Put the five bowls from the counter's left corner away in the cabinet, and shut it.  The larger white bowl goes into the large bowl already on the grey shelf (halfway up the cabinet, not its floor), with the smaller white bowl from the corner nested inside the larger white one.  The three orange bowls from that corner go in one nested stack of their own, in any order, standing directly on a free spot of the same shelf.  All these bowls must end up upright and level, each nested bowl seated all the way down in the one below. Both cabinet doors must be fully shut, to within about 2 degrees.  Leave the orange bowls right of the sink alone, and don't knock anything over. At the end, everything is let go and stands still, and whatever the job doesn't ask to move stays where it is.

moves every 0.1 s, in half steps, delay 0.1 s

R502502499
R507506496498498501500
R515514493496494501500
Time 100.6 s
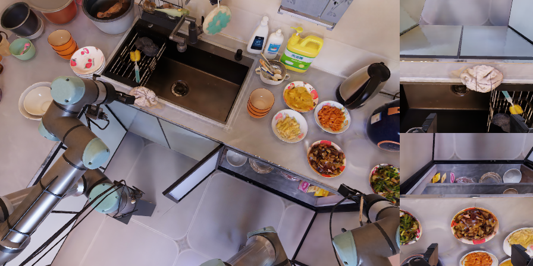C570 R631714277518589543409499540087 L426713368518588544408499538087

R523524488495490504500
R532536481492486507500
R540546474492480507500
R548554467491476509500
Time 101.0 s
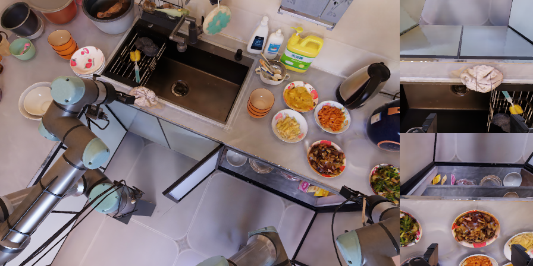C570 R633716276516590541407499537087 L426713368518588544408499538087

R554560461491472511500
R559568455492470513500
R563572448494466515500
R563574441497464516500
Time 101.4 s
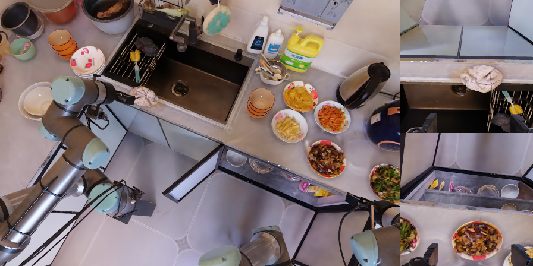C570 R639723272508592539404497527087 L426713368518588544408499538087

R563576435501462516500
R561576431506460517500
R560576425512460517500
R556574422518460515500
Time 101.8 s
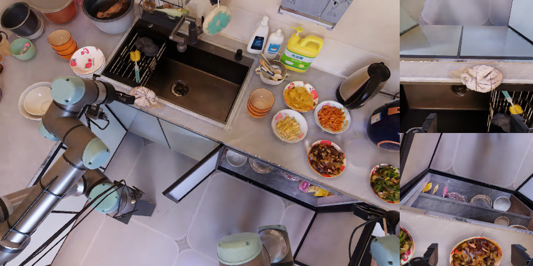C570 R647732264495592539401490511087 L426713368518588544408499538087

R554570421521460514500
R549566418527462512500
R545562420531464511500
R541556419534466508500
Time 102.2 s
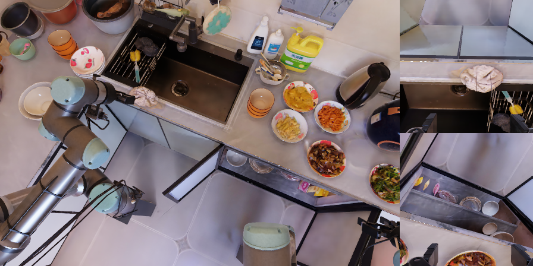C570 R654741255483588544401484493087 L426713368518588544408499538087

R537552420537470504500
R534546424540472501500
R530540427542476499500
R527536430541480497500
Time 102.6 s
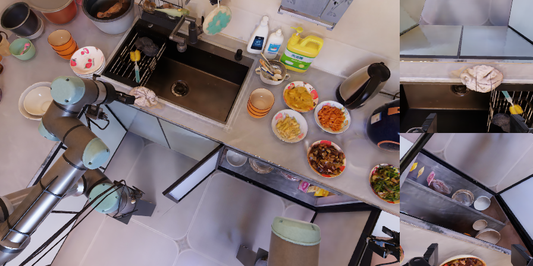C570 R659747245474580554404484478087 L426713368518588544408499538087

R524530433540482495500
R522526438538486494500
R520522445535488492500
R516518453533490491500
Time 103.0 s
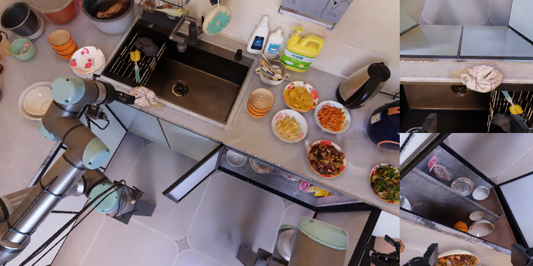C570 R662751237471571564406490468087 L426713368518588544408499538087

R514514460528494491500
R510510467523496492500
R507506477515498495500
R504504486509498497500
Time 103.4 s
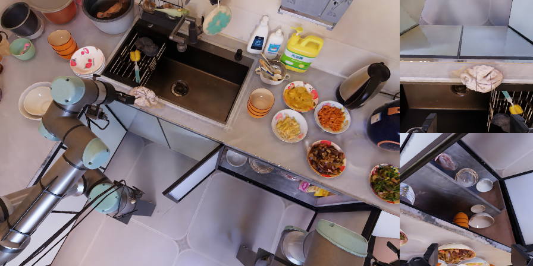C570 R664753232471564571407498464087 L426713368518588544408499538087

R503502491506500498500
R501502496
hold
hold
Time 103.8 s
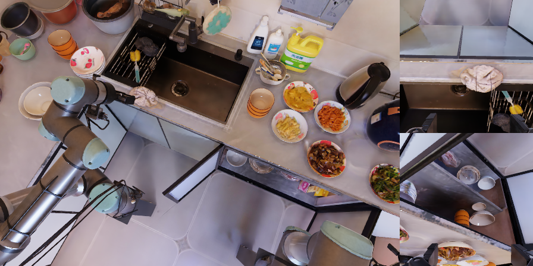C570 R664753230471562573407500463087 L426713368518588544408499538087

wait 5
L499502504
L494508515
L485518532501498497500
L473532553505496496500
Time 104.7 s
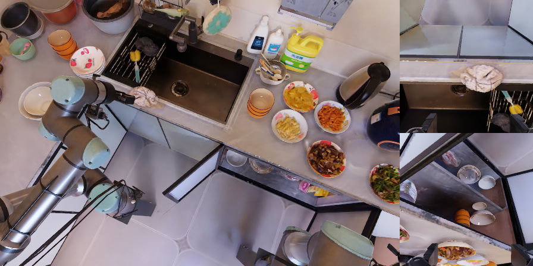C570 R664754230471562573407500464087 L426713369518588544408499538087

L457546573506494494500
L436558593510492492500
L409570606512492492500
L380580614516490492500
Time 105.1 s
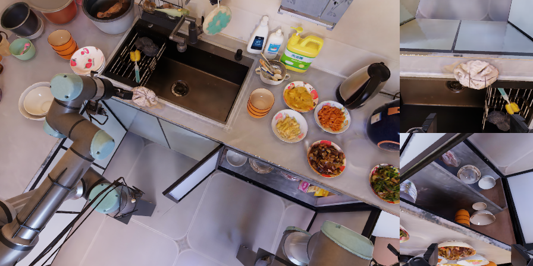C570 R664754230471562573407500464087 L421718377519586547407501536087

L349588616519490494500
L319594609524490496500
L292598592527488499500
L269600572530488503500
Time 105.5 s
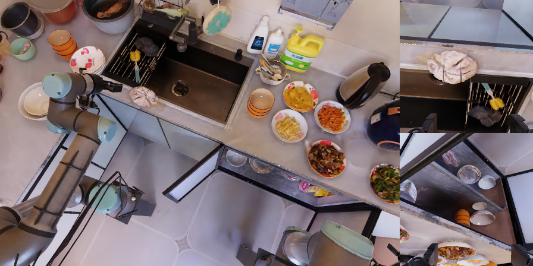C570 R664754230471562573407500464087 L405728391519582554405501532087

L317576546525490504500
L308576524525490506500
L301574503527490510500
L286576483528488514500
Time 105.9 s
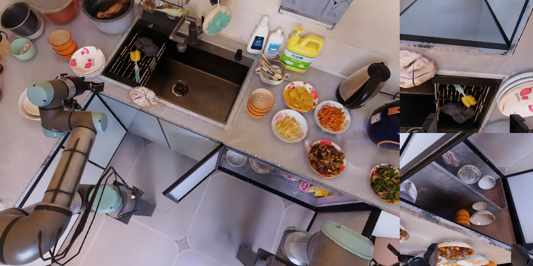C570 R664754230471562573407500464087 L381738398515576564404496528087

L281576463528488516500
L288570446529488518500
L310562435525488519500
L336552430523490520500
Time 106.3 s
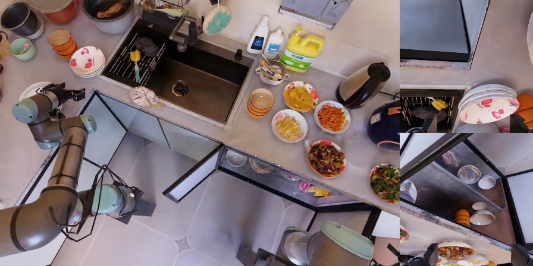C570 R664754230471562573407500464087 L355747395508568573403487522087

L371542435518492517500
L407530449513494513500
L442520465507496508500
L468512479504498505500
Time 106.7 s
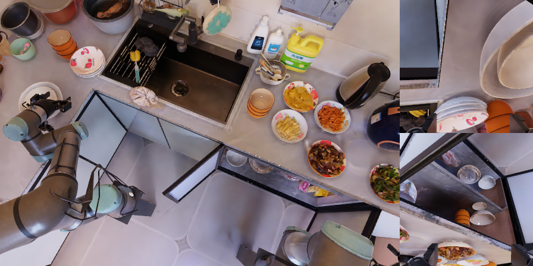C570 R664754230471562573407500464087 L338752387500562578404479517087

L484506489
L492504494
L495502497
hold
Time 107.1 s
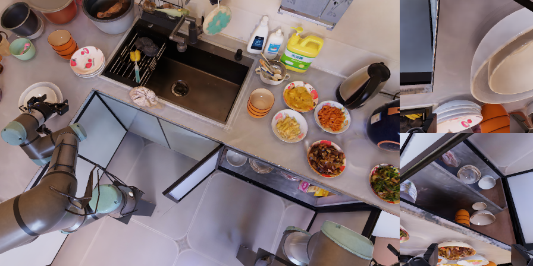C570 R664754230471562573407500464087 L335753386499561579404477516087

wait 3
L500502500500500500494
L500504500500500500494
L498508501500500500481
L496514501500500500481
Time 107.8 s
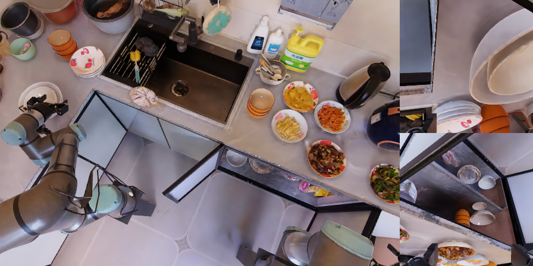C570 R664754230471562573407500464087 L335754385499561579404477516085

L496520501500500500467
L494524502500500500468
L494526502500500500460
L494526502500500500463
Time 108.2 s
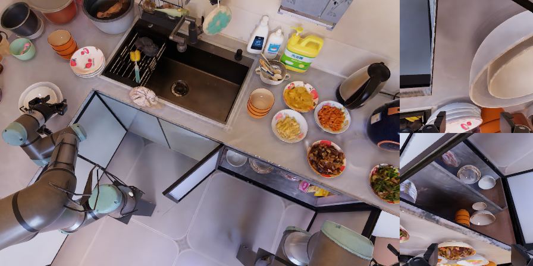C570 R664754230471562573407500464087 L335756386499561579404477516062

L494528502500500500463
L494530502500500500470
L494530502500500500482
L494528502500500500488
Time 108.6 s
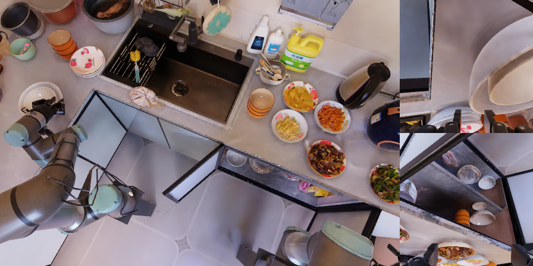C570 R664754230471562573407500464087 L334759386499561579404477516027

L494526502
L494520502
L496520501
L496518501
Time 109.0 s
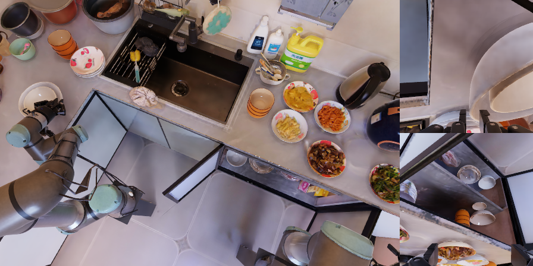C570 R664754230471562573407500464087 L333762386499561579404477516019

L496518499
L497516499
L497514499
L498514501
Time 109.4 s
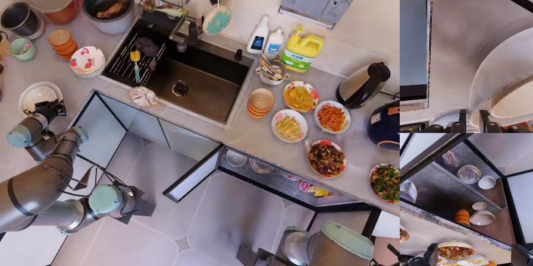C570 R664754230471562573407500464087 L333764386499561579404477516019

L498512501
L498512501
L498510501
L498510501
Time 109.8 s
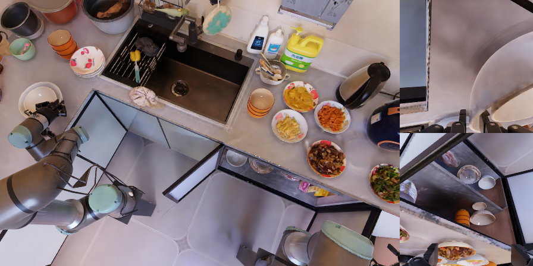C570 R664754230471562573407500464087 L332765386499561579404477516019

L498510501
L500508500
L500508500
L499508498
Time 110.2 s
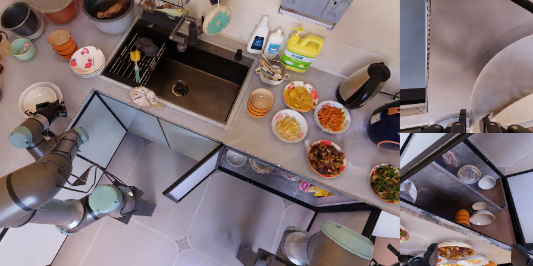C570 R664754230471562573407500464087 L332766386499561579404477516019

L497508499
L497506499
L498506501
L498508501
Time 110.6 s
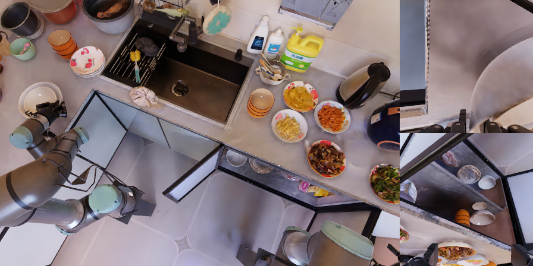C570 R664754230471562573407500464087 L332767386499561579404477516019

L498508501
L500506500
L500506500500500500480
L500504500500500500480
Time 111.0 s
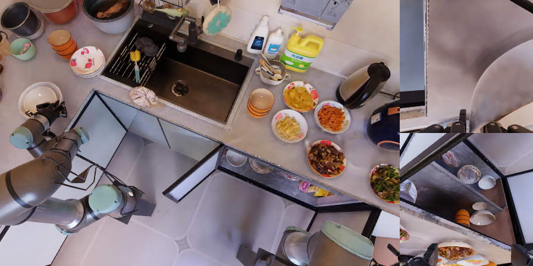C570 R664754230471562573407500464087 L332768387499561579404477516019

L500502500500500500480
hold
L500502500500500500488
L500502500500500500488
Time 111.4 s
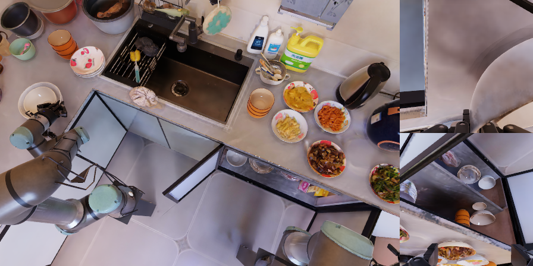C570 R664754230471562573407500464087 L332768387499561579404477516011

L500502500500500500488
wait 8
L501498497501500504490
L501496497503500508490
L499492498504500513490
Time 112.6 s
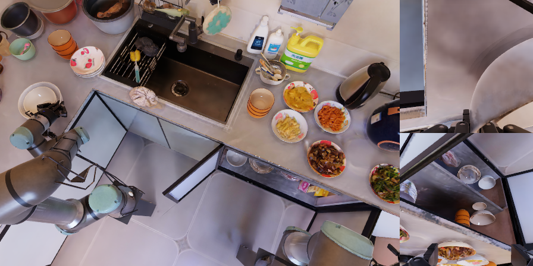C570 R664754230471562573407500464087 L331768387499561579404476516011

L500488500506500517490
L500484500507500521490
L500484500508500523490
L501480502508500523490
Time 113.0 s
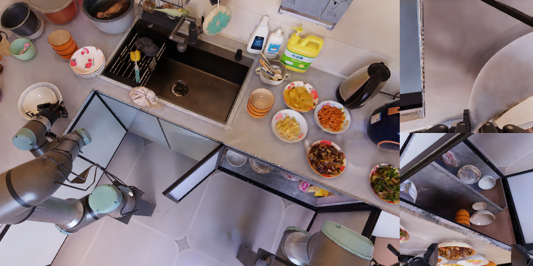C570 R664754230471562573407500464087 L331767386495559580406470516011

L501480502508500523490
L501480502510500524490
L499478503510500524490
L498478501510500524490
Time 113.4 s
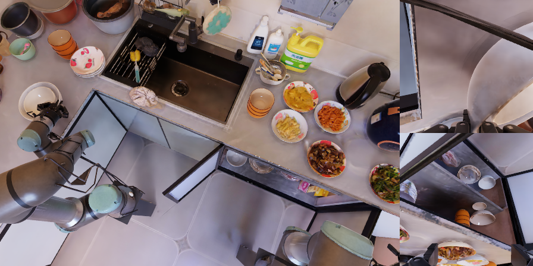C570 R664754230471562573407500464087 L331766386489556582409461515011

L498478501510500524490
L498466501510500524490
L501454502509500522490
L504416501506500519490
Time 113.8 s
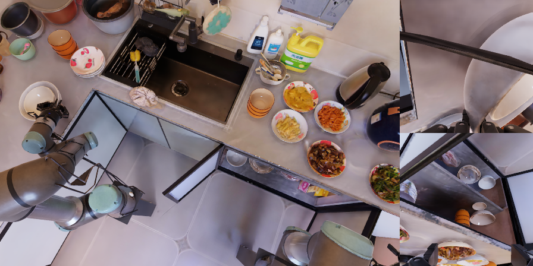C570 R664754230471562573407500464087 L331763386484552584413452513012

L508378497506500513490
L539360485503500508490
L566348472
L590360462
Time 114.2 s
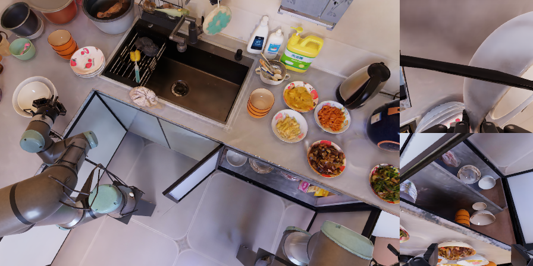C570 R664754230471562573407500464087 L333752386481549585416447512013

L605376455
L595402456
L580428461
L554452474
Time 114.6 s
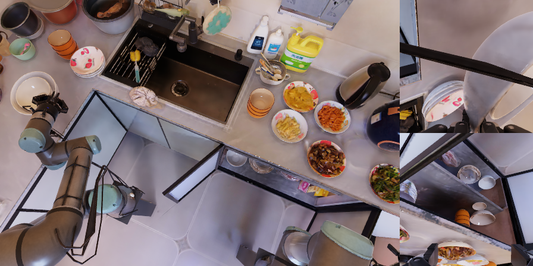C570 R664754230471562573407500464087 L344737381481549585417446512013

L532470483
L518482490
L509490495
L504492499
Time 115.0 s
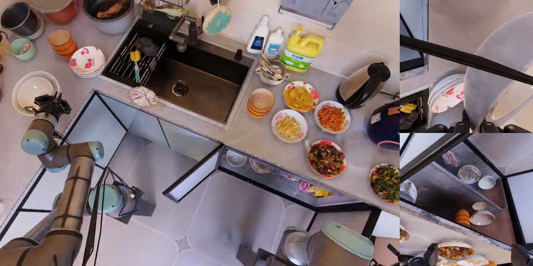C570 R664754230471562573407500464087 L349733379481549585417446512013

L502494499
L500496500
L500496500
L505496503
L519496513500504500490
L543496528499510498490
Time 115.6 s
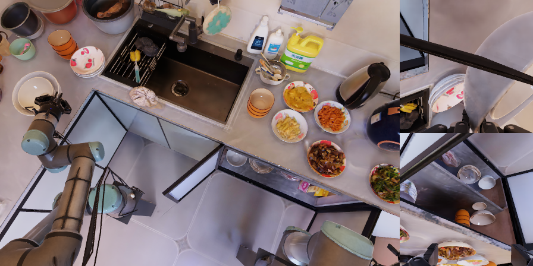C570 R664754230471562573407500464087 L350733379481549585417446512013

L574496545497516499490
L609494561497524497490
L645494574495530497490
L681494581493536498490
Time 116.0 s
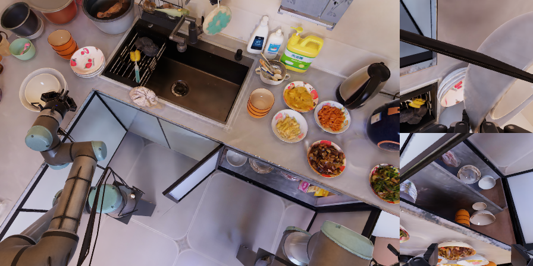C570 R664754230471562573407500464087 L357733383487550585417447518013

L716494584491542497490
L750494579489548499490
L702494557491538499490
L726494545492540501490
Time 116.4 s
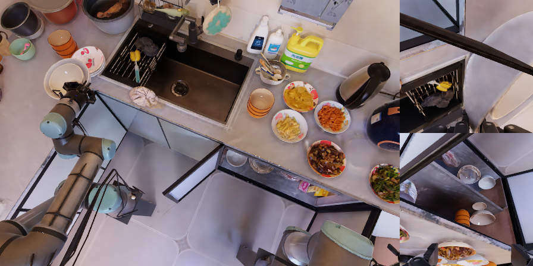C570 R664754230471562573407500464087 L381733393501554584421449534013

L750494529492544501490
L704494519494536500490
L739492503492542503490
L766492483492546503490
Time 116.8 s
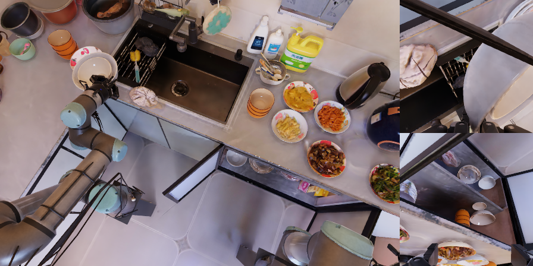C570 R664754230471562573407500464087 L409733398515557581428450549013

L717492481494538502490
L752490459493544504490
L772490431493548504490
L721490437495540504490
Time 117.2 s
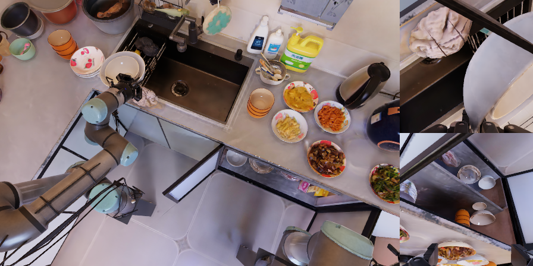C570 R664754230471562573407500464087 L437733396528560575439451562013

L746490410496544506490
L758488381496548506490
L706488398497538505490
L722488367497544505490
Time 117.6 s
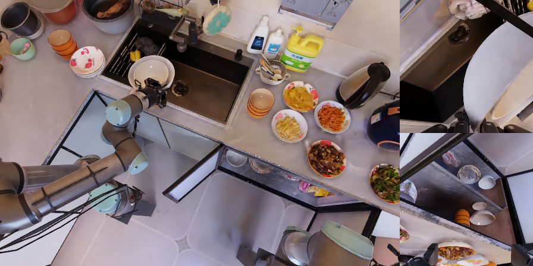C570 R664754230471562573407500464087 L467732386540563567453452574013

L723486342498546507490
L677488367499538504490
L683486340500540506490
L679486321502542506490
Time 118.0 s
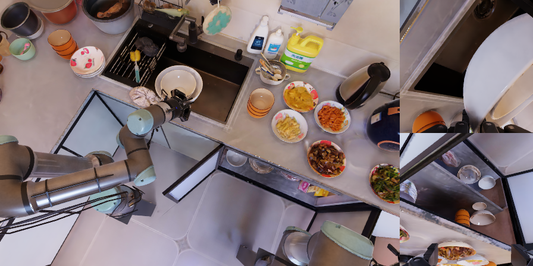C570 R664754230471562573407500464087 L493731369550565558469452582013

L679484297502544506490
L639486336501536504490
L627486329501534504490
L611486333503532503490
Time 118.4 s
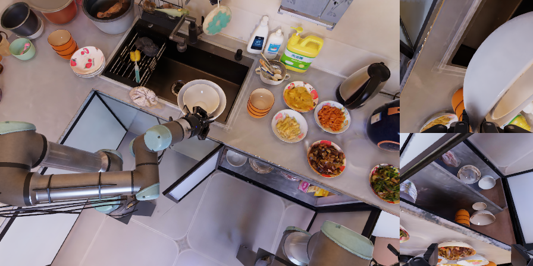C570 R664754230471562573407500464087 L513730348557566549484451586013

L601486329503532503490
L589486338503530503490
L570486361503526503490
L550488397503520501490
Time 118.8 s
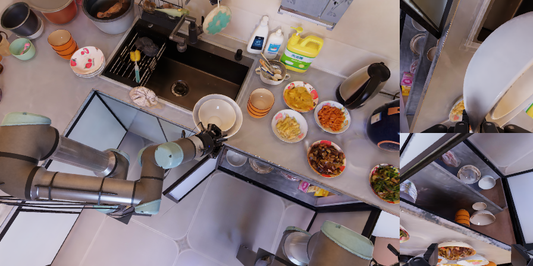C570 R664754230471562573407500464087 L526729328562567541497450586013

L530490433502512499490
L519492462502506499490
L510494480
L505494490
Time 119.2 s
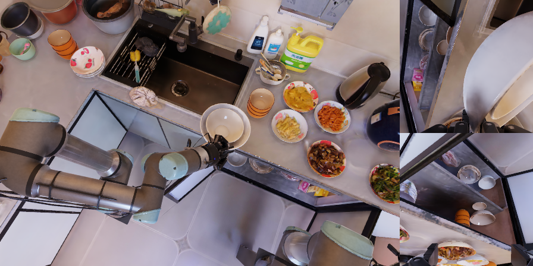C570 R664754230471562573407500464087 L530728318564567538503449586013

L503494497
L502494499
L502494499
L500494500
L500494500
L513508489
L546546455497498499490
L587604408496496499490
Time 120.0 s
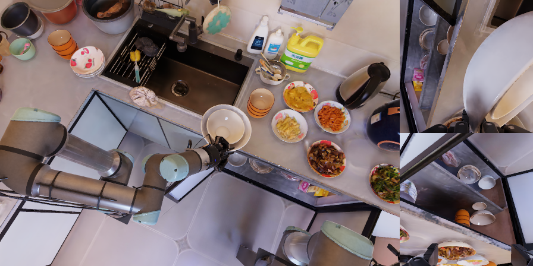C570 R664754230471562573407500464087 L531729317564567538503449586013

L622670348493494498490
L605652364495496497490
L606694326495494497490
L574646368
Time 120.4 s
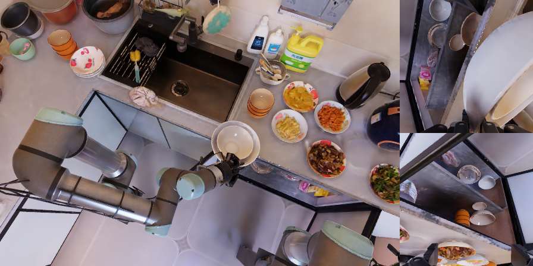C570 R664754230471562573407500464087 L543745303564568537501451587013

L569686332496496495490
L553714310497496492490
L538678342497496492490
L521688335499498492490
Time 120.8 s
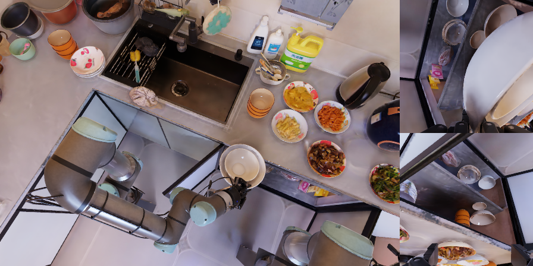C570 R664754230471562573407500464087 L552767284564567537499452588013

L503672351501498489490
L495644377501498491490
L492602412500500494490
L493560447
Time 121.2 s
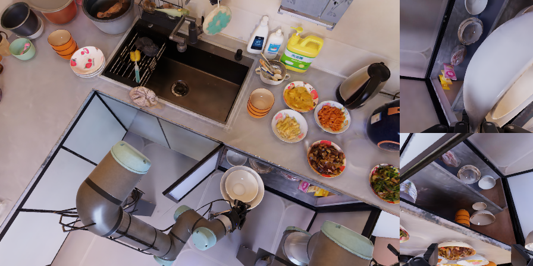C570 R664754230471562573407500464087 L554788266566565538497453588013

L495530472
L498512488
L500504494
hold
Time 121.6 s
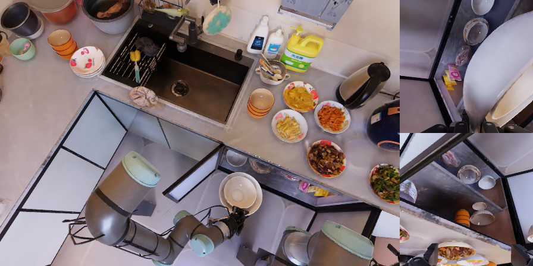C570 R664754230471562573407500464087 L553794261566565537496453588013

hold
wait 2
L511500507501498497490
L539510529503494497490
L580526564506486494490
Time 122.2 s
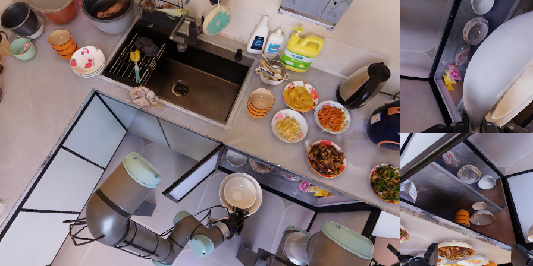C570 R664754230471562573407500464087 L553794261567564538496453588013

L622550613509478491490
L655578668511472490490
L627570648510476492490
L634594694512472492490
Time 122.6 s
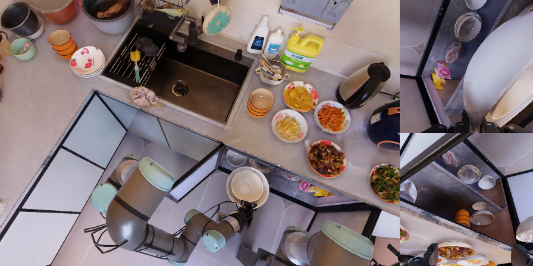C570 R664754230471562573407500464087 L566799272565561545488450586013

L626618739516468491490
L596600700513474494490
L584622742516470492490
L554594682511478496490
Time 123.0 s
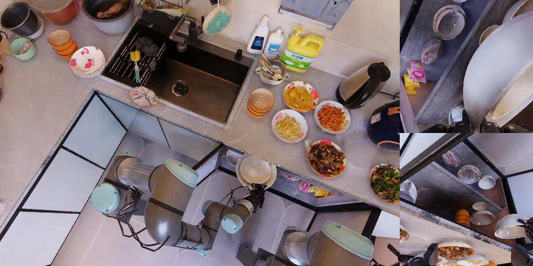C570 R664754230471562573407500464087 L581811296562556556476446581013

L540612714513474496490
L524622730514472497490
L514600687512478498490
L501598681512478498490
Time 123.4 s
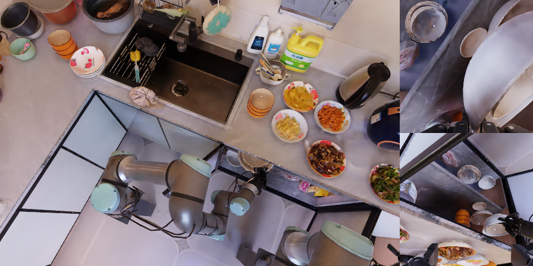C570 R664754230471562573407500464087 L587824321556551565467442575013

L492576642510484499490
L493554599506488498490
L494534563504494499490
L497518535
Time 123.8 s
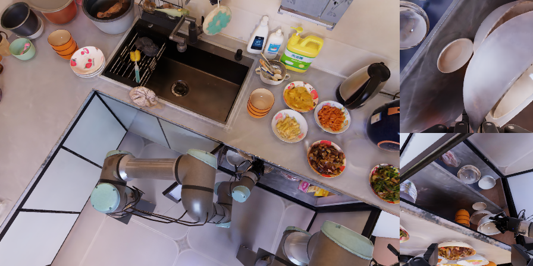C570 R664754230471562573407500464087 L587834339551548571461440569013

L497508518
L499504509
L499502504
hold
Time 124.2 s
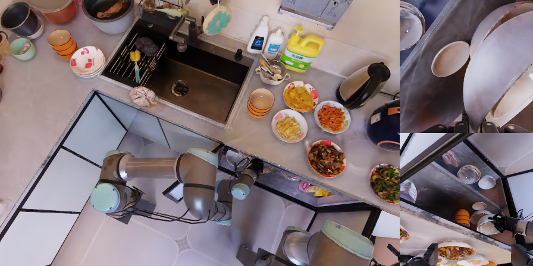C570 R664754230471562573407500464087 L587835342551548572460439569013

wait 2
L503502514
L502506525
L503508535500498500490
L503510541
L502510546
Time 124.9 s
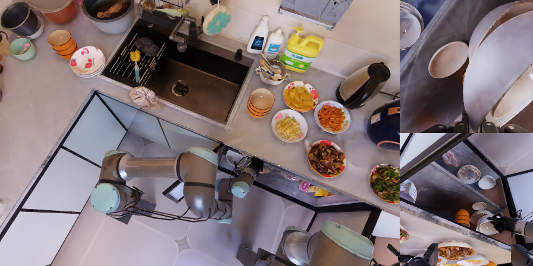C570 R664754230471562573407500464087 L587836344551548572460439569013

L502512546
L502510544502498499490
L504514543
L504516543500498500490
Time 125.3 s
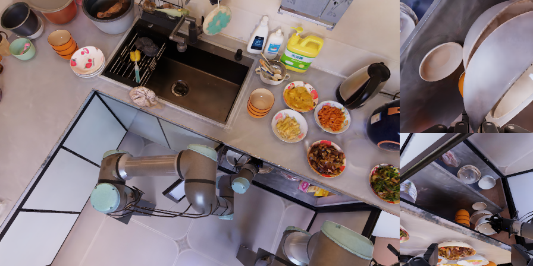C570 R664754230471562573407500464087 L587837350550548572459439568013

L504520543
L504522543497498503490
L503522541
L503522541
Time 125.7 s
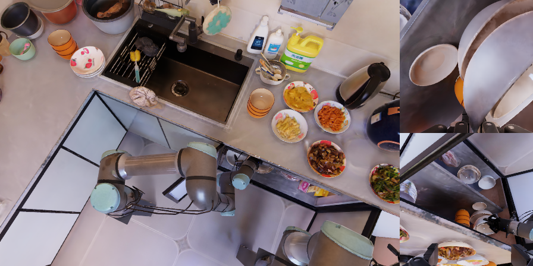C570 R664754230471562573407500464087 L588839355550548572459439568013

L502520537
L501516529
L500518525497500503490
L501518523
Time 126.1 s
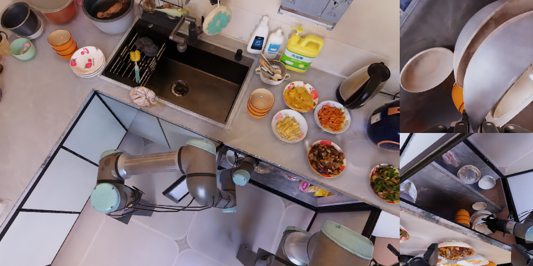C570 R664754230471562573407500464087 L588842359549549572459439569013

L501518521
L502520518497500503490
L502518518
L501518516497500503490
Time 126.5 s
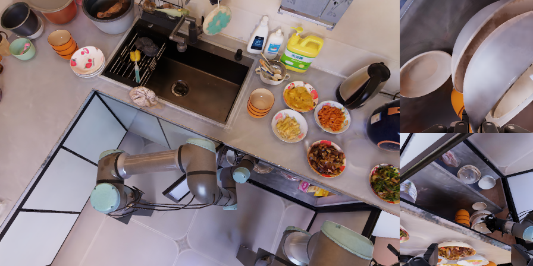C570 R664754230471562573407500464087 L588844362549550572460440569013

L501516515
L502514512496500501490
L501514510
L501512510
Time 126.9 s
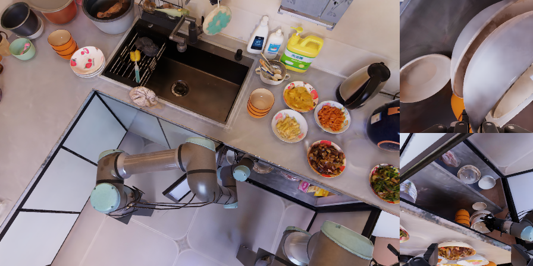C570 R664754230471562573407500464087 L588846364548552571461440570013

L501510508496500501490
L501508508
L500508506
L502508506
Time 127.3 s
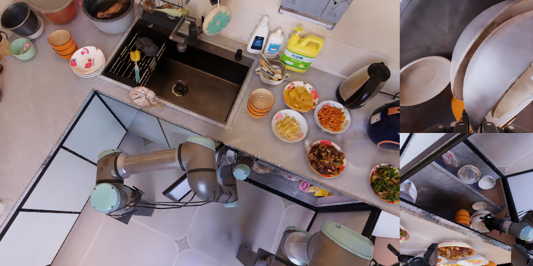C570 R664754230471562573407500464087 L588847365548553570461441571013

L501508504
L501508504
L501508504499500503490
L501508504
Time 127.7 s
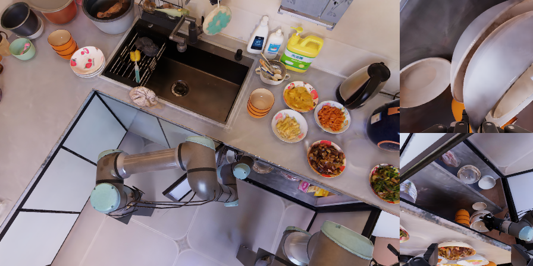C570 R664754230471562573407500464087 L589848366548553570461442571013

L501508504
L501508502
L501508502498500501490
L501508502
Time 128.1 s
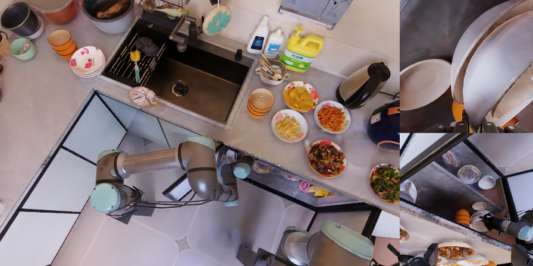C570 R664754230471562573407500464087 L589849366548554570461442571013

L499508503
L499508503498500501490
L501506502
hold
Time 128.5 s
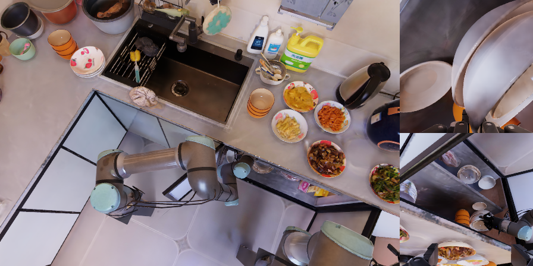C570 R664754230471562573407500464087 L589850366548554569462442572013

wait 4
L498502501
L498504501
L498506501498500501490
L498506501
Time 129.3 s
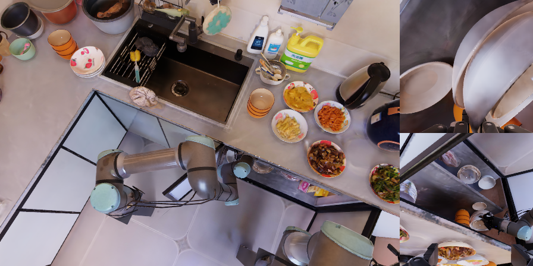C570 R664754230471562573407500464087 L589851367547555569462442572013

L499506503
L499506503
L499506503
L498508501
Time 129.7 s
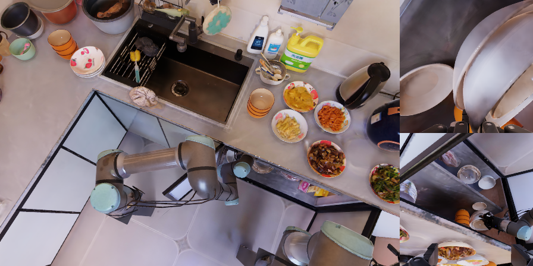C570 R664754230471562573407500464087 L589851367547555569462443572013

L498508501
L498508501499500503490
L498508501
L499506503
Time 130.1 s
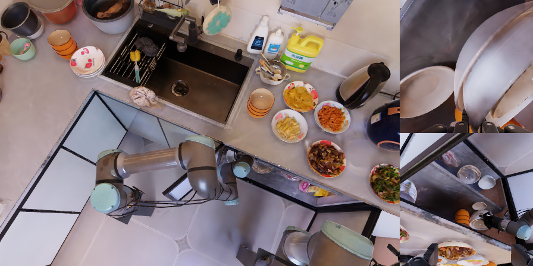C570 R664754230471562573407500464087 L588852367547556568462443573013

L499504503
hold
hold
hold
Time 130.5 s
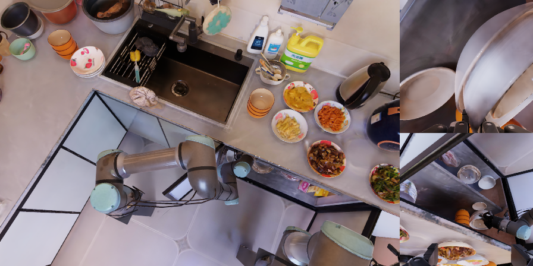C570 R664754230471562573407500464087 L588853367547556568463443573013

hold
L498502501500500500514
L500500500500500500507
L500500500500500500507
L500500500500500500507
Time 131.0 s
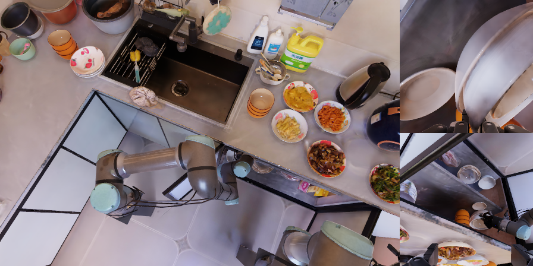C570 R664754230471562573407500464087 L588853367547556568463443573015

hold
hold
hold
hold
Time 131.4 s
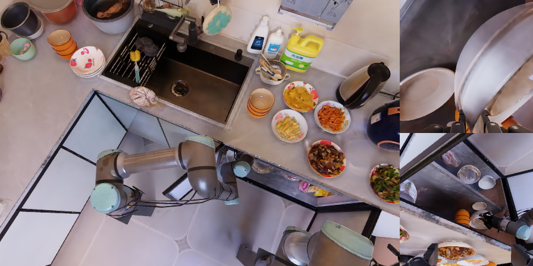C570 R664754230471562573407500464087 L588853367547556568463443573020

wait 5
L494488496503500497500
L491476491507500496500
L485456480512500492500
L482438470515500489500
L470422442511500484500
L460412416506500481500
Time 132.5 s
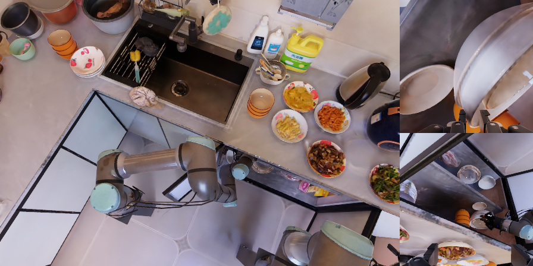C570 R664754230471562573407500464087 L587849365548552570461441571020

L448402389499500477500
L441396368494500477500
L453418396494500481500
L450416388494500481500
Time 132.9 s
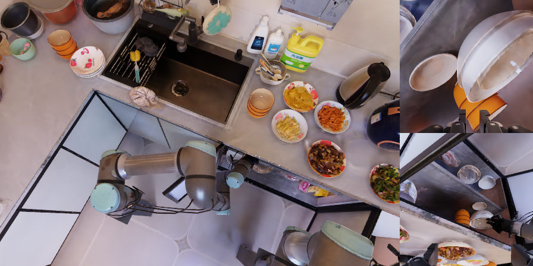C570 R664754230471562573407500464087 L582838352553548570457444570020

L448414382493500479500
L443404372492500477500
L435394361489500474500
L448416393491500480500
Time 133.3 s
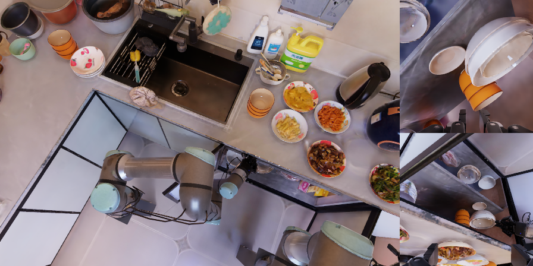C570 R664754230471562573407500464087 L575828338557545569452450572020

L442406401485500480500
L438396407481500481500
L425374415470500480500
L415356423464498480500
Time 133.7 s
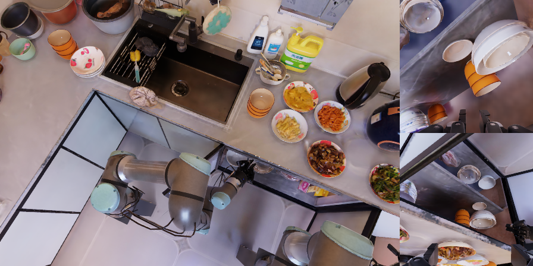C570 R664754230471562573407500464087 L569817325561544566448458575020

L431386445470498485500
L426380461464498487500
L420372476458498487500
L409360492454496488505
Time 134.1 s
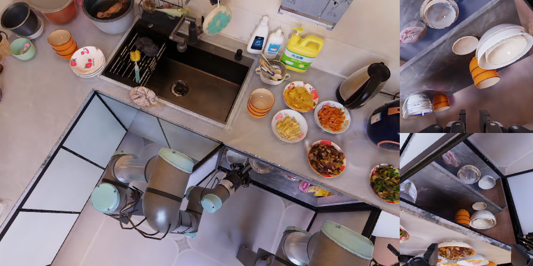C570 R664754230471562573407500464087 L560801317563548560445473579020

L396350505452496489505
L415384509464496493506
L407388525469496496506
L399390538474496498500
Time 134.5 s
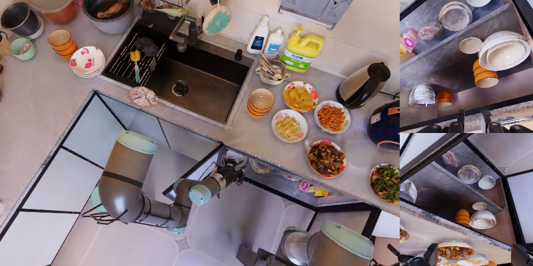C570 R664754230471562573407500464087 L549785316565556551444490582024

L386388557479496501500
L373386574484496501500
L398414561488498502500
L394416569492498503500
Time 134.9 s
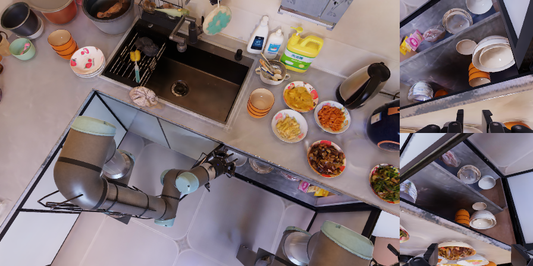C570 R664754230471562573407500464087 L537771322565560547442498582025

L392416574495498504500
L380410584496498506500
L371402593496496506500
L398424574496498506500
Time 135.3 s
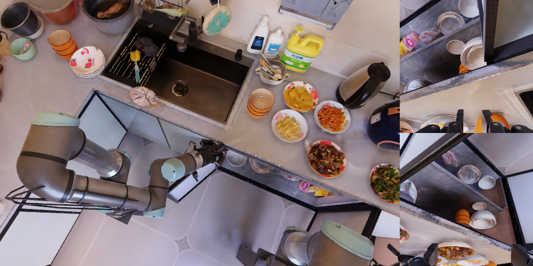C570 R664754230471562573407500464087 L524761331563563546442499581025

L394422575495498504500
L391418578495498504500
L381408586496496506500
L371400593496496506500
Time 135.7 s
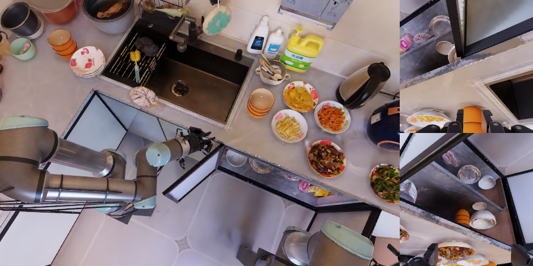C570 R664754230471562573407500464087 L511751341561565545441500581025

L397422572
L394418573
L390416576497498503500
L378408585497498505500
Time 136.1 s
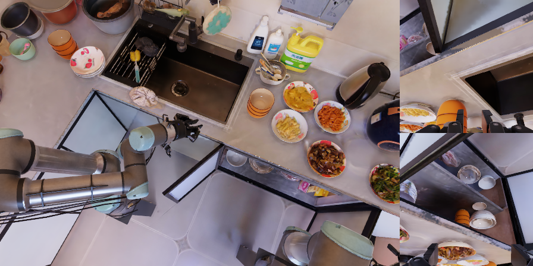C570 R664754230471562573407500464087 L497741351559567545440500580025

L370400592496498506500
L397420572497498505500
L394418573497498505500
L390416576497496505500
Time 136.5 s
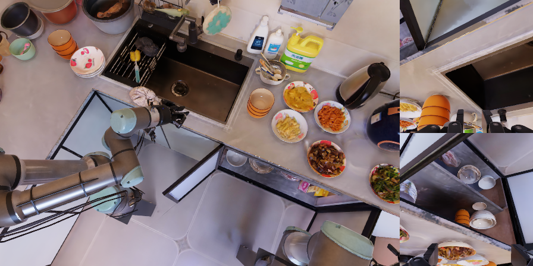C570 R664754230471562573407500464087 L483730361557569544440500580025

L380406584496496506500
L370400592496496506500
L397422572497498503500
L403426568497498503500
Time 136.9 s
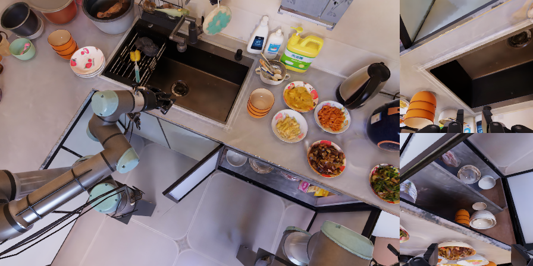C570 R664754230471562573407500464087 L470720370555571544438499579025

L408430564497498503500
L420438558
L430446551
L451462535
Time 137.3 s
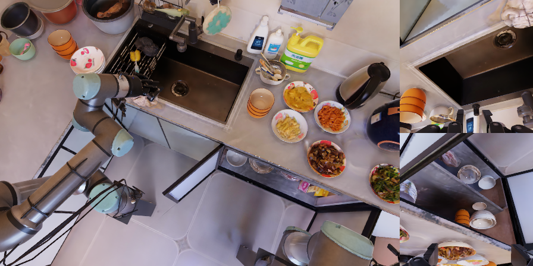C570 R664754230471562573407500464087 L459712378554572543438500578025

L470476523
L483486512
L491494505
L495496504
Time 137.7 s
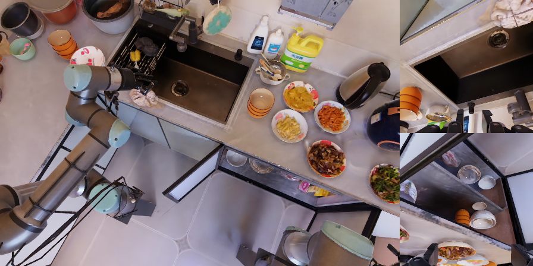C570 R664754230471562573407500464087 L454708381554573543438500578025

L496498501
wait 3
L498496507
L496490527498498501500
L490480558
L482472597496496501500
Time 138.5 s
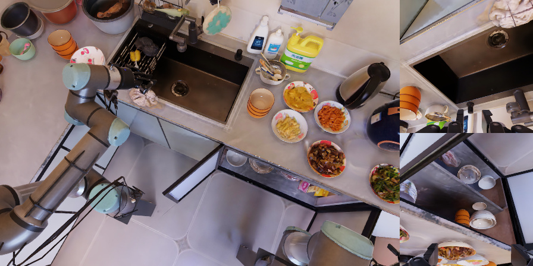C570 R664754230471562573407500464087 L454707383553573543438500578025

L466464640496496501500
L445462685496494499500
L415464726495494497500
L425476685497494497500
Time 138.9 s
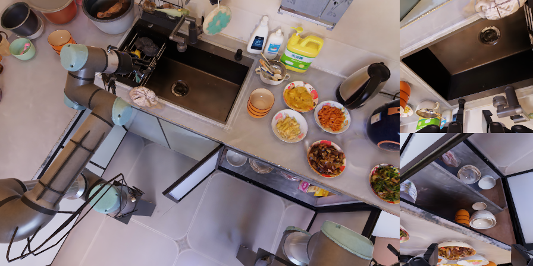C570 R664754230471562573407500464087 L451703398552574543436501577025

L393486710496494495500
L354500734498492494500
L376504691498494494500
L328518717499492492500
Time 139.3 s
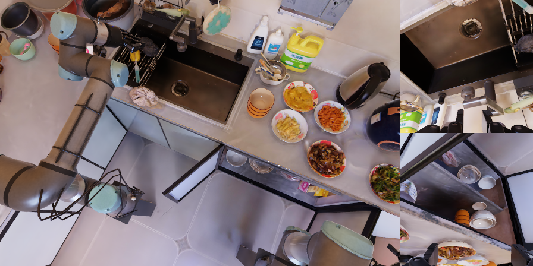C570 R664754230471562573407500464087 L439701423553574543434503575025

L365518659500494494500
L311534685501492491500
L350530638502492493500
L289548663503490491500
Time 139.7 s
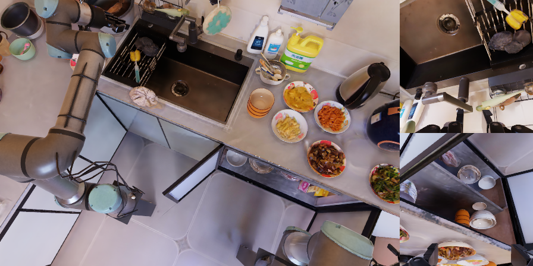C570 R664754230471562573407500464087 L420703446553572544432505573025

L332540621502492493500
L266560641505490490500
L315550603504492492500
L253572614508490491500
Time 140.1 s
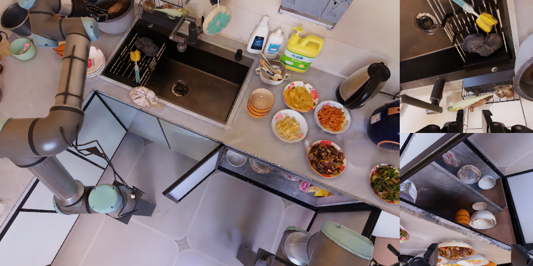C570 R664754230471562573407500464087 L401707461554570547430507571025

L308558583506492494500
L250580585508490491500
L307564560506492494500
L257582555509490491500
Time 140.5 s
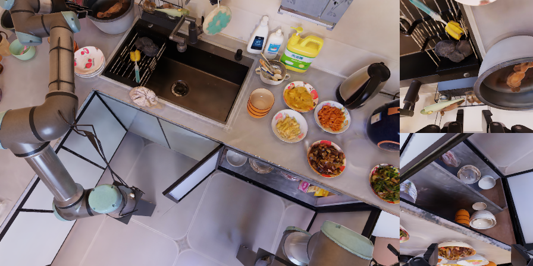C570 R664754230471562573407500464087 L371715475555566551427507568025

L312566537506492494500
L274582529509490491500
L255592516510490492500
L301574509508492493500
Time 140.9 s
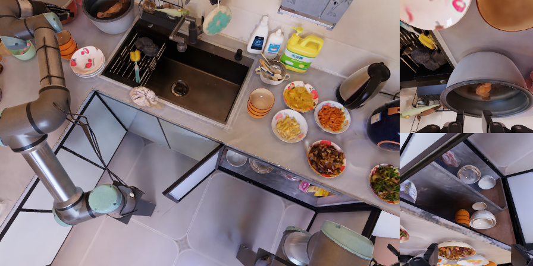C570 R664754230471562573407500464087 L346724480555563555425507566025

L300576499508492493500
L325570493509492495500
L358558490507492496500
L400542491505494496500
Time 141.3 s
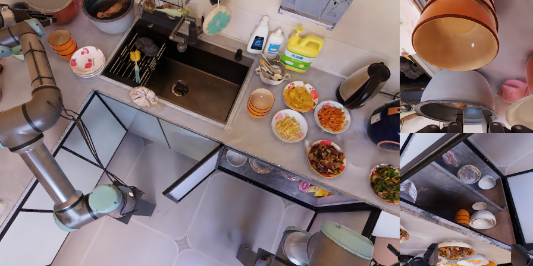C570 R664754230471562573407500464087 L321733481555559560423507563025

L439526493
L467514496
L485508499
L494506500
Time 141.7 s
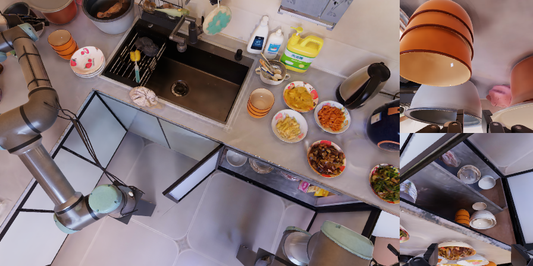C570 R664754230471562573407500464087 L312737480554557562422507562025

L496504499
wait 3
L504514499
L508524497
L509526497
L511530496
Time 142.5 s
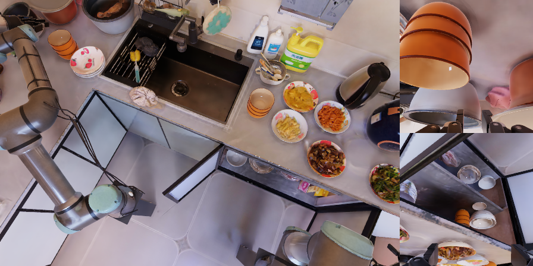C570 R664754230471562573407500464087 L311739480554557562422507562025

L511528496
L511530496
L509530497
L509528497
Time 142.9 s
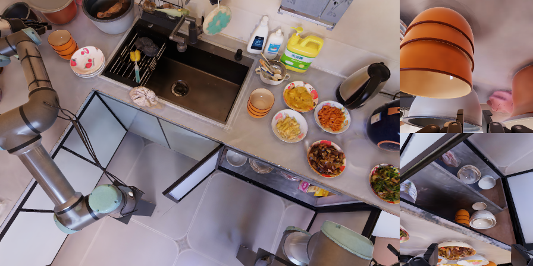C570 R664754230471562573407500464087 L312743479554557562422507562025

L509524497
L508522497
L508518497
L506518498
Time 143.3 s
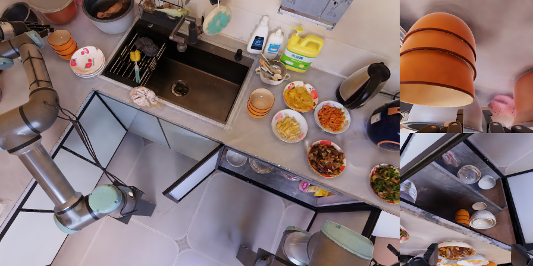C570 R664754230471562573407500464087 L313746479554557562422507562025

L506516498
L504514499
L504512499
L504510499
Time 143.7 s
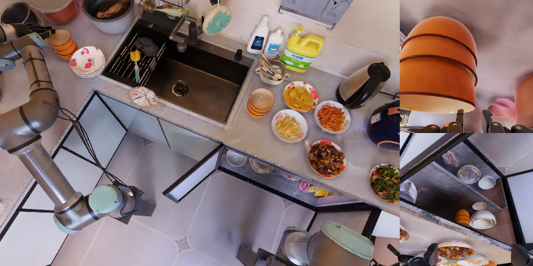C570 R664754230471562573407500464087 L313749479554557562422507562025

L504510499
L504508499
L502506499
L502506499
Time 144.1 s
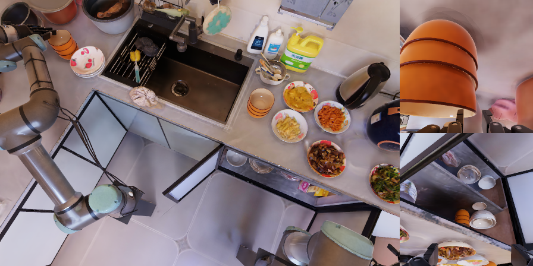C570 R664754230471562573407500464087 L314750478554557562422507562025

L503506501
L503506501
L503506501
L503508501
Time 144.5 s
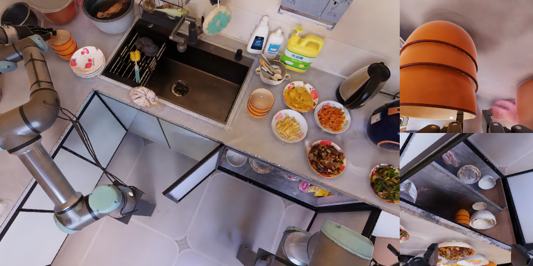C570 R664754230471562573407500464087 L314751478554557562422507562025

L502508499
L502508499
L502510499
L502510499
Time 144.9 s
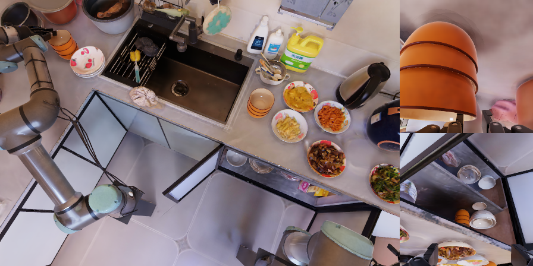C570 R664754230471562573407500464087 L314752478554557562422507562025

L503510501
L503508501
L503508501500500500474
L503506501500500500474
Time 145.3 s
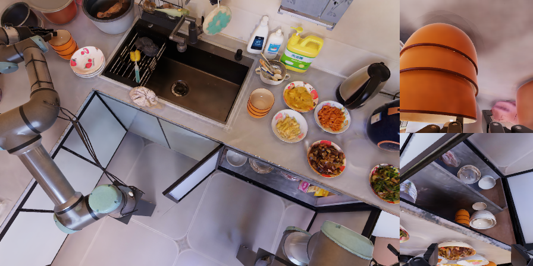C570 R664754230471562573407500464087 L314752478554557562422507562025

L503504501500500500474
L503504501
L503504501500500500486
L502504499500500500492
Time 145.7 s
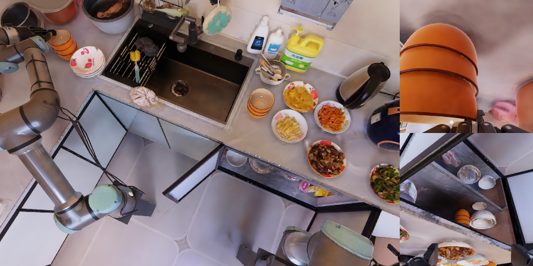C570 R664754230471562573407500464087 L314753478554557562422507562008

L502504499500500500492
L502504499498500501492
hold
hold
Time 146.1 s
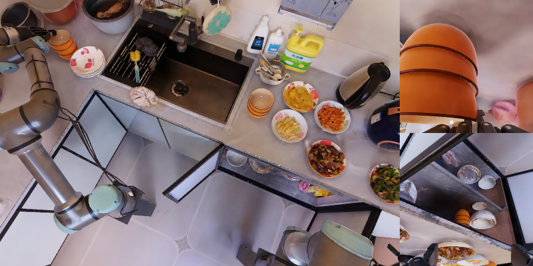C570 R664754230471562573407500464087 L314753479554557562422507562008

hold
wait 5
L500488500
L500476500
L501454497
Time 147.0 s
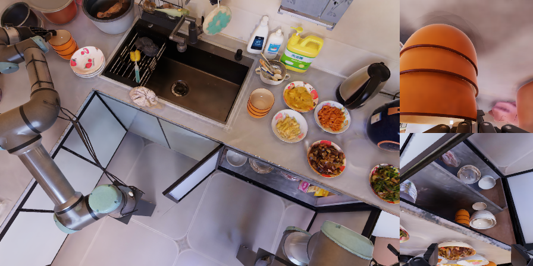C570 R664754230471562573407500464087 L314753478554557562422507562008

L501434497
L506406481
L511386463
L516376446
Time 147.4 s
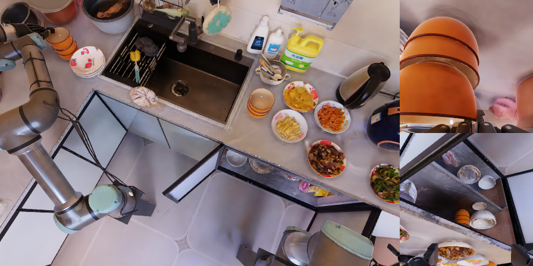C570 R664754230471562573407500464087 L314747478554558561422508562008

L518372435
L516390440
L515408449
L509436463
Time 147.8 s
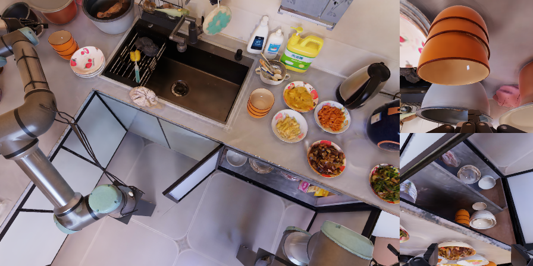C570 R664754230471562573407500464087 L316733471554558561422507562000

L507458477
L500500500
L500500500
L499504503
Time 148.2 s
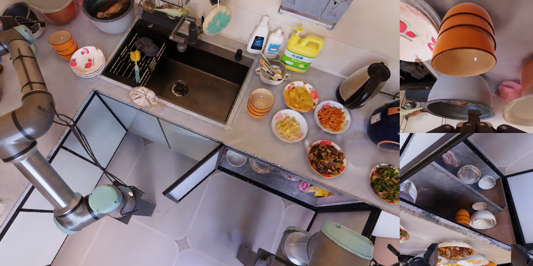C570 R664754230471562573407500464087 L317728468554558562422507562000

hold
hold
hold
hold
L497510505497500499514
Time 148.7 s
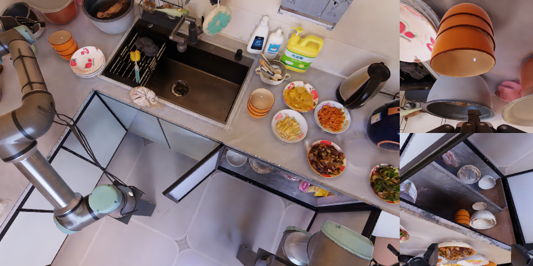C570 R664754230471562573407500464087 L317728469554558562422507562000

L497520511
L496522514496500499500
L496528518496500499516
L496532520494500500506
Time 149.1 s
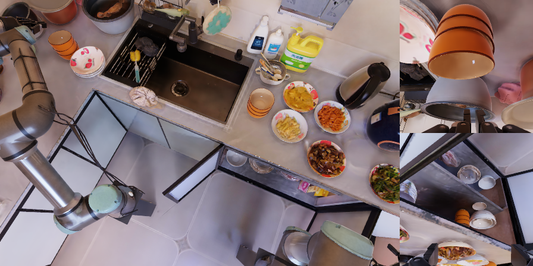C570 R664754230471562573407500464087 L317730470554558561422508562012

L495536523494500500500
L493540523494500500500
L494540525494500500500
L494542525494500500500
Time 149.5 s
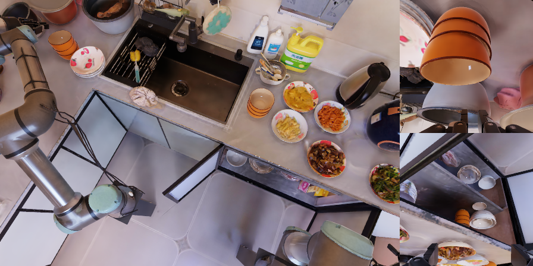C570 R664754230471562573407500464087 L316734472554559560422510562016

L496532518
L497532518494500500510
L497534516496500499510
L497536516496500499510
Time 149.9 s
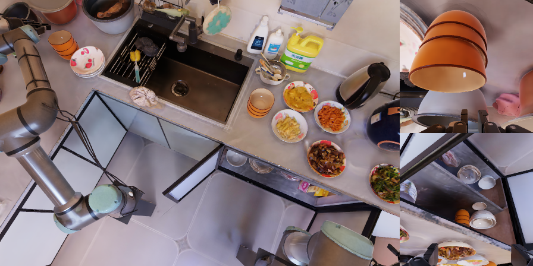C570 R664754230471562573407500464087 L315739475554561558422511561016

L497538516496500499510
L497536516
L496534514496500499500
L498532513
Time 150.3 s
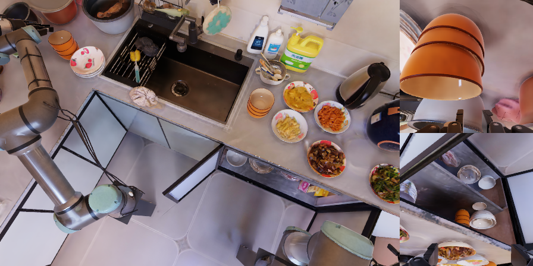C570 R664754230471562573407500464087 L315743477554561557422513561026

L497528511
L497524511496500499500
L498522507
L499520504
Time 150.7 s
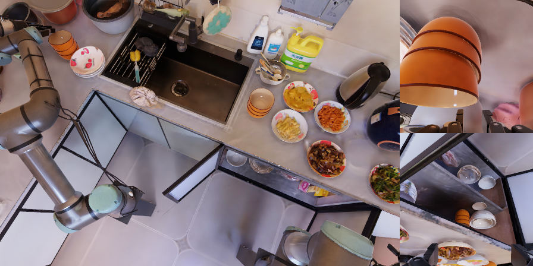C570 R664754230471562573407500464087 L314747478555562556422514561026

L500520500
L502518499
L501518497
L501516497
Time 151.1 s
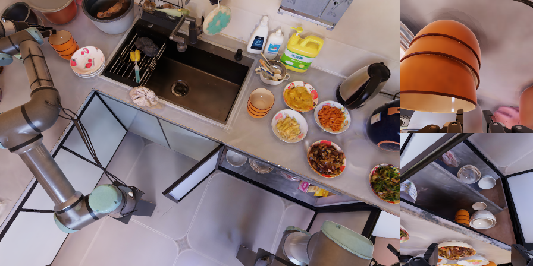C570 R664754230471562573407500464087 L314749478555563556422514561026

L501514497
L501510497
L502508499
L502506499
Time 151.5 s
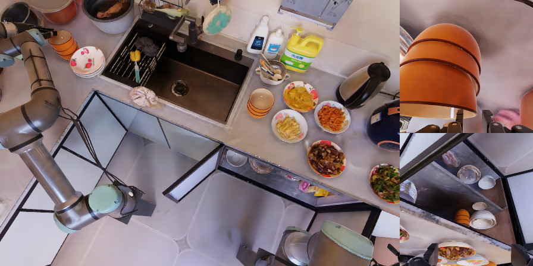C570 R664754230471562573407500464087 L315752478555563555422515561026

L502506499
L502504499
L501504497
L501504497
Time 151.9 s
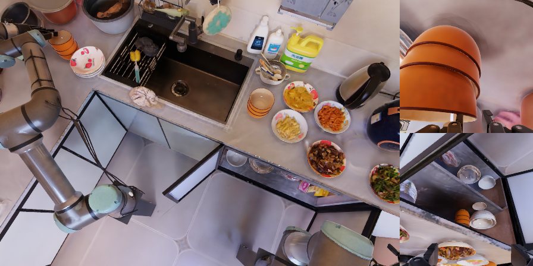C570 R664754230471562573407500464087 L315753478555563555422515561026

L501504497
L501502497
L501502497
L502502499
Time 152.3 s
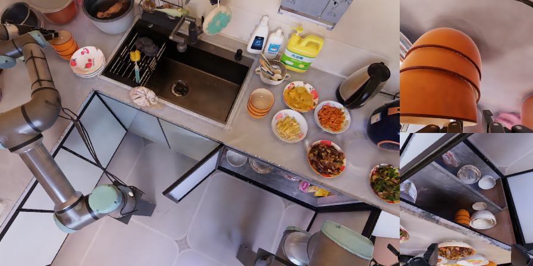C570 R664754230471562573407500464087 L315754478555563555422515561026

L500502500
hold
L500498500501500502474
L500498500501500502474
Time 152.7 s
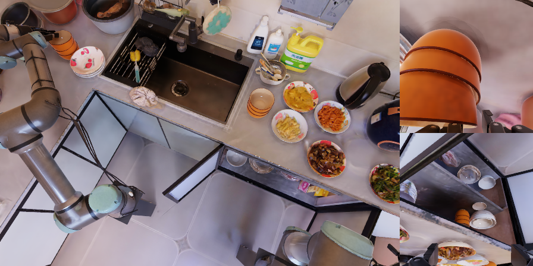C570 R664754230471562573407500464087 L315755478555563555422515561026

L500498500501500502474
hold
L502496499500500500486
L501496497500500500491
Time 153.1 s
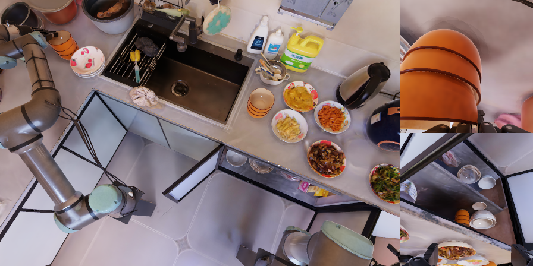C570 R664754230471562573407500464087 L315755478555563555422514561009

L501496497500500500491
L499496498500500500491
L500496500
L500496500
L500496500
L500496500
L500496500
L500496500
L500496500
L500496500
hold
L500482500504500501491
L499470503509500501491
L499450503515500501491
L498436501520500502491
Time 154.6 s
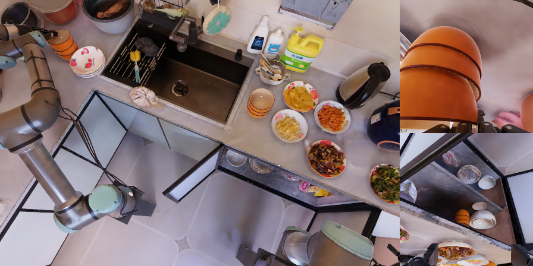C570 R664754230471562573407500464087 L315753478554562556422513561009

L503414482517500501491
L508394466515500501491
L513382449509500501491
L517376437
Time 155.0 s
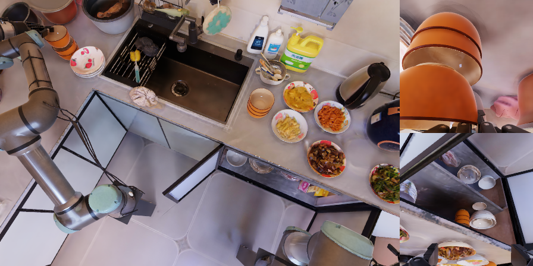C570 R664754230471562573407500464087 L315743476554559561422508562009

L517394442
L515412449
L511442463
L507466477
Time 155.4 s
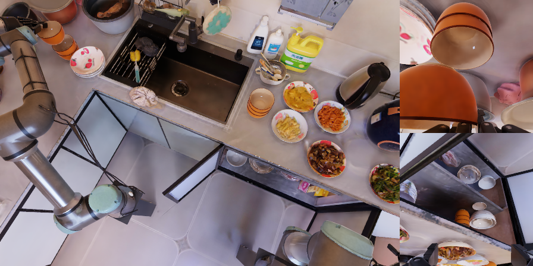C570 R664754230471562573407500464087 L317730470554558562422507562009

L504484486
L502494493
L499498496
hold
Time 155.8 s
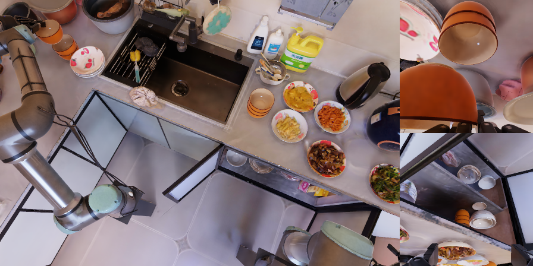C570 R664754230471562573407500464087 L318726468554558562422507562009

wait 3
L513500502
L554494510498504501491
L617488516495508504491
L695478522491512505491
L773470517488516508491
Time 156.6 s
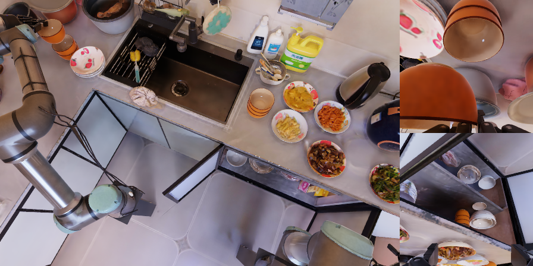C570 R664754230471562573407500464087 L323725468554558560422507563009

L733476511490512508491
L783472495489514510491
L711480489492510509491
L771476467491514511491
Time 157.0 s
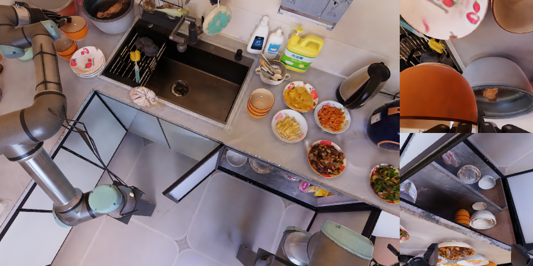C570 R664754230471562573407500464087 L353722470556563554426507567009

L709482469494510508491
L775480440493514511491
L714486448494510508491
L775484409495514510491
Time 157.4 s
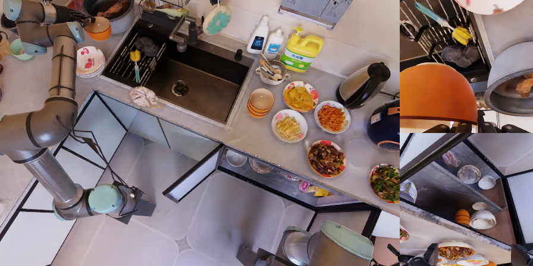C570 R664754230471562573407500464087 L382719466556567550429507570009

L711488424496510508491
L766488380497514509491
L701492402498510507491
L747494355499512509491
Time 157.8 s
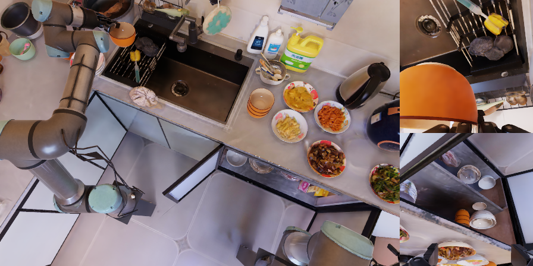C570 R664754230471562573407500464087 L412717456556570545433505574009

L685498384500508506491
L719502335501510508491
L663504370502508506491
L688510324504510505491
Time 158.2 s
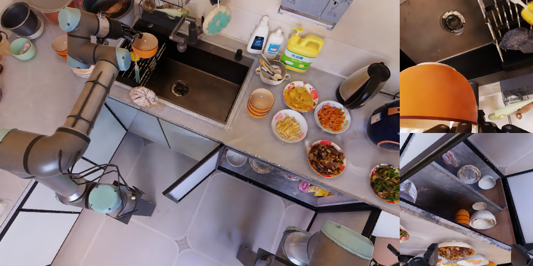C570 R664754230471562573407500464087 L438716440555572543436503577009

L693516288505512503491
L654516322505510503491
L650524297504510501491
L634530287506510498491
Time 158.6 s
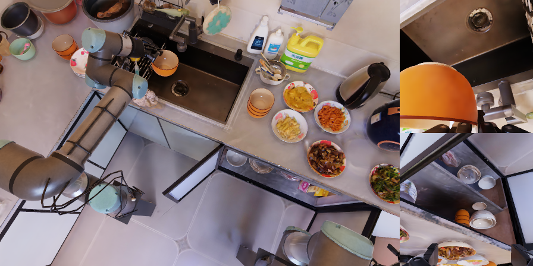C570 R664754230471562573407500464087 L460717419556572542439501580009

L622538276507510496491
L602542281506510494491
L579544305506508494491
L556540340504508492491
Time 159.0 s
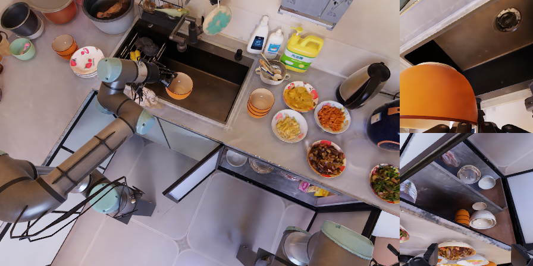C570 R664754230471562573407500464087 L475721393558570541443500582009

L536532385504506494491
L520522426
L511514458
L506508479
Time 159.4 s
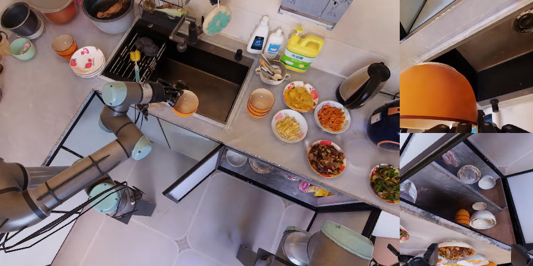C570 R664754230471562573407500464087 L480725377561568541445499584009

L503506491
L501504496
L501504497
hold
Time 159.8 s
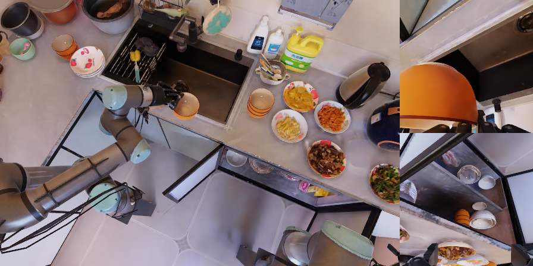C570 R664754230471562573407500464087 L481725375562567541446499584009

hold
L510506499
L537518496
L577534489498502501491
L625558477
L675580457496504501491
L721602429496506501491
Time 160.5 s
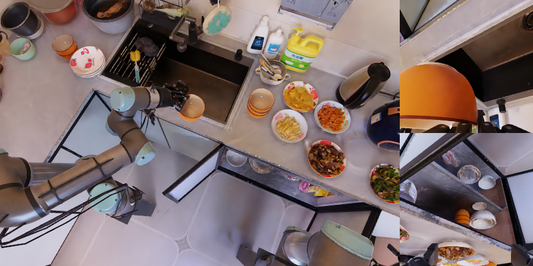C570 R664754230471562573407500464087 L489729374562568540446500584009

L683586435
L706600404498506501491
L724616369499506498491
L682596387
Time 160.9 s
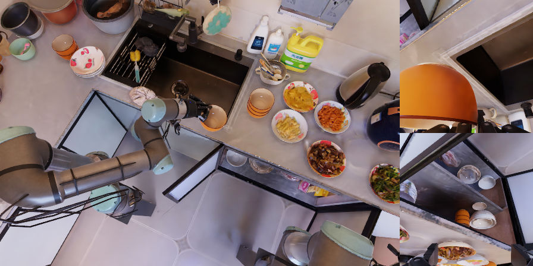C570 R664754230471562573407500464087 L513740366563568538448500585009

L699612345501506496491
L643584379
L662602335501506496491
L671620292500508494491
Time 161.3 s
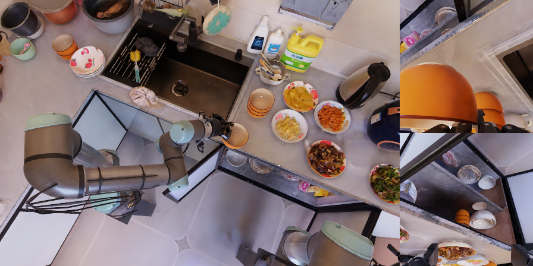C570 R664754230471562573407500464087 L536752350564567536450501587009

L637600324500506494491
L638612286501508491491
L594582340499506492491
L594594307501508489491
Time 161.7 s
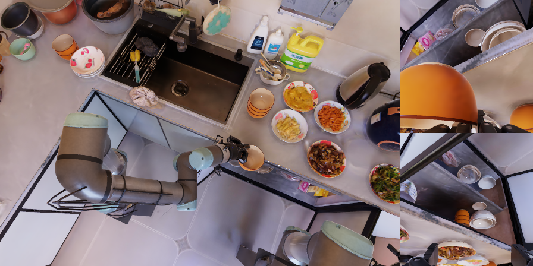C570 R664754230471562573407500464087 L554764328567565535453502588009

L584600283500508487491
L563582321501506489491
L553586310501506489491
L539580319499506490491
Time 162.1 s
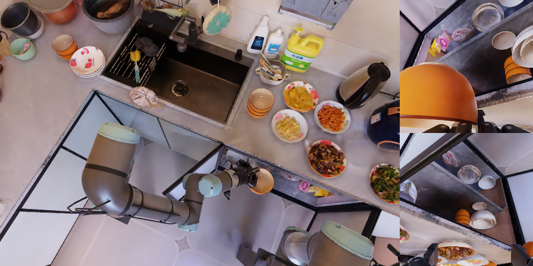C570 R664754230471562573407500464087 L565775305571562532456504589009

L529574332499506490491
L520560363499506492491
L510542408500504494491
L505526446
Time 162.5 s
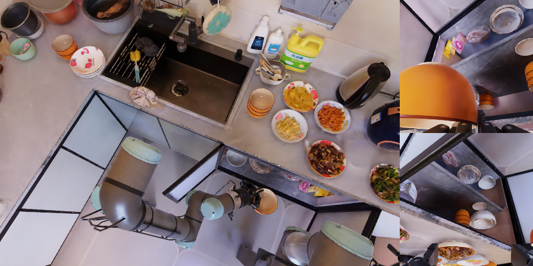C570 R664754230471562573407500464087 L569783285575559530458506591009

L501514472
L500508487
L500506494
L499504498
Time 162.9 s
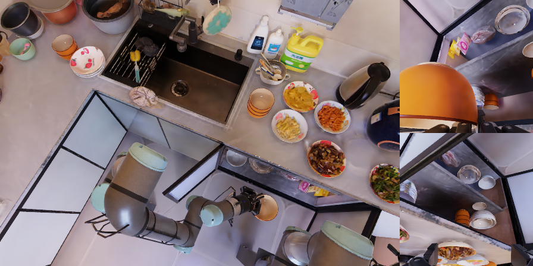C570 R664754230471562573407500464087 L569785280576558530459507591009

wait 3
L505506503
L524514509498494501491
L553526520499488503491
L587544534499480503491
L619564555499472503491
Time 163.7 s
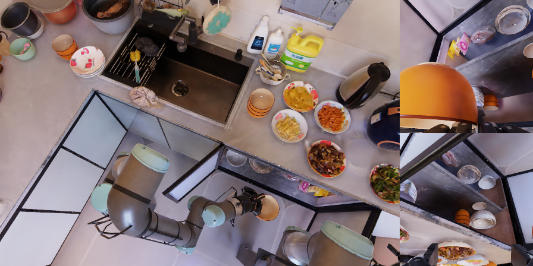C570 R664754230471562573407500464087 L572787280575559531457507590009

L645586576499466503491
L666610599499460504491
L676632623499456504491
L635608603499464503491
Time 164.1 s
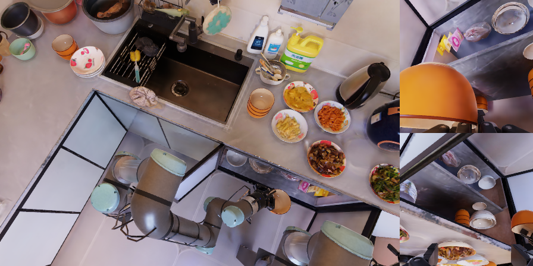C570 R664754230471562573407500464087 L589796288569560540446507584009

L633624620499462503491
L626638637501460502491
L628660662501456502491
L597632632501464502491
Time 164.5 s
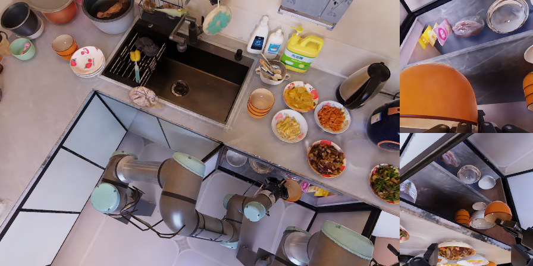C570 R664754230471562573407500464087 L606811302561561551433506574009

L586642646501462502491
L572648653501462502491
L561658665501462502491
L550660669501462502491
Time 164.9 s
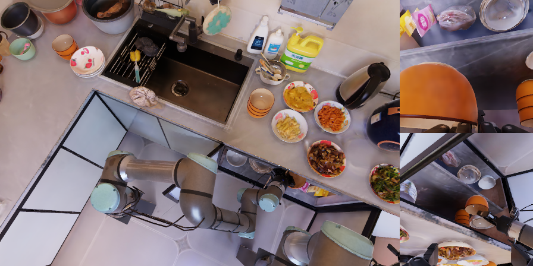C570 R664754230471562573407500464087 L618829320552561560421506562009

L533648658503466501491
L519626635503470501491
L510594600503478501491
L503562566500486500491
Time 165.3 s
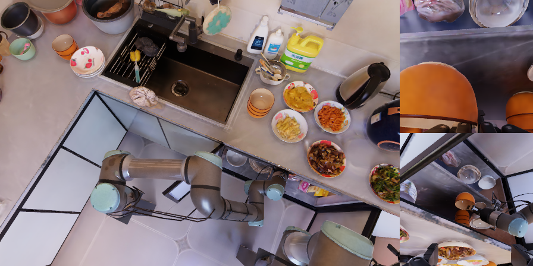C570 R664754230471562573407500464087 L623846339542561567413505550009

L501536540500492500491
L501518521
L499508511
L500504506
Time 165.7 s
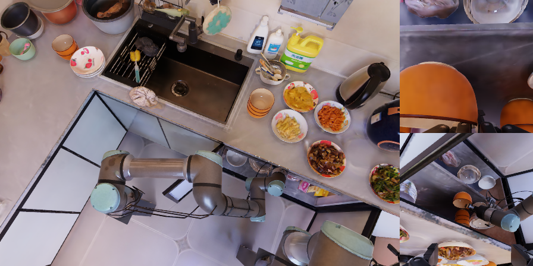C570 R664754230471562573407500464087 L623852345539561569411505546009

L499502504
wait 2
L499506504
L503510508
L503514509499498498491
L503514509
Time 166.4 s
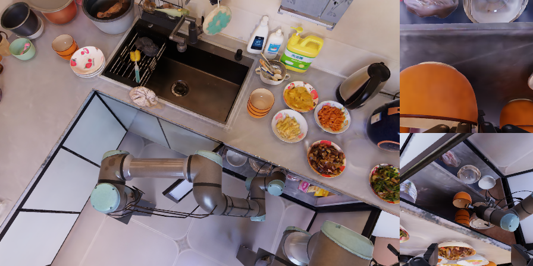C570 R664754230471562573407500464087 L623853345539561569411505545009

L503516508
L502516506
L504514505
L503514503
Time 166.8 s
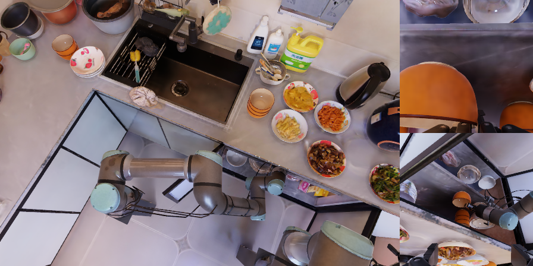C570 R664754230471562573407500464087 L623855346539560570411505545009

L503512503
L503512503
L501510504
L501510504
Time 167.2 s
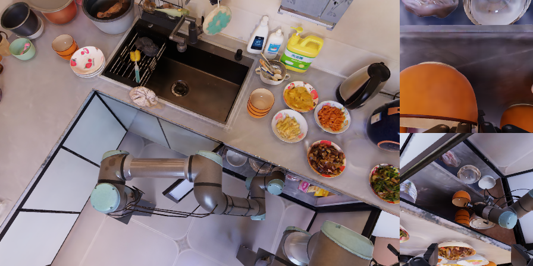C570 R664754230471562573407500464087 L624856347539560570411506545009

L501508502
L501508502
L503508501
L503508501
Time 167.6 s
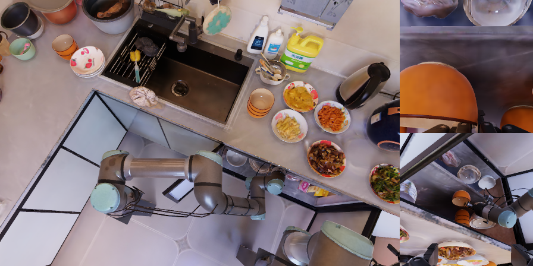C570 R664754230471562573407500464087 L624857347539560570411506545009

L503508501
L500508500
L500508500
L500508500
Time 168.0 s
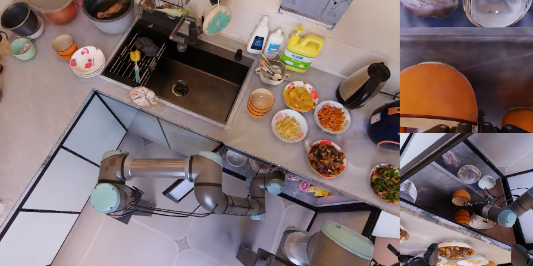C570 R664754230471562573407500464087 L624858347539560570411506545009

L500508500
L500506500
L500504500
hold
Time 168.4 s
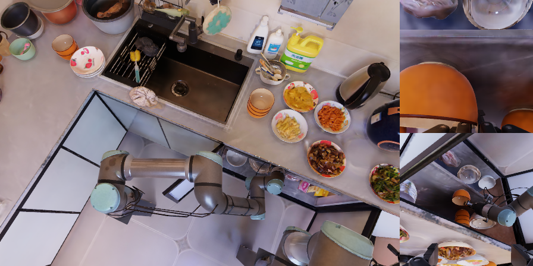C570 R664754230471562573407500464087 L624859348539560570411506545009

hold
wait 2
L502500499499498498517
L502500499499498498517
L500500500499498498517
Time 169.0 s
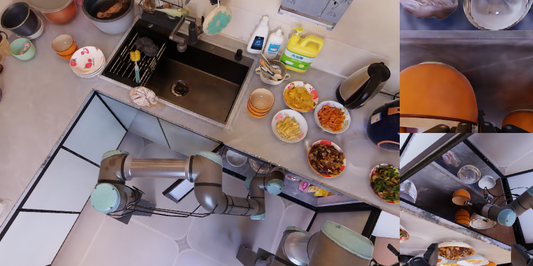C570 R664754230471562573407500464087 L624859347539560570411506545009

L500500500500500500517
L500500500500500500511
hold
hold
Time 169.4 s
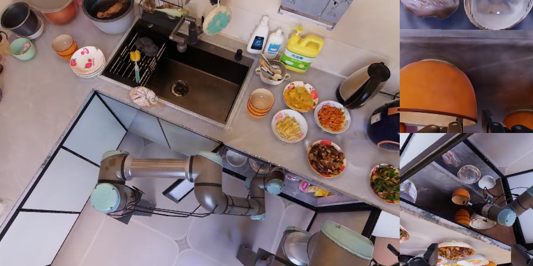C570 R664754230471562573407500464087 L624859347539560570411507544026

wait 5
L496488493504500499500
L492476488508500497500
L486456477513500494500
L484436465516502491500
L473420437516506491500
L462410411516512491500
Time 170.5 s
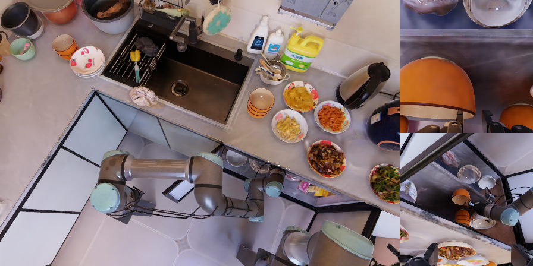C570 R664754230471562573407500464087 L622855345540557572411506545026

L451400384514518491500
L445394365514522491500
L455416391511518494500
L451414385511520494500
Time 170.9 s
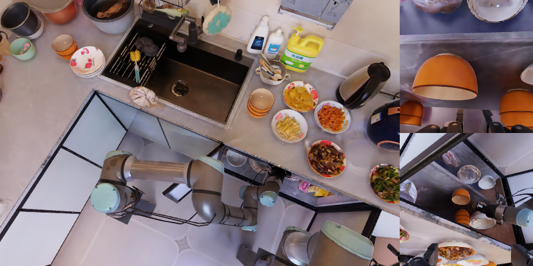C570 R664754230471562573407500464087 L617845333547551573414506551026

L450410380511522494500
L442396370511524494500
L453414396509520497500
L448406395509520497500
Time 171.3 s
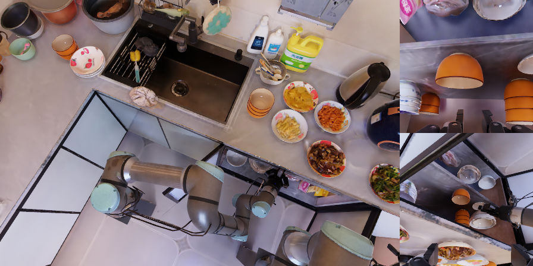C570 R664754230471562573407500464087 L611834319554546570419506558026

L443392403506522500500
L432372404503524503500
L425350420500528506500
L441380442498522507500
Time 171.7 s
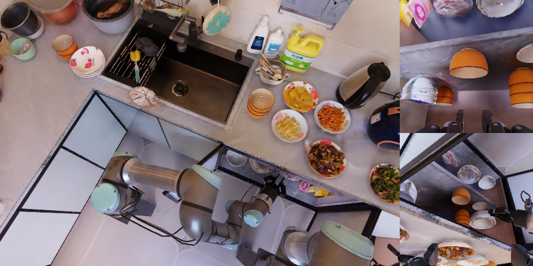C570 R664754230471562573407500464087 L605822307560544566425504566026

L437372456497522509500
L433362470494522513500
L427346476491524518500
L440376484492520513500
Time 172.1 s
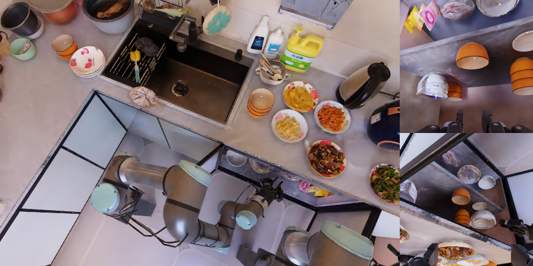C570 R664754230471562573407500464087 L597806301564548560431502573026

L430372494492520515500
L422368505492518515500
L405360519492516515500
L391352532492516513500
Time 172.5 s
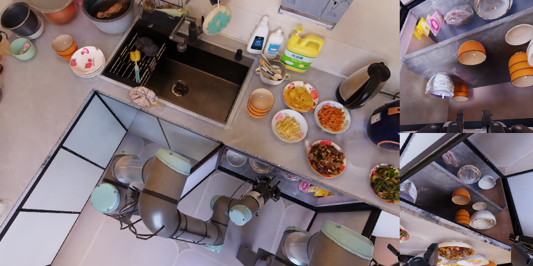C570 R664754230471562573407500464087 L589790300566554552438500578026

L411386530493510511500
L403394543494508508500
L394400554494504508500
L380398569496502506500
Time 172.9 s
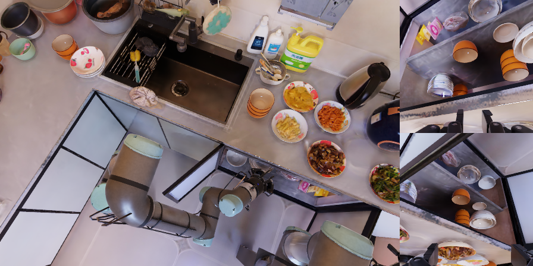C570 R664754230471562573407500464087 L577775303565559547442500581026

L366394580496500506500
L395420564
L390420568
L386418569497498503500
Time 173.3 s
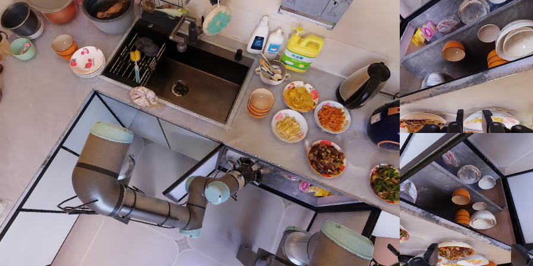C570 R664754230471562573407500464087 L563763312564561546442500581026

L374410578
L364402585497498505500
L394424567
L390422568497498505500
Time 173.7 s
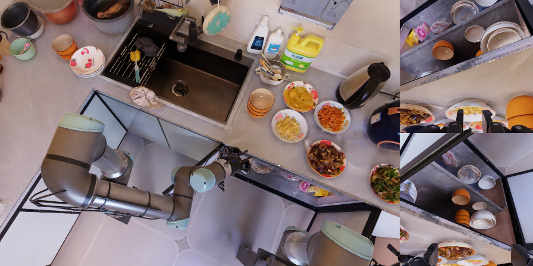C570 R664754230471562573407500464087 L549753321563563546441500581026

L386418569
L374410578497498503500
L364402585495498504500
L392424568
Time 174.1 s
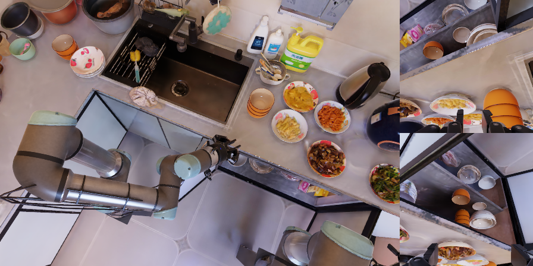C570 R664754230471562573407500464087 L536743329562564546441499581026

L388422569
L386418569497498503500
L376406577
L366398585497498505500
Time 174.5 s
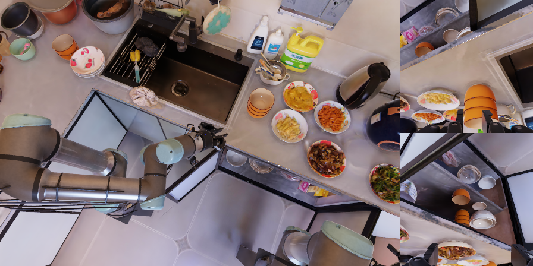C570 R664754230471562573407500464087 L522733338560566545440500580026

L393420565
L389418566
L386416569497498503500
L374408578
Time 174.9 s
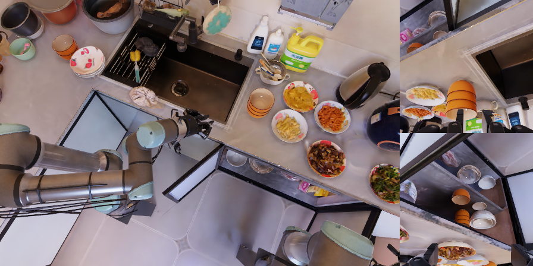C570 R664754230471562573407500464087 L508722347559568545440500580026

L364400585497498503500
L393420565
L389418566497498503500
L387416567
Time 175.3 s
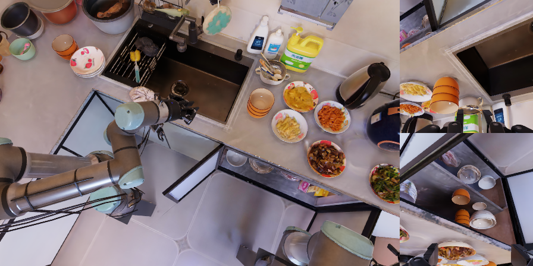C570 R664754230471562573407500464087 L493712357557569544439500579026

L376406577497498505500
L365398583497498505500
L393420565
L391420566
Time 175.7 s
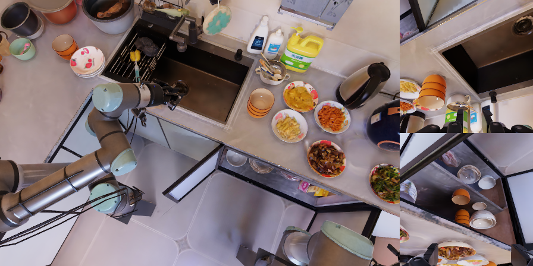C570 R664754230471562573407500464087 L479701366556571544438500579026

L388418569497498503500
L385414572
L383414573497498503500
L400426561
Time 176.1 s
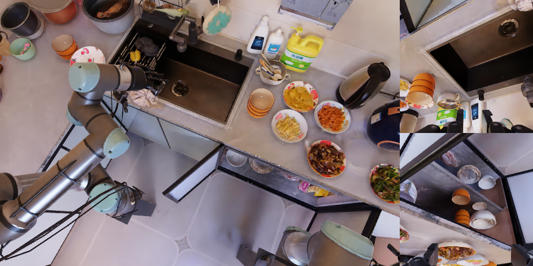C570 R664754230471562573407500464087 L466692374554572543438500578026

L418438550
L444458533
L466474520
L482486510
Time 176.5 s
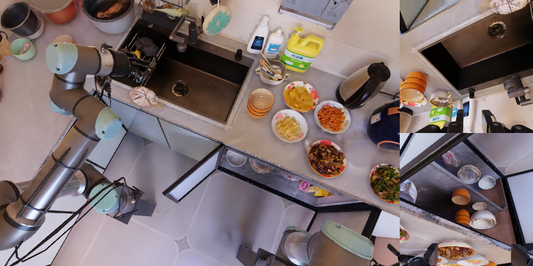C570 R664754230471562573407500464087 L456684381553573543437500578026

L491494505
L496496501
hold
hold
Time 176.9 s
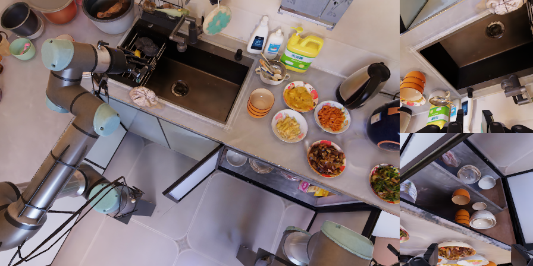C570 R664754230471562573407500464087 L454683382553573543437500578026

hold
L498500507
L496498531498500501500
L490500571496498501500
L476502620
L458510672496494499500
L429522724495494497500
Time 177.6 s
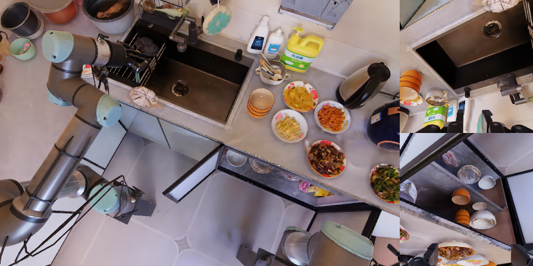C570 R664754230471562573407500464087 L453683389553573542437500578026

L387540769496492495500
L400538721496492495500
L357558743497492492500
L386546677500494494500
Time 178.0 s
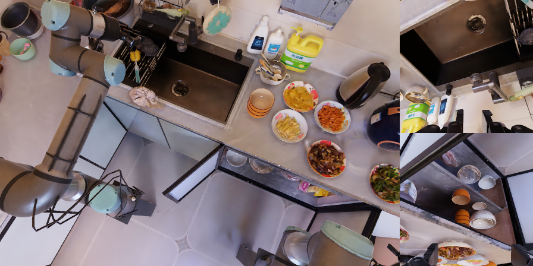C570 R664754230471562573407500464087 L443686417553574542435503576026

L333570709501492491500
L365556659502494493500
L301586693503490491500
L340570646502492493500
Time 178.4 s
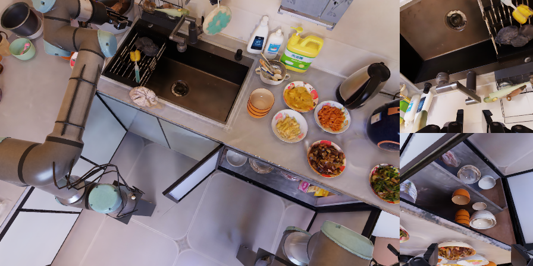C570 R664754230471562573407500464087 L427693440554572544433505574026

L269602674505490490500
L315582629504492492500
L244614644507490489500
L297590605506492492500
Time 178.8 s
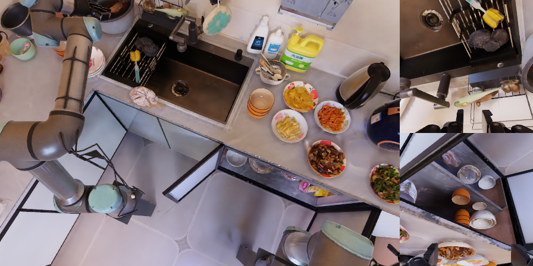C570 R664754230471562573407500464087 L403703460554569547430507571026

L231622610509490489500
L290596578508492491500
L230626577509488489500
L292598552508492491500
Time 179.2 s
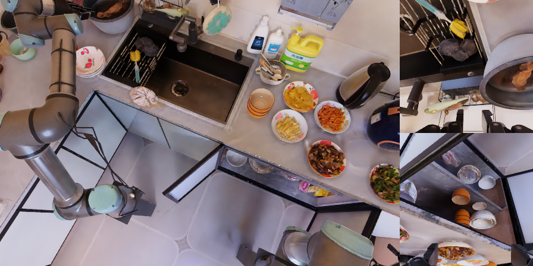C570 R664754230471562573407500464087 L375716473555566551428507569026

L244624543511488490500
L305596527508492493500
L272614517512490492500
L263620503512490492500
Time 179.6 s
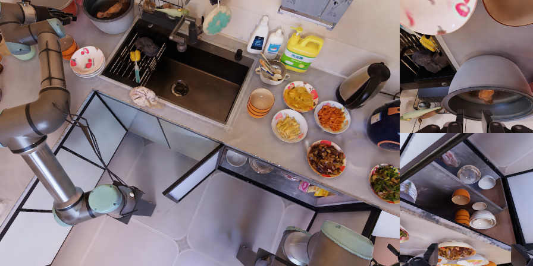C570 R664754230471562573407500464087 L347729479556562556425508566026

L310596500511492494500
L324590491509492495500
L365570488507492496500
L408550490505494496500
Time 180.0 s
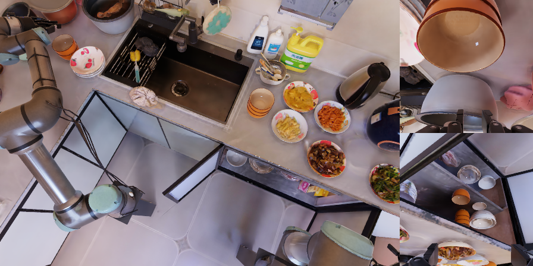C570 R664754230471562573407500464087 L323741479555557560423507564026

L443532494
L469518496
L485508499
L493504498
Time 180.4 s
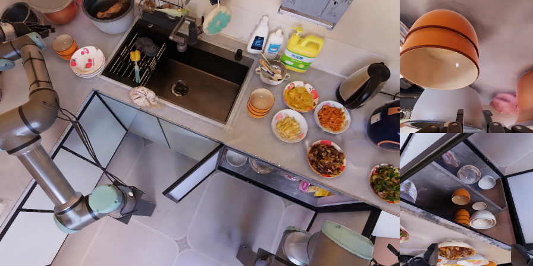C570 R664754230471562573407500464087 L314746478555556562422507562026

hold
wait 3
L500514500
L501526502
L503528501
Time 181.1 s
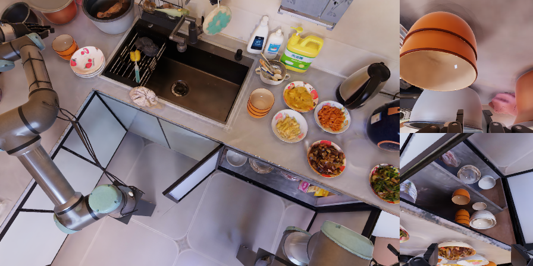C570 R664754230471562573407500464087 L314746478555556563422507562026

L503534501
L503534501
L503536501
L504536501
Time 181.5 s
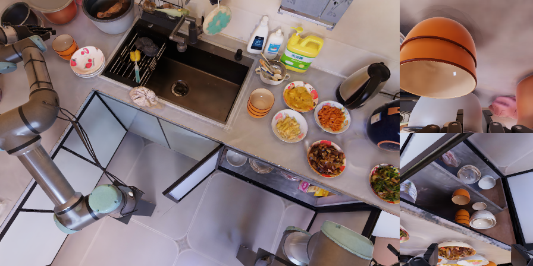C570 R664754230471562573407500464087 L314750478555555563422507562026

L504534501
L504532501
L504528501
L503526501
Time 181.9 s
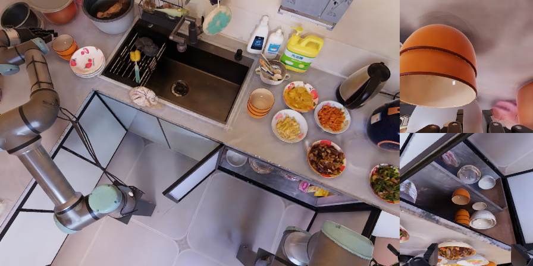C570 R664754230471562573407500464087 L314754478555555563422507562026

L503520501
L503518501
L503516501
L503516501
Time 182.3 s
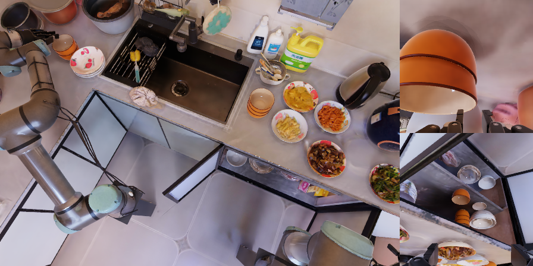C570 R664754230471562573407500464087 L314756478555555563422507562026

L502516499
L502516499
L502514499
L503514501
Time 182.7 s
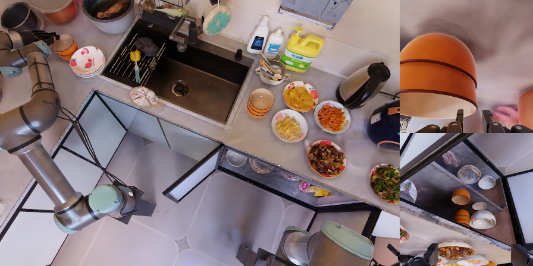C570 R664754230471562573407500464087 L314758478555555563422507562026

L503512501
L503512501
L503512501
L503510501
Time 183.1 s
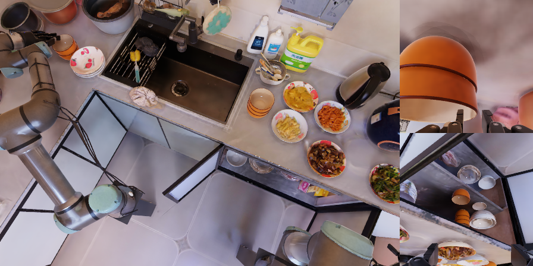C570 R664754230471562573407500464087 L314759478555555563422507562026

L503510501
L503510501
L503510501
L503510501
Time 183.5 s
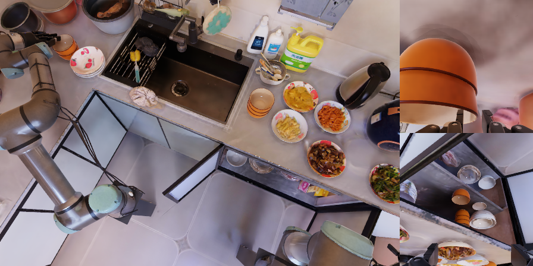C570 R664754230471562573407500464087 L314760478555555563422507562026

L502510499
L502510499
L502510499
L503508501
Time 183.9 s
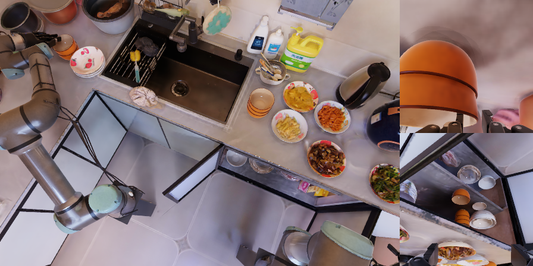C570 R664754230471562573407500464087 L314761478555555563422507562026

L503506501500500500474
L503504501500500500474
L503502501500500500474
hold
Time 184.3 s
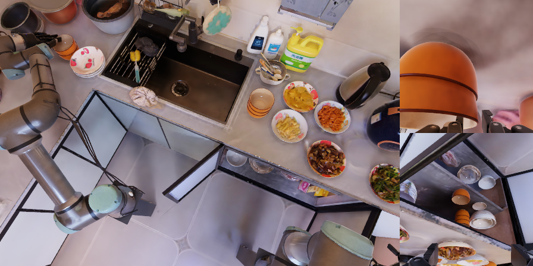C570 R664754230471562573407500464087 L314762477555555563422507562020

L503502501498500501486
L503502501498500501491
L500502500498500501491
L500502500498500501491
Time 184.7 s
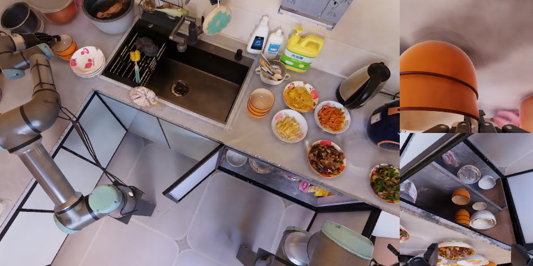C570 R664754230471562573407500464087 L315762478555555563422507562009

hold
hold
hold
hold
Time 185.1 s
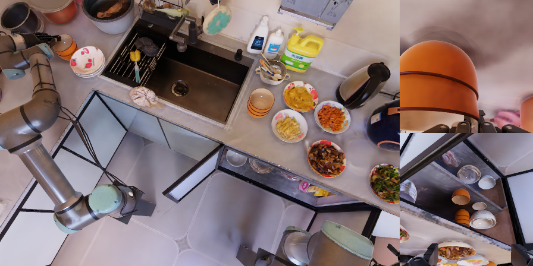C570 R664754230471562573407500464087 L315762478555556562422507562009

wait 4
L498488501
L498476501
L498458501
L500438500
L498412488
L499392477
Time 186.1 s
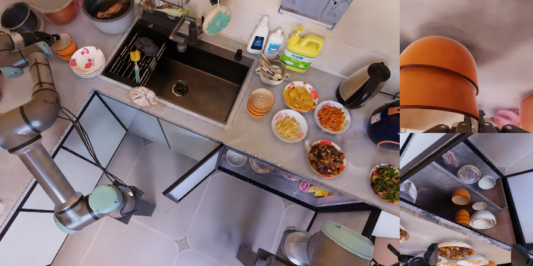C570 R664754230471562573407500464087 L315759478555556562422508562009

L498368461
L496350449
L496350444
L496354444
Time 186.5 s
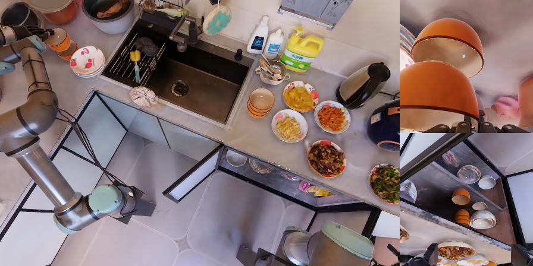C570 R664754230471562573407500464087 L315745474555556562422508562009

L497380453
L498402461
L498432473
L498454482
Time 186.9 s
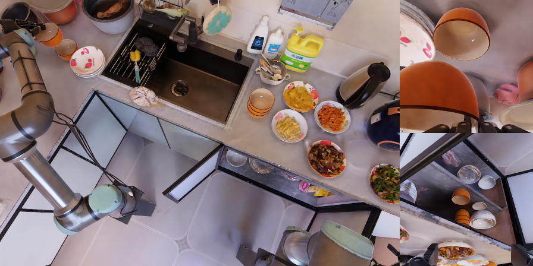C570 R664754230471562573407500464087 L314731468555556562422508562009

L499472490
L498482494
L499486496
L499488498
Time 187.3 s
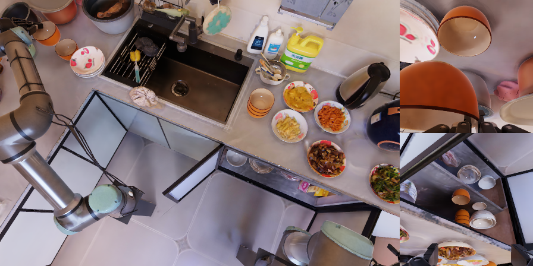C570 R664754230471562573407500464087 L314728467555556562422508562009

L499490498
L499490498
L499490498
L499490498
L499490498
L499492498
L499494498
hold
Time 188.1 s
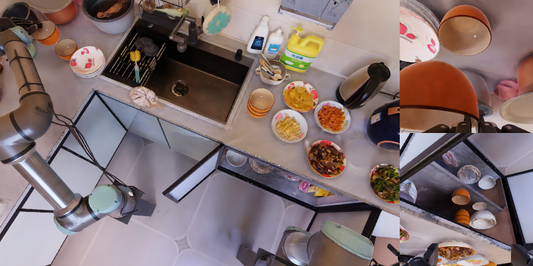C570 R664754230471562573407500464087 L314727466555556562422507562009

hold
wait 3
L514500504
L554494511498504501491
L616486518495508504491
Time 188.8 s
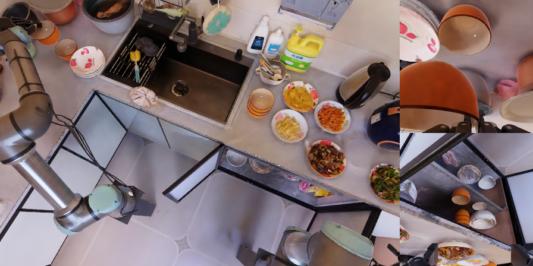C570 R664754230471562573407500464087 L314726466555556562422507562009

L694478524491512505491
L771468522488514508491
L730474514490512508491
L782470499488514508491
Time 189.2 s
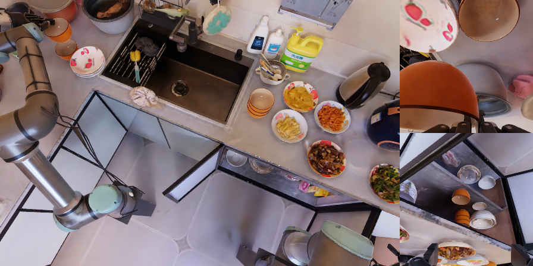C570 R664754230471562573407500464087 L334724469556559558424507565009

L711478493492510507491
L771476473490514508491
L708482473492510507491
L776478444491512509491
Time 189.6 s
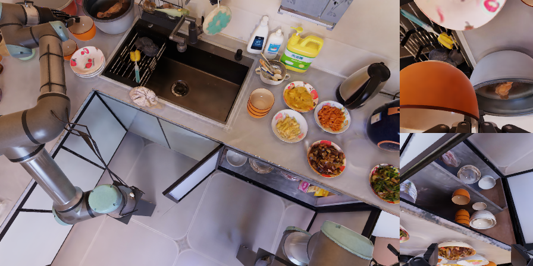C570 R664754230471562573407500464087 L364720468557563553428508569009

L713484450494510506491
L777482414494512508491
L712488428496510508491
L767490384496512508491
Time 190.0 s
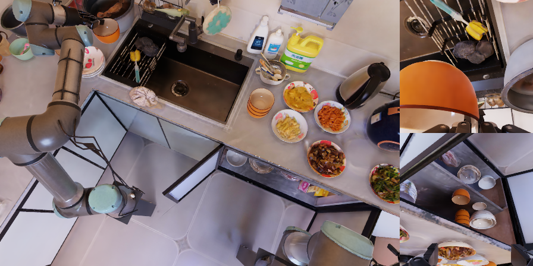C570 R664754230471562573407500464087 L394718462557566548431508572009

L704494405496510508491
L748496359498512507491
L687498385497508505491
L722502338499510504491
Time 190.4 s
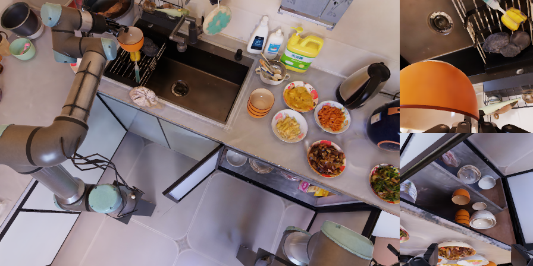C570 R664754230471562573407500464087 L422717449557569544434507575009

L666504371499506504491
L691510325501508504491
L698520289503510501491
L658518321503508501491
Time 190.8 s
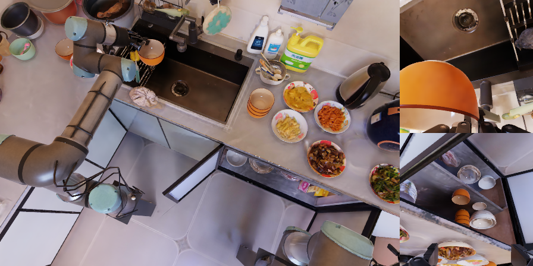C570 R664754230471562573407500464087 L445717431558570542437506577009

L654526297504510499491
L638534286503510497491
L624542276504510494491
L591534322503506495491
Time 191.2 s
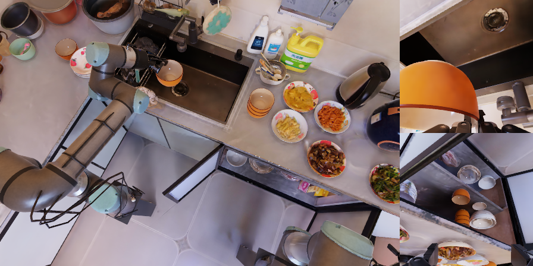C570 R664754230471562573407500464087 L465720407559569541440505580009

L572538335503506495491
L553536356502506493491
L542534372502504493491
L530528401503504495491
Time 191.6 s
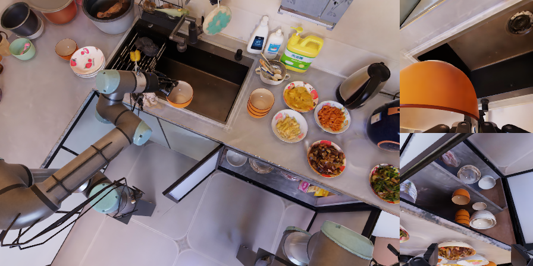C570 R664754230471562573407500464087 L475724385562567540442505582009

L518520435
L511514463
L506508481
L503504491
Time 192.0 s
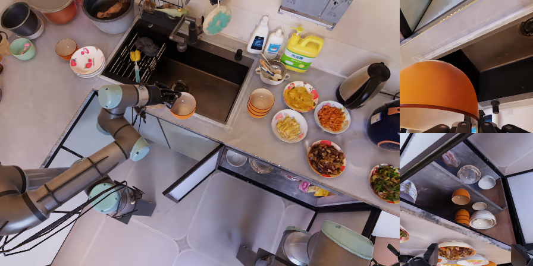C570 R664754230471562573407500464087 L478726376564566540444505582009

L501502496
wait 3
L511506501
L535516499
L576530494498504501491
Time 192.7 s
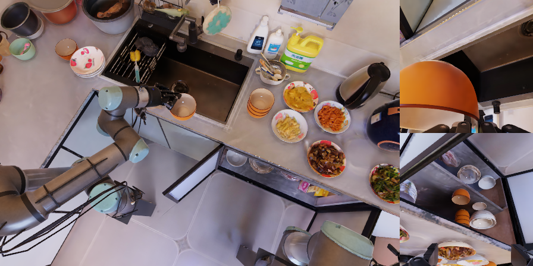C570 R664754230471562573407500464087 L478727375564566540444505582009

L625550484
L676572465498508501491
L722592439498510501491
L684576445500508500491
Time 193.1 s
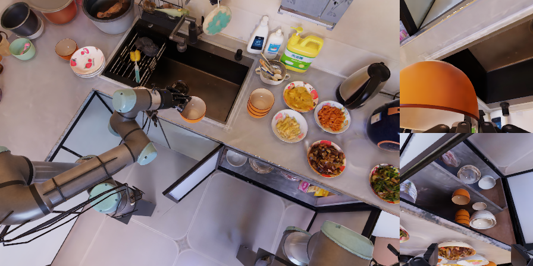C570 R664754230471562573407500464087 L491732373565566538445506583009

L708590416500510500491
L730604381501510497491
L687586396501508497491
L711602354501510496491
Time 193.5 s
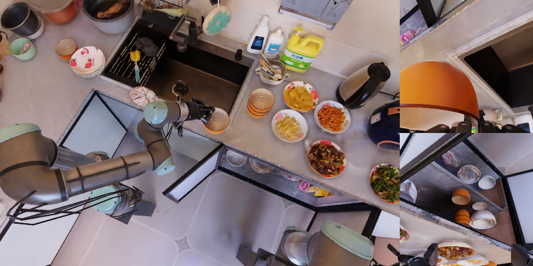C570 R664754230471562573407500464087 L517743364566566535449506586009

L653576384501508497491
L675596341501510496491
L686614293502512493491
L652596323500510494491
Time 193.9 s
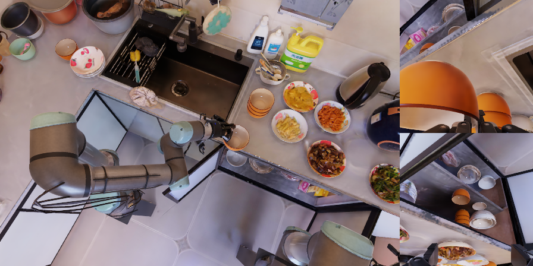C570 R664754230471562573407500464087 L539754348568565533452506588009

L655610280501512491491
L607582334499508492491
L609596295501510489491
L601606264500510487491
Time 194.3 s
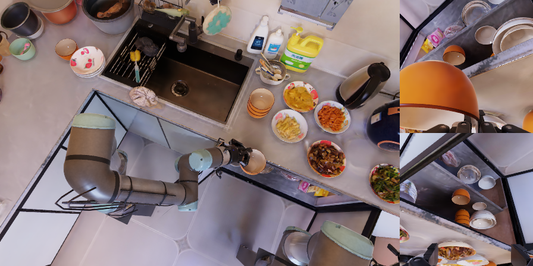C570 R664754230471562573407500464087 L557766325572563530456507590009

L577586306499508490491
L565592284498510488491
L551590285498510488491
L538588285498510488491
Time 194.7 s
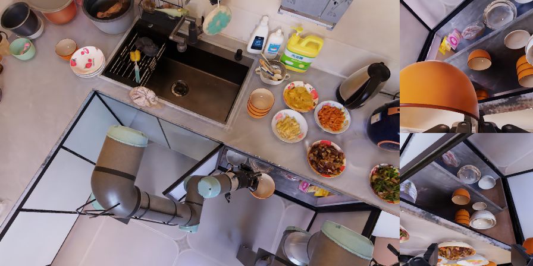C570 R664754230471562573407500464087 L567778299576560527460509591009

L526580306498510488491
L513562350499508490491
L507542401498506494491
L502524442
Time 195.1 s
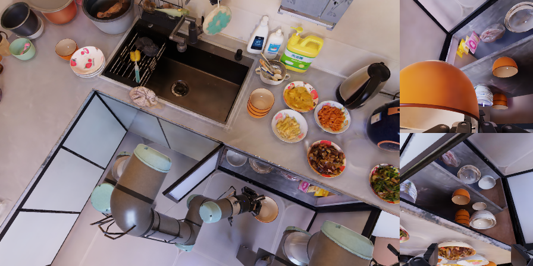C570 R664754230471562573407500464087 L571787276579556523464512593009

L501514470
L501506485
L502504493
L501502496
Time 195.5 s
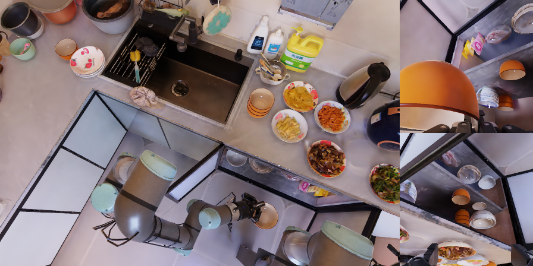C570 R664754230471562573407500464087 L571789271580555522466512593009

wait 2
L509504503500498500491
L530514515502492499491
L564528534502482499491
L599546558502472499491
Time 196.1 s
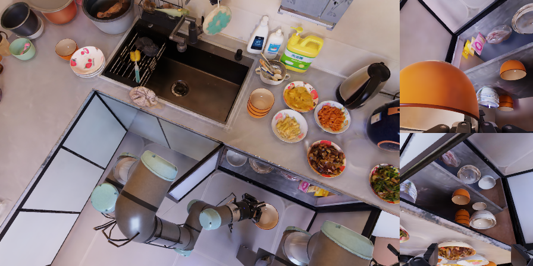C570 R664754230471562573407500464087 L572790271580555523465513593009

L632564587504462499491
L659584616504452499491
L675602646506444498491
L637584621504456499491
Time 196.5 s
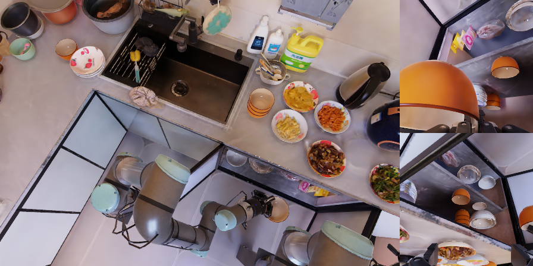C570 R664754230471562573407500464087 L587796280576555535452512587009

L636598642506452498491
L630610663506450498491
L629626693508444497491
L599602659506454498491
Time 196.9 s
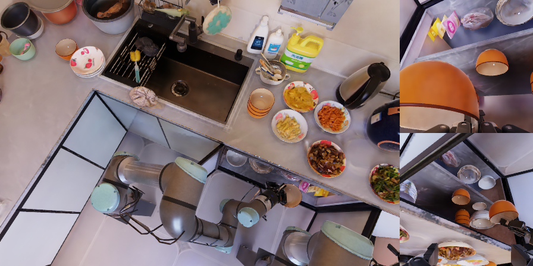C570 R664754230471562573407500464087 L605808297568553551435510575009

L586610672508454497491
L571612677508454497491
L561616684509454497491
L548612682509456497491
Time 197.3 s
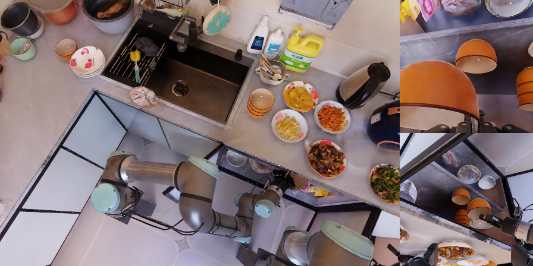C570 R664754230471562573407500464087 L617821318556551565421509561009

L532598660508462497491
L519574622506472498491
L510550581504480499491
L503530547502488499491
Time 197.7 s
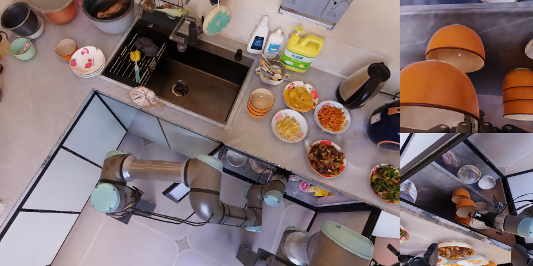C570 R664754230471562573407500464087 L621833337546548575413508548009

L502518525502494499491
L500510513
L501506508
L499504504
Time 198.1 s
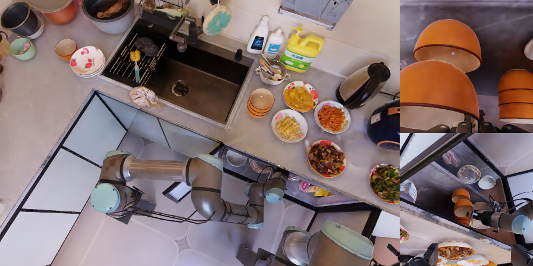C570 R664754230471562573407500464087 L622835341543547577411508545009

L499502504
L499502503
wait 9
L501510504498500501491
L503520508496498499491
L504530511492498501491
L506536513490498501491
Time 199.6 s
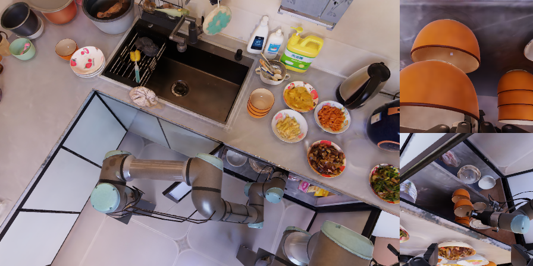C570 R664754230471562573407500464087 L622837342543547577411508545009

L507538515491498503491
L507536515491500503491
L506534513492500503491
L504530513492500503491
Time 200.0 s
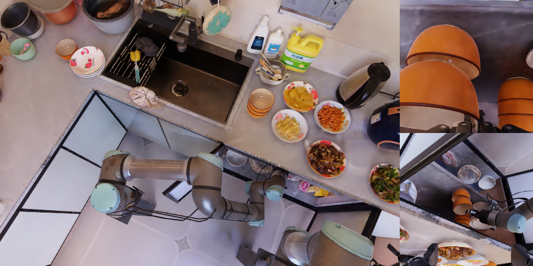C570 R664754230471562573407500464087 L623841344542551575410509544009

L503524509494500502491
L503522508495500504491
L502520506495500504491
L502520506493500504491
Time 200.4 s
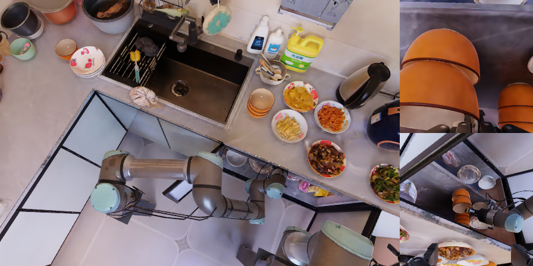C570 R664754230471562573407500464087 L623844345541553574410510543009

L504520505493500504491
L504518505493500504491
L504518505494500502491
L501516504494500502491
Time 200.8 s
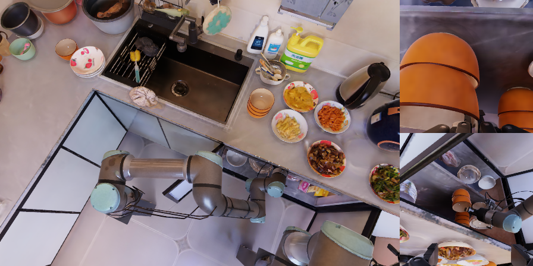C570 R664754230471562573407500464087 L623846346540555573410509543009

L501514504
L501514504
L501512502497500503491
L501510502
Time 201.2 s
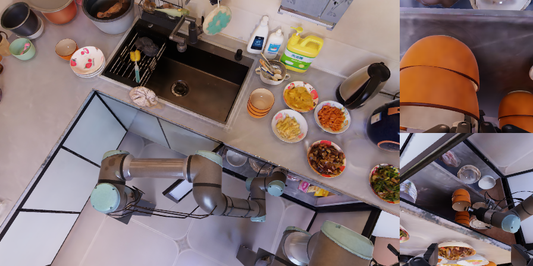C570 R664754230471562573407500464087 L624848346540557572410509543009

L501508502
L501508502
L500508500498500501491
L500510500
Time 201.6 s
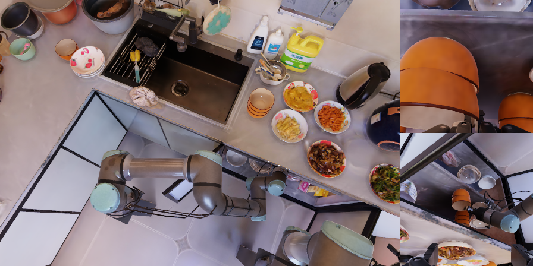C570 R664754230471562573407500464087 L624849347540558571410509543009

L500510500
L500510500
L500510500
L502510499
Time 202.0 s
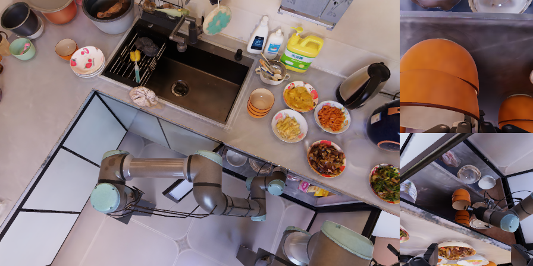C570 R664754230471562573407500464087 L624850347540558571410509543009

L502510499
L502508499
L500506500
hold
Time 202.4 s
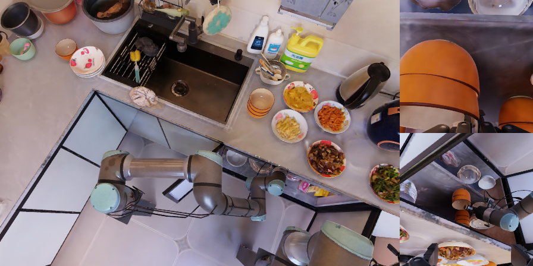C570 R664754230471562573407500464087 L624851347540558571410509543009

hold
hold
L499502498498500501517
L499502498498500501517
L499502498498500501517
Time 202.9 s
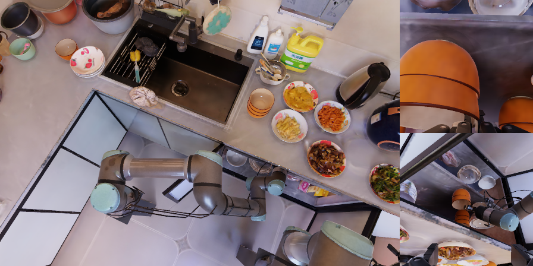C570 R664754230471562573407500464087 L624851347540558571410509543009

L499502498498500501517
L500498500500500500511
hold
hold
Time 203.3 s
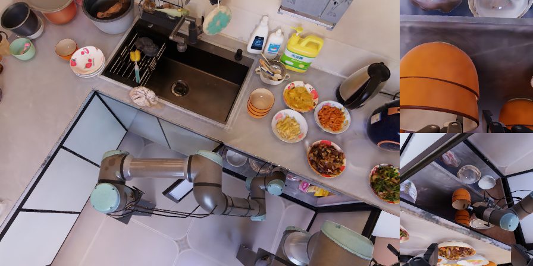C570 R664754230471562573407500464087 L624852347539559571410509543026

hold
L500496500
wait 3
L498486494504500499500
L496474489507500496500
L491456478511500494500
L485440467514502491500
L474426439516506492500
L463418415515512493500
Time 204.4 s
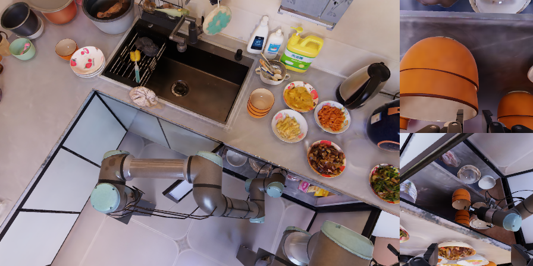C570 R664754230471562573407500464087 L622847345541555573410509543026

L452408387515518493500
L446402368513522494500
L439398356513526496500
L452422387509520497500
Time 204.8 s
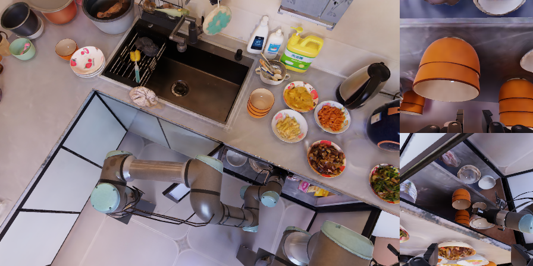C570 R664754230471562573407500464087 L617836333547549573414509549026

L451422384509520497500
L447414385509522497500
L440402377510524499500
L431384380507528502500
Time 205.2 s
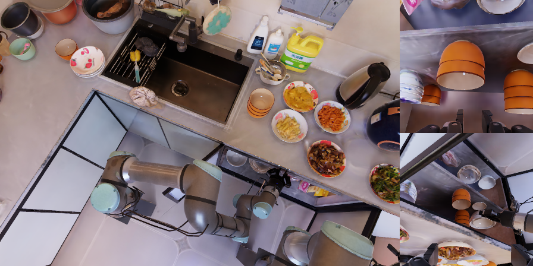C570 R664754230471562573407500464087 L611826318554545571419508557026

L444406409505522503500
L439398417502524506500
L432386434499526511500
L422368442496530514500
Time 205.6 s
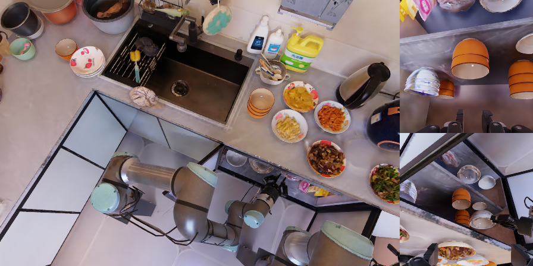C570 R664754230471562573407500464087 L604813306561544566425506566026

L412352458494532519500
L406344472490532522500
L425380483491524518500
L419382497491522518500
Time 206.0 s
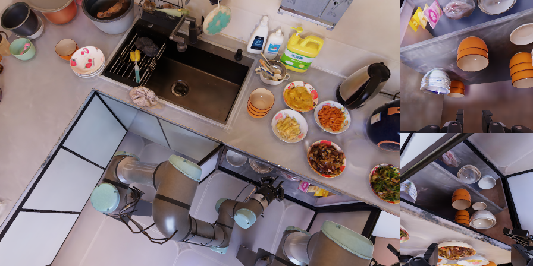C570 R664754230471562573407500464087 L594796300565550557433502574026

L411382511493520517500
L396378528492516515500
L381374542492514515500
L404404536495510510500
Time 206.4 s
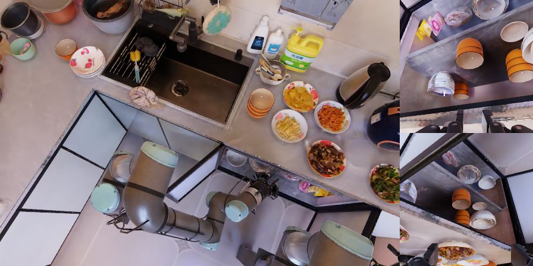C570 R664754230471562573407500464087 L584781301566556550440500580026

L398410549495506510500
L392414557496502508500
L380410571496500508500
L370404579496500506500
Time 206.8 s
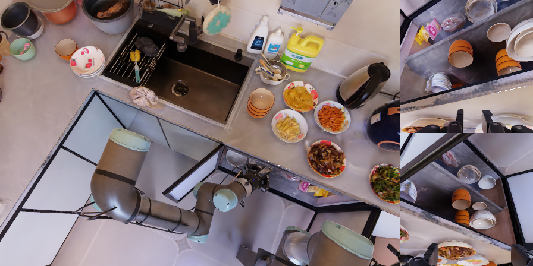C570 R664754230471562573407500464087 L571769307565560546442500582026

L397426564
L394426567
L390424568497498505500
L380416576
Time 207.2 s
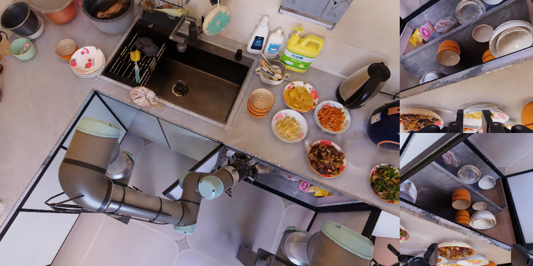C570 R664754230471562573407500464087 L557758315564562546442500581026

L369408581497498505500
L397428564
L394426567497498503500
L390422568497498505500
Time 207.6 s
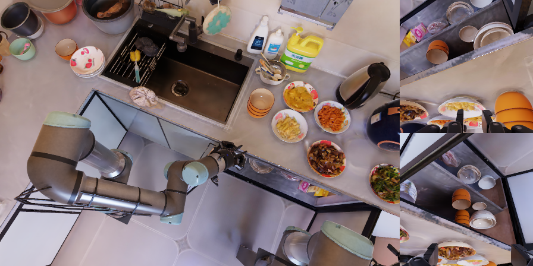C570 R664754230471562573407500464087 L545749324563563546441500581026

L380414576496498506500
L369406581496498506500
L397428564
L393424565
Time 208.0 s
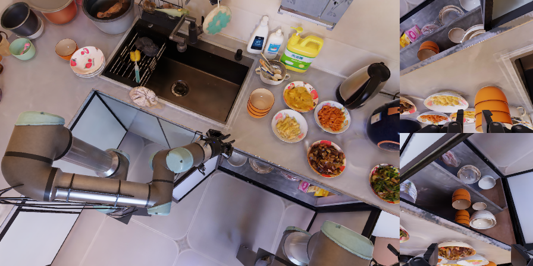C570 R664754230471562573407500464087 L530738333561565545441500580026

L392420568497498503500
L380412576
L372404583497498505500
L399426563
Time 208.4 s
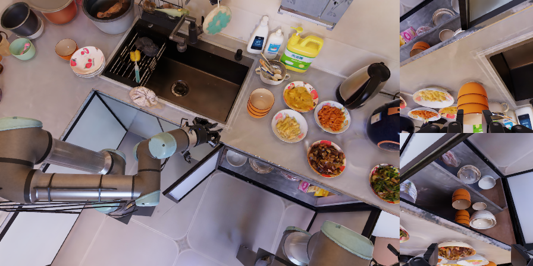C570 R664754230471562573407500464087 L516728342560566545440500580026

L395422564
L390420568497498503500
L380410576495498504500
L369404581496498506500
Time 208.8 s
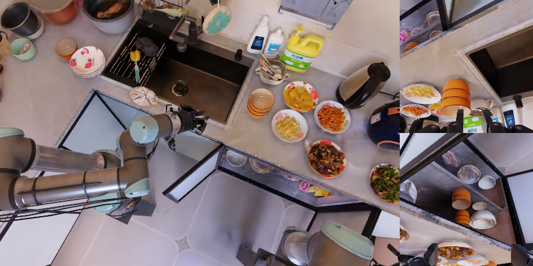C570 R664754230471562573407500464087 L503719350558568545439499580026

L397424564
L395422564
L392418568497498503500
L380410576
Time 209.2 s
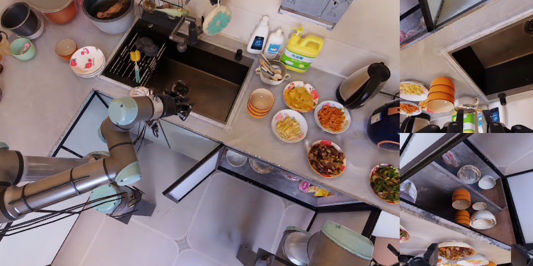C570 R664754230471562573407500464087 L489709359557570544439499579026

L369402581497498503500
L399424563
L396422566497500503500
L392420568497498505500
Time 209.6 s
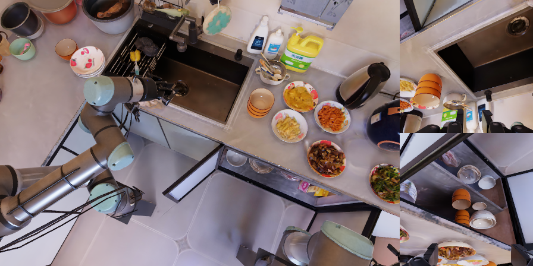C570 R664754230471562573407500464087 L475698368555571544438500579026

L390418570496498506500
L389418571496498506500
L406430561
L423444549
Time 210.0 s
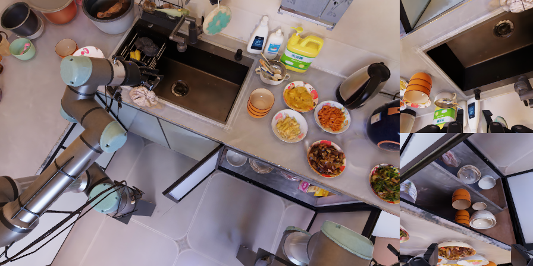C570 R664754230471562573407500464087 L462688376554572543438499578026

L450462533
L469478521
L485488511
L493494504
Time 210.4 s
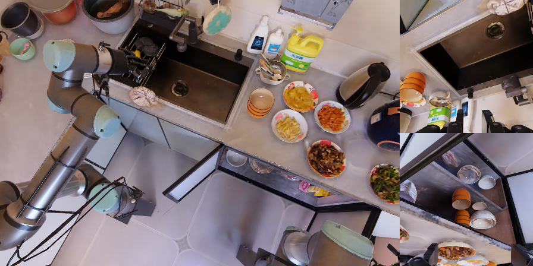C570 R664754230471562573407500464087 L455683381553573543437499578026

L497498503
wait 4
L501500508
L499500528
L494502559497498499500
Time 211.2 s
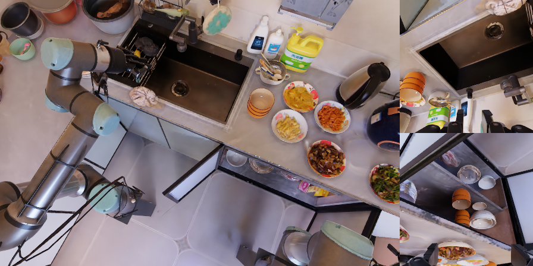C570 R664754230471562573407500464087 L454682382553573543437499578026

L487506601
L473512646497496497500
L452524691497494497500
L421538733496494495500
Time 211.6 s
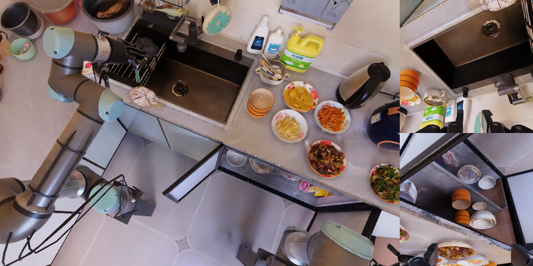C570 R664754230471562573407500464087 L453683390553573543437500578026

L430534690497494497500
L397550716498494494500
L357570737499492492500
L376562693500494494500
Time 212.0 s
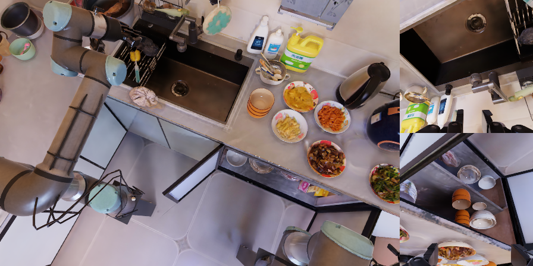C570 R664754230471562573407500464087 L444687418553573543435503576026

L330586717501492491500
L365568659500494494500
L312594683503492491500
L351574636502494493500
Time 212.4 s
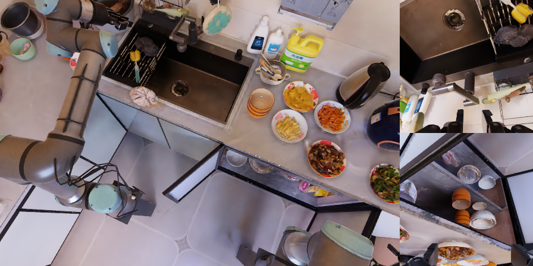C570 R664754230471562573407500464087 L426696443554572544433505574026

L290604660505490490500
L333582619504492492500
L269614636507490489500
L318590598506492492500
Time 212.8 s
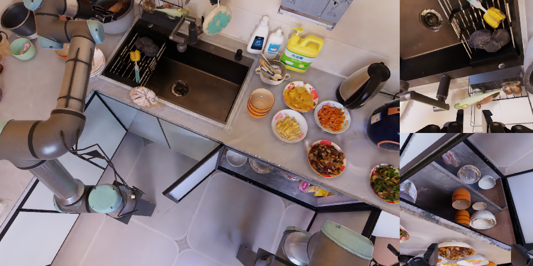C570 R664754230471562573407500464087 L405707461555569547430507572026

L255622607509490489500
L310596576506492492500
L253626576509490489500
L309598553508492491500
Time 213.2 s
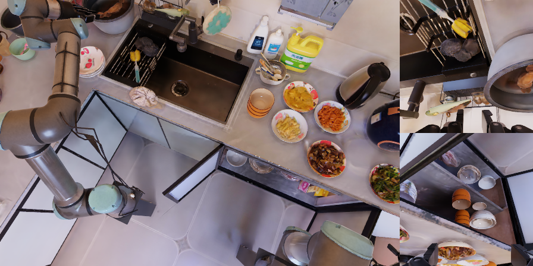C570 R664754230471562573407500464087 L379720473556565551428508569026

L261626548509490491500
L318596531508492493500
L280618522510490492500
L261630510512490492500
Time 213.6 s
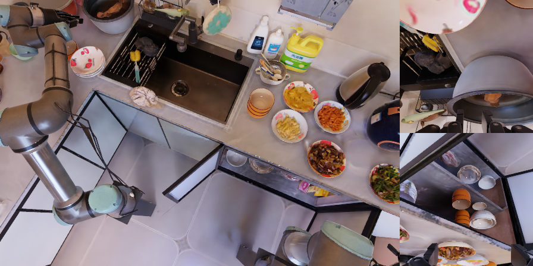C570 R664754230471562573407500464087 L353733479556561555426508567026

L307606503510492492500
L306608493511492494500
L331596487509492495500
L363580487507494496500
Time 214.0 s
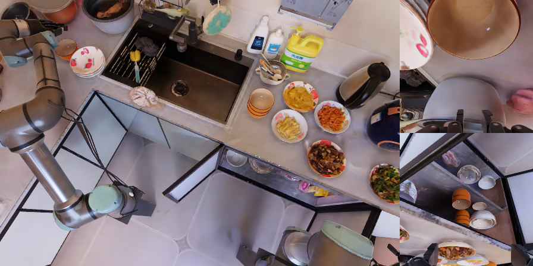C570 R664754230471562573407500464087 L328746480556557560424508564026

L406556489505494496500
L442534492
L471518495
L487510498
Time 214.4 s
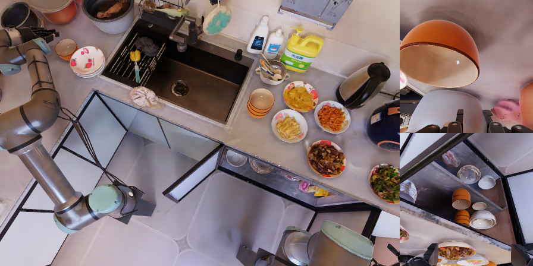C570 R664754230471562573407500464087 L315754479556555563422507562026

L494504500
hold
hold
hold
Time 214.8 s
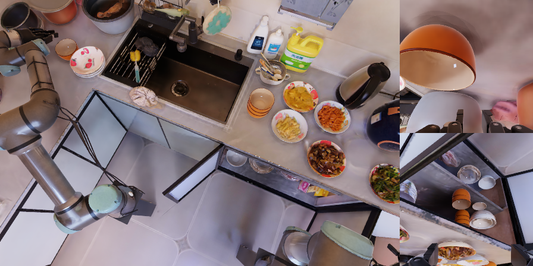C570 R664754230471562573407500464087 L314755478555554563422507562026

hold
L502514499
L502524499
L501526497
L501534497
L501534497
L501534497
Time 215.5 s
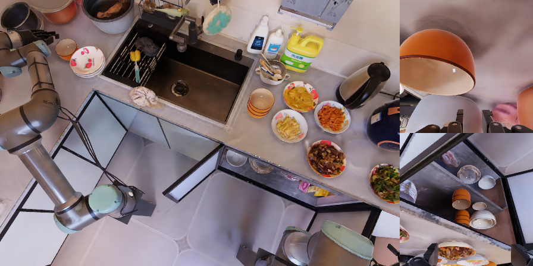C570 R664754230471562573407500464087 L314757478555554563422507562026

L501534497
L501532497
L501530497
L501528497
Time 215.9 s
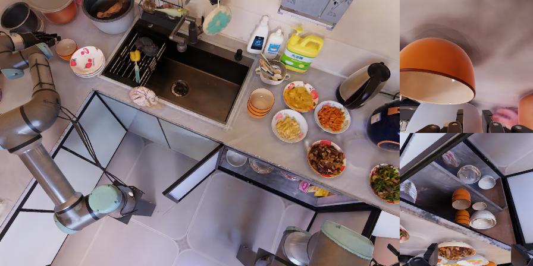C570 R664754230471562573407500464087 L314761478555554563422507562026

L501526497
L501520497
L501518497
L502516499
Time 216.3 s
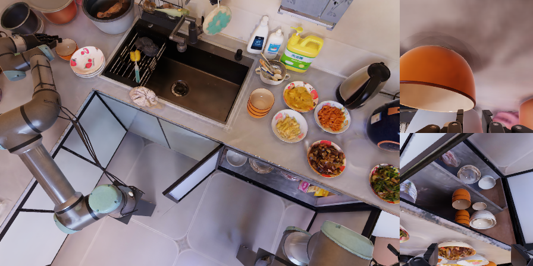C570 R664754230471562573407500464087 L314764478555554563422507562026

L502516499
L502516499
L502514499
L502514499
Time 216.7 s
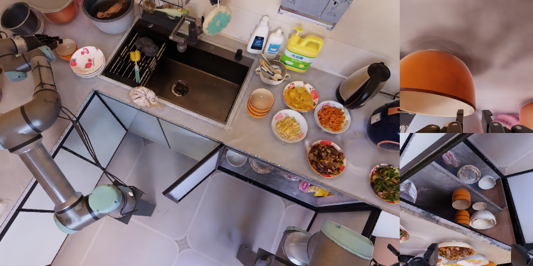C570 R664754230471562573407500464087 L314766478555554563422507562026

L502512499
L502512499
L502512499
L504512499
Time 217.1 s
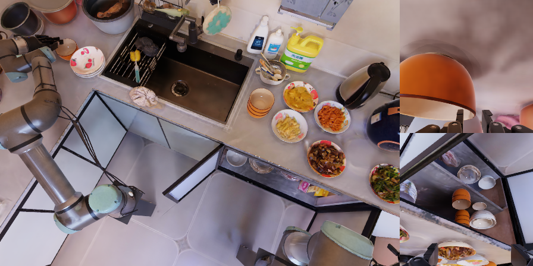C570 R664754230471562573407500464087 L314767478555554563422507562026

L502510499
L502510499
L502510499
L502510499
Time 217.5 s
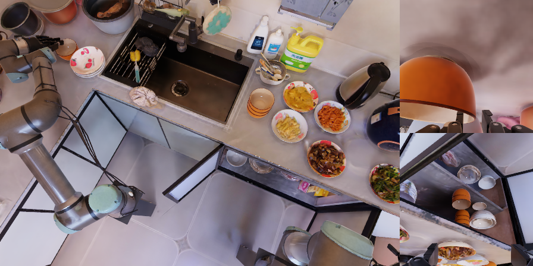C570 R664754230471562573407500464087 L314768478555554563422507562026

L502508499
L502508499
L502508499
L502510499
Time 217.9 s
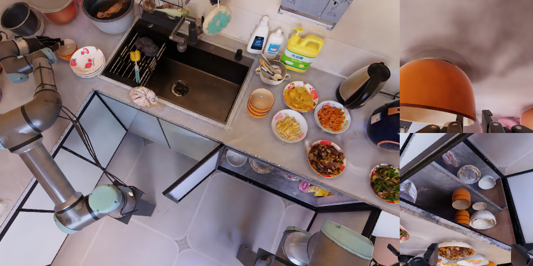C570 R664754230471562573407500464087 L314769478555554563422507562026

L502508499
L502506499500500500474
L502504499500500500474
L502504499500500500474
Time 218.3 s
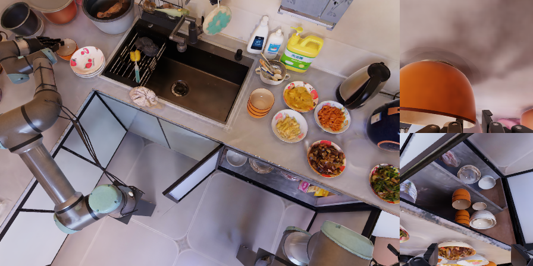C570 R664754230471562573407500464087 L314769478555554563422507562026

L502504499
L502502499500500500486
L502502499500500500492
L502504499500500500492
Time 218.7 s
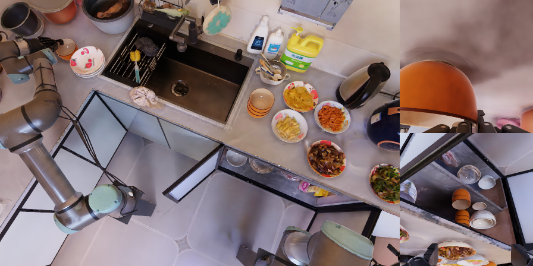C570 R664754230471562573407500464087 L314769478555554563422507562008

L502504499500500500492
hold
hold
hold
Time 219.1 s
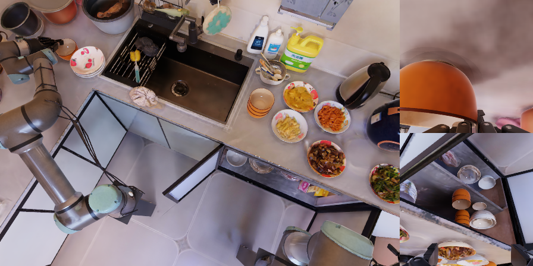C570 R664754230471562573407500464087 L314769478555554564422507562008

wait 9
L502492499
L502480499
L502462499
L502446499
L494418500
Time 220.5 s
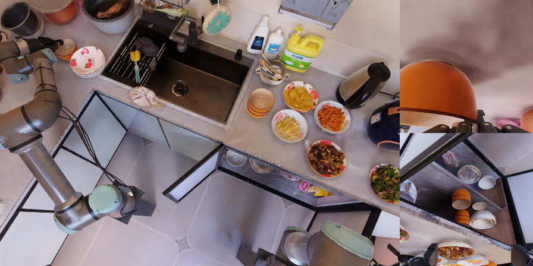C570 R664754230471562573407500464087 L314769477555554563422507562008

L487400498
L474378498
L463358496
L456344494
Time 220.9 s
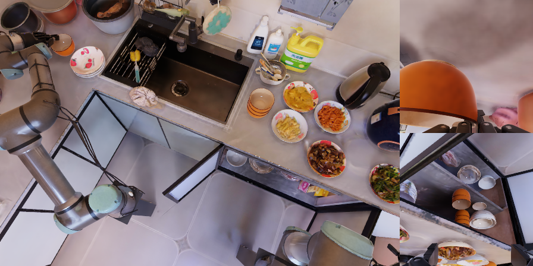C570 R664754230471562573407500464087 L313758478555554563422508562008

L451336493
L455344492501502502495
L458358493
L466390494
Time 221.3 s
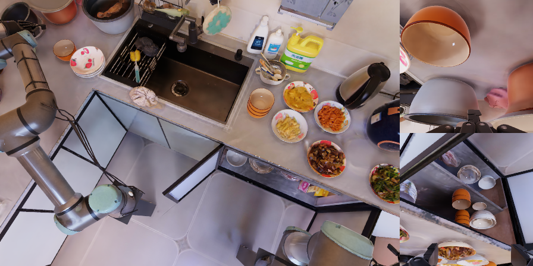C570 R664754230471562573407500464087 L307739477555554563422507562000

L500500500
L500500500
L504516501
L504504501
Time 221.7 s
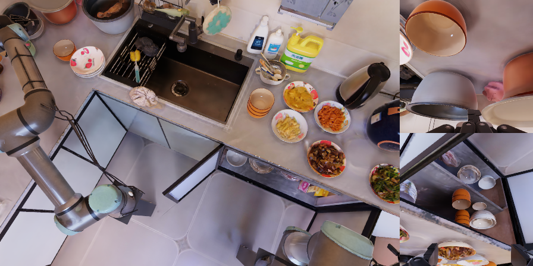C570 R664754230471562573407500464087 L305734477555554563422507563000

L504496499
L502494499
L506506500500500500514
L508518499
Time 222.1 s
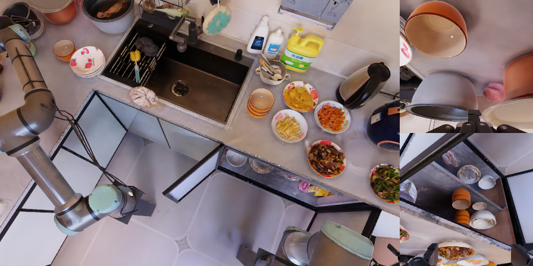C570 R664754230471562573407500464087 L305734477556554563422507563000

L508520499
L510528499500500500511
L511532501
L513536500
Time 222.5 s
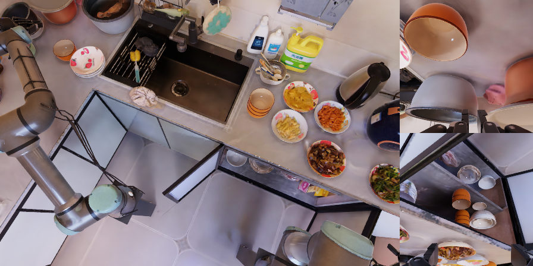C570 R664754230471562573407500464087 L306737477556554563422507562014

L513540500
L513542500
L513538500
L513538500501500502510
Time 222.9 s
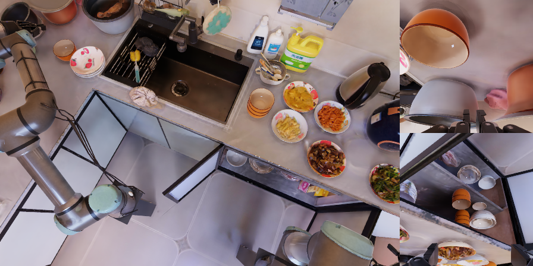C570 R664754230471562573407500464087 L307742477556554563422507562011

L513538500501500502510
L513540500501500502510
L513542500500500500510
L513542500
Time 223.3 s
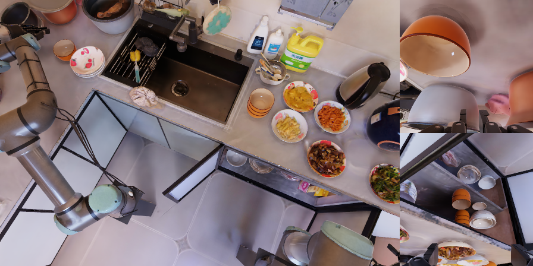C570 R664754230471562573407500464087 L308748477555555563422507562020

L515544499
L515544499
L513542500
L513542500502500499505
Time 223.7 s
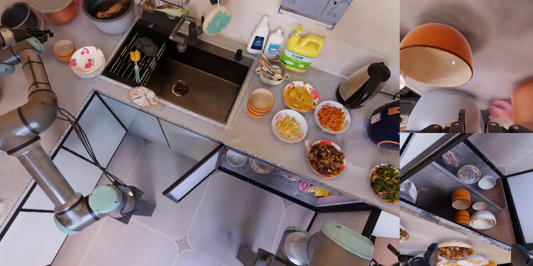C570 R664754230471562573407500464087 L310753477555555563422507562021

L511540501500500500505
L508540499500500500505
L508540499500500500505
L506536500
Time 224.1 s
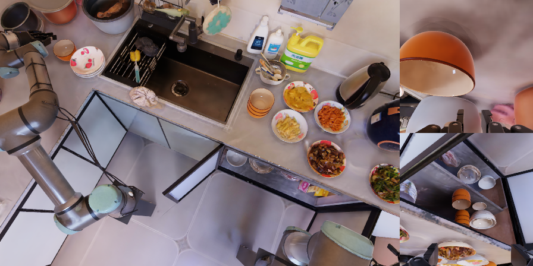C570 R664754230471562573407500464087 L311758477555554563422507562025

L506534500
L506532500
L506528500
L506526500
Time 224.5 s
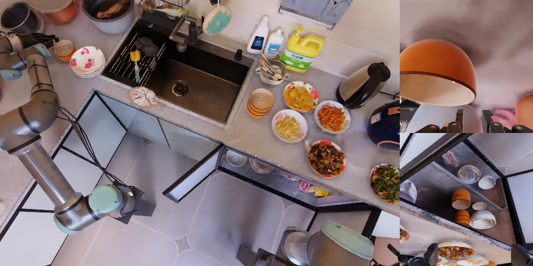C570 R664754230471562573407500464087 L312762477555554563422507562026

L504520501
L504520501
L503518501
L502516499
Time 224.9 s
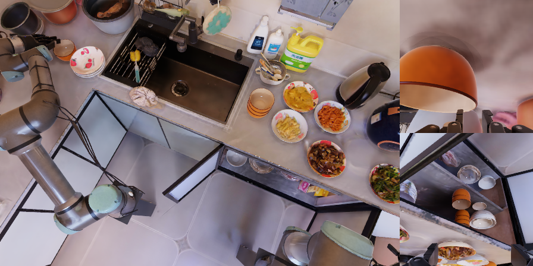C570 R664754230471562573407500464087 L312764477555554563422507562026

L502516499
L502514499
L502514499
L502512499
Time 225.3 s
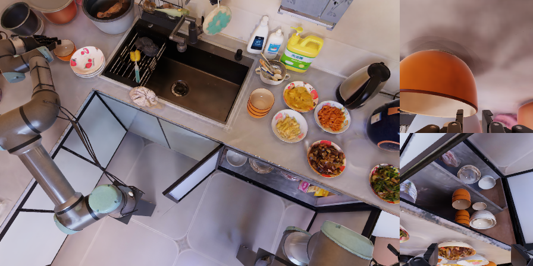C570 R664754230471562573407500464087 L312766477555554563422507562026

L502512499
L502512499
L502512499
L502510499
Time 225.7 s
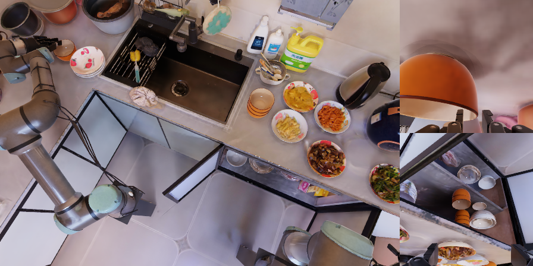C570 R664754230471562573407500464087 L312767476555554563422507562026

L503510501
L503510501
L503510501
L503510501
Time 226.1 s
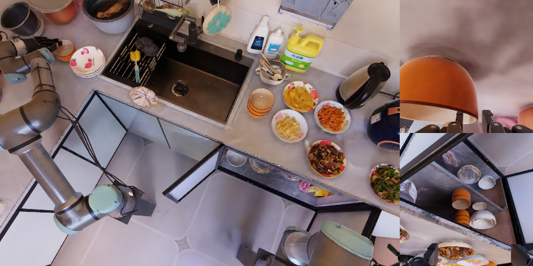C570 R664754230471562573407500464087 L312768476555554563422507562026

L502510499
L502510499
L502508499
L502506499
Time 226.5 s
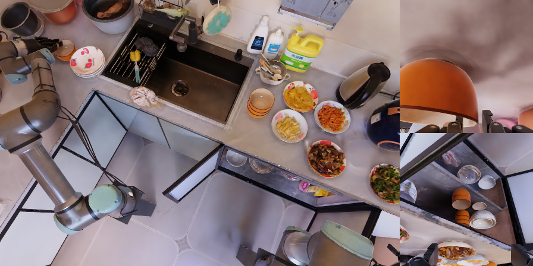C570 R664754230471562573407500464087 L312769476555554563422507562026

L502504499
hold
hold
hold
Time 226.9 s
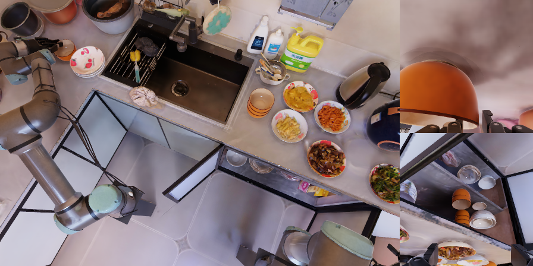C570 R664754230471562573407500464087 L312770476555554563422507562026

hold
hold
hold
L498498501500500500473
L498498501500500500473
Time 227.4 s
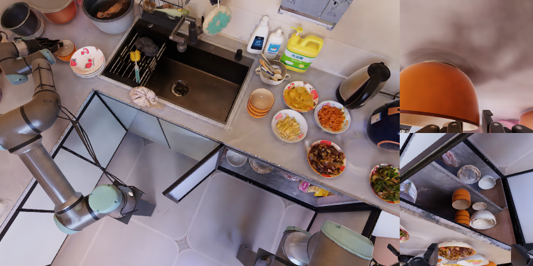C570 R664754230471562573407500464087 L313770476555554563422507562026

L498498501500500500473
hold
L498498501500500500486
L500500500500500500491
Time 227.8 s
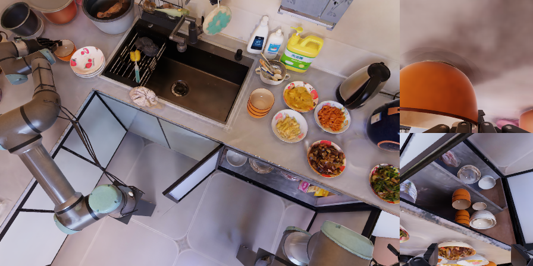C570 R664754230471562573407500464087 L313770476555554563422507562009

L500500500500500500491
L500500500500500500491
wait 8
L500490500
L500478500
L500460500
L500442500
L493418498
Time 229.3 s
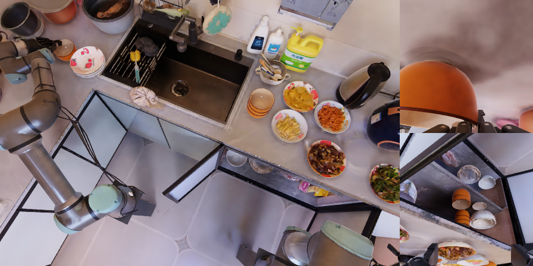C570 R664754230471562573407500464087 L313768476556555563422508562009

L487400494
L475376487
L467358482
L461344479
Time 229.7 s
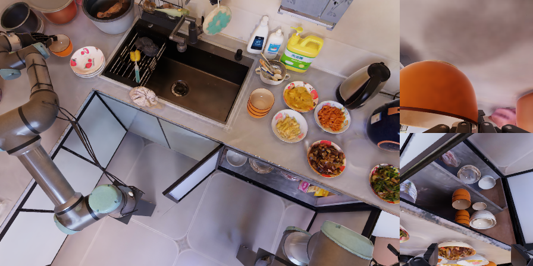C570 R664754230471562573407500464087 L311758476555555563422507562009

L456336477
L459344478
L461354479
L470380480
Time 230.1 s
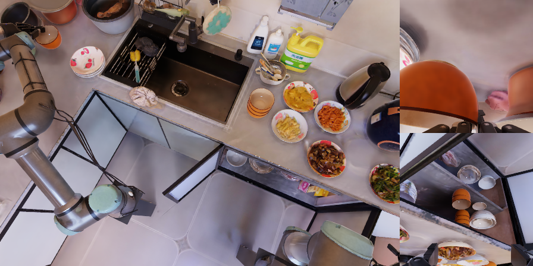C570 R664754230471562573407500464087 L306740474555555563422507562009

L476406485
L484440490
L489464493
L494480496
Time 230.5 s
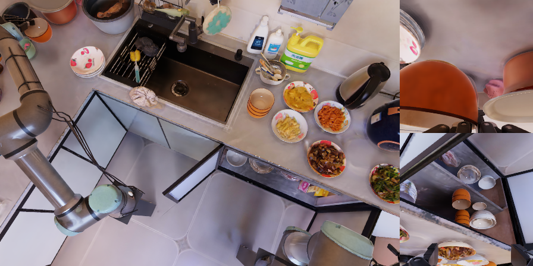C570 R664754230471562573407500464087 L303727472555555563422507562009

L497490499
L499496498
hold
hold
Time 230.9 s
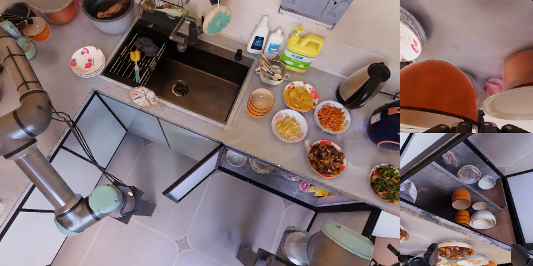C570 R664754230471562573407500464087 L302726472555555563422507562009

hold
L509496501
L534490508
L575478517499504503491
L626464525497506503491
L680452529496508506491
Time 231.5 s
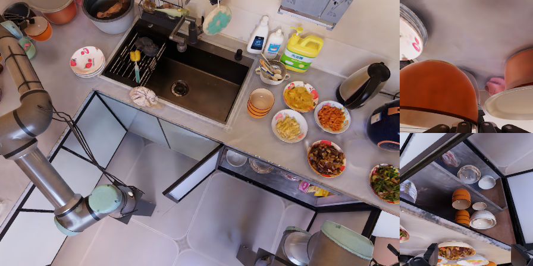C570 R664754230471562573407500464087 L306725472556555563422507563009

L732442526494510506491
L694452520496508506491
L728448509496510506491
L763444493496512506491
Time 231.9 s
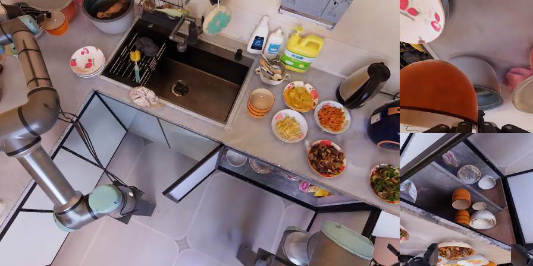C570 R664754230471562573407500464087 L329720476557557559425507565009

L716454490495510504491
L757450469495510504491
L787448445497510505491
L735458447497508503491
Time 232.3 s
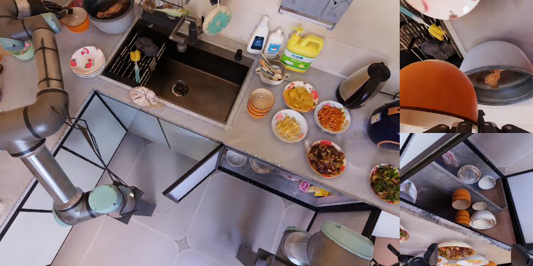C570 R664754230471562573407500464087 L358714475558560555427507569009

L768458419499510504491
L695470433499506503491
L731470402501508502491
L757472366500508500491
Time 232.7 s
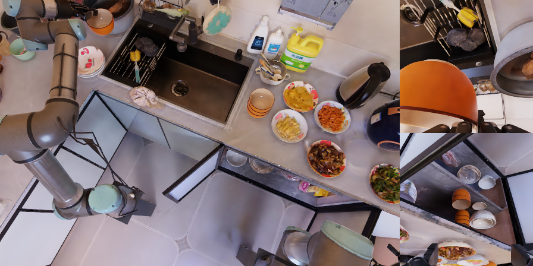C570 R664754230471562573407500464087 L388709467559561553430507571009

L711478386502508499491
L729482350502508499491
L730490323503508497491
L680494352503506497491
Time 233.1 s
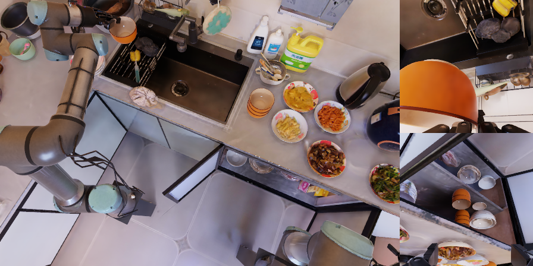C570 R664754230471562573407500464087 L416707452561561551432506573009

L684500323503506495491
L675510303504508492491
L634510340503506495491
L631518322504506492491
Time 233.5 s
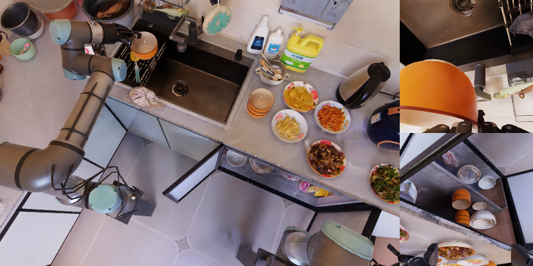C570 R664754230471562573407500464087 L439707431563559550435507575009

L617526314503506491491
L609534302503506489491
L596540300502506487491
L577542312502506487491
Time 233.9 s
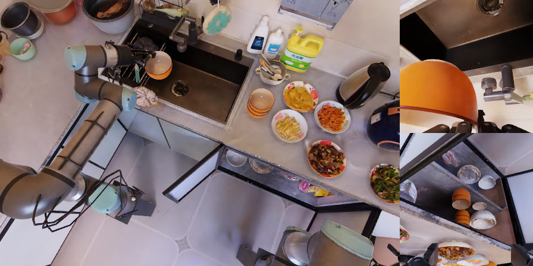C570 R664754230471562573407500464087 L454709409567557549437508577009

L557540336502506487491
L541536369501504489491
L527526405501504491491
L516518440500502494491
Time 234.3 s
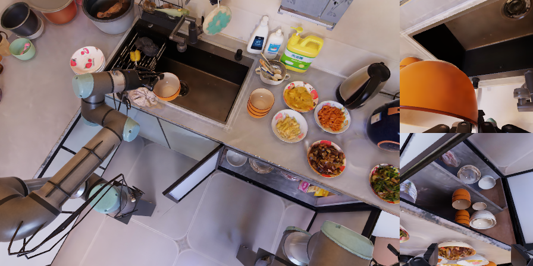C570 R664754230471562573407500464087 L462714389571553547439511579009

L510510465
L504504482
L501500491
L501498497
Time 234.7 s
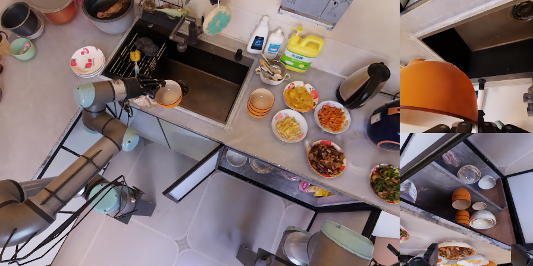C570 R664754230471562573407500464087 L463716383572551547440512579009

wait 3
L508502499
L532512500500502500491
L566530501499506503491
L611552497497508503491
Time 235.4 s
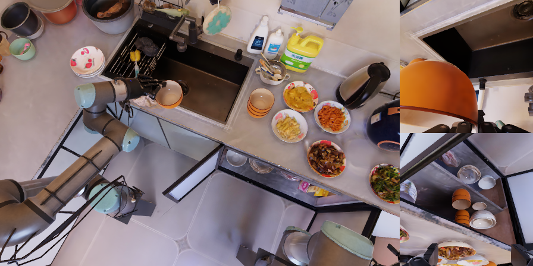C570 R664754230471562573407500464087 L465716383572551547440512579009

L656574488495512504491
L701594471496514506491
L742614447496518506491
L696592450497514505491
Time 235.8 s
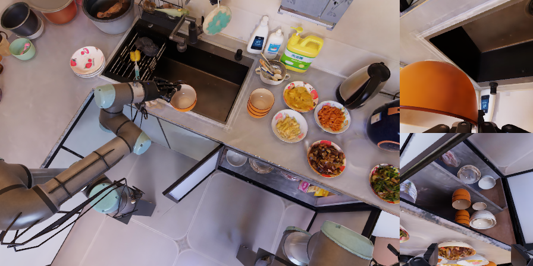C570 R664754230471562573407500464087 L482724382573553543444512582009

L716606422497516505491
L734618386497516503491
L689596402499514503491
L710612363499516503491
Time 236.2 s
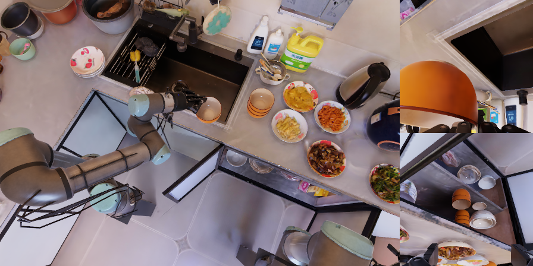C570 R664754230471562573407500464087 L509737374575555537449512585009

L652584393501512502491
L675602349501514502491
L690618304500516500491
L653598333500514500491
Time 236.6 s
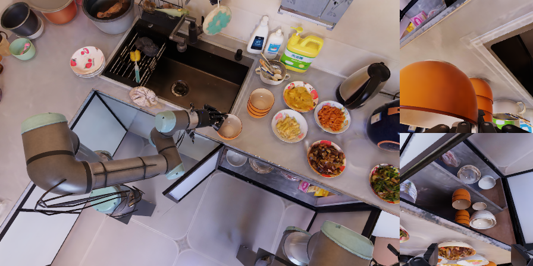C570 R664754230471562573407500464087 L531749359577556532454512588009

L658612291501516497491
L610582341501512497491
L613596302501514497491
L609606270501516496491
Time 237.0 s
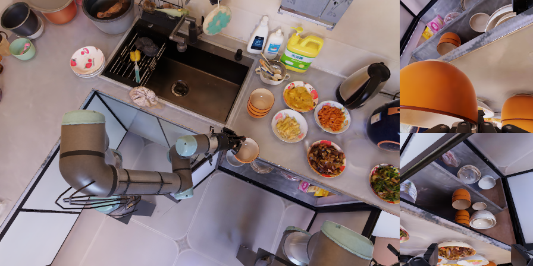C570 R664754230471562573407500464087 L550761336579555528460512591009

L584586310501514497491
L576592285501514496491
L559592278500516494491
L548592271502516493491
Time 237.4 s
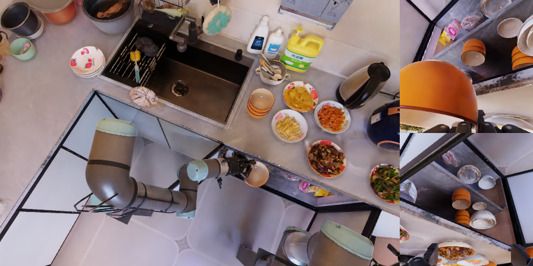C570 R664754230471562573407500464087 L561772312581554523466512593009

L533588281502514493491
L520574312500512494491
L510556360501510496491
L503536408499506496491
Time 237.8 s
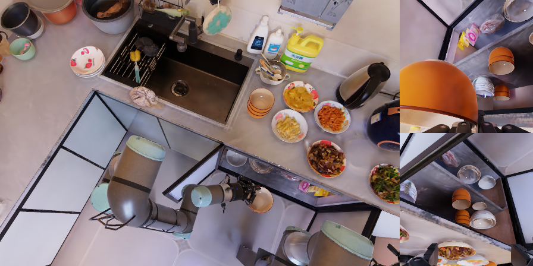C570 R664754230471562573407500464087 L566782286584551518472513595009

L499522448
L499512473
L500506487
L501504496
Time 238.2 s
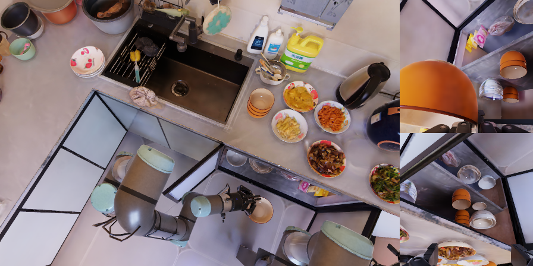C570 R664754230471562573407500464087 L566786277585550516474513596009

L499502498
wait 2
L508504504500498500491
L530512513503492501491
L563528530503482501491
L600544553503468501491
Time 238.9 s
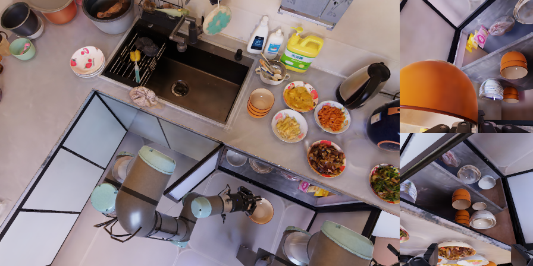C570 R664754230471562573407500464087 L568786277585550517473513595009

L633564578503456501491
L659582603504446501491
L675600627506438498491
L678614649508432497491
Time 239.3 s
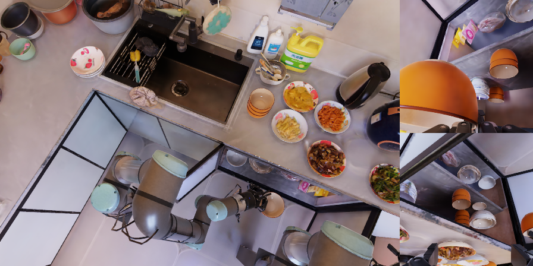C570 R664754230471562573407500464087 L582793285581550531458512590009

L635592622508446497491
L627598635509444495491
L617604644511442494491
L612614661513440494491
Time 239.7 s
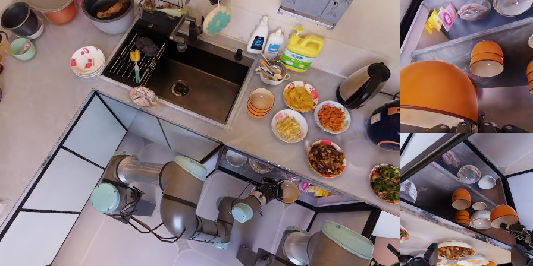C570 R664754230471562573407500464087 L601805301571548552437510577009

L601618671514438491491
L583614666514442491491
L561602652514448491491
L541586630513456494491
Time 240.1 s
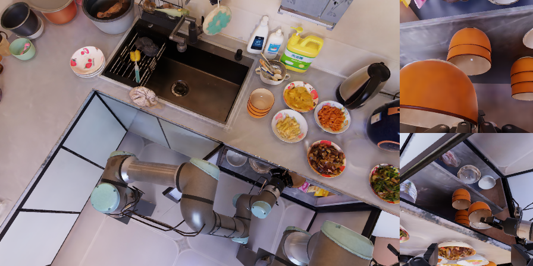C570 R664754230471562573407500464087 L614819320557543570420509559009

L526564597509468495491
L515542565506480498491
L506524538504488499491
L503514520502494499491
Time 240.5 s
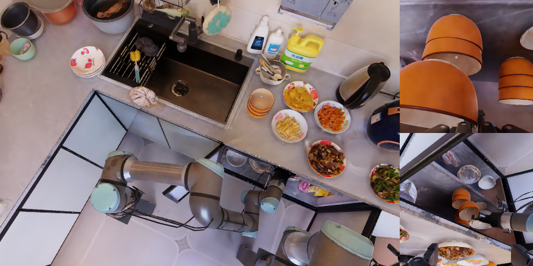C570 R664754230471562573407500464087 L618827333547538580412509547009

L501506510
L500504506
L499502504
hold
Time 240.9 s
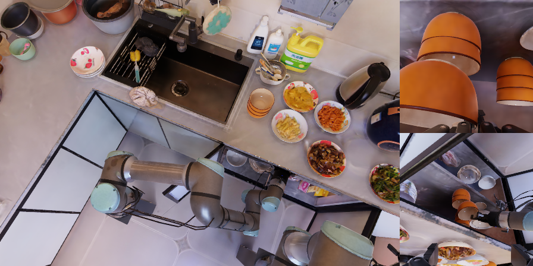C570 R664754230471562573407500464087 L618828335545538581412509546009

hold
L504506511
L509510520498498501491
L513516527494498502491
L515522533492500503491
L516524537491500503491
L516526537489500506491
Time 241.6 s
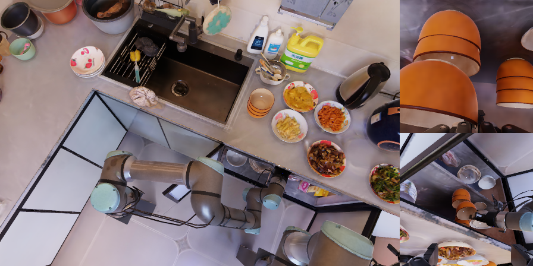C570 R664754230471562573407500464087 L620830338545539580411509545009

L515524533491500505491
L513524527489500506491
L512526523489500506491
L511526520489500506491
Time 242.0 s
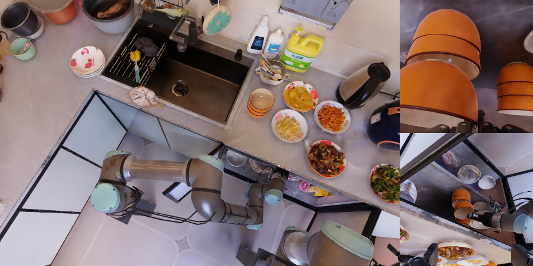C570 R664754230471562573407500464087 L621833342544543579411509545009

L510526518489500506491
L508524516489500506491
L507522515489500506491
L507520515491500505491
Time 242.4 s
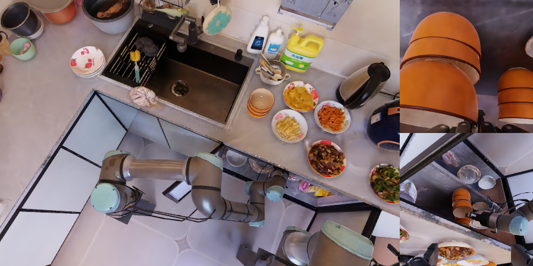C570 R664754230471562573407500464087 L623836344543548577411509544009

L506518513491500505491
L506514511493500504491
L503514508493500504491
L502514506493500504491
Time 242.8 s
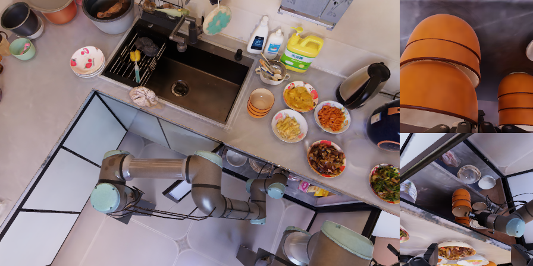C570 R664754230471562573407500464087 L623838346542551575411509544009

L501514504493500504491
L503512503492500503491
L503510503494500502491
L503508503
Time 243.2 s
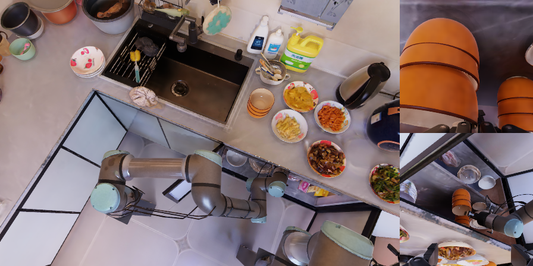C570 R664754230471562573407500464087 L623840346541554574410508544009

L503506501494500502491
L503508501
L503508501
L503506501
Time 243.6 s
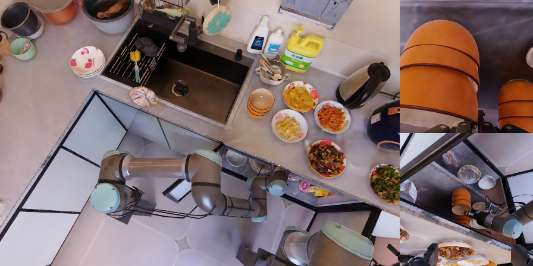C570 R664754230471562573407500464087 L623841346540556572410508543009

L503506501
L500508500
L500510500
L500510500
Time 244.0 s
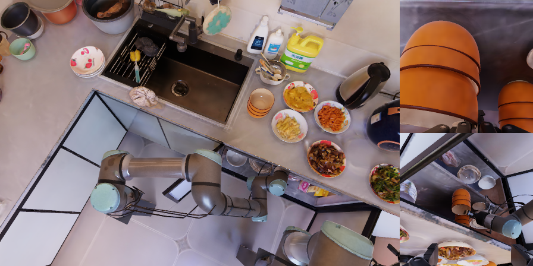C570 R664754230471562573407500464087 L624842347540557572410509543009

L500510500
L500510500
L500508500
L500506500
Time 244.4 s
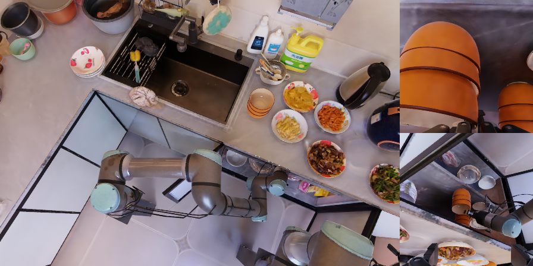C570 R664754230471562573407500464087 L624842347540556572410509543009

L500506500
L500506500
L500506500
L497506499
L497506499
L497504499
L497504499
L497504499499500503517
L497504499499500503517
L497504499499500503517
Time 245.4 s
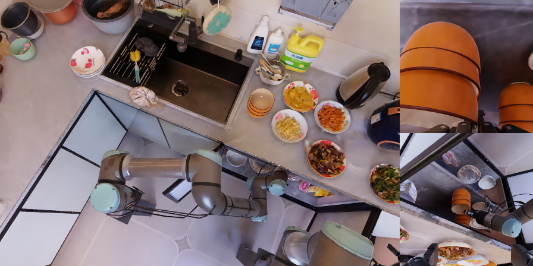C570 R664754230471562573407500464087 L624843347540556572410509543009

L497504499499500503517
L500502500498500501511
hold
hold
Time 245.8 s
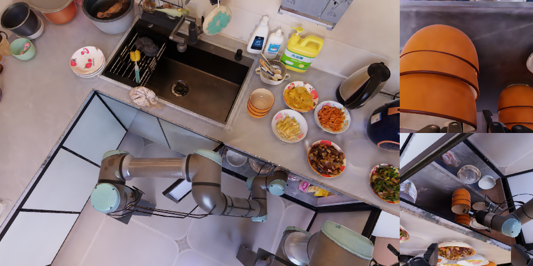C570 R664754230471562573407500464087 L624844347540557572410508543026

hold
L502496499
L502496499
L502496499
hold
L496488495504500499500
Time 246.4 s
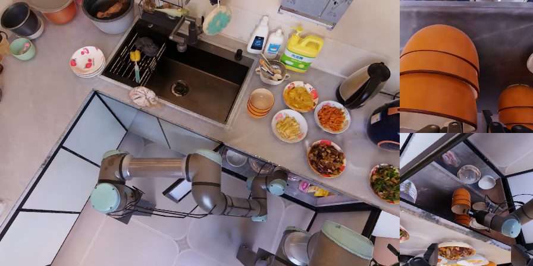C570 R664754230471562573407500464087 L624843347540558571410509543026

L495476491508500497500
L490460482513500494500
L485448473516502492500
L475436449516506492500
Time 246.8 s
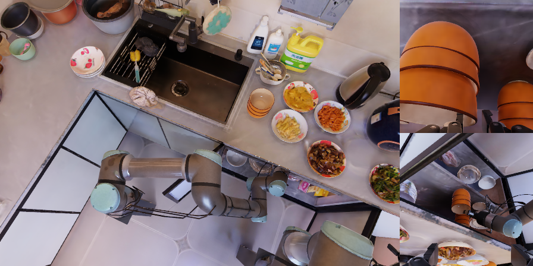C570 R664754230471562573407500464087 L623841346540555573410509543026

L465428427515510493500
L456418401513516494500
L448412382511520496500
L444408369511522496500
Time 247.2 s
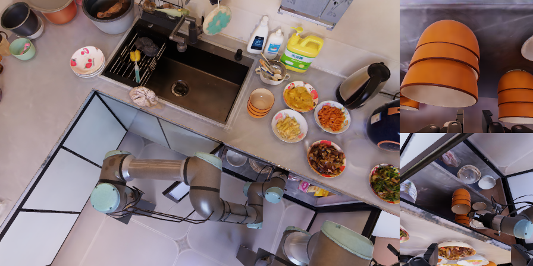C570 R664754230471562573407500464087 L620832338545549575412509547026

L439406362511524496500
L437402361512526498500
L434400360510526499500
L429394368507528502500
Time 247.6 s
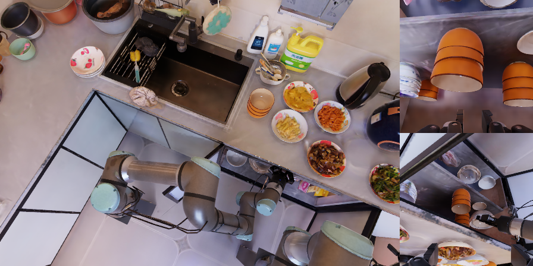C570 R664754230471562573407500464087 L613820322553545572417508556026

L423388376506530504500
L415378396501532508490
L409372410498534513490
L403366431496536518482
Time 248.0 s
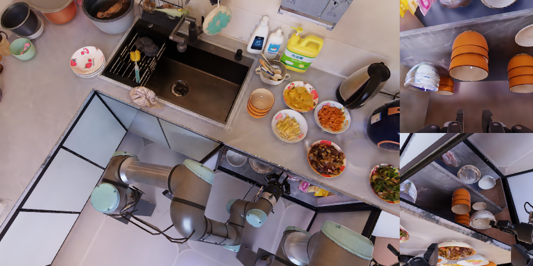C570 R664754230471562573407500464087 L604807307561545566425505566026

L399362449492536521482
L402372465491534524483
L408382476490532522486
L423406483492526520490
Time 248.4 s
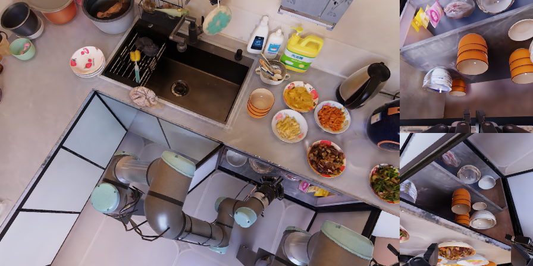C570 R664754230471562573407500464087 L593790300566551555435502576009

L437426489493520517492
L458452495496514512500
L474472498496508508500
L485488499
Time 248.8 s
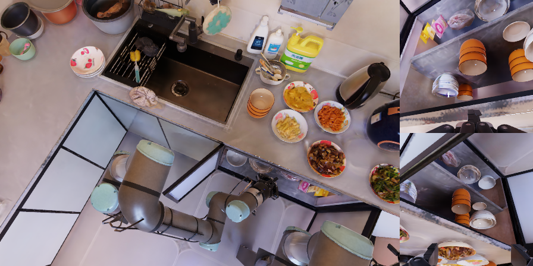C570 R664754230471562573407500464087 L586780298566558547442500581000

L492496501
L496500499
hold
hold
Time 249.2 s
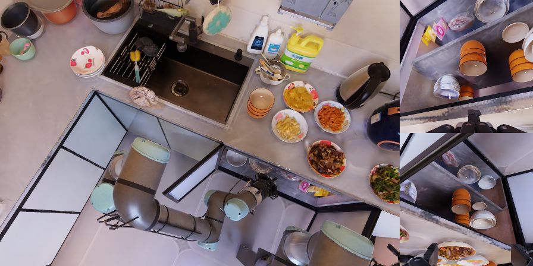C570 R664754230471562573407500464087 L584778298566559546443500582000

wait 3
L494502506501502502500
L482502523503504509500
L461500549504510518500
L435500576506516530500
L401500602507524540500
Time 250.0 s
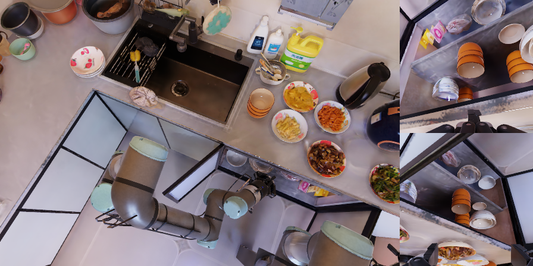C570 R664754230471562573407500464087 L582779300565561545445497583000

L367502620506532549500
L330504630504540556500
L297508631499546559500
L266510622495552561500
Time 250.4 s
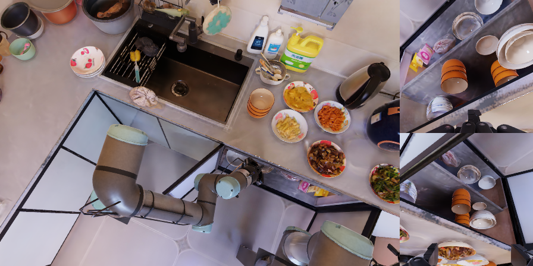C570 R664754230471562573407500464087 L568779314557572540457485589000

L312508588494542544500
L296510572489544542500
L284512555485546539500
L263514541480550536500
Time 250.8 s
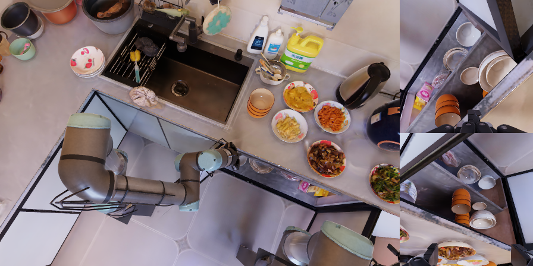C570 R664754230471562573407500464087 L543780327547584527479481596000

L251514524477552533500
L257512505473550528500
L275510488473546520500
L305508478475540513500
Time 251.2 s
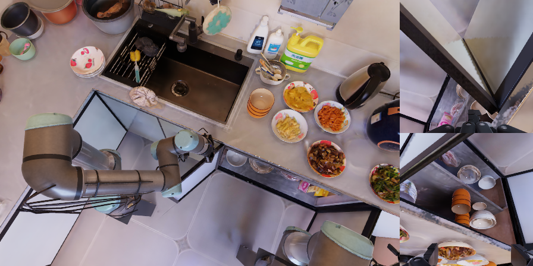C570 R664754230471562573407500464087 L514782331538592511502488599000

L342506475477532508500
L387506476484524503500
L427504482490514501500
L458502489494508502500
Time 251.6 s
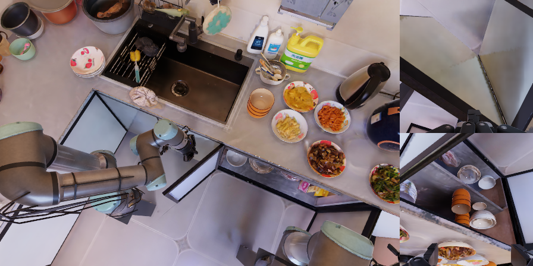C570 R664754230471562573407500464087 L493783328534594497516498599000

L479500494
L491500497
hold
hold
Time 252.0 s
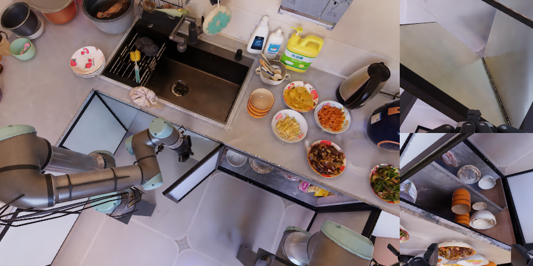C570 R664754230471562573407500464087 L490783327533594494519500598000

hold
hold
R510508499497498499487 L500512500
R518518498495496497487 L502524499
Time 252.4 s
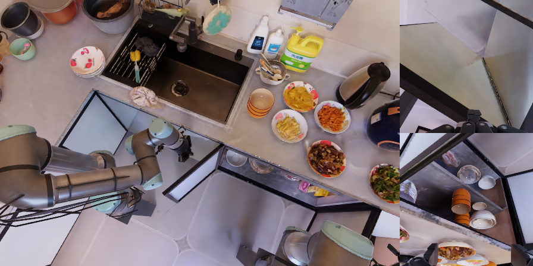C570 R664754230471562573407500464087 L489783327533594494519500598000

R527526498491494497487 L502534499
R531530498488494496490 L502544499
R529528499490496495493 L502540499
R529530499489496493486 L503542497
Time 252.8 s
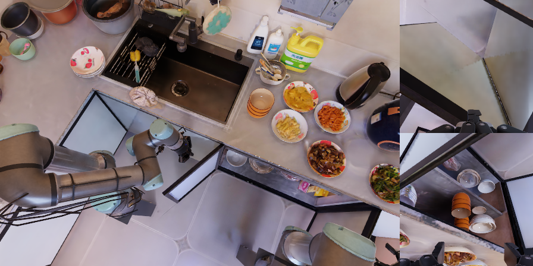C570 R666756230471564571407500462074 L490786327533594494519500598000

R531530498489496493486 L503544497
R533532498487494494486 L503546497
R534534499487494494490 L503548497
R531532498488494496494 L501546497
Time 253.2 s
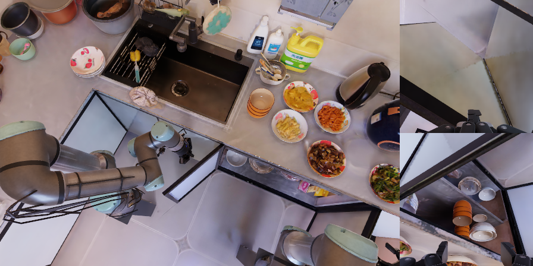C570 R670760230471568567408501460063 L490791327533594494519500598000

R533532498487494494488 L503546497
R533532498487494494488 L505546496
R535534499487494494488 L506548494
R535534499487494494490 L506548494
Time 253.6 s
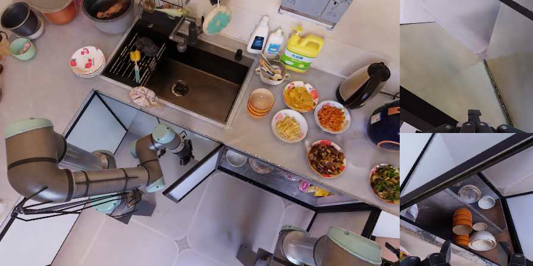C570 R674764230471572563409501458057 L490797326533594494519500598000

R529530499490496495493 L506540494
R529530499490496495487 L511532488500496500500
R531530498489496493487 L516526480499494498500
R533532498487494494487 L523520473499492498500
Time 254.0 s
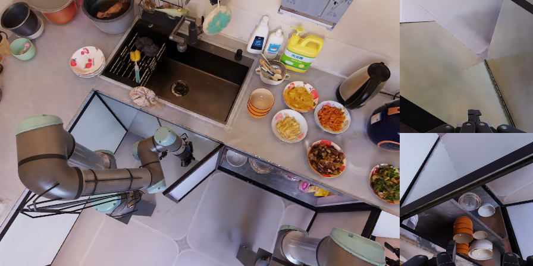C570 R678768230472576559410501456048 L491802325534594494519500598000

R535534497487494494490 L526518470499490498500
R529528499490496495494 L523514473500492500500
R529528499490496495487 L525510473500490500500
R531530498490496495487 L526508470501490497500
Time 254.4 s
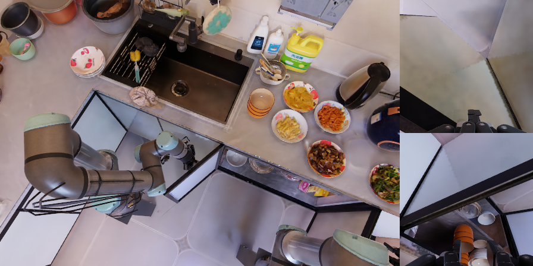C570 R681772229473579555411501454035 L494804322534594495515500599000

R533532498487494494487 L530504469501488497500
R535534497487494494490 L533502466501486496500
R533530498487494494493 L532502468499486498500
R533532498487494494487 L534502468499484496500
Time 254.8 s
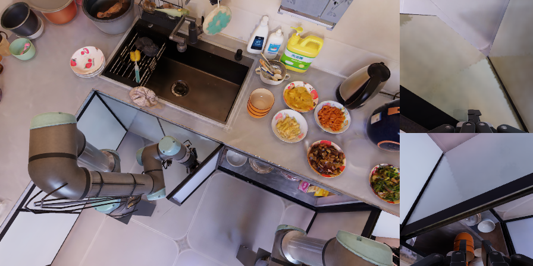C570 R685775229473582550412501452022 L497804318535593497510499599000

R533532498487494494487 L534502470499484496500
R534534499487494494487 L536502469500482494500
R534536499487494494490 L537500471500480494500
R529532499490496495494 L534500474500482494500
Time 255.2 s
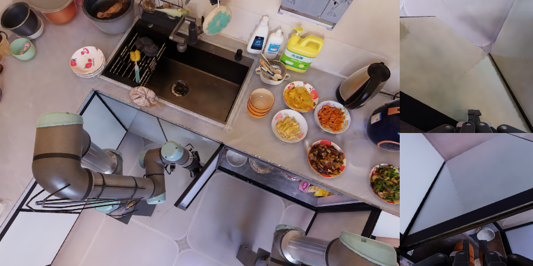C570 R689779229474585545413500450012 L501804315537593499504500600000

R525534500490496495492 L532500477501482496500
R523538499492498496492 L533500479501484496500
R521542499492498496492 L534500480501484496500
R519546500492498496491 L535500480500484494500
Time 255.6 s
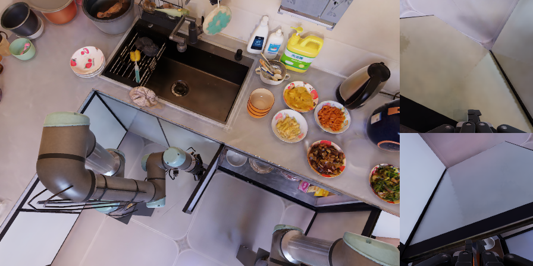C570 R692783229476588541414500449007 L505804312539592502496499600000

R517548501492496496500 L538500481500482494500
R513540500495496497500 L532500483500486494500
R509540501 L533500485501484496500
R504542501 L535500486501484496500
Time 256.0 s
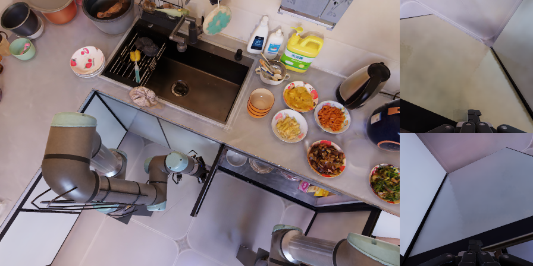C570 R694788229476589539415500448000 L509805310541591505489500599000

R501546502 L537500486501484496500
R499548503 L540498487502484493500
R499550503 L540498487502484493500
R499546503497500499500 L538498487502484493500
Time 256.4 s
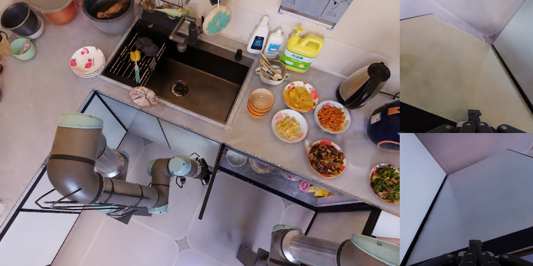C570 R695793229476589538415500447000 L513805308542590508483499599000

R492544507 L539498489502484493500
R487542511500504500500 L540500489500482494500
R480540515 L543500490500482494500
R476540516501506502500 L546500491502482493500
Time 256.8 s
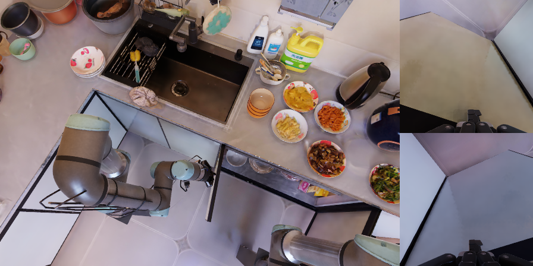C570 R694799229477590538415500448000 L517804307544589511476499597000

R476538516503506501500 L544500492503482495500
R471530520503508501500 L544498494503482495500
R468520523503510501500 L542498494503482495500
R463512527503510501500 L543500496503482495500
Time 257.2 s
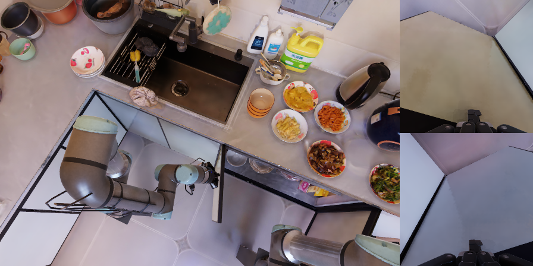C570 R691803231477589539413500450000 L523804306545588515469499595000

R461506528503512501500 L542500499503482495500
R459502528503512501500 L542500499503482495500
R464502525503510501500 L535500499501486496500
R466500526504512501500 L536500501501486496500
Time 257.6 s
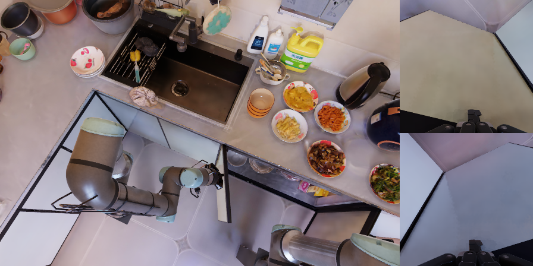C570 R687804234479589541411500454000 L527804306545587520462499592000

R467500528505514503500 L536500501503486495500
R466500532505516503500 L537500504503484495500
R465500535505518503500 L539500504503484495500
R465500535507520502500 L542500505503482495500
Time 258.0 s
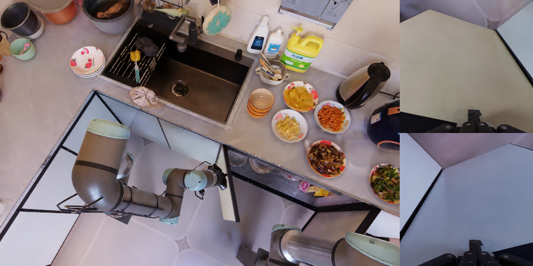C570 R683804237480588543409500459000 L532804306546586523456499590000

R470500531505518503500 L535500503503486495500
R470498531507518502500 L535500505503484495500
R473498532505518503500 L534500508503484495500
R472498537507518502500 L537500509503484495500
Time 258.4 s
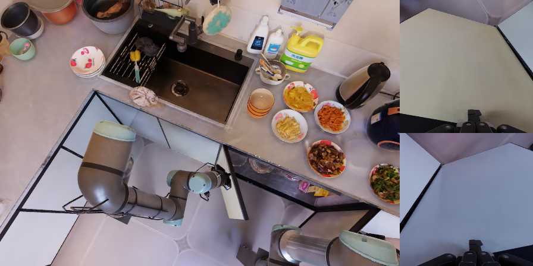C570 R679804241483587547406500466000 L536804306546585527451499587000

R473500539507520502500 L539500510503484495500
R471500541507520502500 L540500512503482495500
R473500539507520502500 L537500511503484497500
R475500540506520500500 L538500513503484497500
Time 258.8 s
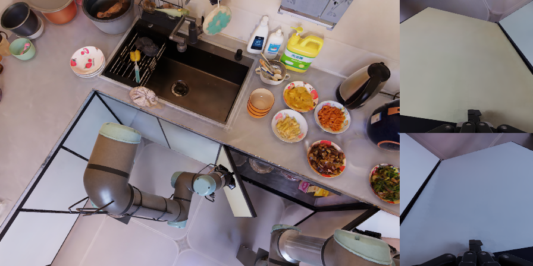C570 R676804246486585551403500474000 L540804308545584531445500583000

R478500541506520500500 L536500513503484497500
R479498545506520500500 L537500515503484495500
R480498547507520502500 L537500517503484495500
R480498547507520502500 L537500517504482494500
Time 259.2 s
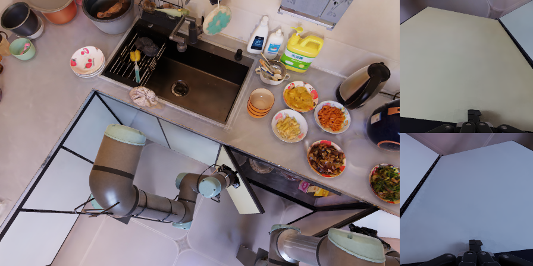C570 R673804250491584554402500482000 L544804309544583535439499579000

R482498540504516501500 L532500515503486497500
R484500541504516501500 L531500517503484497500
R487500542506518500500 L530500520503486497500
R487500544506518500500 L530500522503484497500
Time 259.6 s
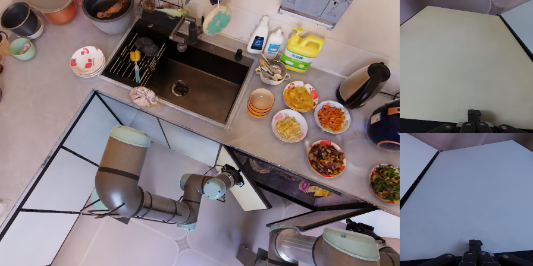C570 R671804255494583556401500490000 L548804311544581539434499575000

R489500548506520500500 L533500523505484496500
R489498548506520500500 L533500525505482496500
R490498541506518500500 L528500520505486496500
R493498542506518500500 L527500523503484497500
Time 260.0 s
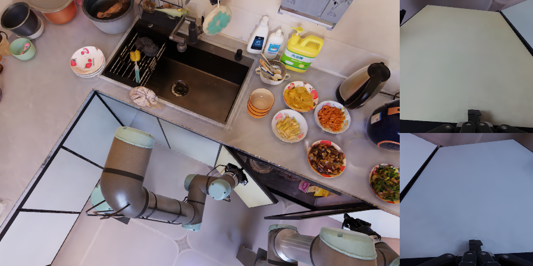C570 R670804261499581558400500498000 L552804314542580543429499571000

R496498544506518500500 L527502525503484497500
R496500546506518500500 L528502527503484497500
R496500546506518500500 L528500527503484497500
R497500543506518500500 L525500525505484496500
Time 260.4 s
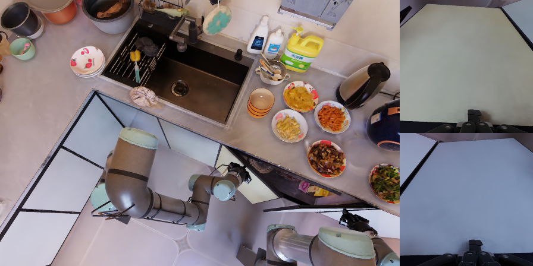C570 R669804266504580560400500506000 L555804316540579546425499566000

R497500541506516500500 L523500524503486497500
R497500537506514500500 L522500522503488497500
R499500534504514501500 L520500521503488497500
R499500530504512501500 L517500520503490497500
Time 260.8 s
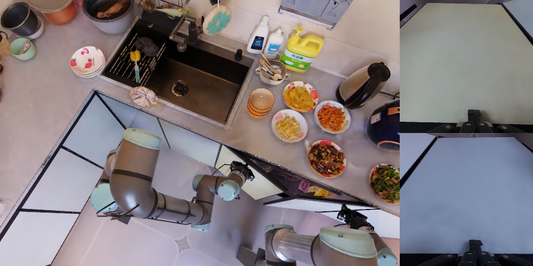C570 R669804271508578562401500513000 L558804319538578550421499562000

R501500527504512499500 L515502518503490497500
R502500525504510499500 L512502517503490497500
R503500522504510499500 L511502515502492499500
R503500520504508499500 L511502513502492499500
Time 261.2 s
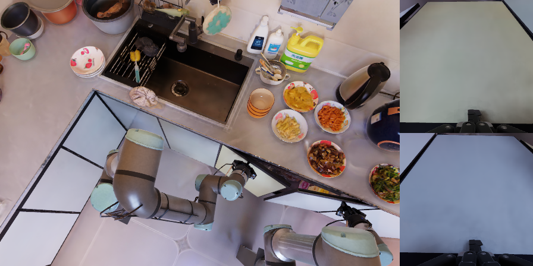C570 R669804274511577563402500518000 L560804321537577552419500559000

R502500518502508499500 L510500511502494499500
R501500516502506499500 L508500512502494499500
R501500515502506499500 L508500510
R500502513 L508500510
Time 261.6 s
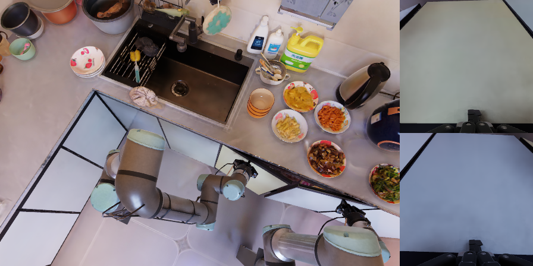C570 R670804276514576563402500521000 L561804323536576554417499556000

R500502513502504499500 L507500508502496499500
R499502511 L507502508
R501500510503504501500 L506502506502496499500
R501500510 L504502507
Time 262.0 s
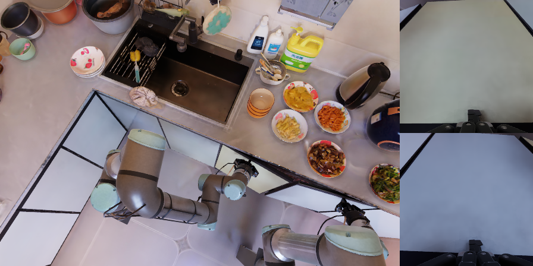C570 R670804278515576563403500523000 L562804324535576555417499555000

R501500508503504501500 L504502507501496497500
R501500510 L504500507
R501500510502504499500 L504500507501496497500
R501500510 L506500506
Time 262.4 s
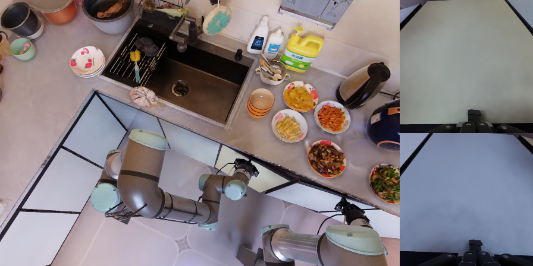C570 R670804279516575564403500524000 L562804324535576555416499554000

R501500508 L506500506500496500500
R499500509500504500500 L506500506
R499500509 L504500507500496500500
R498502507 L504502505
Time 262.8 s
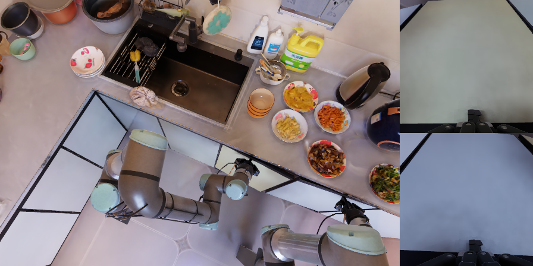C570 R670804280517575564403500526000 L563804325535575556415499553000

R499502504 L503502503
hold
hold
hold
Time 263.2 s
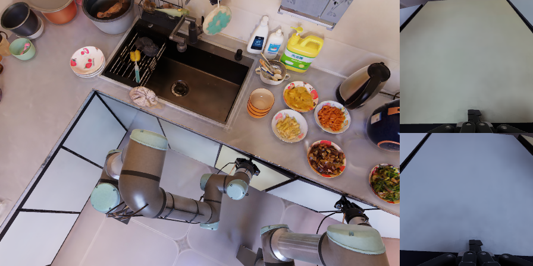C570 R670804280517575564404500527000 L563804325534575556415500552000

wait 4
R501500502 L501500502
R501500504 L501498504
R501498504 L501498504
R502498506 L502498506
R504498505 L502500506
R504498505 L502500506
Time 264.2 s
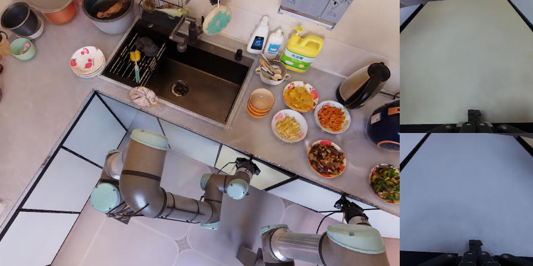C570 R670804281517575564404500527000 L563804326534575557414500552000

R504500505 L502500506
R504500505 L504500505
R504500505 L504500505
R504498505 L504500505
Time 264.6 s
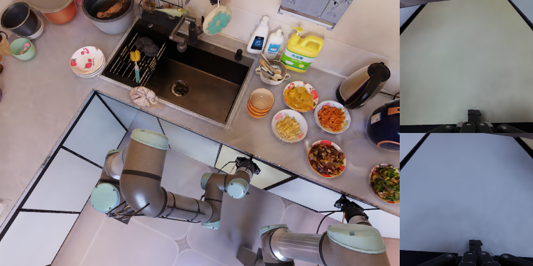C570 R670804281517575564404500527000 L564804327534575557414499552000

R504498505 L504500505
R504498505 L504500505
R504498505 L504500505
R504500505 L504500505
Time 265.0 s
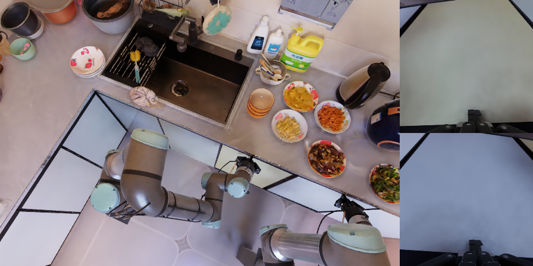C570 R671804282517575564404500527000 L564804328534575557414499552000

R504500505 L502500506
R504500505 L502500506
R500500500 L500500500
hold
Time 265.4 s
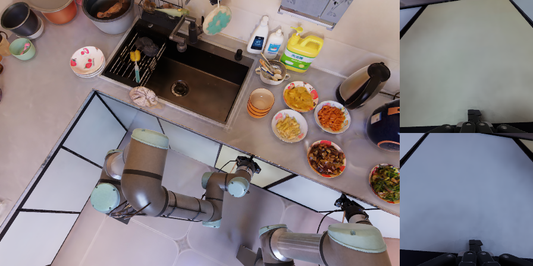C570 R671804282517575563404500527000 L564804328534575556415500552000

L499500498
L497498497
R499498496 L496498495
L496498493
L496498493
L498498494
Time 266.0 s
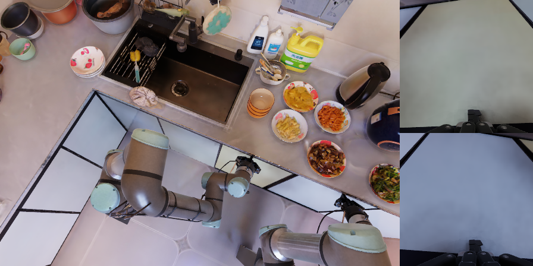C570 R671804282517575564404500526000 L564804328534575557414499552000

L499498496
hold
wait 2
R500490487500500500517 L492488488500500500517
R499478473500500500517 L486476477500500500517
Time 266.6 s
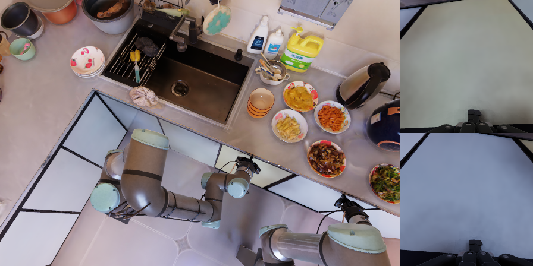C570 R671804282517575564404500527000 L564804327534575557414499552000

R499456448500500500540 L471456457500500500540
R499438427500500500540 L460440442500500500540
R498434423500500500540 L456438439500500500540
R496438425500500500540 L460440442500500500540
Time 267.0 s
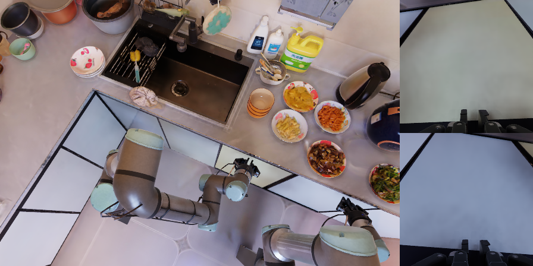C570 R671800276517575563404500527021 L561800323534575557415500552023

R497454446500500500540 L470458459500500500540
R497472465500500500540 L480472473500500500540
R498484482500500500540 L489486485500500500539
R499492492500500500535 L496492493500500500532
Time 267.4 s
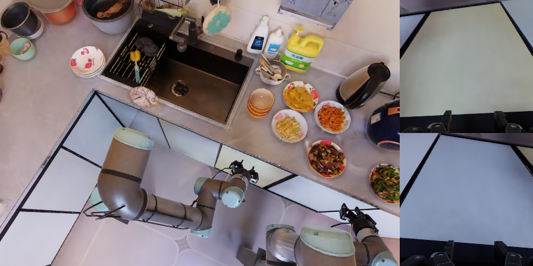C570 R670793269517575563404500527056 L557794317534575557415500552060

R499496496500500500526 L497496497500500500522
R500498500500500500514 L499498498500500500510
R500500500500500500505
hold
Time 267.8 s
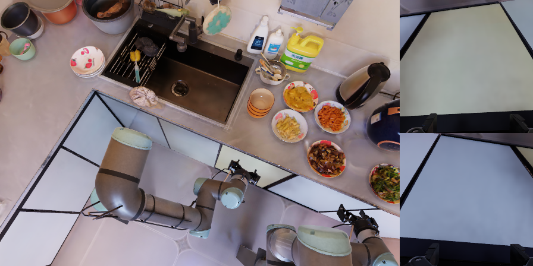C570 R670793268517575563404500527086 L557793317534575556415500552087

hold
hold
hold
hold
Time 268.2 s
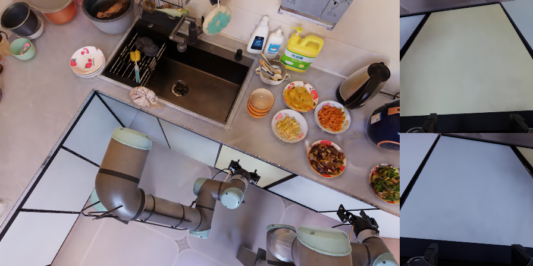C570 R670793268517575563404500527087 L557793317534575556415500552087

hold
hold
hold
hold
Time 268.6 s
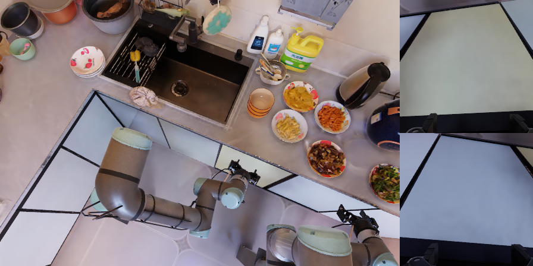C570 R670793268517575563404500527087 L557793317534575557415500552087

hold
hold
hold
hold
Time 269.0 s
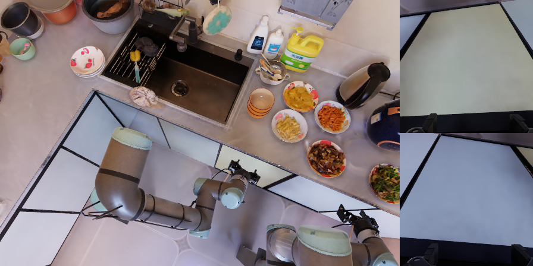C570 R670793268517575563404500527087 L557793317534575557415500552087

done
